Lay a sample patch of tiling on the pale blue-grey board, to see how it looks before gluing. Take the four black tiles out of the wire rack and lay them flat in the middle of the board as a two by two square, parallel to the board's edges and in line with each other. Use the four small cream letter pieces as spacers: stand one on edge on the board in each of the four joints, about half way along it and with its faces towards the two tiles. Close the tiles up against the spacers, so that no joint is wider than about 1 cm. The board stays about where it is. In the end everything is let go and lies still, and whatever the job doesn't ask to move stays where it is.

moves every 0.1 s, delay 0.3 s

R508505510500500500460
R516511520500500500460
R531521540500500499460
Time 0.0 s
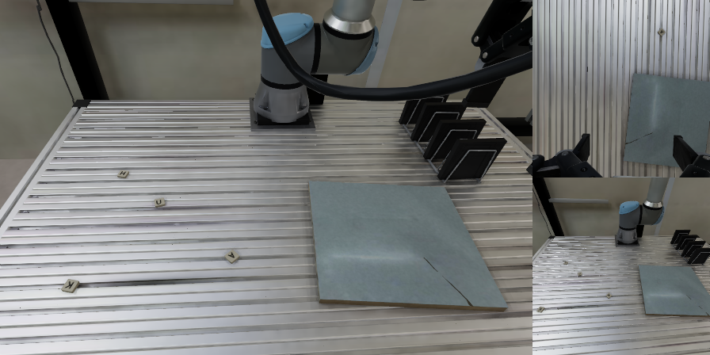C542 R550540305496600500494499600087

R545528557
R555536570500499499464
R562540579500499499478
R566543584500499499491
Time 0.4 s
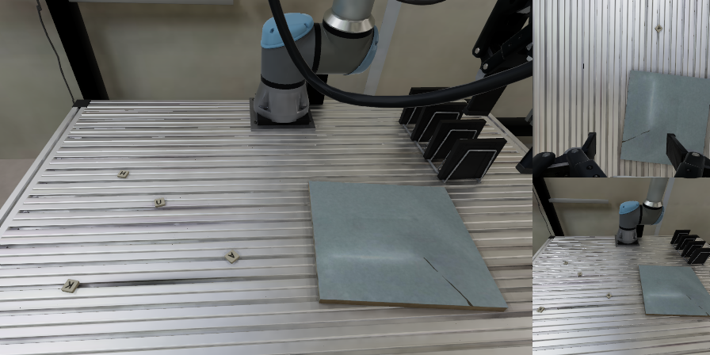C542 R555543311496600500494499600062

R567545587500499498492
R568546588
R568546589
R568546589
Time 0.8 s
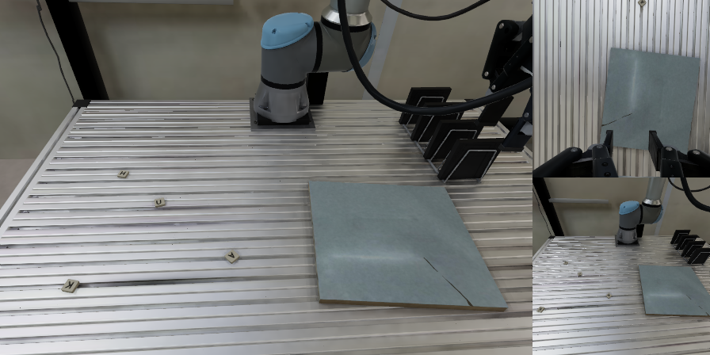C542 R570553329497600501493499600040

R568546590500499499500
R568546590
R568546590500499498500
R565543585
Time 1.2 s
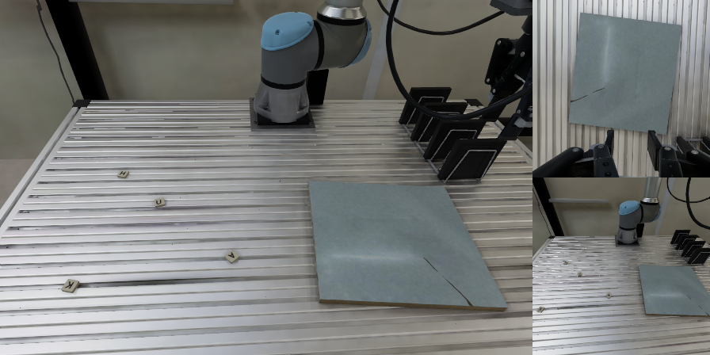C542 R587564350498600501493499600040

R561541581
R550533566
R540528553
R526519536
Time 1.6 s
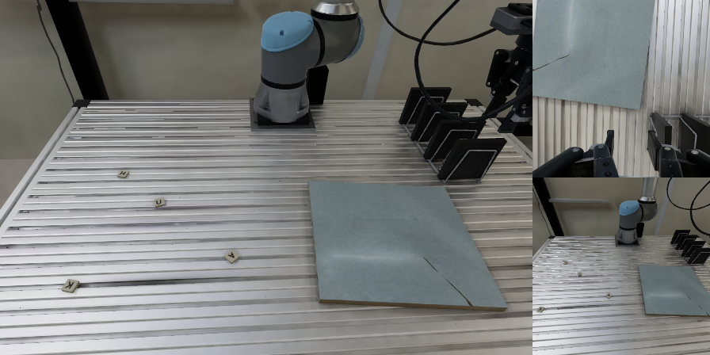C542 R604575370499600500492500600040

R516512522
R508506512
R504503506
R502502503
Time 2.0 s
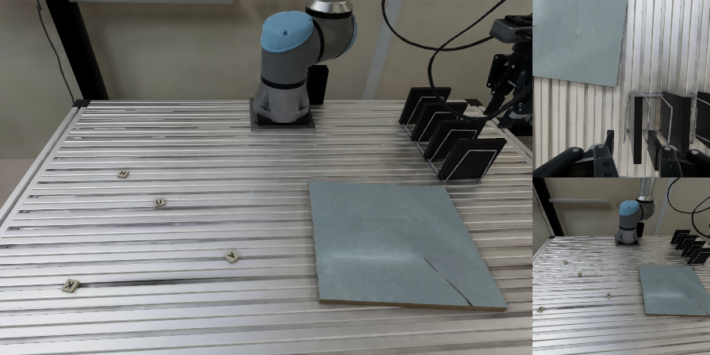C542 R613581382500600500492500600040

R501501502
hold
hold
hold
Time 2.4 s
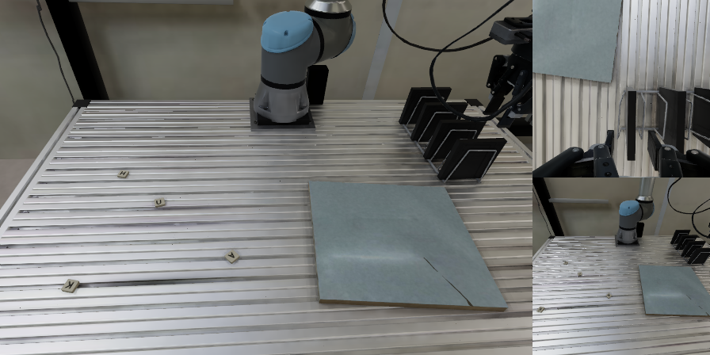C542 R614582383500600500492500600040

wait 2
R500514501499499499500
R500528502
R500540502
R500546502
R500539502
R500530501
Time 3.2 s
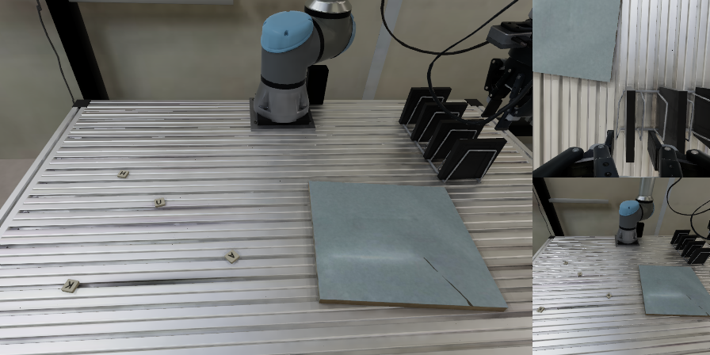C542 R614586384500600500492500600040

R500519501
R500511501
R500505500500499500461
R500502500500499500461
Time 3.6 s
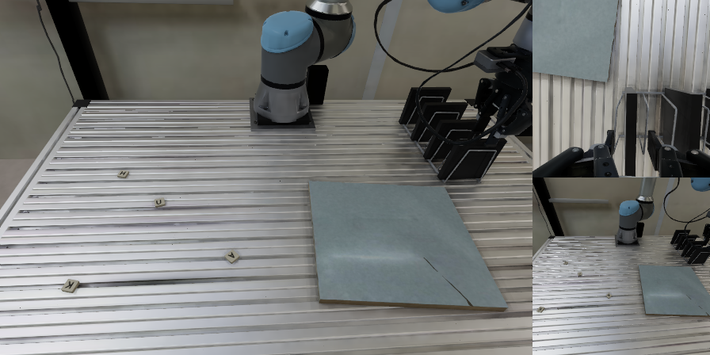C542 R614595384500600500491500600040

R500500500500499500461
hold
R500499500500500500472
R500499500500500500486
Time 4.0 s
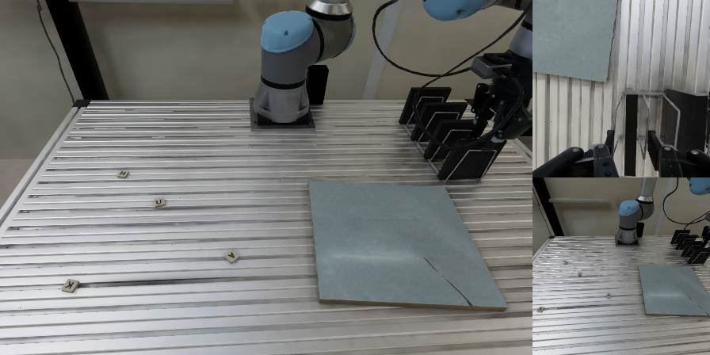C542 R614596384500600500491500600028

R500499500500500500488
R500499500500500500488
R500485500500500500488
R500471500
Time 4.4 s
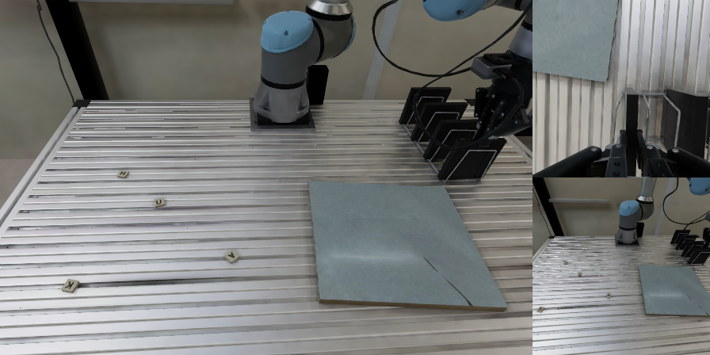C542 R614596384500600500490500600012

R500443499
R501420499
R495403496503501500490
R489393493506501501490
R466424480516502502490
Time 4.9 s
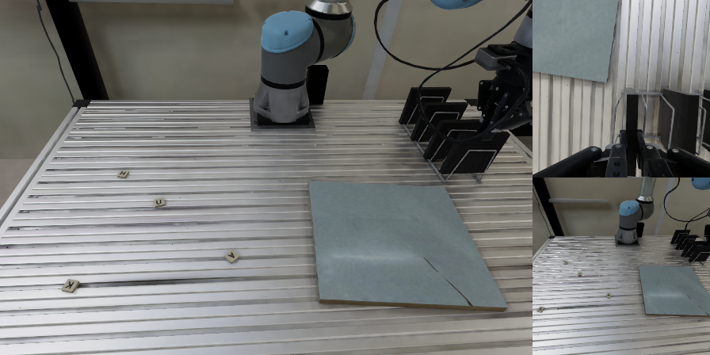C542 R614588384500600500490500600012

R445458468526503502490
R428495458534504503490
R418521452539505502490
R414537449542506502490
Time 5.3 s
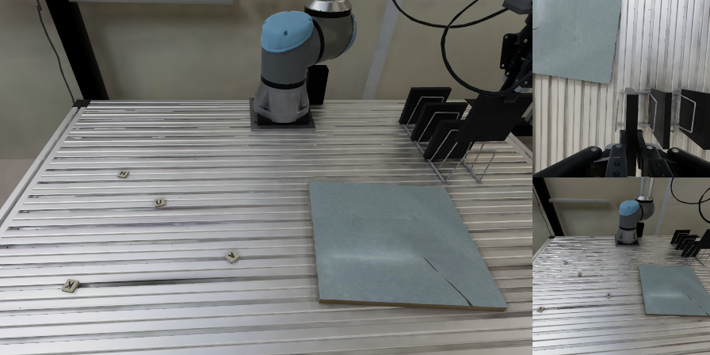C542 R611569382499600506491494599012

R411545448543506502490
R410549447544506501490
R410551447544506501490
R411552448544505500490
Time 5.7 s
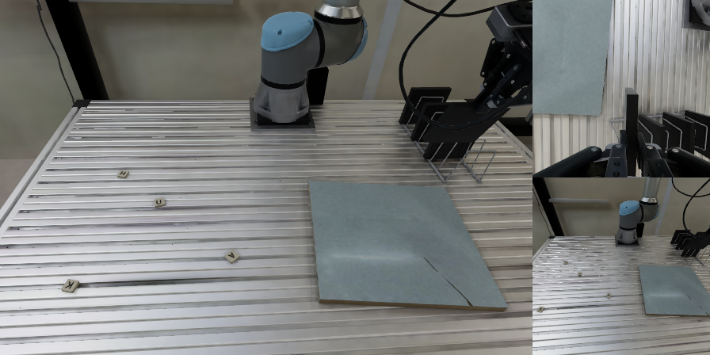C542 R590573370497592540495460591012

R413553448543505500490
R421556454540505499490
R430559459537504499490
R448555470529503499490
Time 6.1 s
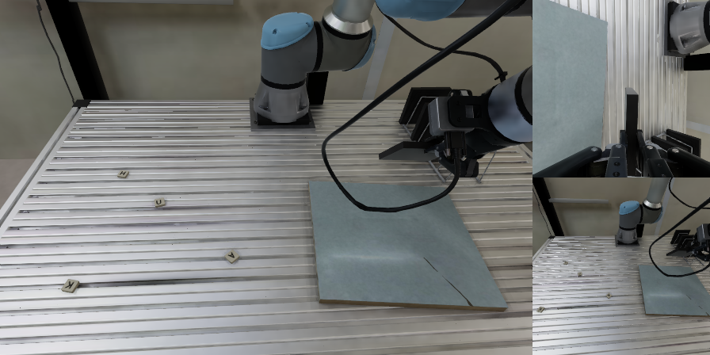C542 R568585358499571570500430571012

R463550479521502499490
R478536487513502500490
R487523493508501500490
R493513496504501500490
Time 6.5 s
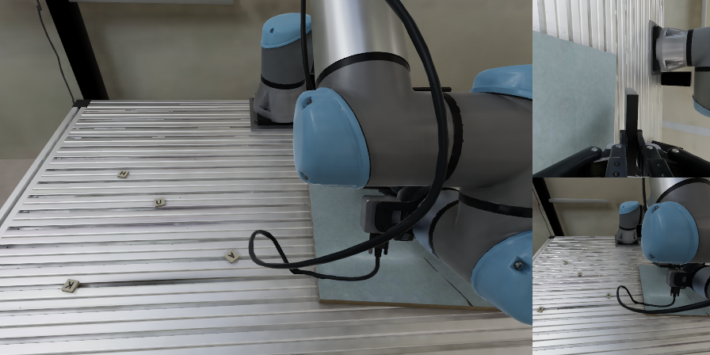C542 R553598349502548588501412548012

R496507498
R497504498
R498502499
R499501499
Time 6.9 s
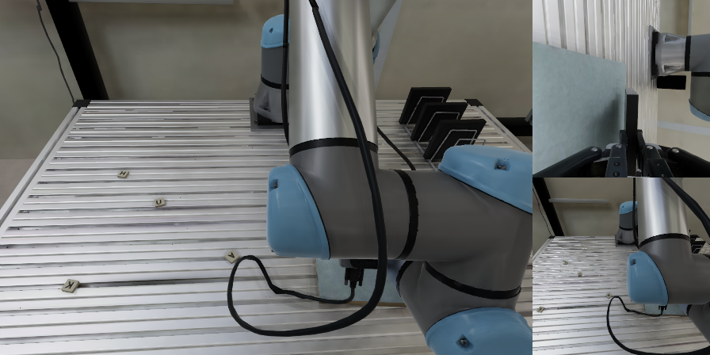C542 R550603348503542591501409542012

hold
hold
hold
hold
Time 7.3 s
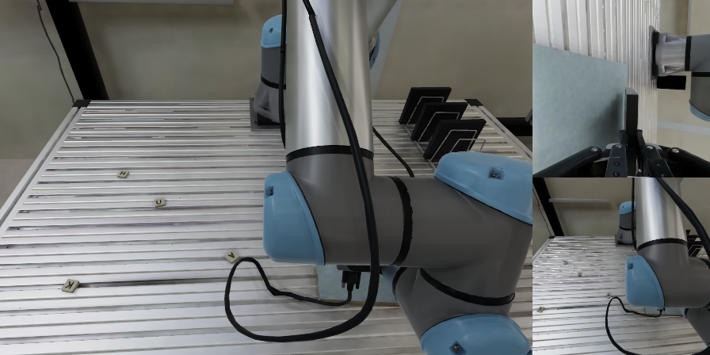C542 R550604347503542591501409542012

R500501500
R500503500
R500505500
R500506500
R500505501
R500504501
R500502501500499500540
R500501501500499500540
R500501501500499500540
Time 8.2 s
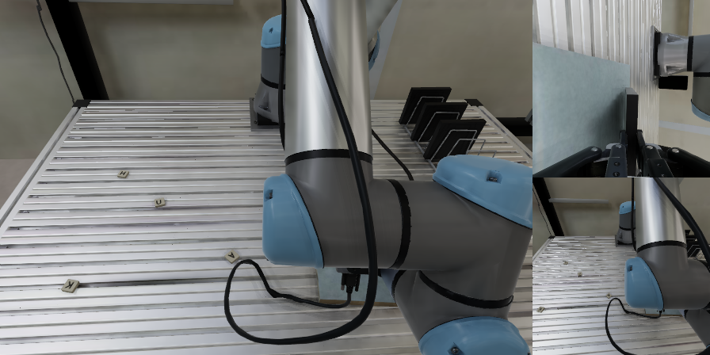C542 R550605347503542591501409542012

R500501501500500500540
R500501501500500500540
R500500501500500500538
R500500501500500500524
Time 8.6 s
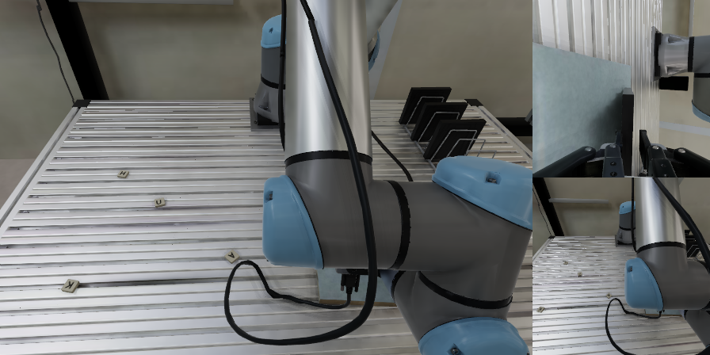C542 R550605347503543590501409542036

R500500500500500500522
R500499500500500500515
hold
hold
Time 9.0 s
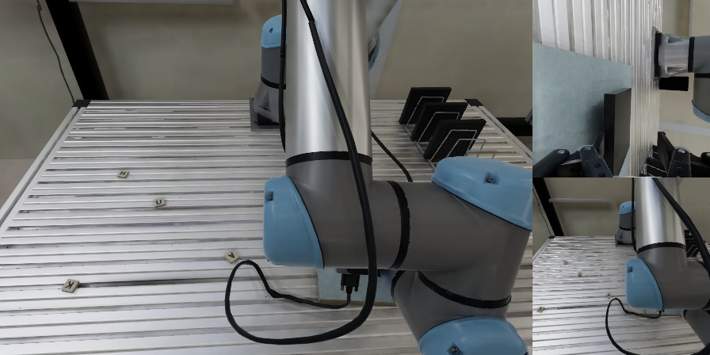C542 R550606347503542591501409542071

hold
R504487499495499500466
R507476499489499500466
R524465513478498500466
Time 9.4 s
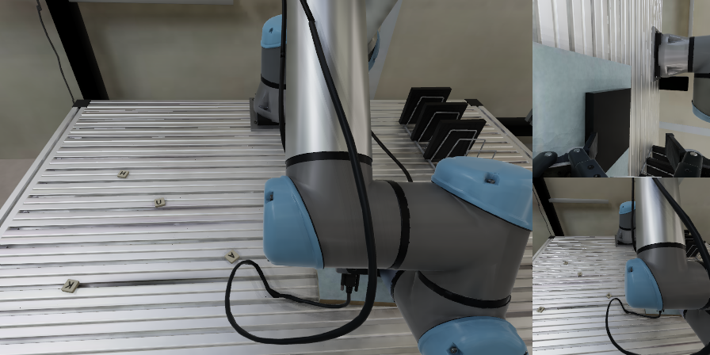C542 R550606347503542591501409542074

R540458528469497500490
R557462546463497500477
R569467560461496499492
R577474570460496499500
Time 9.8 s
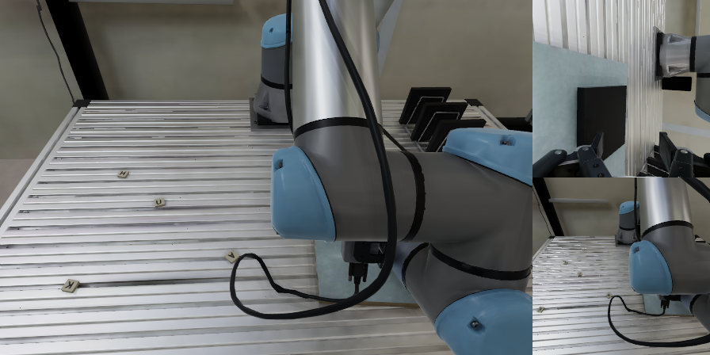C542 R553600349501552585500415552048

R580478576460496498500
R582481579460496498500
R582482580461496497500
R583482580461496497500
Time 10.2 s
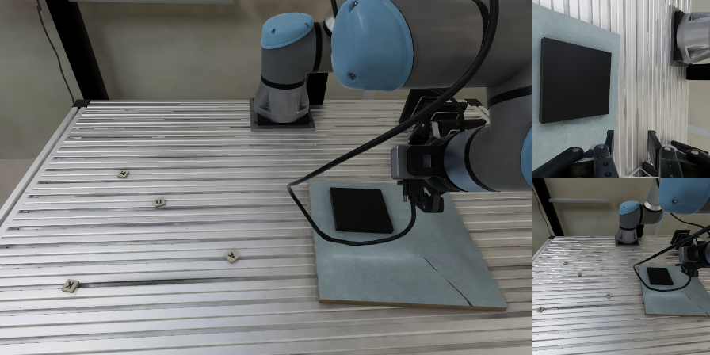C542 R570592362498577564498436577040

R583481580461496496500
R579482576463497496500
R574482572465497496500
R560485560471498496500
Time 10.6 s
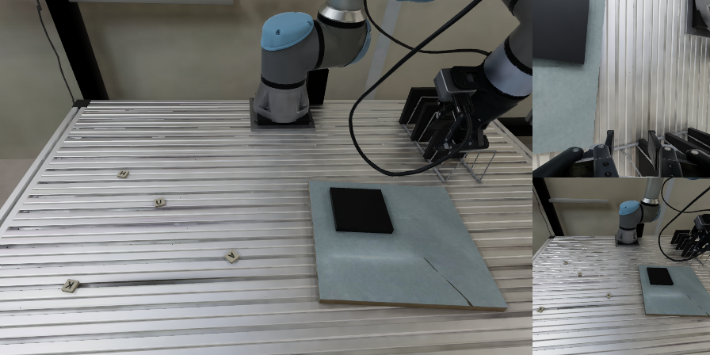C542 R590587381497594535495465593040

R548488548477498497500
R532491533485499497500
R519495520491499498500
R510497511495500499500
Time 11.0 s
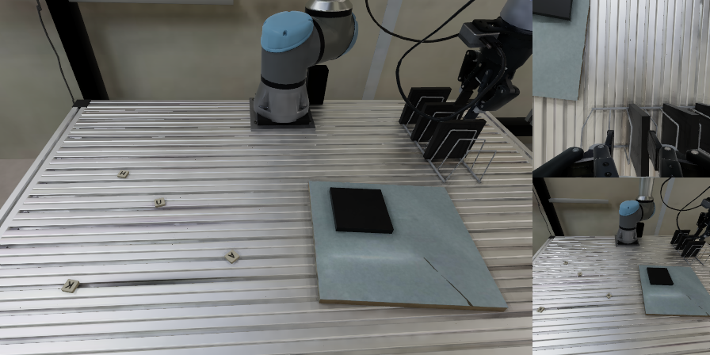C542 R607584397499600508491492599040

R505499505
R502500502
hold
hold
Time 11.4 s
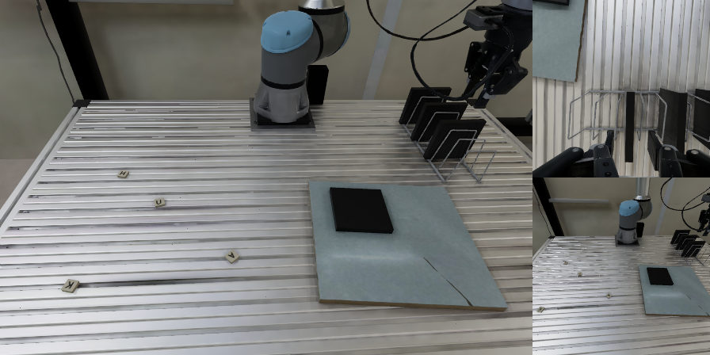C542 R612582401500600501491499600040

hold
hold
hold
R500514500
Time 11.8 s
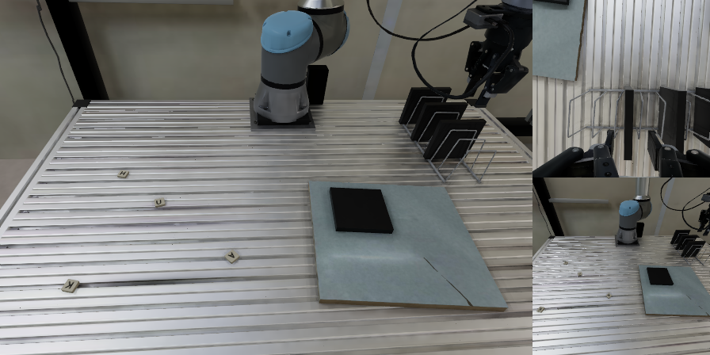C542 R612582402500600500491500600040

R500528499
R500538499
R500545499
R499538500
R499530500
R499519500
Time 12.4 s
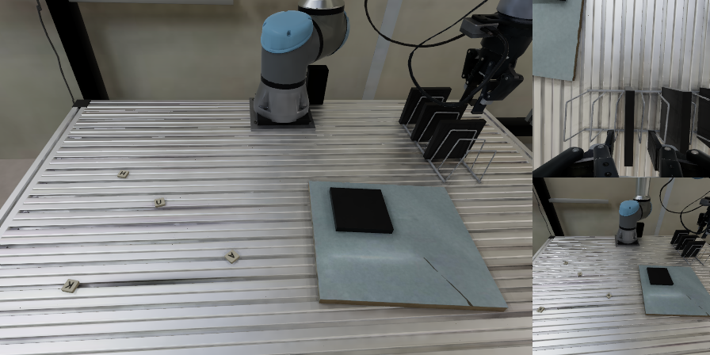C542 R612589402500600500491500600040

R500511500
R500506499500499500460
R500503499500499500460
R500501499500499500460
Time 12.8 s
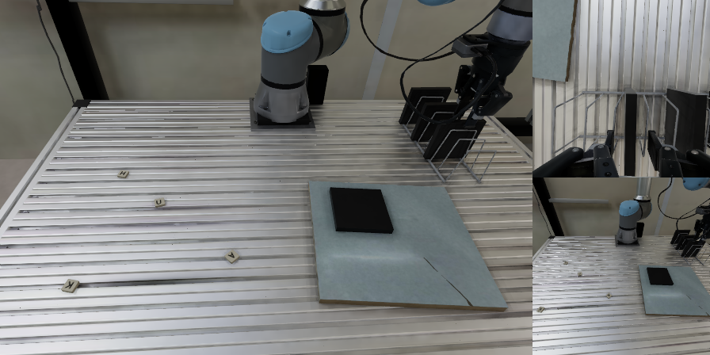C542 R612595402500600500491500600040

hold
R500500500500500500472
R500500500500500500486
R500500500500500500488
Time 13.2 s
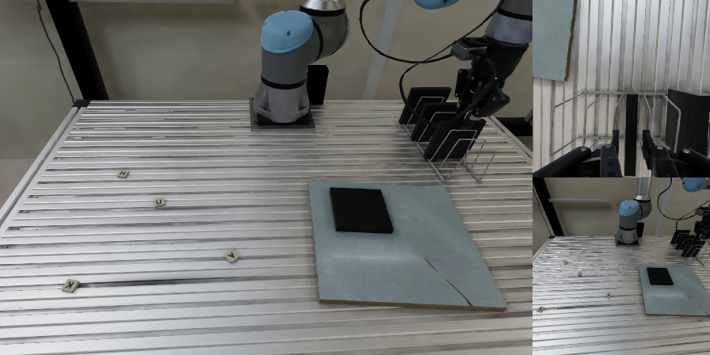C542 R612596402500600500490500600015

R500500500500500500488
R500486500500500500488
R500471500
R500443500
R501419499
R500400500
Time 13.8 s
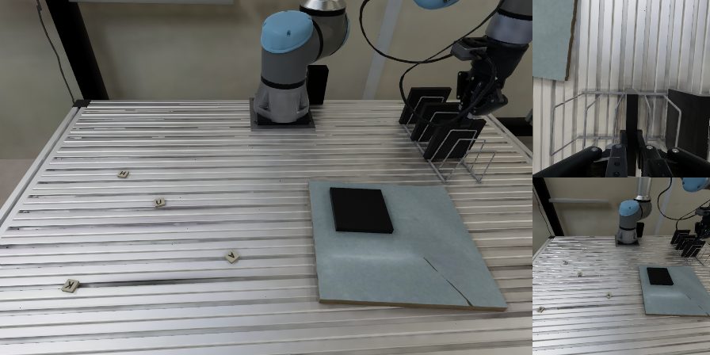C542 R612595402500600500490500600012

R500387500
R496384495503501500490
R492384489507501500490
R481427470518502501490
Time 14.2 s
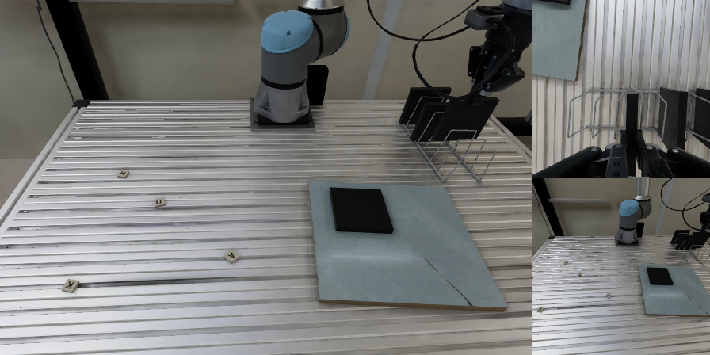C542 R612579401500600500490500600012

R471470453528503502490
R463512439536504503490
R458541429542504503490
R456557425544505502490
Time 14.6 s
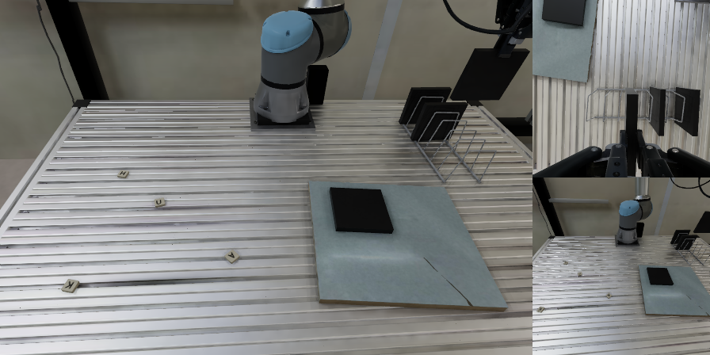C542 R609553397499600509491491599012

R455565423545505502490
R455568422545505501490
R455570422545505501490
R455571422545505500490
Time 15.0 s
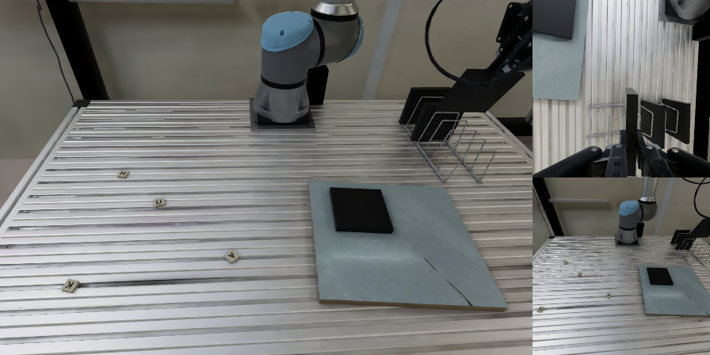C542 R599564380496590542495457590012

R455572422545505500490
R460574430540504500490
R464575439535504500490
R474567456525503500490
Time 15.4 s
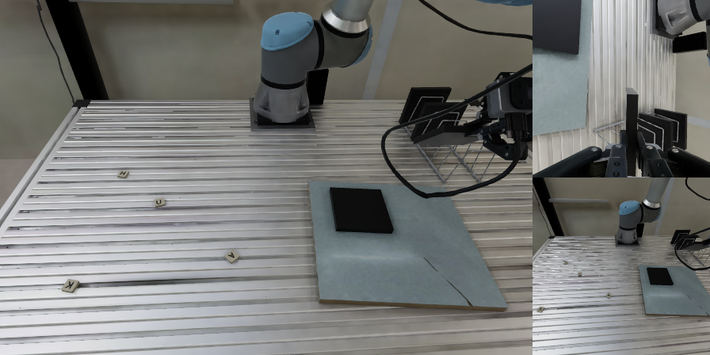C542 R588581361498568573499427568012

R482558471517502500490
R490540483510501500490
R495525491505500500490
R497513496
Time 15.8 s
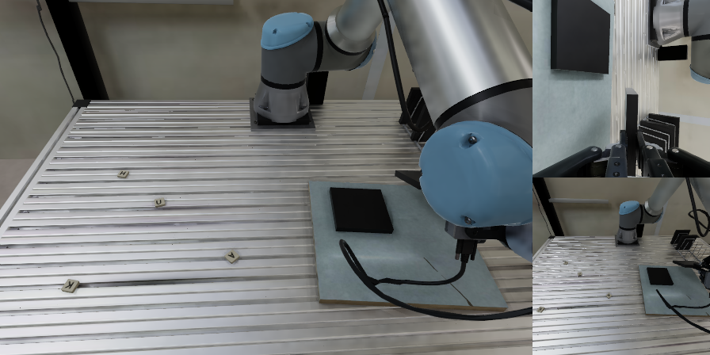C542 R580598348501546589500411546012

R499506498
R499502499
hold
hold
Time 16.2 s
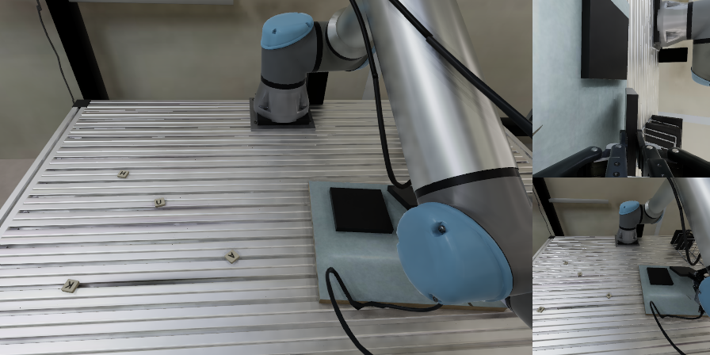C542 R579604346501542591500409542012

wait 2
R500502500
R500503500
R500505500
R500506500
R500505500
R500504501
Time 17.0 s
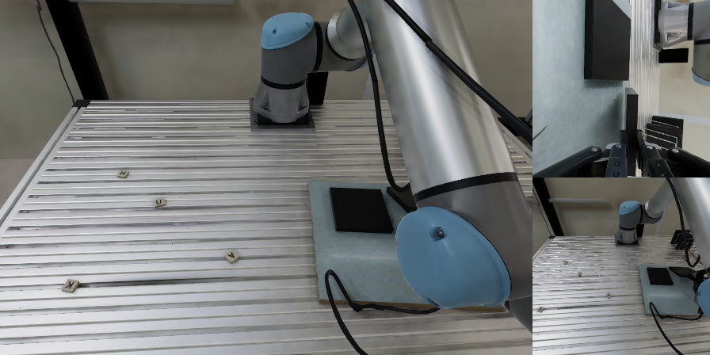C542 R579604345501542591500409542012

R500502501501500500540
R500501501501500500540
R500501501501500500540
R500500501500500500540
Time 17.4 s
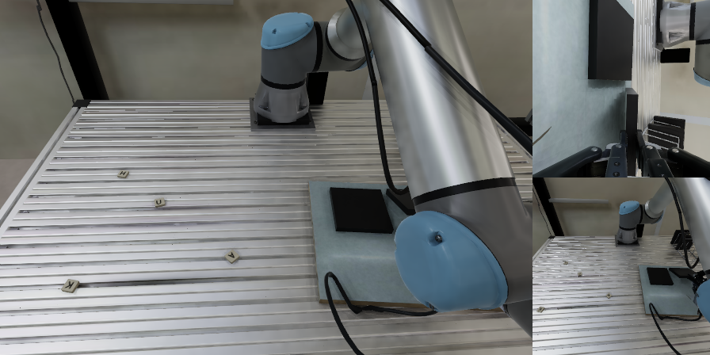C542 R579605345501543591500409543012

R500500500500500500540
R500500500500500500539
R500500500500500500524
R500500500500500500522
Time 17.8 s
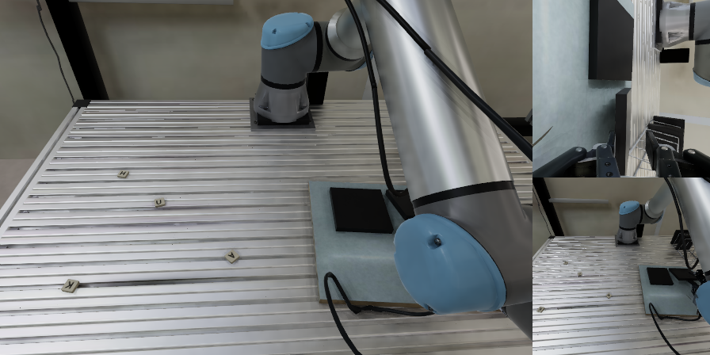C542 R579606345501542591500409542050

R500500500500500500515
hold
hold
hold
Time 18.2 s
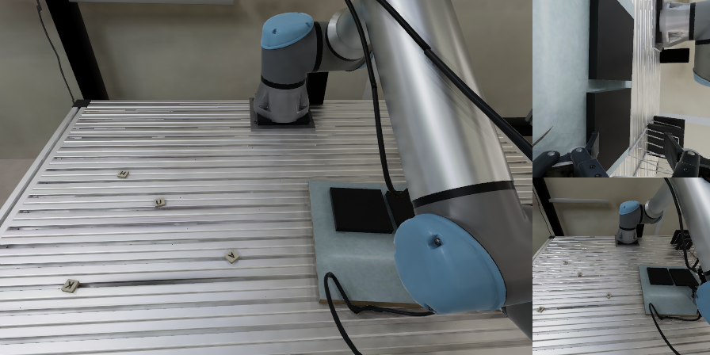C542 R579606345501542591500409542074

R502488501494500500466
R503476502488500500466
R512464522478499499466
R521457542469498499490
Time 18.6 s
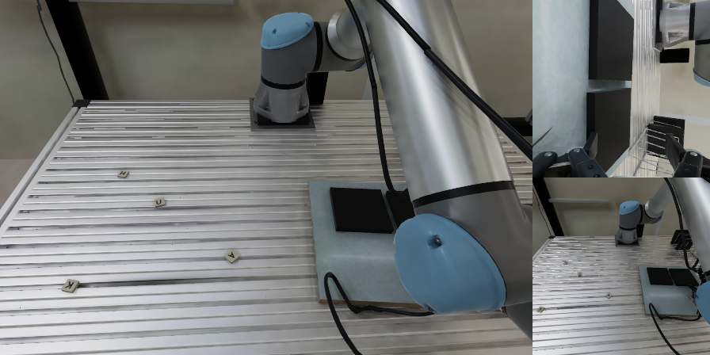C542 R579606345501542591500409542074

R529461566463497499478
R535466584460496499492
R538473595460496499500
R540478602460497498500
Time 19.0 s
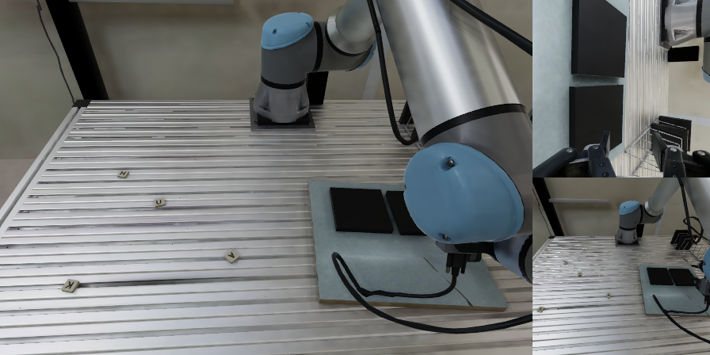C542 R582597351500559581500419559040

R541480605460497498500
R541482606461497497500
R541482607461497497500
R540482607461497497500
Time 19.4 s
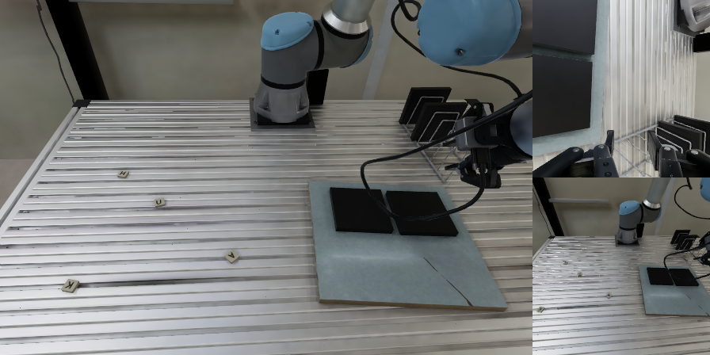C542 R591591373497582557497443582040

R537482601463497496500
R535483596465497496500
R529485578471497496500
R523488563477498497500
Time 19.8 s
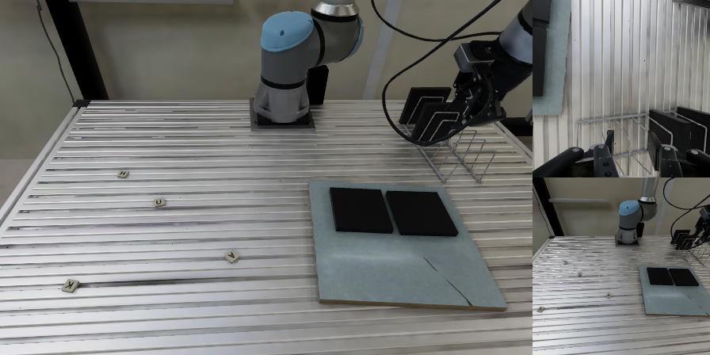C542 R602586399497596528494472596040

R515492542485499497500
R509495526491499498500
R504497514495500499500
R502498507
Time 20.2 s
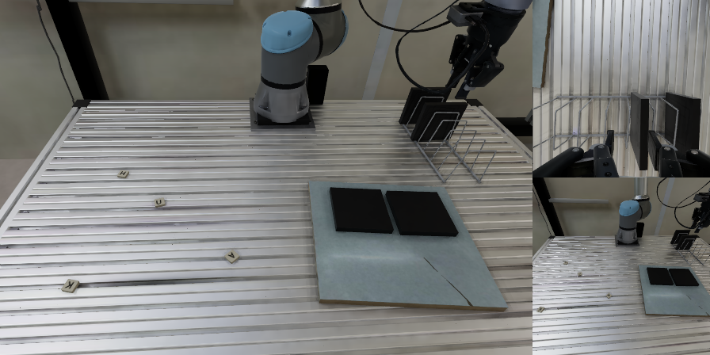C542 R609583416499600505492495600040

R501499504
R500499502
hold
hold
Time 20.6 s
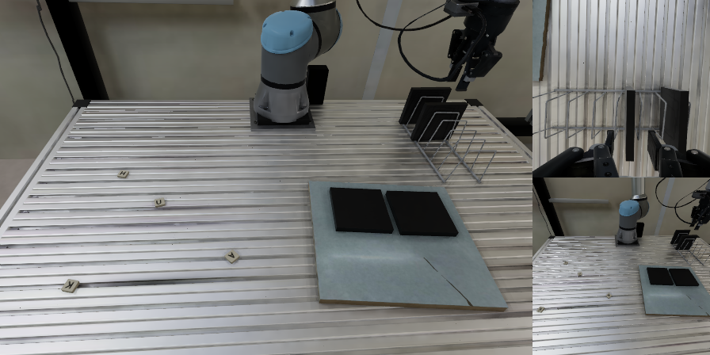C542 R610582420500600501492499600040

hold
hold
hold
R500514500
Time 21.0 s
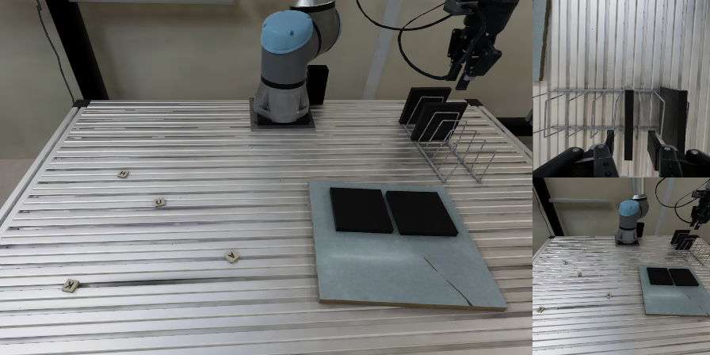C542 R610582420500600500492500600040

R500528500
R500539500
R500546500500499500500
R500539500
R500530500
R500519500
R500511500
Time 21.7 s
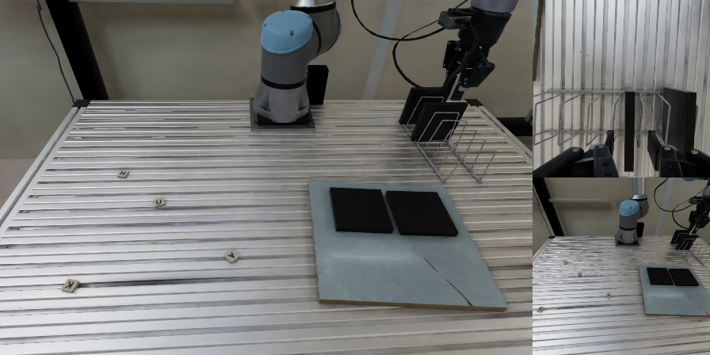C542 R610591420500600500491500600040

R500506499500500500461
R500503499500500500461
R500501499500500500461
hold
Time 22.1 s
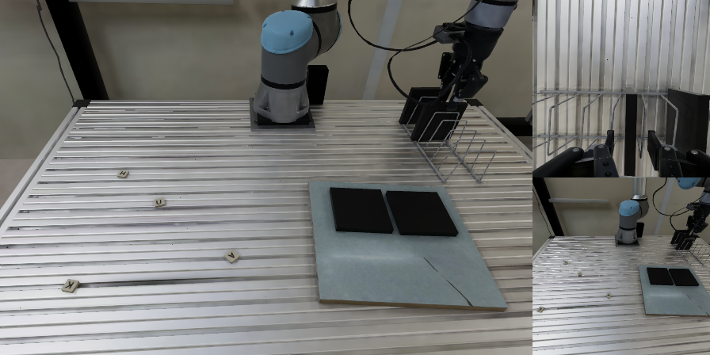C542 R610596420500600500491500600040

R500499500500500500472
R500499500500500500486
R500499500500500500488
R500499500500500500488
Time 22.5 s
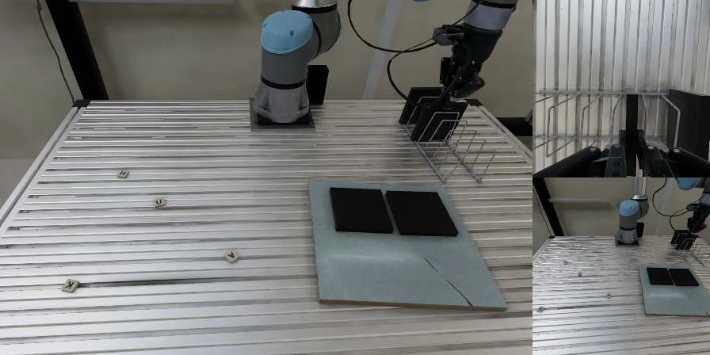C542 R610596420500600500491500600012

R500486500500500500488
R500472500
R500446500
R501424499
R499406496501500500490
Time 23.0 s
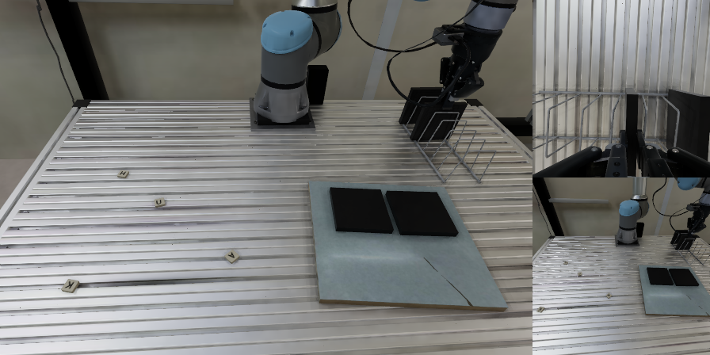C542 R610595420500600500491500600012

R496395493
R483413471508501500490
R470435451515502501490
R458466431521503501490
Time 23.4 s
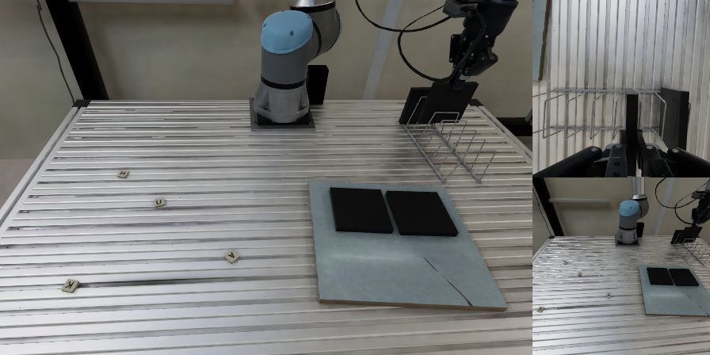C542 R610577419499600500491499600012

R450490418525503501490
R446506411527504501490
R444516407528504501490
R443520405528504501490
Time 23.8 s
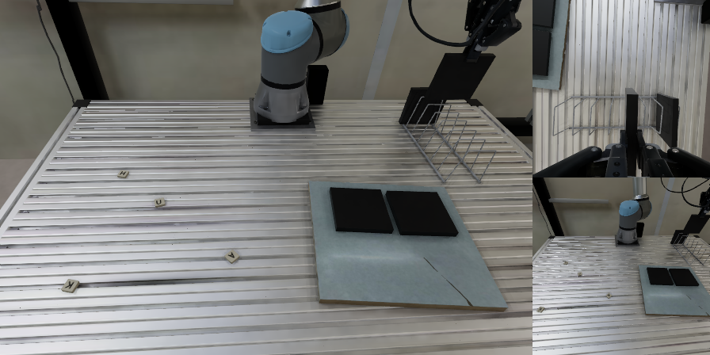C542 R603563407498599513492487599012

R443522404528504501490
R443524403528504500490
R442524403529504500490
R442525403529504500490
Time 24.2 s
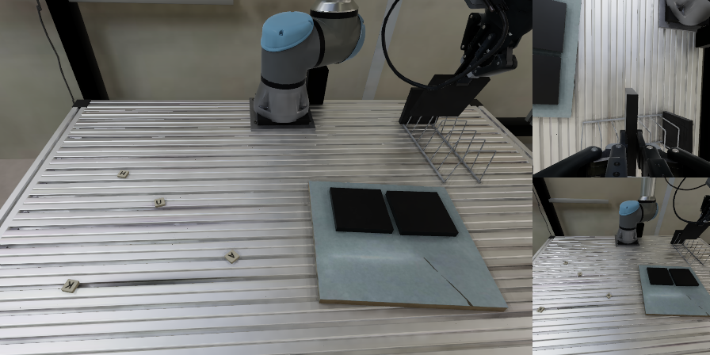C542 R589567385497593536496464593012

R441525402529504500490
R442526402529504500490
R442526402528504500490
R443528404528504500490
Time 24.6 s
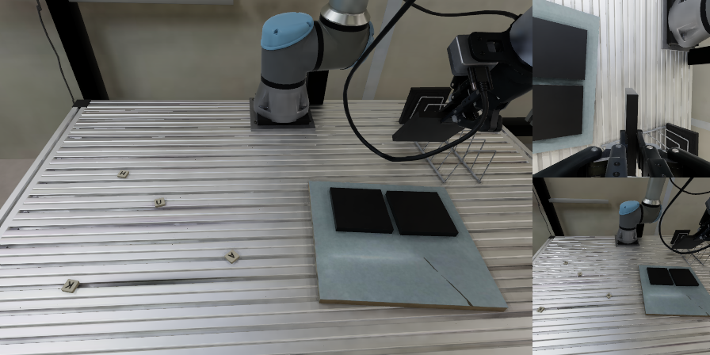C542 R575573362499582557499443582012

R444531406528504499490
R449540416527504499490
R455550426525504499490
R465559443521503499490
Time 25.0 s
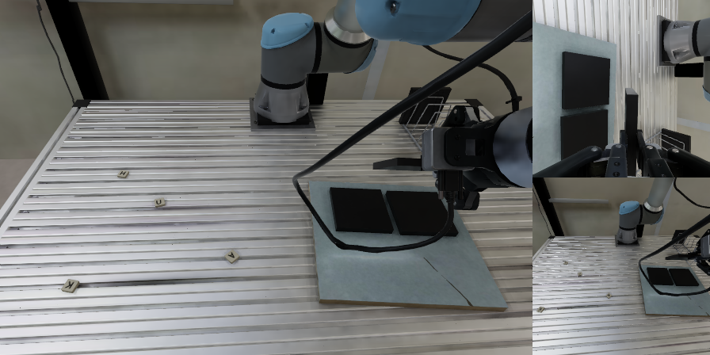C542 R561579338501566575502425566012

R474566458518503499490
R483561473514502499490
R490554484510501500490
R495538491507501500490
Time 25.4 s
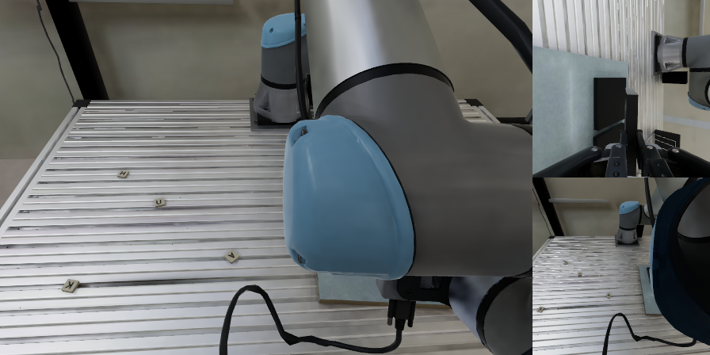C542 R551590322504550586502413550012

R497525495504500500490
R499514498
R499507499
R500504499
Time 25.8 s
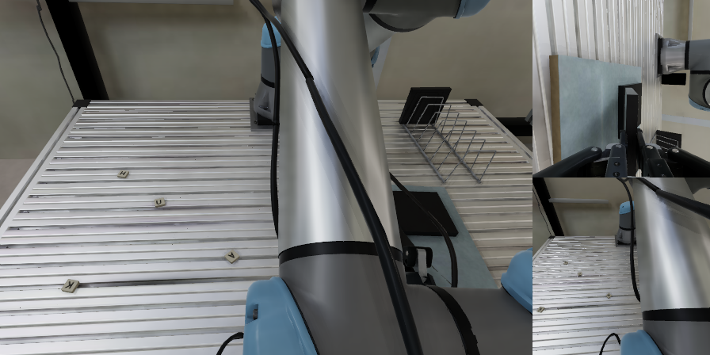C542 R549602318505543590503410543012

R500502499
hold
hold
hold
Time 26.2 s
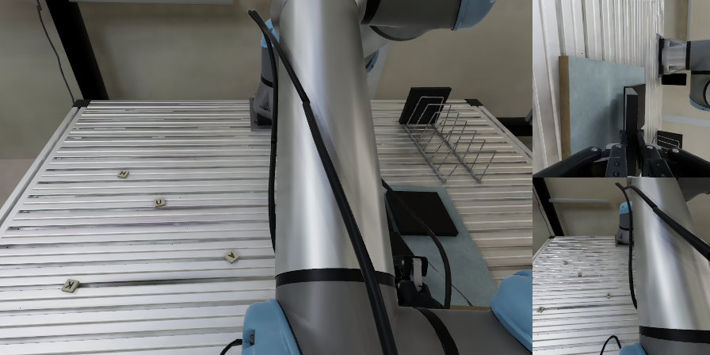C542 R548604318505542591502409542012

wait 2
R500501501
R500503501
R500504501
R500506501
R500505501
R500504501
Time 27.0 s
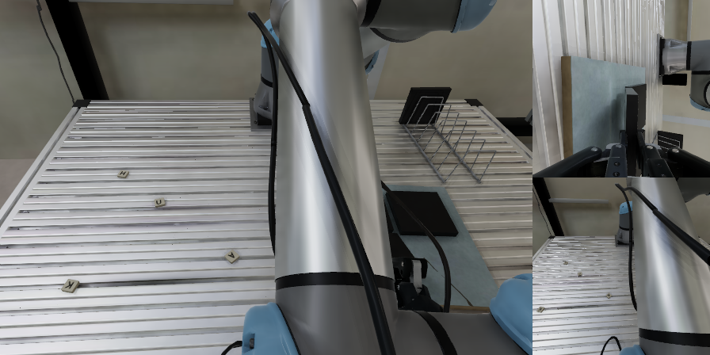C542 R548604317505542591502409542012

R500502501500500500540
R500501501500500500540
R500501501500500500540
R500500501500500500540
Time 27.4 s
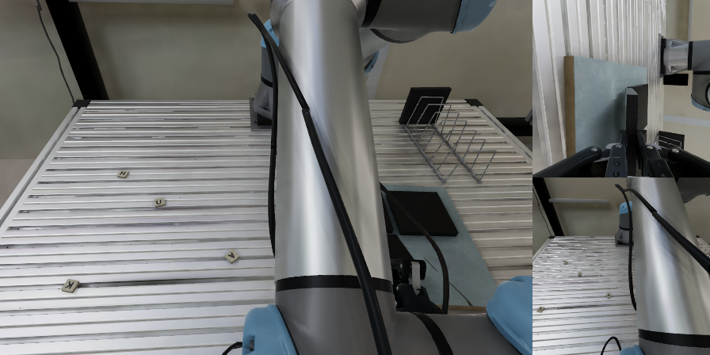C542 R548605317505542591502409542012

R500500500500500500540
R500499500500500500538
R500499500500500500524
R500499500500500500522
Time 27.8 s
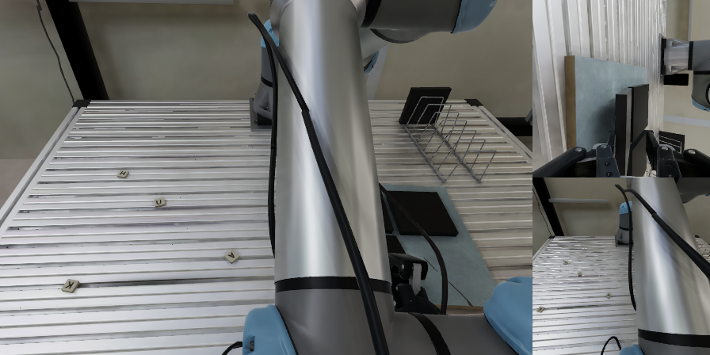C542 R548606318505542591502409542050

R500499500500500500515
hold
hold
hold
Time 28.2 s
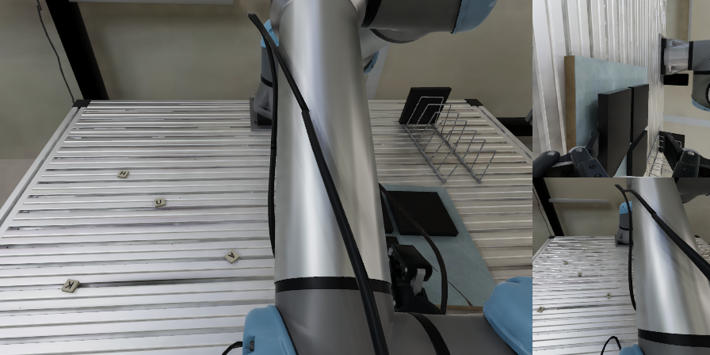C542 R548606318505542591502409542074

R502487500496500500466
R504475501492499500466
R515467521485498501466
R525462542479497501490
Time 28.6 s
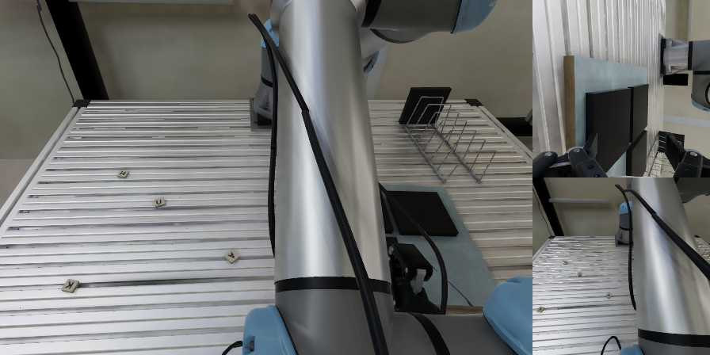C542 R548605318505542591502409542074

R535467565476497501477
R541474582475497501491
R545481594475497500500
R547486600475497500500
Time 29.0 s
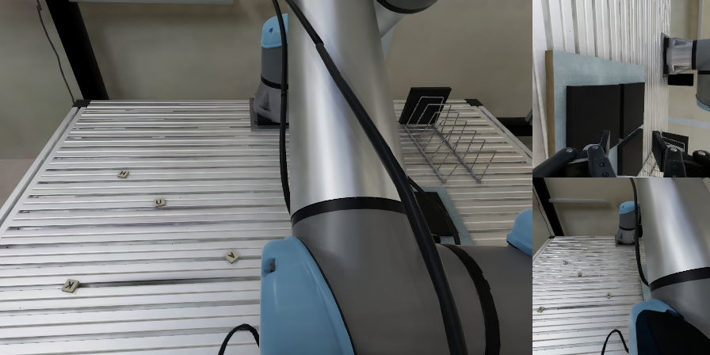C542 R552597323503553585502415553040

R547489603475497500500
R548491604475497499500
R548491604475497499500
R548492604475497499500
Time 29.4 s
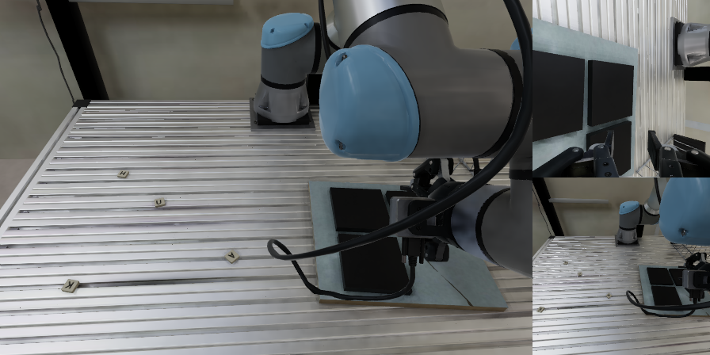C542 R563592345501570572501428570040

R547492604475496499500
R547492604475496499500
R547491604475496499500
R547491604476497498500
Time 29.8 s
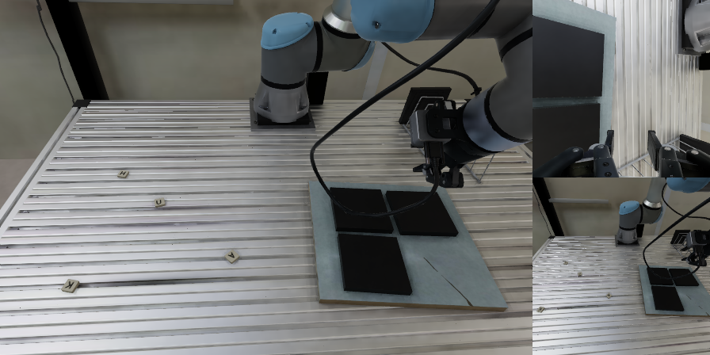C542 R575590369499583555499445583040

R547491604476497498500
R547490604476497498500
R547490604476497497500
R547490603475497497500
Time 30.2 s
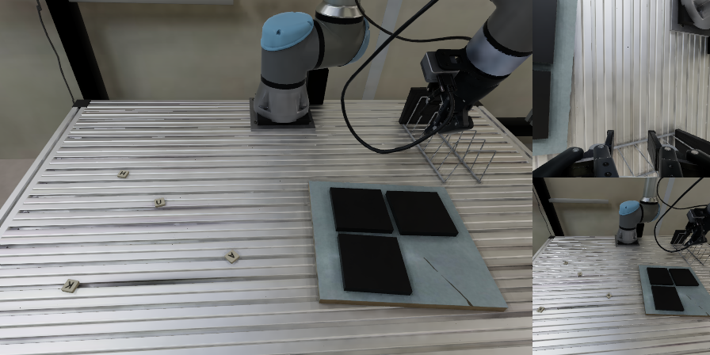C542 R587587394498593537496463593040

R544490597477497497500
R541491592478497497500
R533492575483498497500
R526494561486498498500
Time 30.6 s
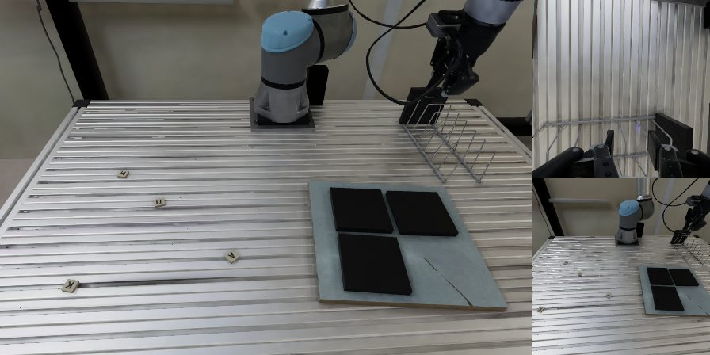C542 R599585418498599517493483598040

R517496541491499498500
R510498525494499499500
R506499513
R503499506
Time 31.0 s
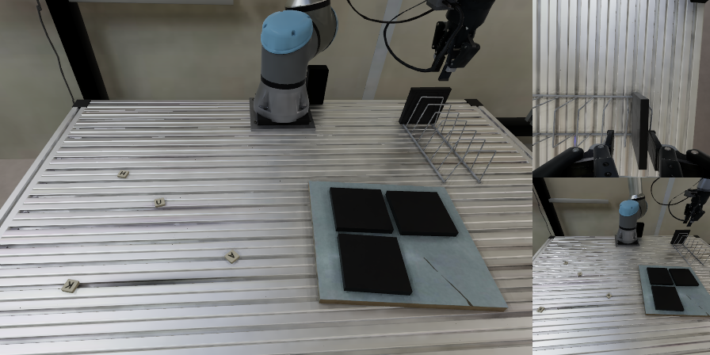C542 R607583436500600503491497600040

R502500503
hold
hold
hold
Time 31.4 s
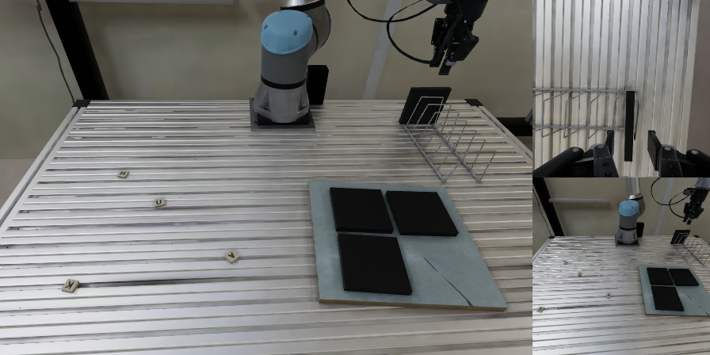C542 R608582439500600500490500600040

hold
hold
hold
R500514499
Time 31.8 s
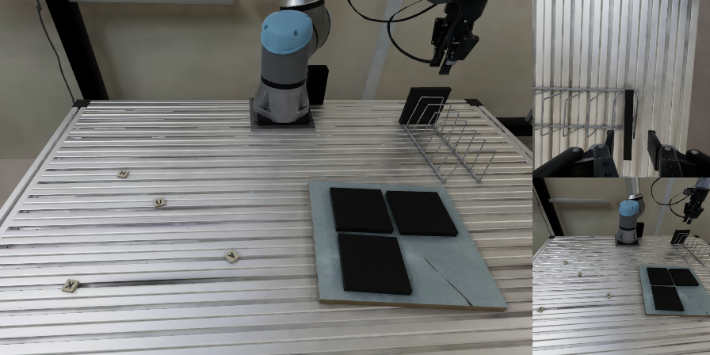C542 R608582439500600499490501600040

R500528499
R499539499
R498545499
R498538500
R498530500
R498520500
R499512500
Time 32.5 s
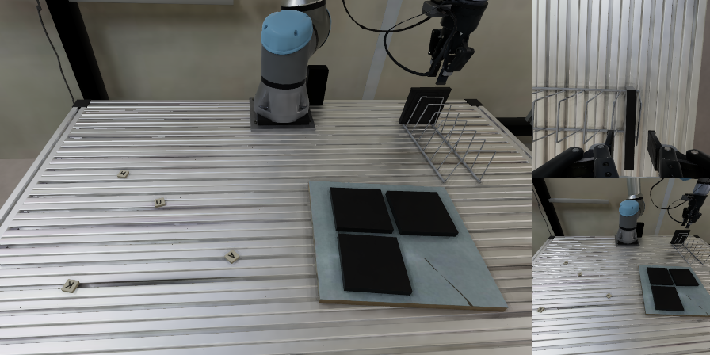C542 R609591439500600499490501600040

R499506500501501500461
R499503500501501500461
R499501500501501500461
R499501501
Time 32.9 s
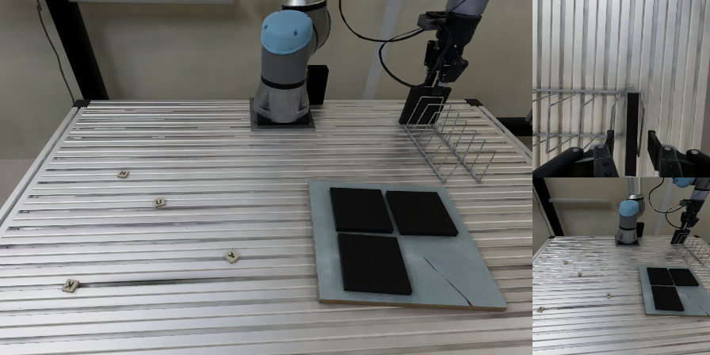C542 R609596438500600499490501600040

R499501501500500501472
R499501501500500501486
R499501501500500501488
R499501501500500501488
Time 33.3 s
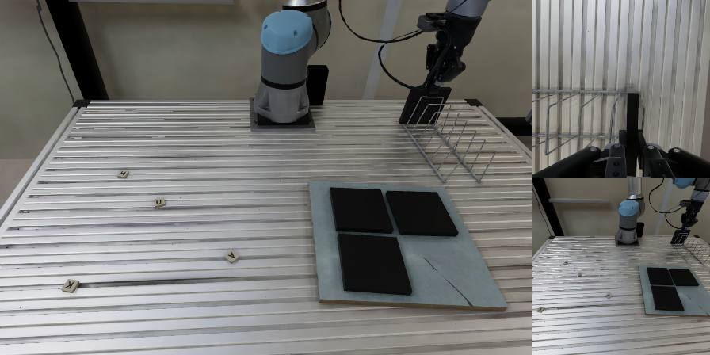C542 R609596438500600500491500600012

R499487500500500501488
R499473500
R499447500
R501423499
R501404499
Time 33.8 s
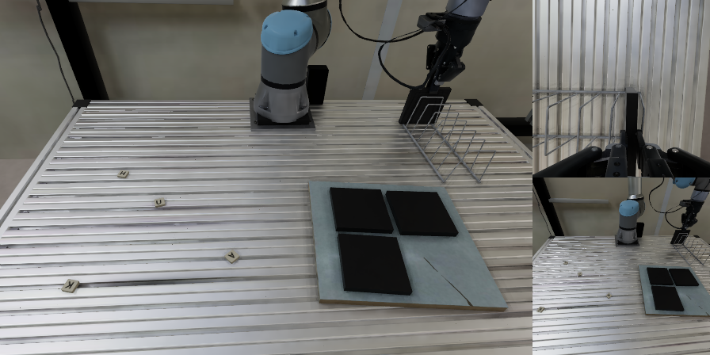C542 R608595439499600501491499600012

R501392500
R496397482504500500490
R491406465508500500490
R485439440515501500490
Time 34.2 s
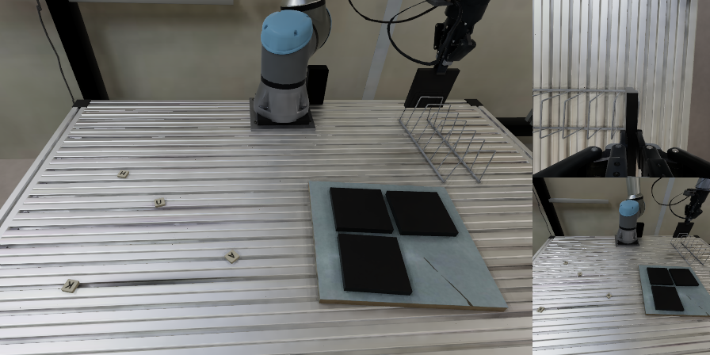C542 R609577438499600501491499600012

R480469420519501501490
R477495407523502501490
R475511398525502501490
R474520394526503501490
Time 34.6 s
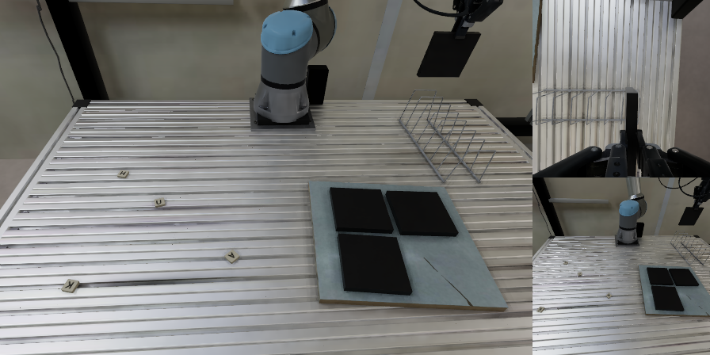C542 R606558429498600509492491599012

R474524392527503501490
R474526391527503501490
R473527390527503500490
R473528390527503500490
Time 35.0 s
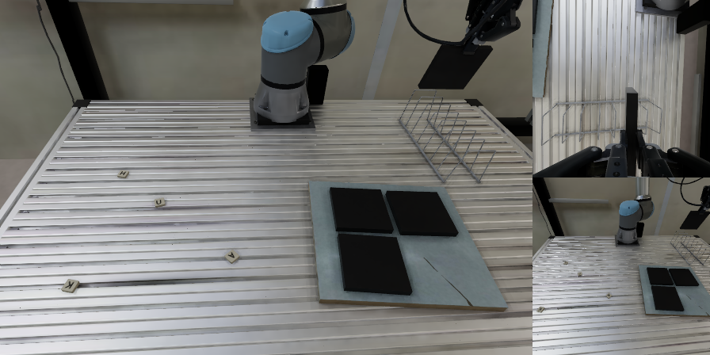C542 R600561405497596529494471595012

R473528390527503500490
R473529390527503500490
R473529390527502500490
R473529390527502500490
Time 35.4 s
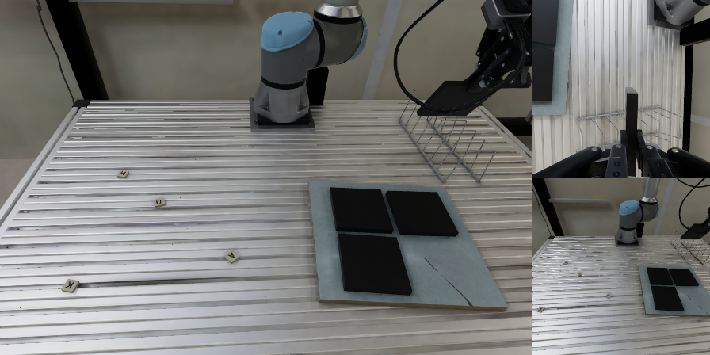C542 R594567379497586550497450586012

R473530389527502500490
R473532392526502500490
R474534394526502500490
R476544406524502500490
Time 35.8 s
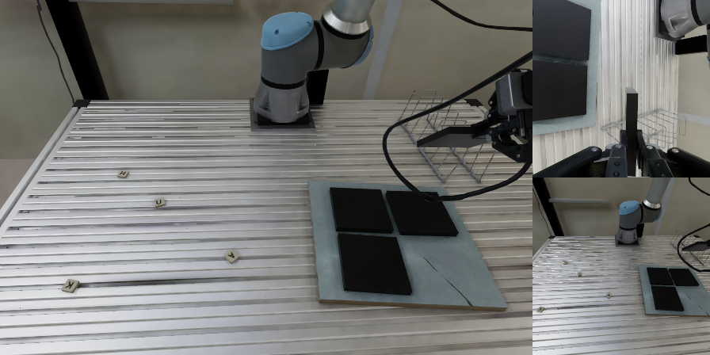C542 R588574353499573569499431573012

R479552417523502500490
R483561437520502500490
R487567453517502500490
R492561470513501500490
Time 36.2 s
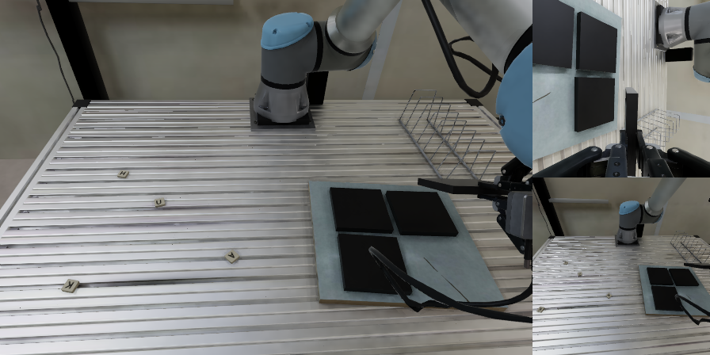C542 R581583328500556583500417556012

R495554482509501500490
R497538490506500500490
R498524495503500500490
R499513497
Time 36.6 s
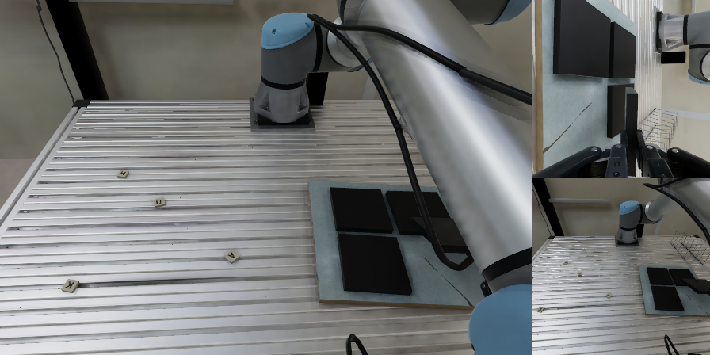C542 R579598317502545590501410545012

R500506499
R500503499
hold
hold
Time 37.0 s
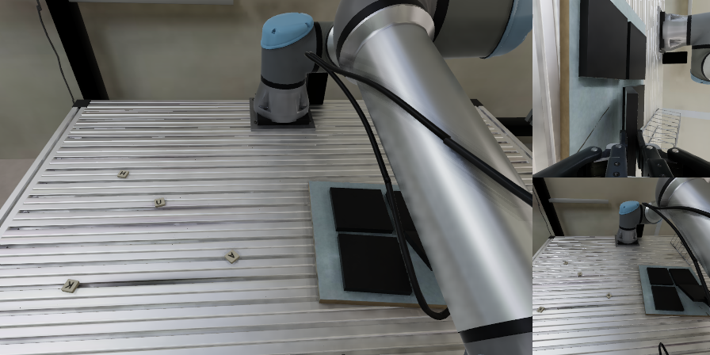C542 R578603316502542591501409542012

hold
hold
hold
hold
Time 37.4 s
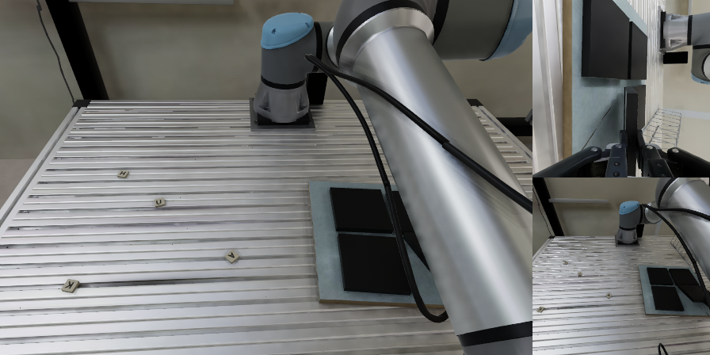C542 R578604316502542591501409542012

R500501500
R500503500
R500505500
R500507500
R500506500
R500504501
R499503501501500500540
R499501501501500500540
R500501501501500500540
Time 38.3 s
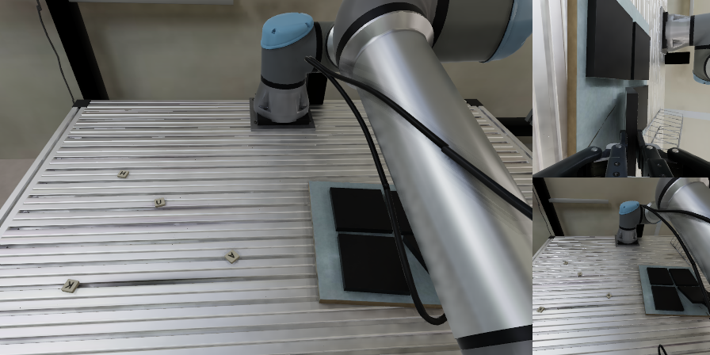C542 R578605316502543590501410543012

R500500501500500500540
R500500500500500500540
R500500500500500500539
R500500500500500500524
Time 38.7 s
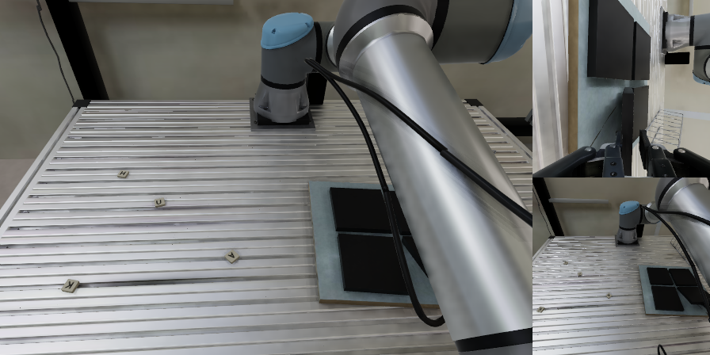C542 R578605316502542591501409542035

R500500500500500500522
R500500500500500500515
hold
hold
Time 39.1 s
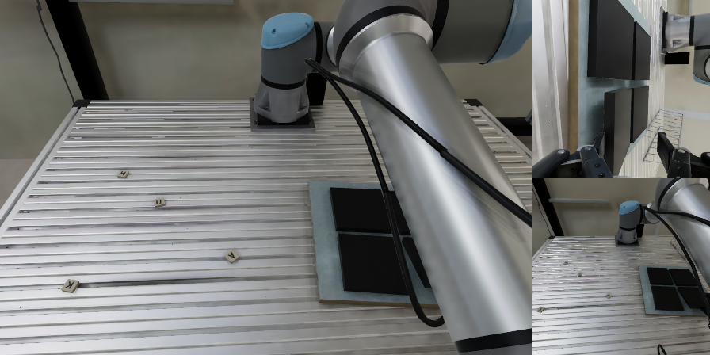C542 R578606316502542591501409542071

hold
R497490497495503505463
R493481495491506509463
R475475495483510519463
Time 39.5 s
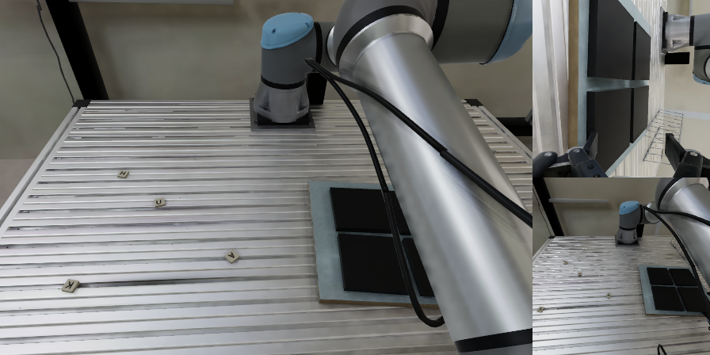C542 R578606316502542591501409542074

R457472495477513527490
R434481500473514534475
R417491505472514539489
R405500509473512542500
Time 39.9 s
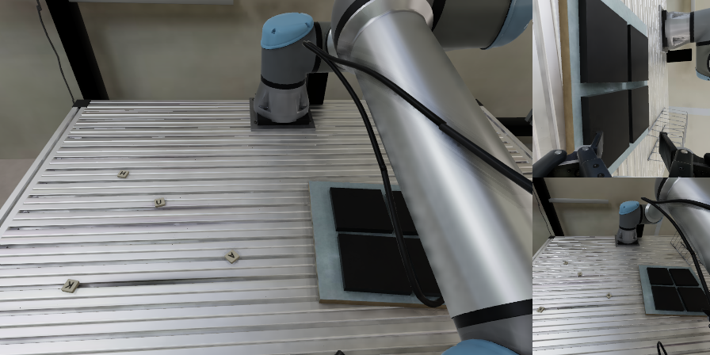C542 R575602315502550587512414549048

R398507512475511543500
R394510514478508544500
R392512515481506544500
R391512515485503544500
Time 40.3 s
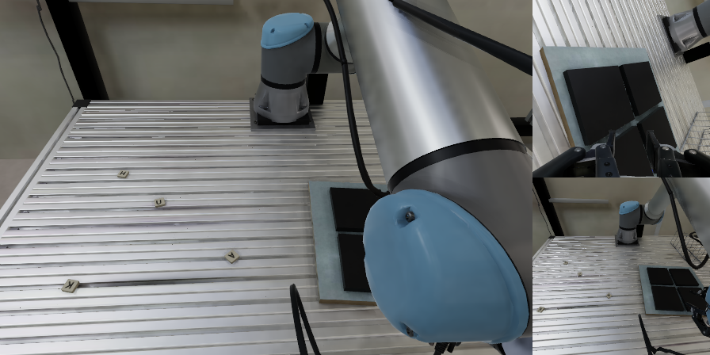C542 R555600316491567574543436563037

R391512516489501544500
R393513516493498543500
R395514516496497542500
R405519516499495538500
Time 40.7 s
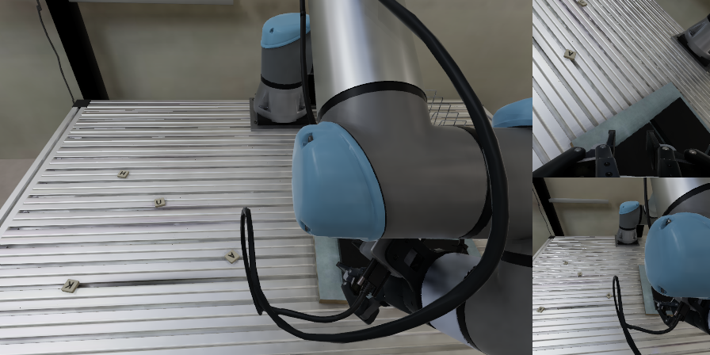C542 R529604320468569565564465568037

R414524516502495535500
R434528514503495527500
R451529513504496521500
R469522509503497514500
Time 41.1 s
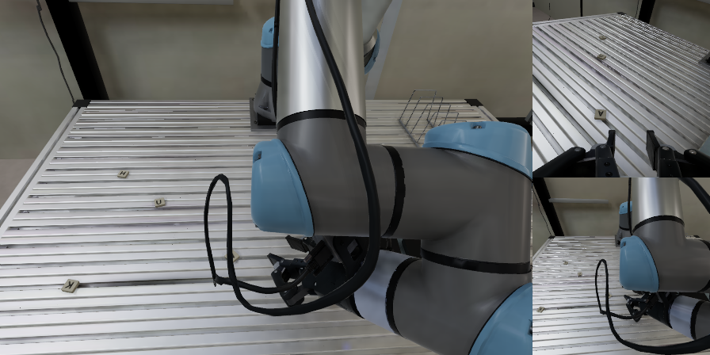C542 R505607325445555563570490571037

R482515506502498508500
R490509503501499504500
R495505502
R498502501
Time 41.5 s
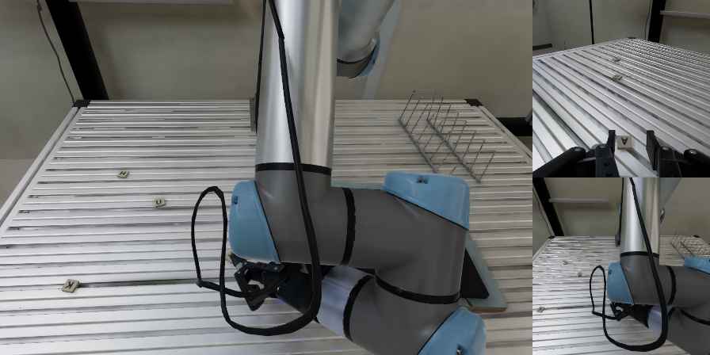C542 R494613327435544562569499573037

hold
hold
hold
hold
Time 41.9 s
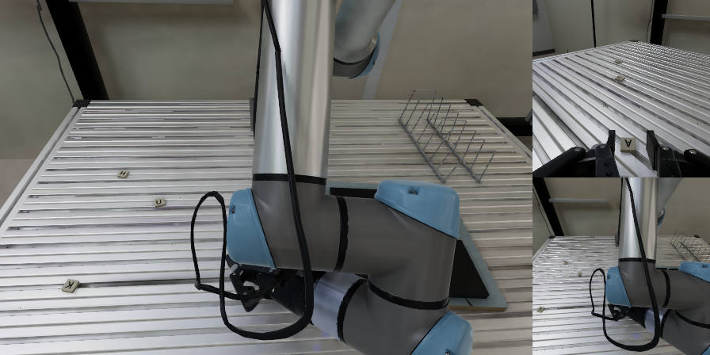C542 R493615328434542562568500573037

R496503502
R492506505
R491509505
R492511505
R494510504
R497508502
R498506501
R499503500
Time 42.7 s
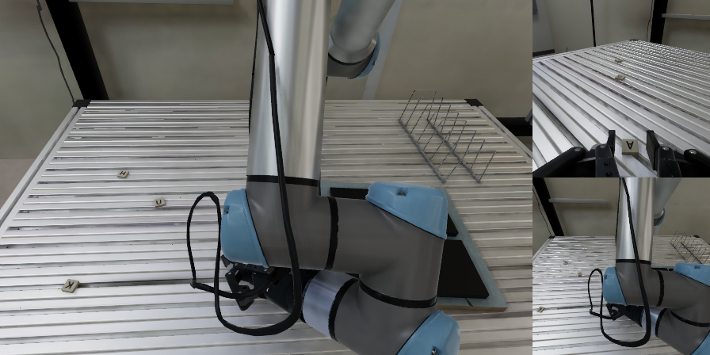C542 R491617329434542562569500573037

R500502500500500500463
R500500500500500500463
R500500500500500500463
hold
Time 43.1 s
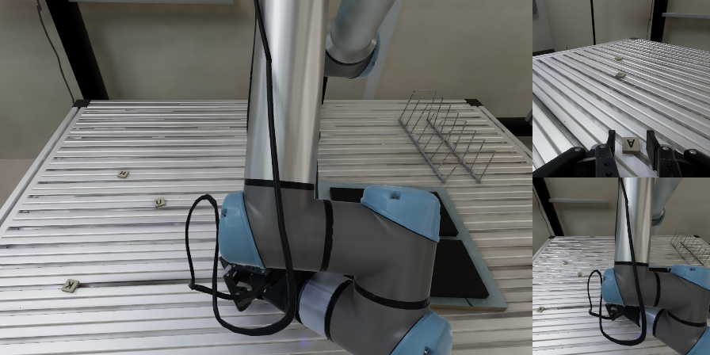C542 R490618329434542562569500573037

R500500500500500500475
R500500500500500500483
R500500500500500500483
R504490501496504496483
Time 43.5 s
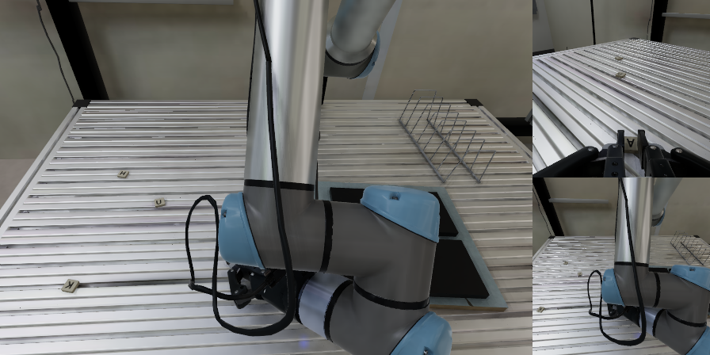C542 R490618329434542562569500573018

R507480501492507492490
R527470504484513484490
R544464506476518478490
R567468510470522475490
R584474512465524473490
R596481513462524474490
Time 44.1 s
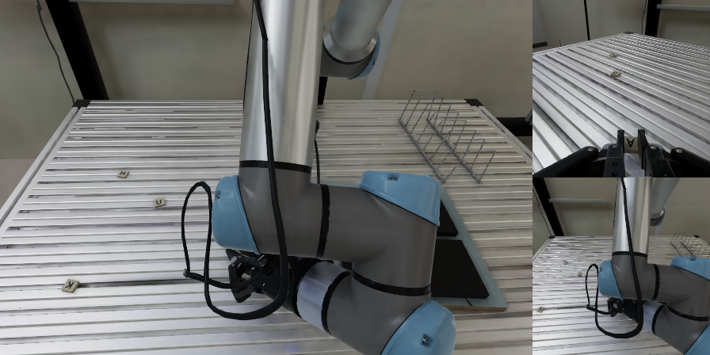C542 R493614330442552563574500568018

R603486513461525475490
R607488513459524478490
R609489514458525479490
R609490514457525482490
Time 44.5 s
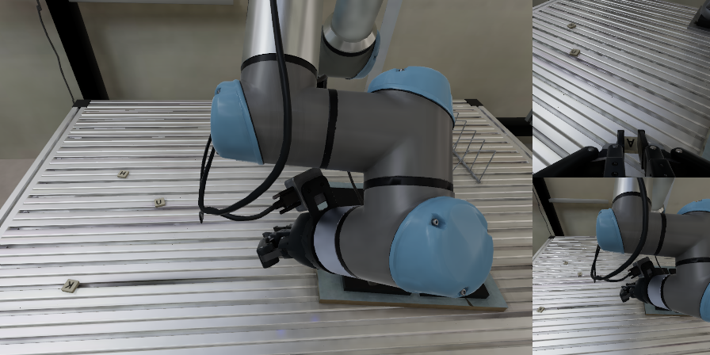C542 R513608333468579552586501551018

R609490515457525484490
R608490515456524486490
R606491515456524488490
R598496514458523490490
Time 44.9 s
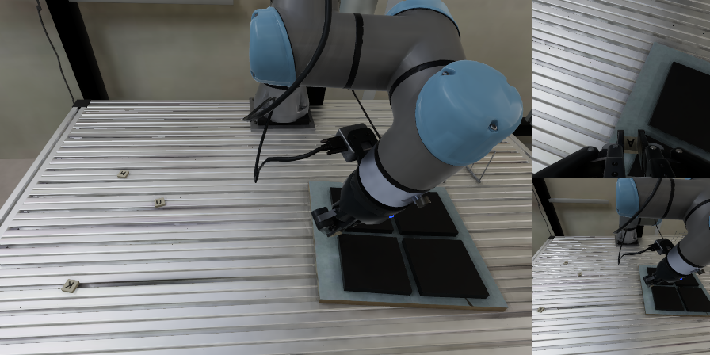C542 R539606336490596525595502532018

R589501513460522492490
R569508511467518494490
R550513509473514496490
R531512506482509497490
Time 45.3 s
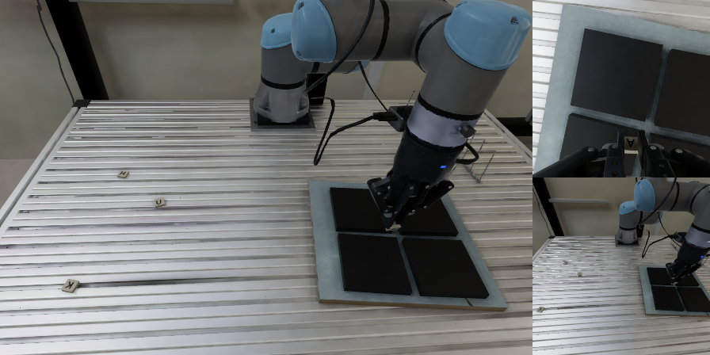C542 R561606338499600494599502514018

R517509504489506499490
R509505503494503499490
R505502502
R503501501
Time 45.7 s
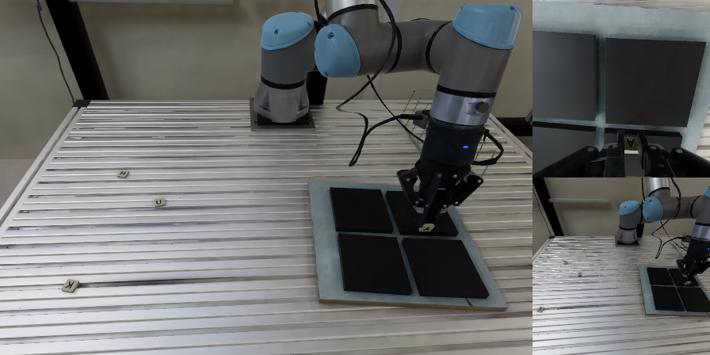C542 R575608340500595470600500500018

hold
hold
hold
hold
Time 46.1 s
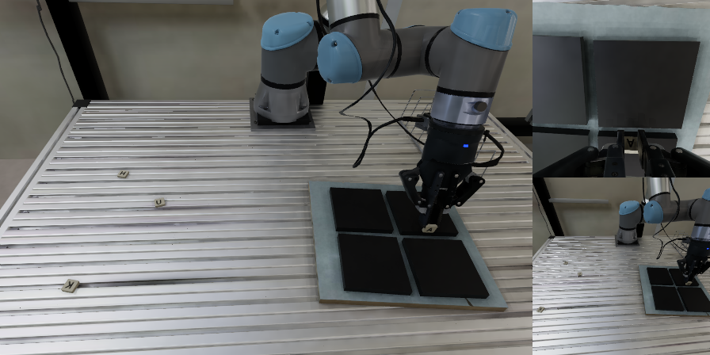C542 R576609341500594467600500499018

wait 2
R499504499
R499508498
R499511498
R499513498
R499511499
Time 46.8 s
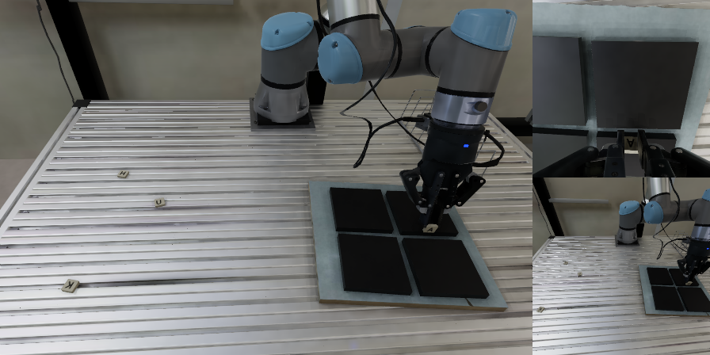C542 R576609341500594467600500499018

R500509500
R500506500500500500520
R500504500500500500520
R500502500500500500520
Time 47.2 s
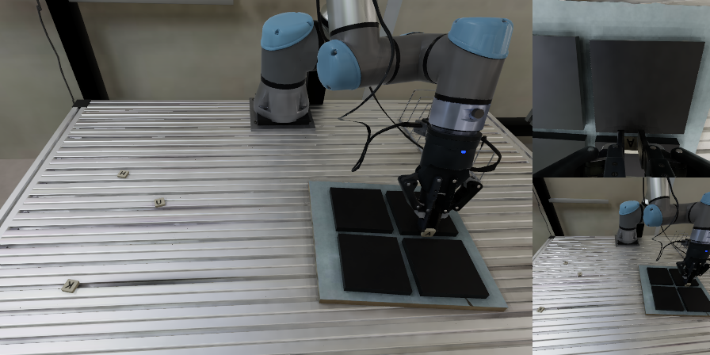C542 R576612340500594467600500499018

R500501500500501500520
R500500500500500500514
hold
hold
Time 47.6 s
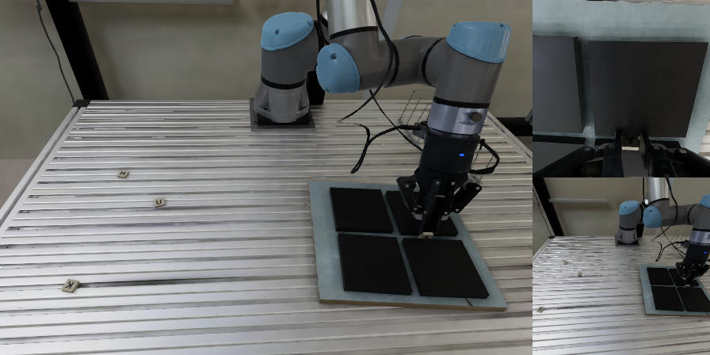C542 R576613340500594467600500499037

hold
R494488499505505500500
R489476499509510500500
R465469494516519498500
R442466490522527497500
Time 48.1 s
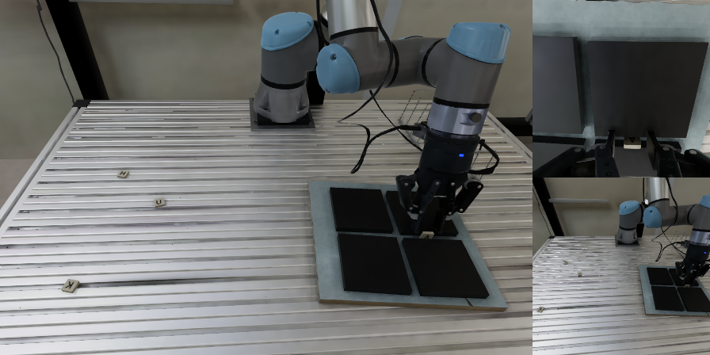C542 R576613340500595467600500499037

R419474487526532495500
R403482485527534493500
R393490484528535491500
R388495483527535489500
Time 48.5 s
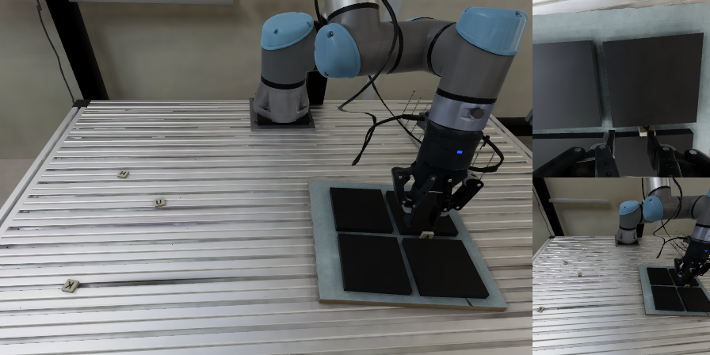C542 R567607339497598482598500482037

R385498483526535487500
R384501483525535485500
R384501483524535483500
R384502482523535481500
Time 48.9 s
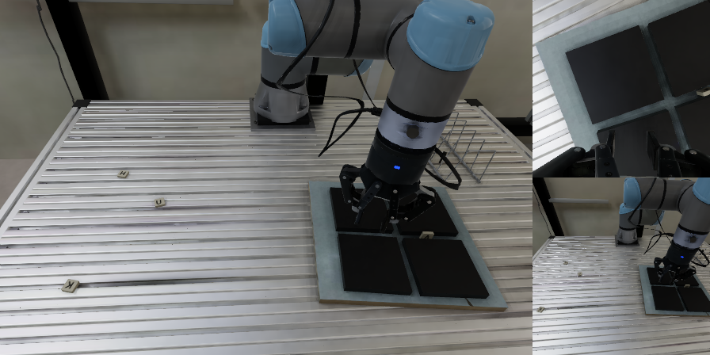C542 R541605335502600505589500455037

R384502482521535479500
R384502481520535478500
R384502481518534477500
R384502480516534476500
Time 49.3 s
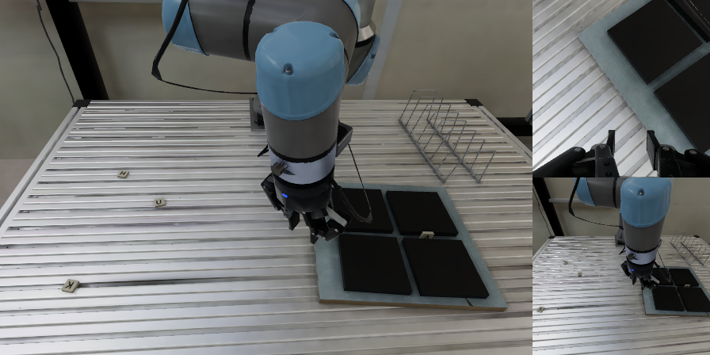C542 R513606331520595522573500431037

R384502480514534475500
R383502480513535474500
R383502480511535473500
R383502480509535472500
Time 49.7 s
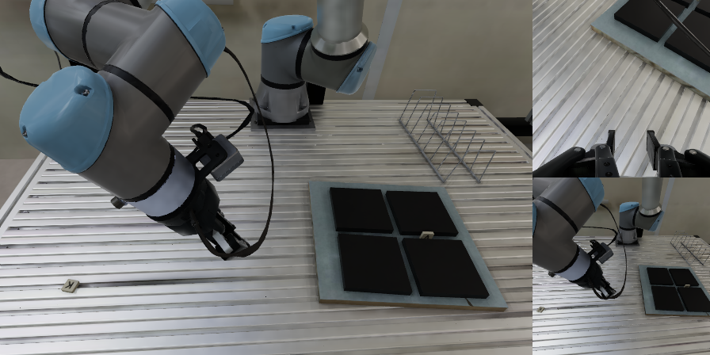C542 R486606327545585526550500414037

R383502479507535472500
R384503479505535471500
R392509480503534472500
R401515480501533472500
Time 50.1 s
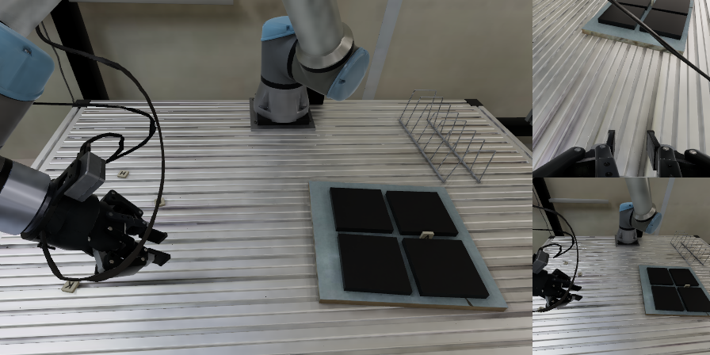C542 R458607322569570517524500403037

R427522484500528477500
R450528488499522481500
R470523492499515487500
R484517496499509492500
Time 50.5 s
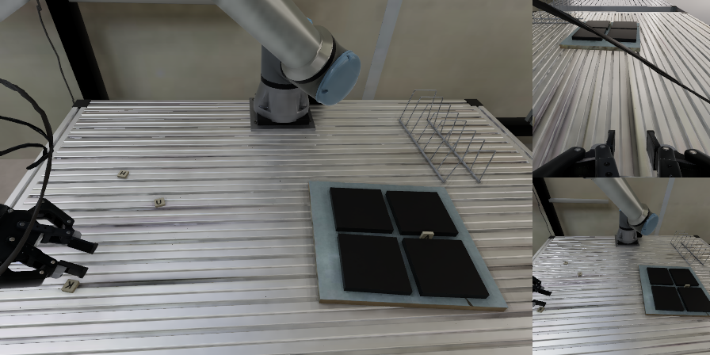C542 R434609317585552497496500400037

R491510498499505496500
R495505499500503498500
R497502499
R498501500
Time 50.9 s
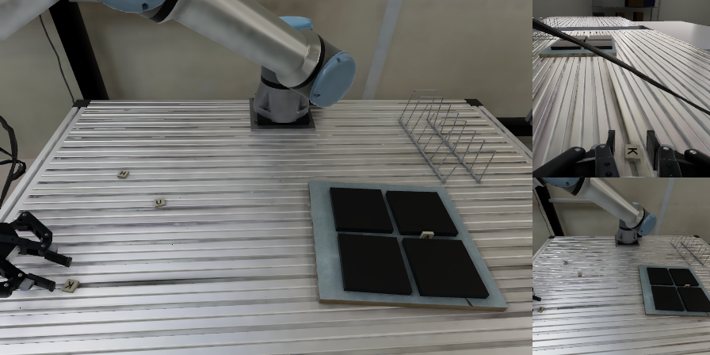C542 R427614315589543486484500401037

hold
hold
hold
hold
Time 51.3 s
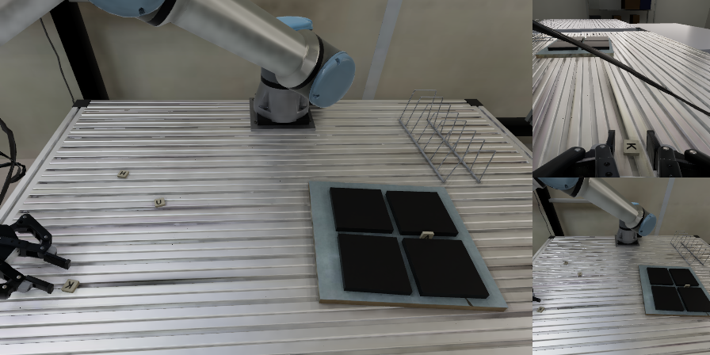C542 R426615315589542485483500401037

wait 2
R505504498
R509509497
R509511497
R508511497
R506509498
R504506498
R503504499500500500463
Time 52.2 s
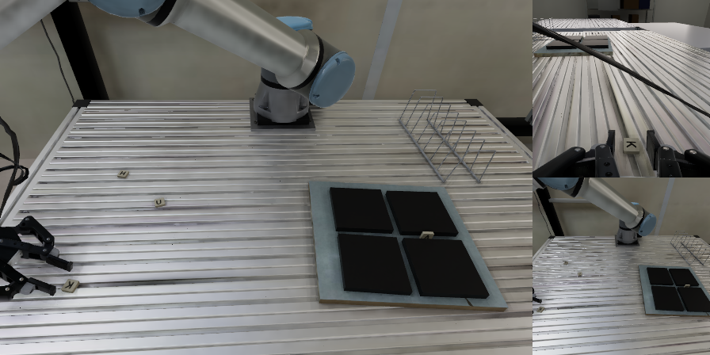C542 R427617315589542484483500402037

R502502499500500500463
R502501499500500500463
R502501499
R502500499500500500475
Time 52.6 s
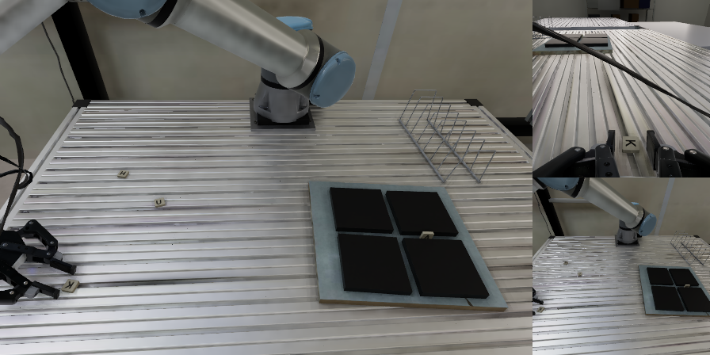C542 R428618315589542484483500402037

R501500500500500500483
R501500500500500500483
R501500500500500500483
hold
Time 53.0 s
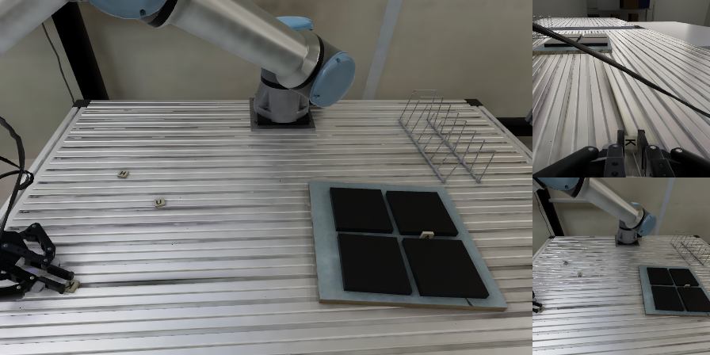C542 R428618314589542484482500402018

R505489502500494505490
R509477503501489510490
R531469510501478519490
R550463515500469527490
R573469521498463532490
R589476525496460535490
R599483527493459535490
R605488529490459535490
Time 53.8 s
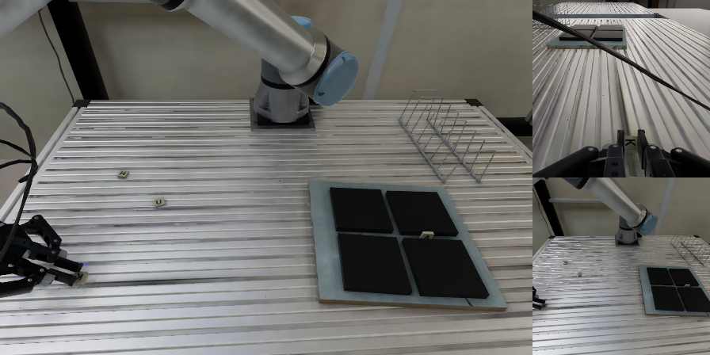C542 R437611317583556501502500400018

R607491529487459534490
R609493529484459533490
R609494529481459531490
R609494529479459529490
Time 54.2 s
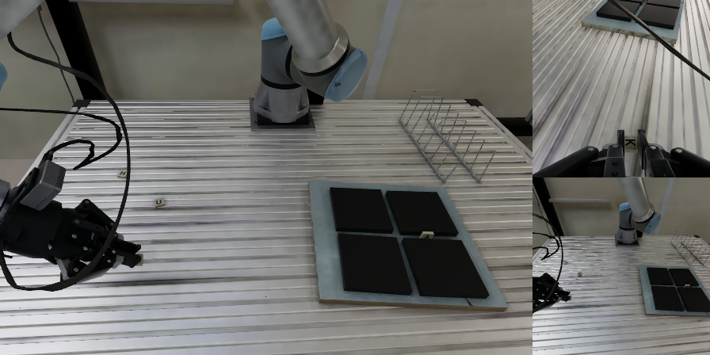C542 R461608322559578522535500406018

R610494528476459527490
R610493528474459525490
R611493527472459523490
R611493527470459520490
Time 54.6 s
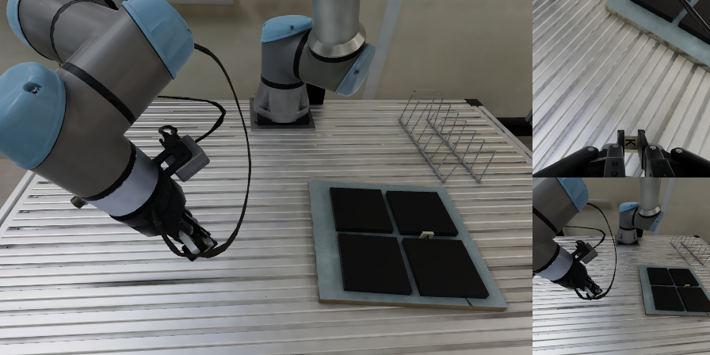C542 R488606329528593524565500424018

R611493526468459517490
R611493526467459515490
R604498524467460512490
R597502523468462509490
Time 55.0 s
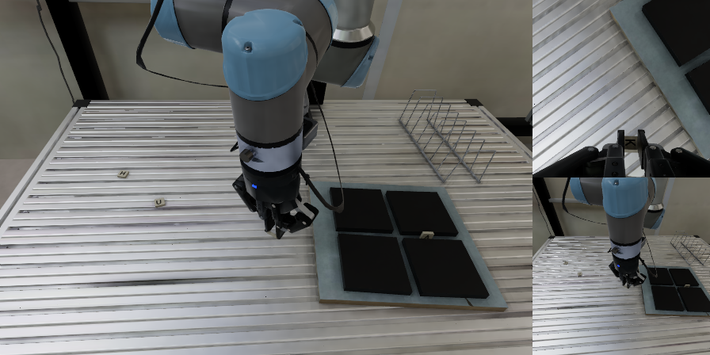C542 R515605334505600507587499450018

R576510518473469506490
R556516514478475504490
R535514509486483502490
R519511506491490501490
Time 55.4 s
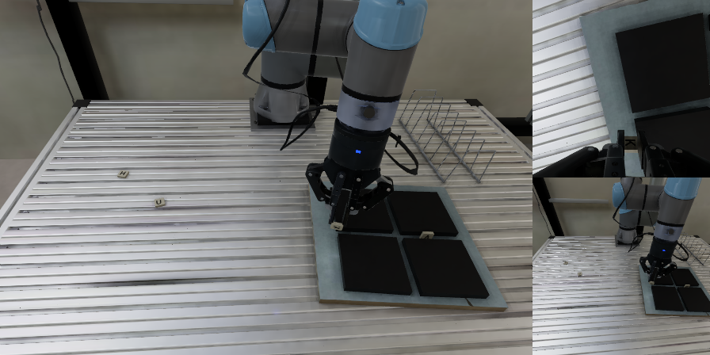C542 R540606339497598480598499481018

R509506503496494501490
R504503502498497500490
R502501501
hold
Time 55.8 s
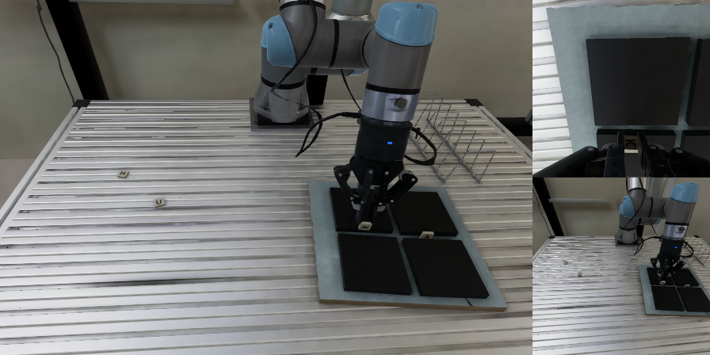C542 R548609341499595468600500495018

hold
hold
hold
hold
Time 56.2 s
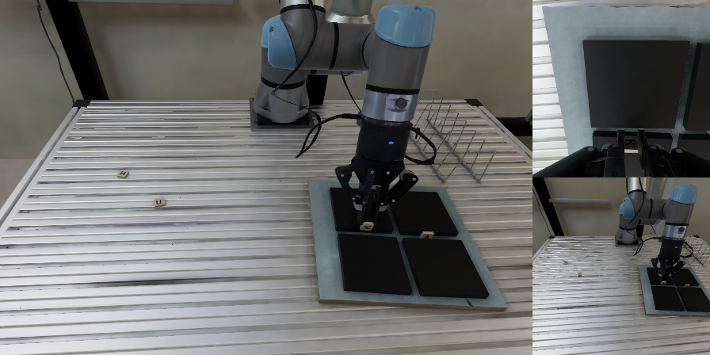C542 R549609342499595468600500496018

R500504499
R500508499
R500510499
R500512499
R500511500
R500509500
R500506500500501500520
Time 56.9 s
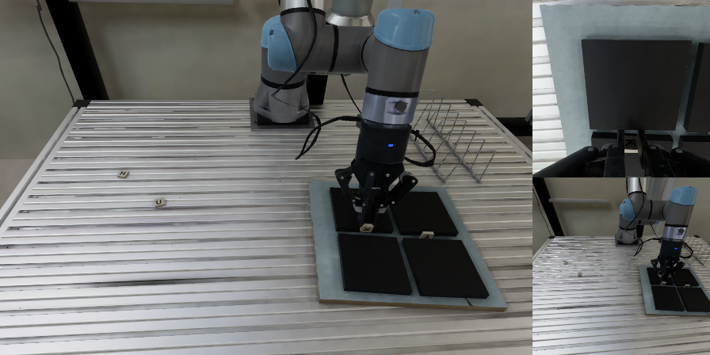C542 R549611341499595468600500496018

R500503500500501500520
R500502500500500500520
R500501500500500501520
R500500500500500501514
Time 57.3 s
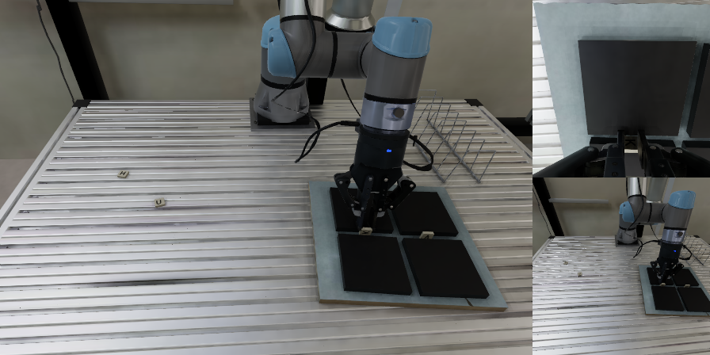C542 R549613341499595468600499496018

R499500500
hold
hold
hold
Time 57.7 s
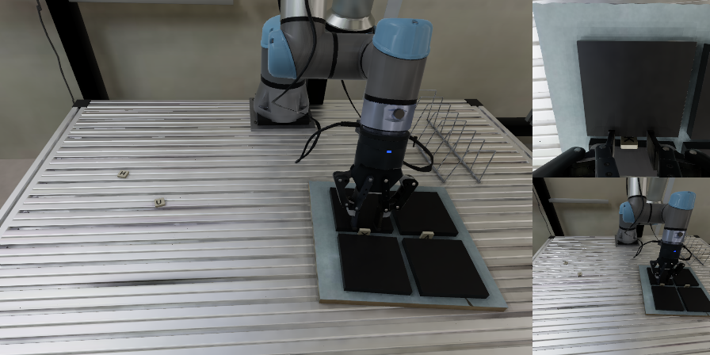C542 R549613341499595468600500496037

hold
R495488501505501499500
R490476503510501499500
R466470509519502499500
R443467515527502498500
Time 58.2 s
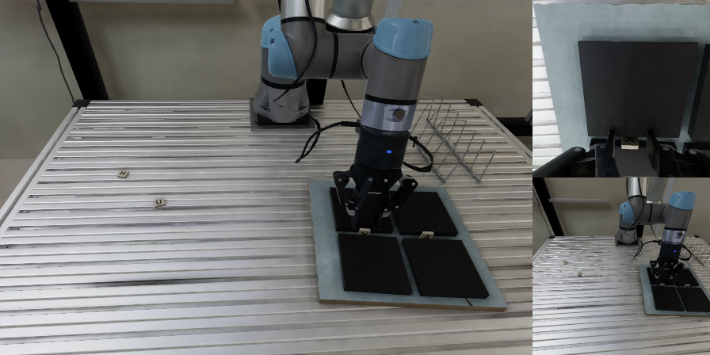C542 R549613342498595468600500496037

R420476522532502498500
R404484527535502498500
R395491530535502497500
R390496531535503497500
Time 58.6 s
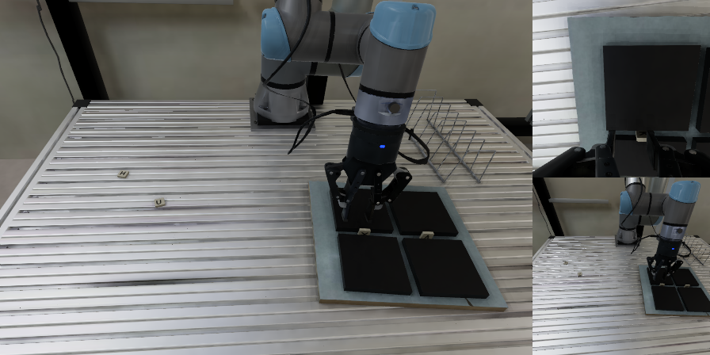C542 R539607344498599485600501494037

R388500532535503497500
R387502532536503497500
R386502532536503496500
R386503531536502496500
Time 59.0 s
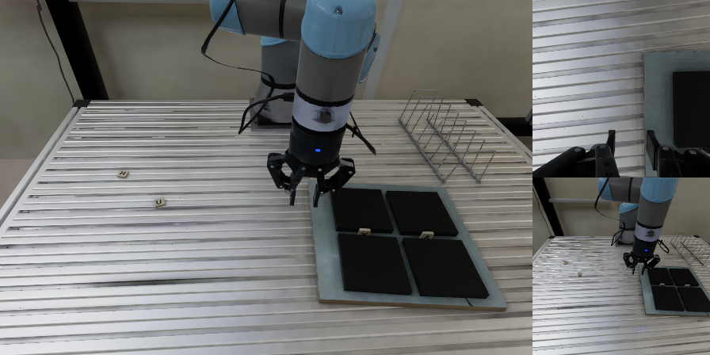C542 R518605349500599510600501493037

R385503531536502496500
R385503531535502496500
R385503531535502496500
R385503531535503496500
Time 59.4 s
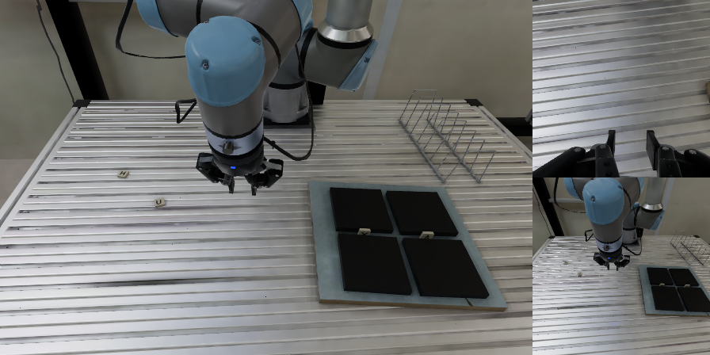C542 R487606358503590543600501490037

R386504531535503495500
R387505530535503495500
R396512531533503495500
R405518531532502496500
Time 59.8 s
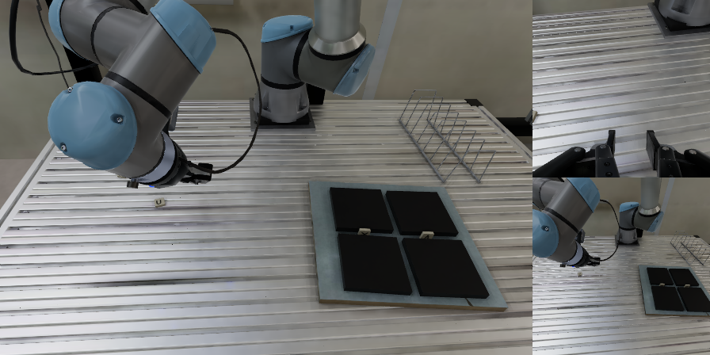C542 R460606365507574567599501488037

R429524528526502496500
R450527524520501497500
R470522517513501498500
R484516511508501499500
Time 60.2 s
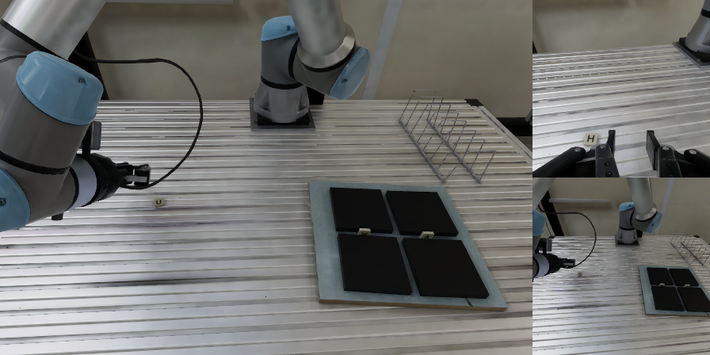C542 R435609373512552584599500486037

R492509506504500499500
R496505504
R498503502
R499502501
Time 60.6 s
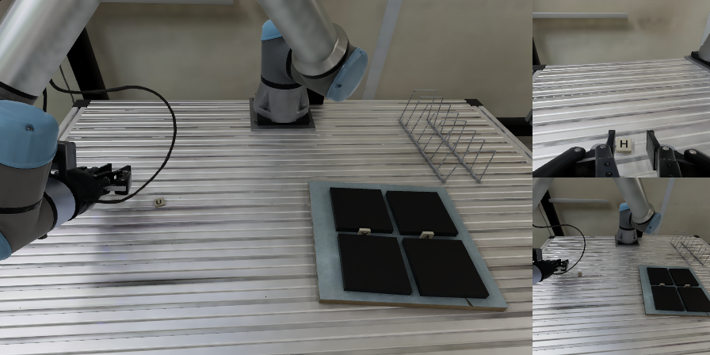C542 R428614377513543589599500486037

hold
hold
hold
hold
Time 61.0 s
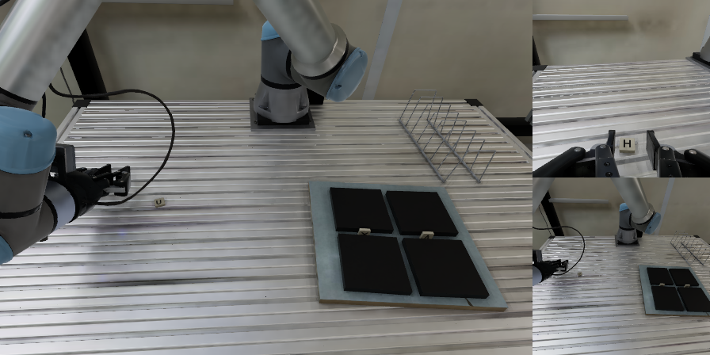C542 R428615377513542590599500486037

hold
R500502505500501500500
R499505509
R499508511
R500510510500502500500
R500510508
R500508505
R501506503
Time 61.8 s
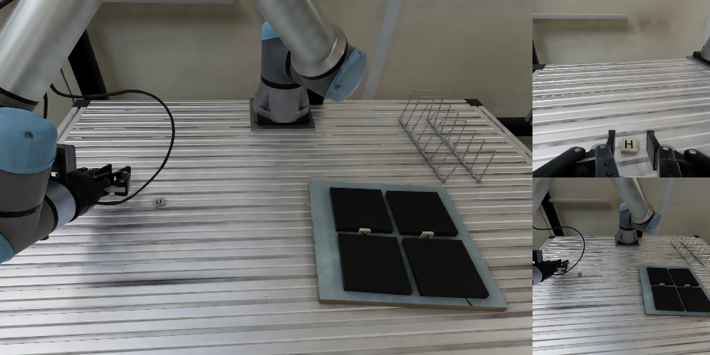C542 R428616379514542590599500485037

R501504502
R501502501500500500463
R501501501500500500463
R501501501500500500463
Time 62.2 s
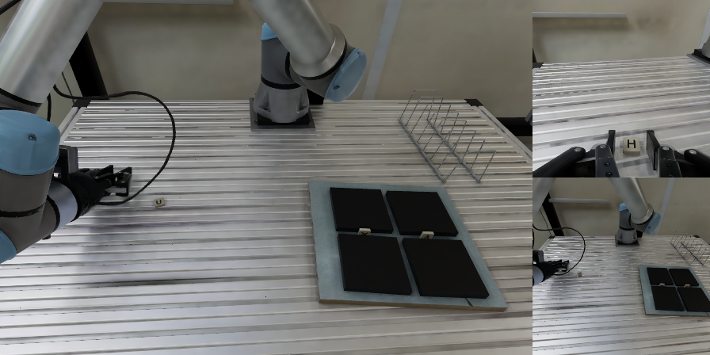C542 R427618380514542589599500484037

hold
R501500500500500500475
R500500500500500500483
R500500500500500500483
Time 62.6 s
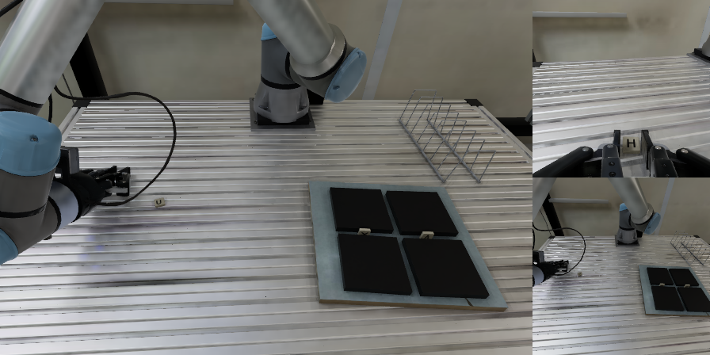C542 R428618380515542589599500484018

R504488499496495501483
R508477498492490501490
R530469494483480501490
R550463489476471501490
R573469485471466499490
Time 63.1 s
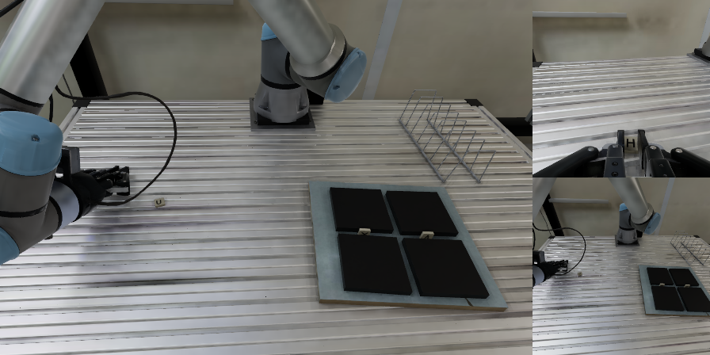C542 R428618380513544589599500485018

R589476483469463497490
R601484481468462494490
R607489480468462492490
R611492480469462489490
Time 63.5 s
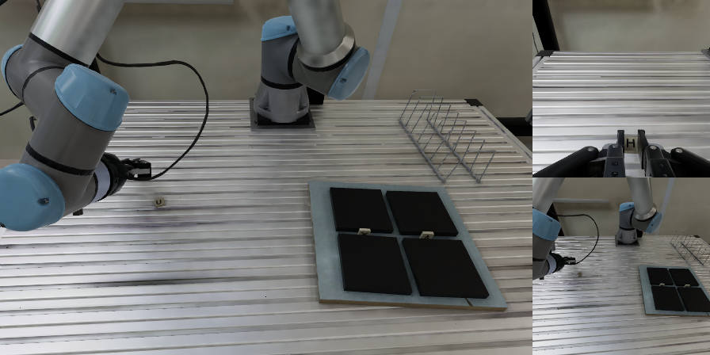C542 R441610377494561579600499509018

R612494479470461487490
R613494479471461485490
R614495479472461483490
R615494479474462481490
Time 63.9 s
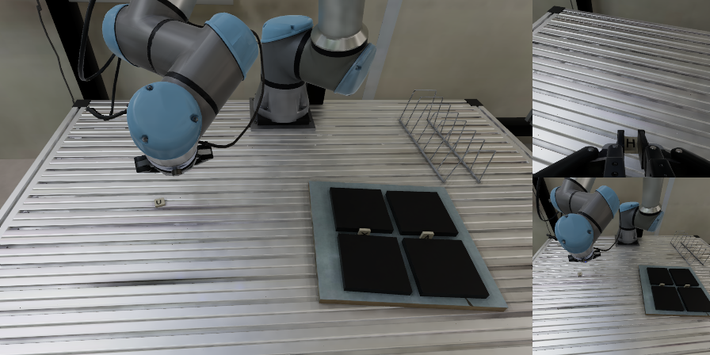C542 R466607372477580556592499539018

R616494479475462479490
R616494479477462476490
R616494480479462475490
R617493480481462473490
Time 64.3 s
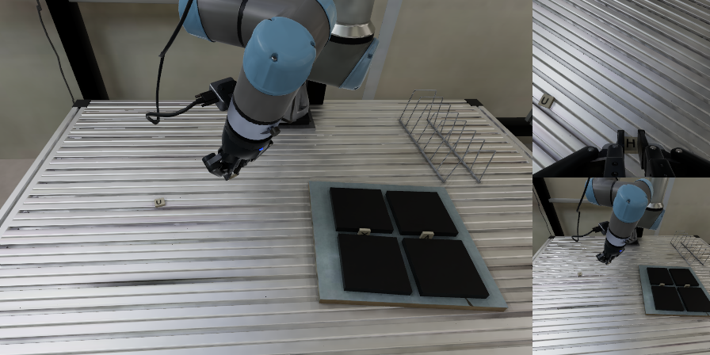C542 R493606367476593528575499566018

R617493481483462472490
R617493481486462471490
R616493482488462470490
R609498483490464470490
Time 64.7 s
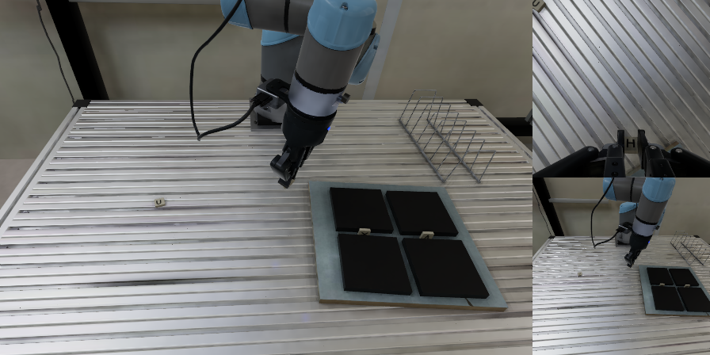C542 R521606361492599506551499586018

R602503485493465471490
R579510487495472476490
R558516491496477481490
R536514494498485487490
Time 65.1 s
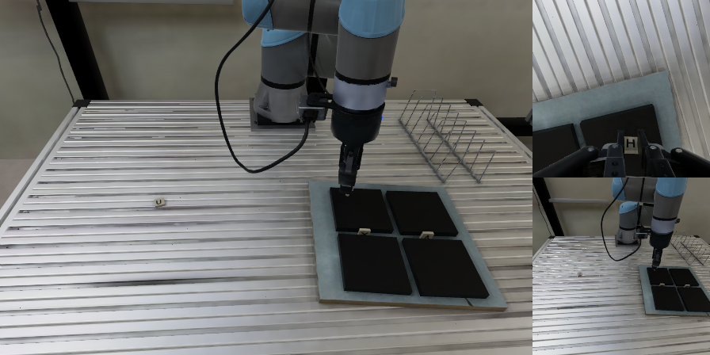C542 R548605357516599498522498598018

R521510496498491492490
R511506498499495496490
R506503499499497498490
R503501500
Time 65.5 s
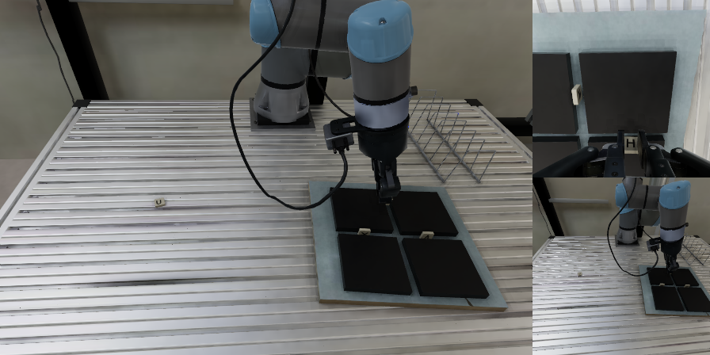C542 R561608355531595499504499600018

hold
hold
hold
hold
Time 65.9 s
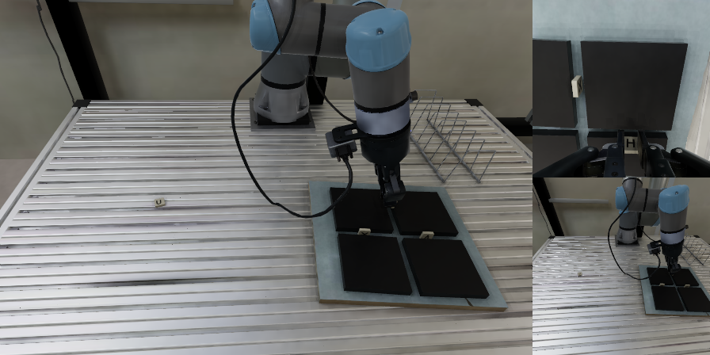C542 R562609354533595499502500600018

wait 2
R500503500
R500507500
R500510500
R500512500
R500511500
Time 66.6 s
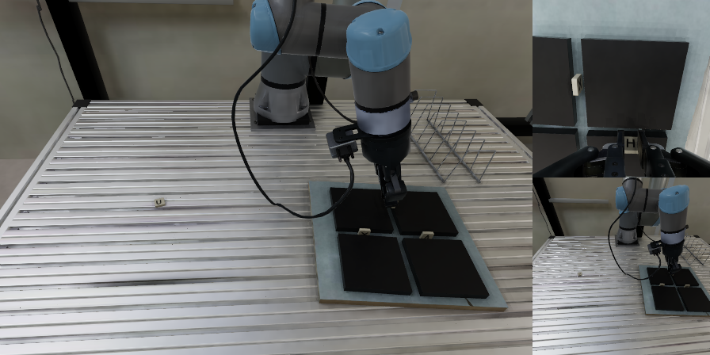C542 R563609354533594499501500600018

R500509500
R500507500501500500520
R500504500501500500520
R500503500501500500520
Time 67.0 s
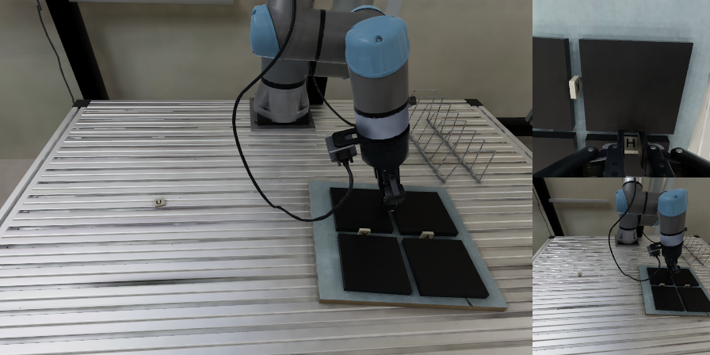C542 R563612354533594499501500600018

R500501500500500500520
R500501500500500500514
hold
hold
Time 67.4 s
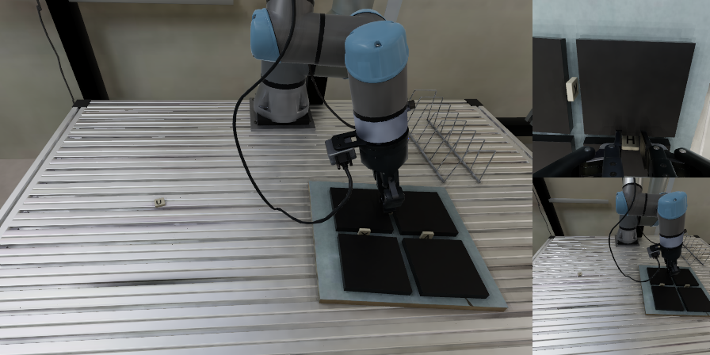C542 R563613355533594500501500600037

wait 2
R495489500500505506500
R490478500501509511500
R466471499502518521500
R444467497503524530500
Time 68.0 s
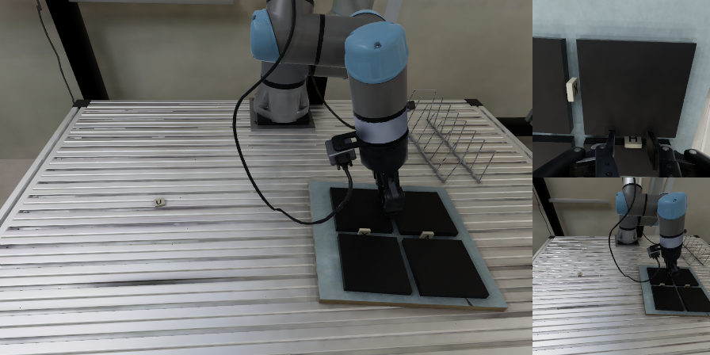C542 R563613354533595500502500600037

R420475497506529535500
R403483497508531538500
R392491497511532539500
R386496498513532538500
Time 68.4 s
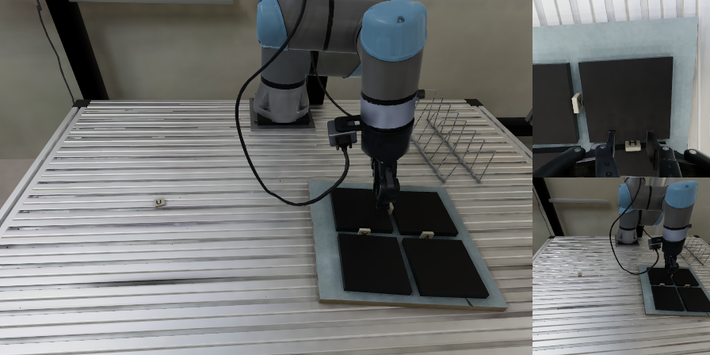C542 R554607354514599499517499599037

R383499498516532537500
R382501499518532536500
R382502499521532535500
R382502499523532533500
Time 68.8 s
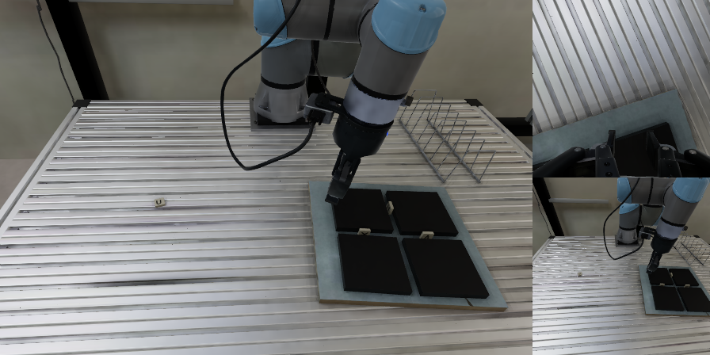C542 R528605354484598509543499590037

R382502499526532531500
R382502500528532530500
R384503500530532527500
R386505501531532525500
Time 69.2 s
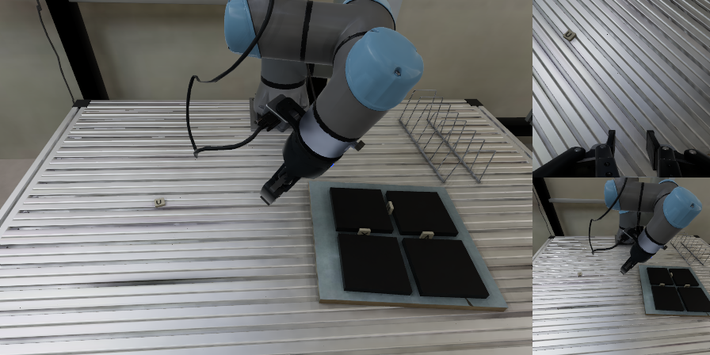C542 R500606354463586534566499575037

R395511503531530522500
R404517506530528519500
R427523509525522515500
R447526510520517511500
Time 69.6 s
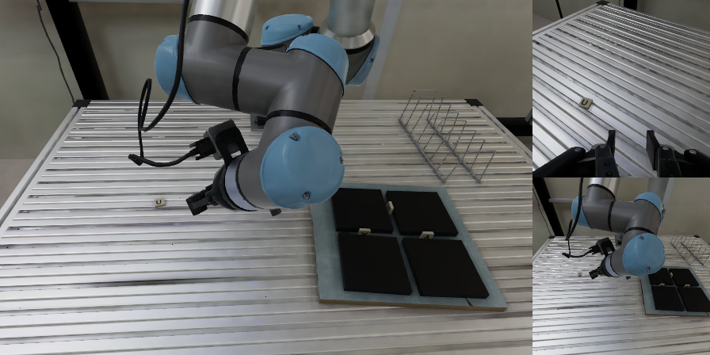C542 R473607354459565564584499554037

R467521509513511507500
R481514506508507504500
R490508504504504502500
R495504502502502501500
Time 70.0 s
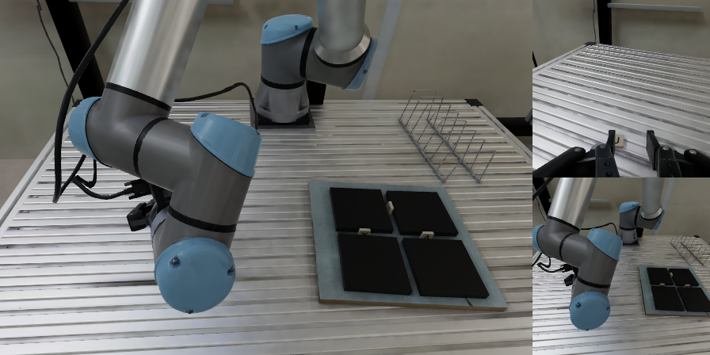C542 R456613357466546582592500538037

R497502501
R498501500
hold
hold
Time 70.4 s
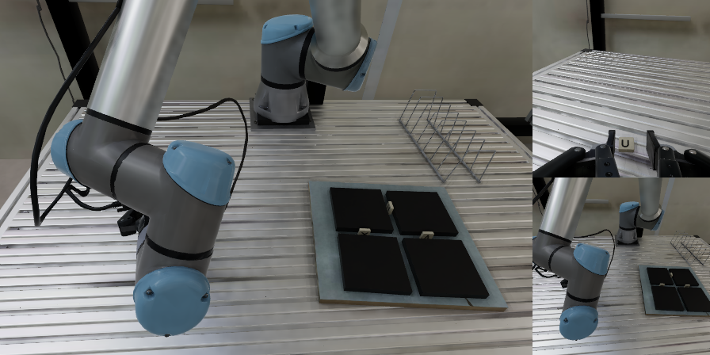C542 R454615357468542585593500536037

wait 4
R498502504
R495504508
R495507509
R495510509
R496509507
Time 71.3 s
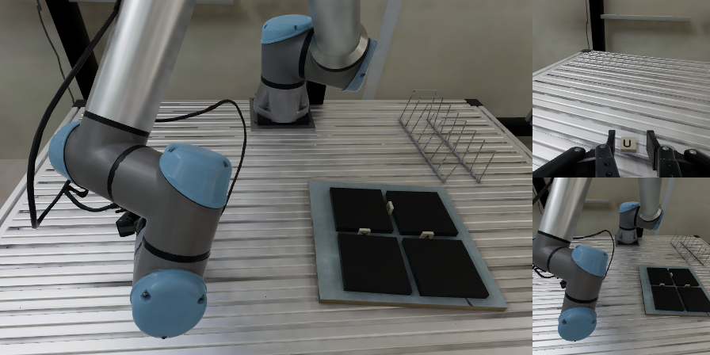C542 R453615358468542585594500535037

R498508504
R499506503
R500504502
R500502502500501500463
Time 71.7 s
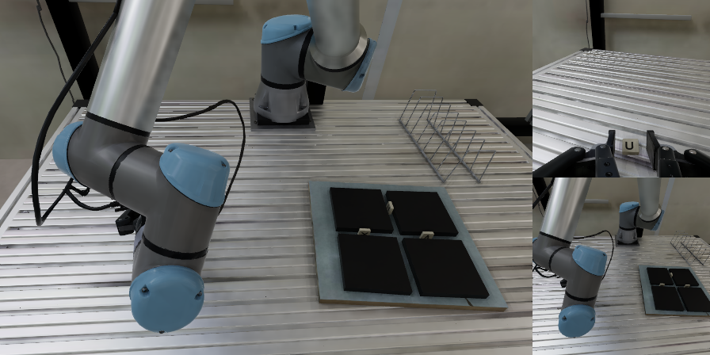C542 R452617359468542585594500535037

R500501502500501500463
R500501501500501500463
hold
R501501500500500500475
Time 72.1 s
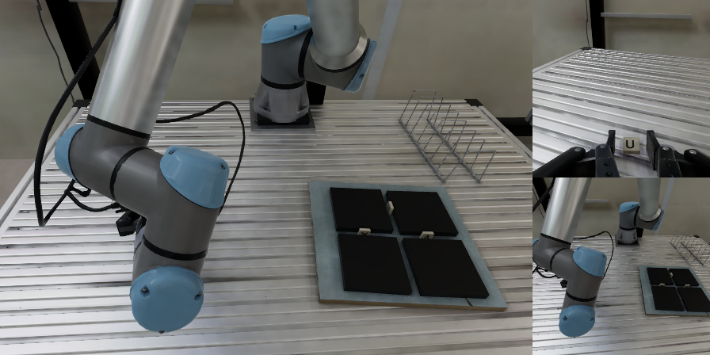C542 R452618360468542585594500535037

R501500500500500500483
R501500500500500499483
R505489498495496497483
R510477497490491495490
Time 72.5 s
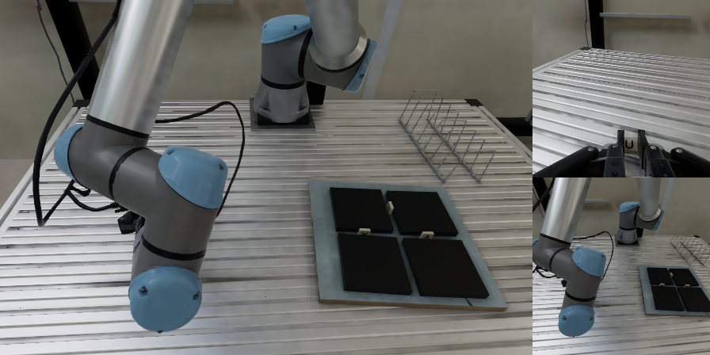C542 R452618360468542585594500535018

R532469490481483490490
R553463482474476486490
R576469475470472482490
R593476471468469479490
R604483468468468477490
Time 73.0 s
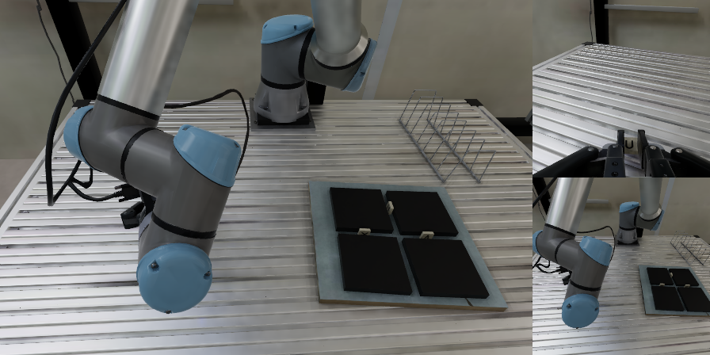C542 R456613359464552578591499542018

R611488466469467475490
R614490466470467473490
R616491466472467471490
R617491466475468469490
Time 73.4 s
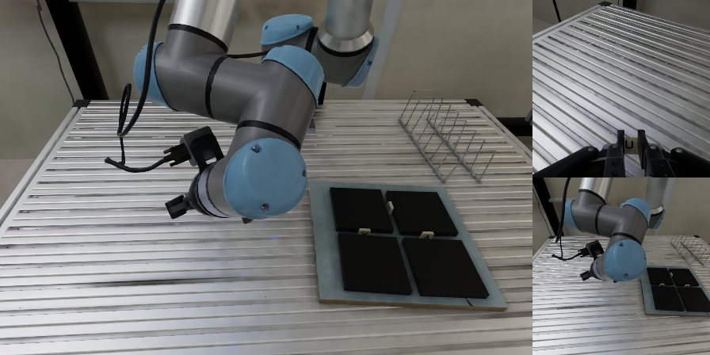C542 R478608352460576551577498563018

R618491466477468467490
R619491466479468466490
R619491467481468465490
R619491467483468464490
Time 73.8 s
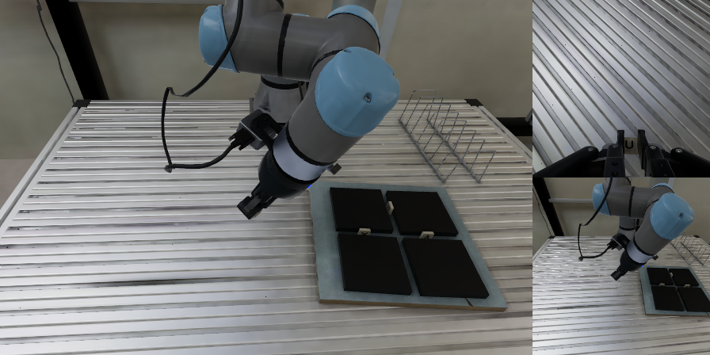C542 R505607343471593522558498582018

R618491468486468463490
R611496471489469464490
R604500473491470464490
R581508478493475470490
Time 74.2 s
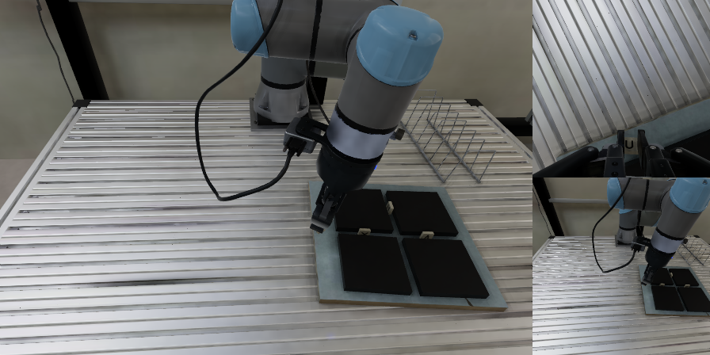C542 R533606335497600503534498594018

R561515484495480476490
R538513489497487484490
R522510493498492491490
R512505496499495495490
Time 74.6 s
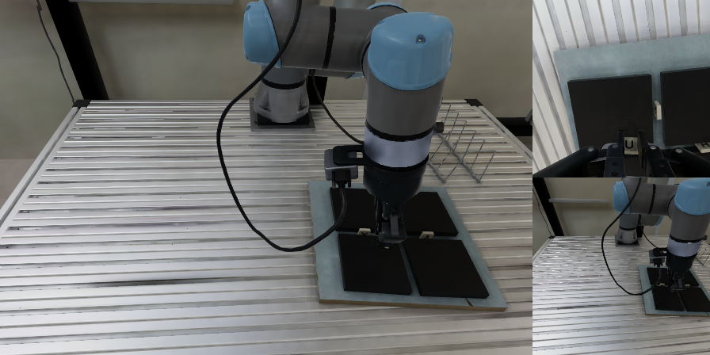C542 R556607329525597499511499599018

R506502497499497498490
R503500498
R501499498
R501499499
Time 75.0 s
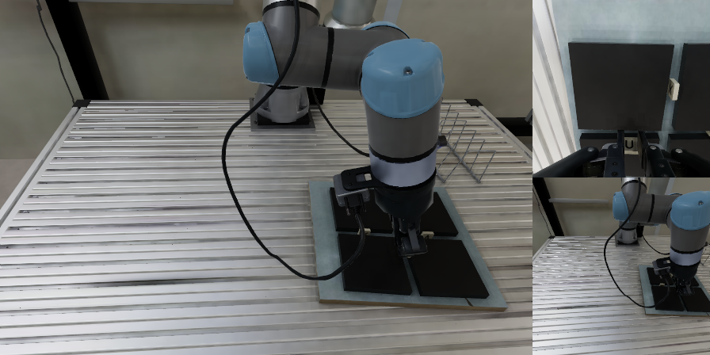C542 R561609328532595499505499600018

hold
hold
hold
hold
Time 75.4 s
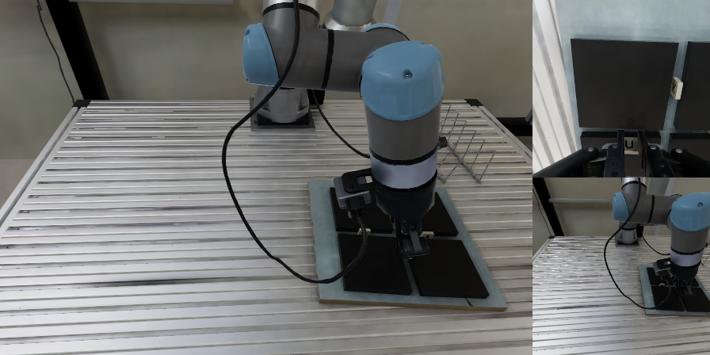C542 R562609327533595499504500600018

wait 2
R499503501
R499507501
R499510501
R500512502
R500512502
R500510501
R500508501501501500520
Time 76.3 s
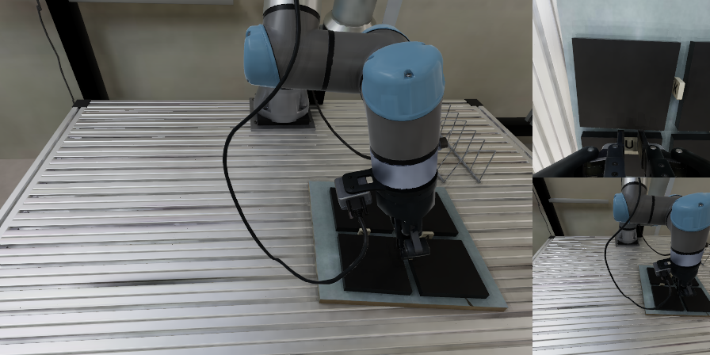C542 R562610327532595498504500600018

R500505501501501500520
R500504502501501500520
R500503502500500500520
R500502502500500500514
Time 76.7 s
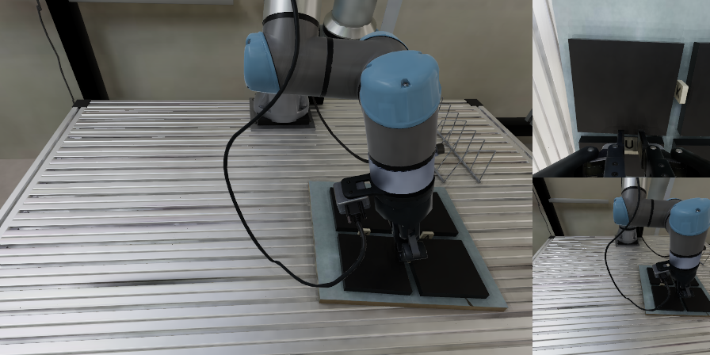C542 R562612327532595498504500600018

R500502502
hold
hold
hold
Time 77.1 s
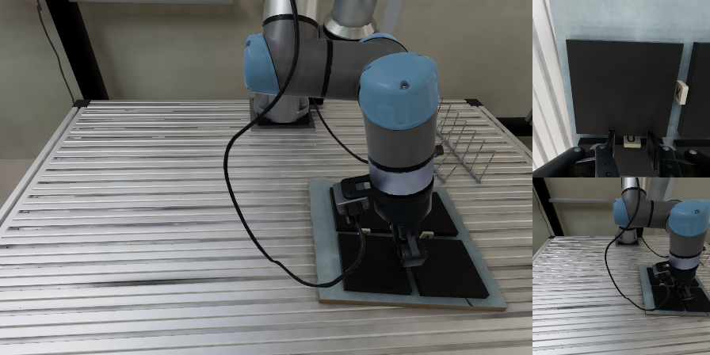C542 R562613327532595498504500600037

hold
hold
R505489500500500502540
R510478502500500504540
R532471508501500509540
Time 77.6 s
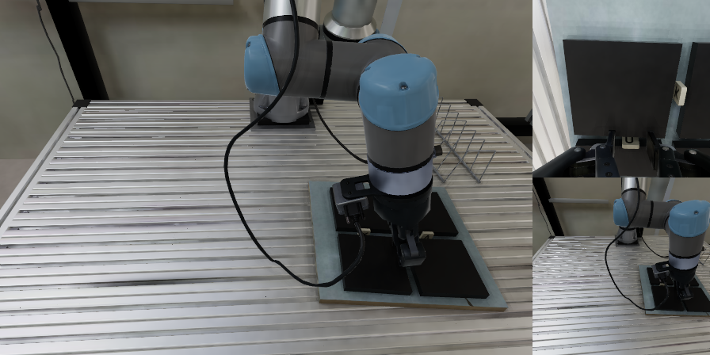C542 R562613328532595499504500600037

R552467513500500513540
R572473519500500516539
R586480523500499517525
R588496524500499518512
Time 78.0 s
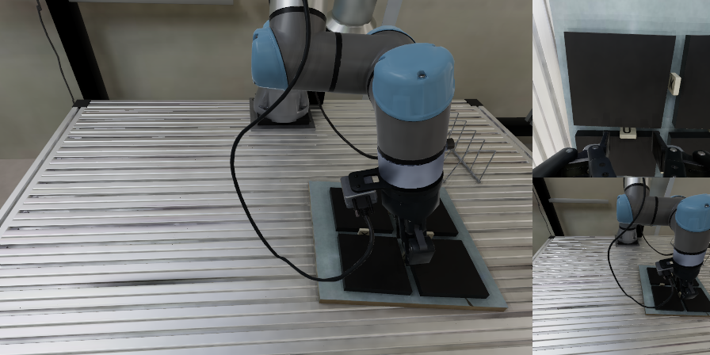C542 R566609329528596500504499600063

R585510525500499518511
R566528521500500516500
R548541517499500514500
R528543511499500511500
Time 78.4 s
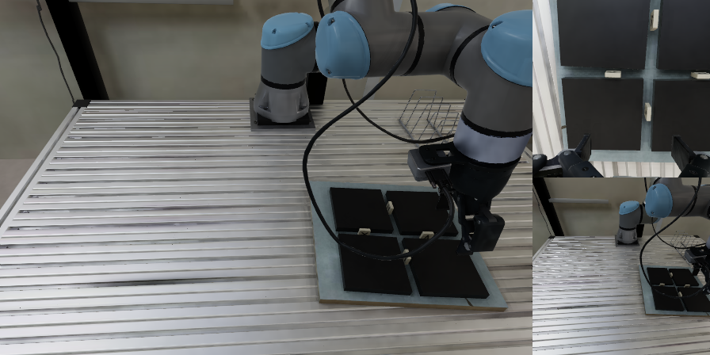C542 R586605334514599501503499600088

R513541506499500508500
R501530503499500505500
R493519501
R488511501
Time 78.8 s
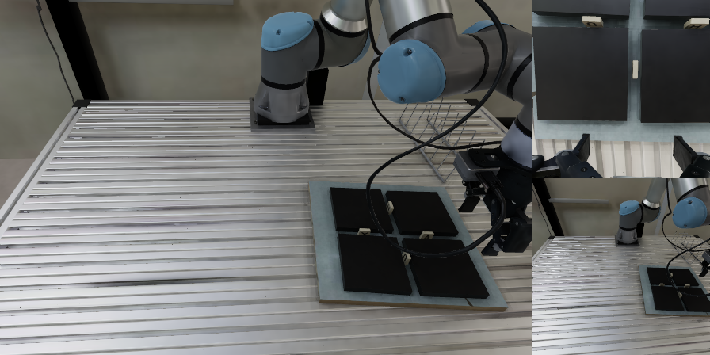C542 R597615338502600500503499600087

R485505501
R485502500
R487500500
R491499499
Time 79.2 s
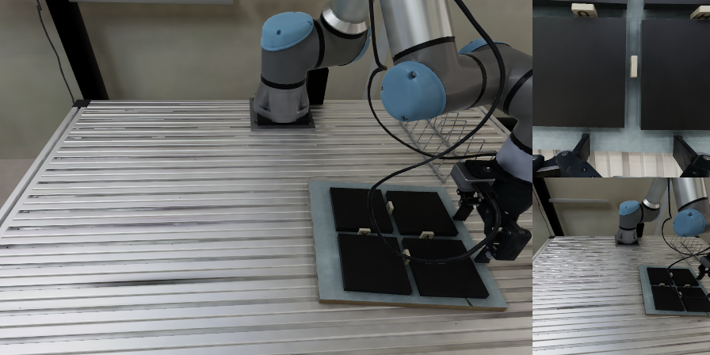C542 R595619338500600500503500600087

R494498499
R497498499
R498498499
R499498499
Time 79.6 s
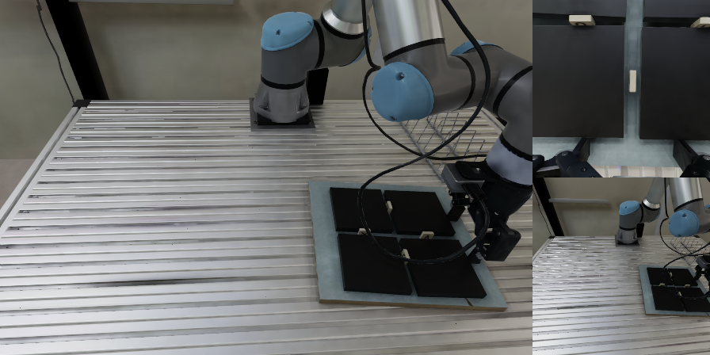C542 R592620339500600500503500600087

R499498499
hold
hold
hold
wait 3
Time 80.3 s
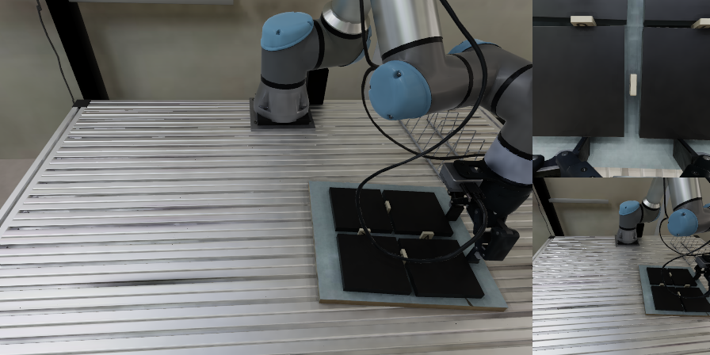C542 R592619338500600500503500600087

R504491497501509500500
R507482494501517500500
R500473477500535500500
R492468462500549500500
R477472444500560500500
R462478430500567500500
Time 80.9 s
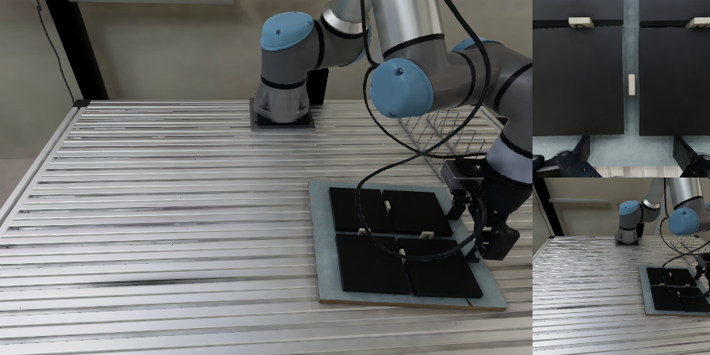C542 R592617337500600500512500599087

R451484421500570500500
R444491417500571500500
R442499424500569500500
R441506432500567500500
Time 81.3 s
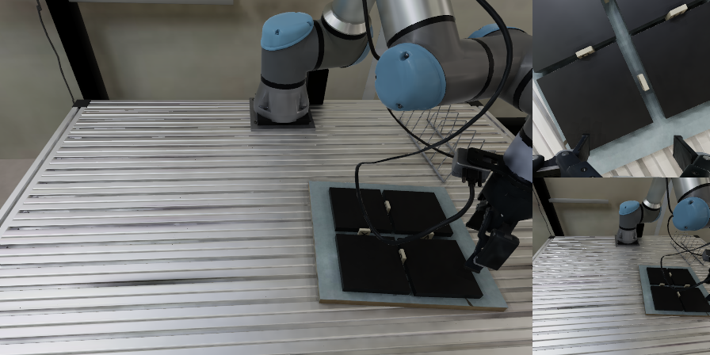C542 R586610324500600500558500581087

R446518454500561500500
R450527474500555500500
R461531492500543500500
R469532505500533500500
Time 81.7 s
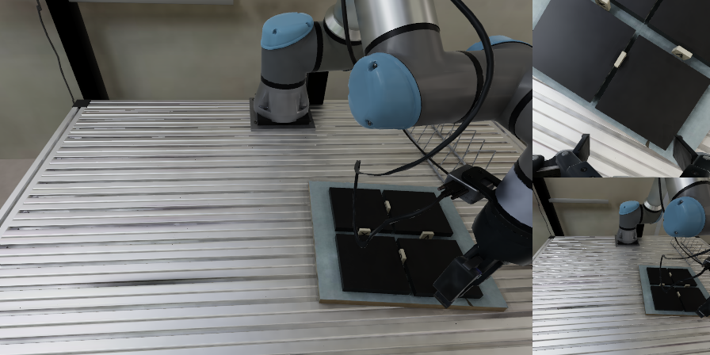C542 R572610307500600500593500537087

R480525512500522500500
R488518514500513500500
R494511515500507500500
R498506515500503500500
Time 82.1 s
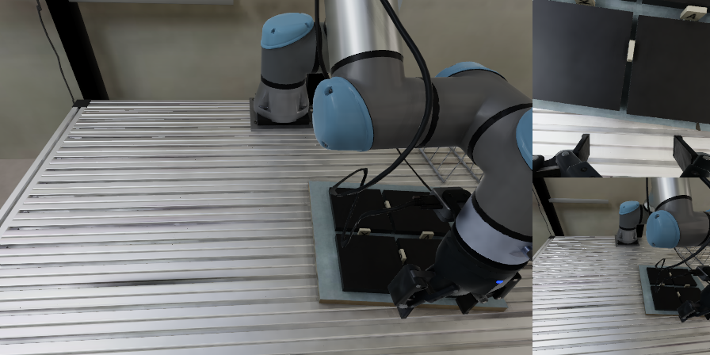C542 R563617305500600500600500503087

R500502514
R500500513
R501500511
R501500509
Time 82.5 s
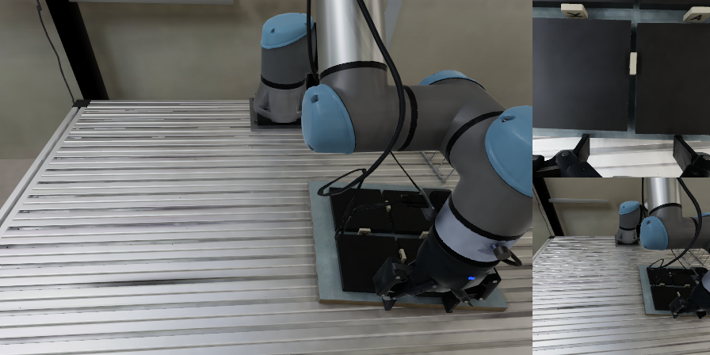C542 R561619308500600500600500497087

R501500507
R501500504
R502500503
R502500501
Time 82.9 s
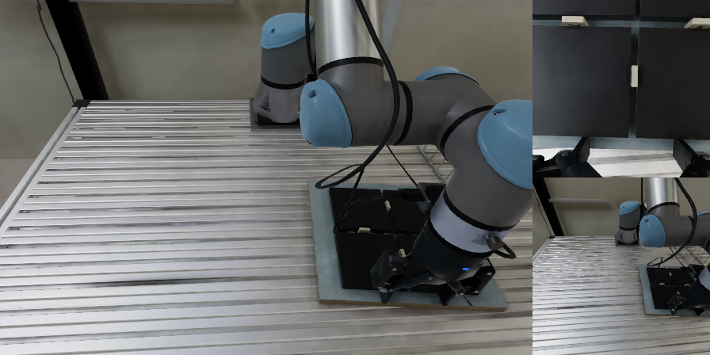C542 R561619311500600500600500497087

hold
hold
hold
hold
hold
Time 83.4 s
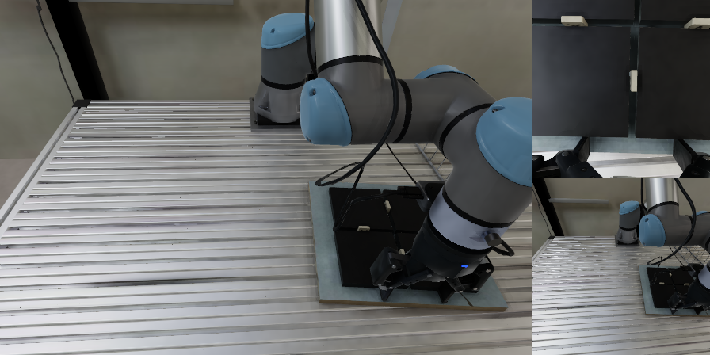C542 R561619311500600500600500497087

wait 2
R499487497
R499473493
R499446501
R500423509
R500412522
R500408532
R500421533
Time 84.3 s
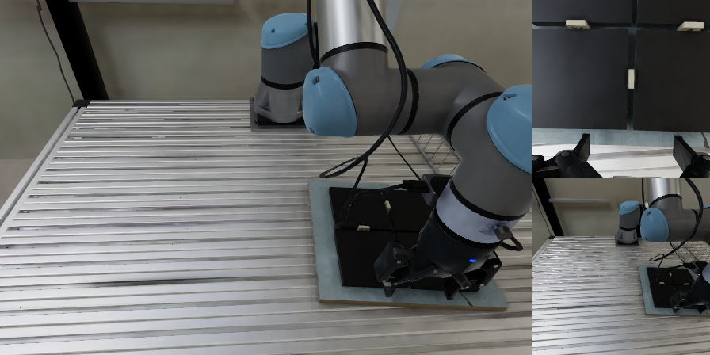C542 R562612311500600500600500497087

R500435530
R500457521
R500473513
R500485507
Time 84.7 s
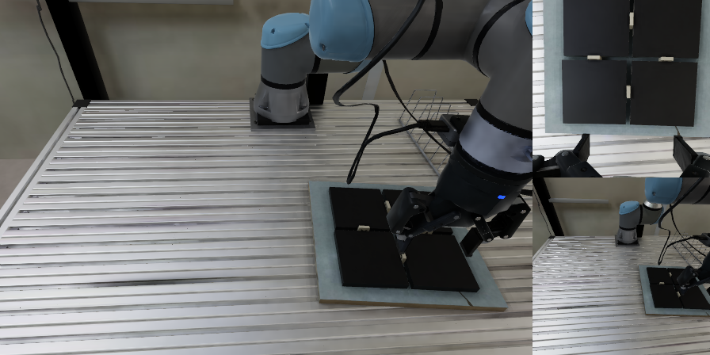C542 R562591318500600500600500497087

R500492503
R500496501
R500498500
hold
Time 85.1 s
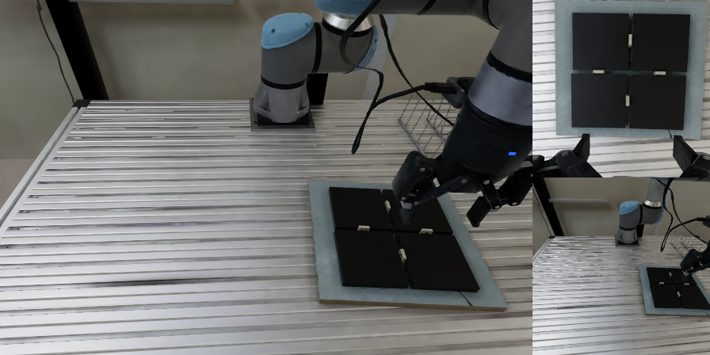C542 R562585321500600500600500497087

hold
hold
hold
hold
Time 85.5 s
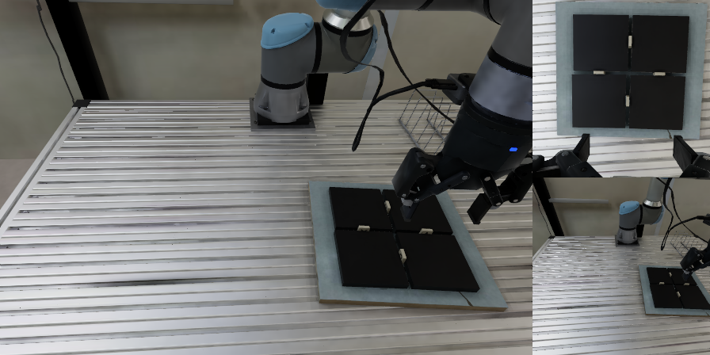C542 R562585321500600500600500497087

hold
hold
hold
hold
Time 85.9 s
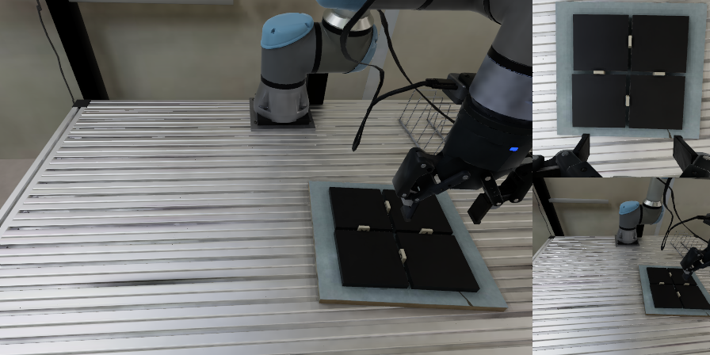C542 R562585321500600500600500497087

hold
hold
hold
hold
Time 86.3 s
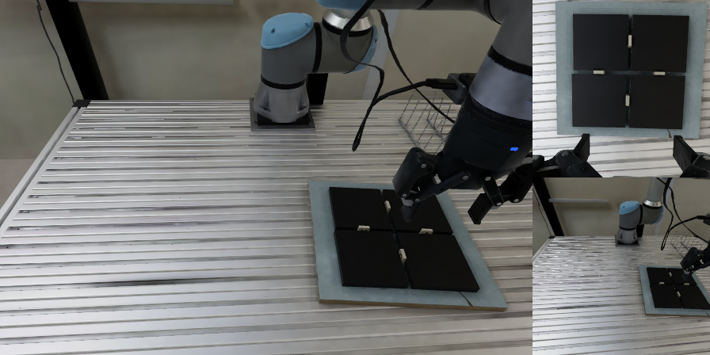C542 R562584321500600500600500497087

hold
hold
hold
hold
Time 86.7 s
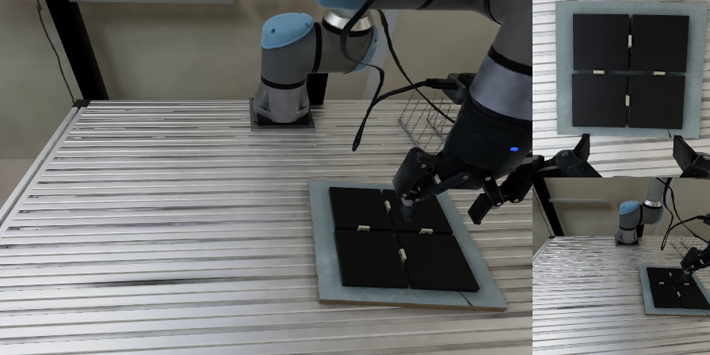C542 R562584321500600500600500497087

done
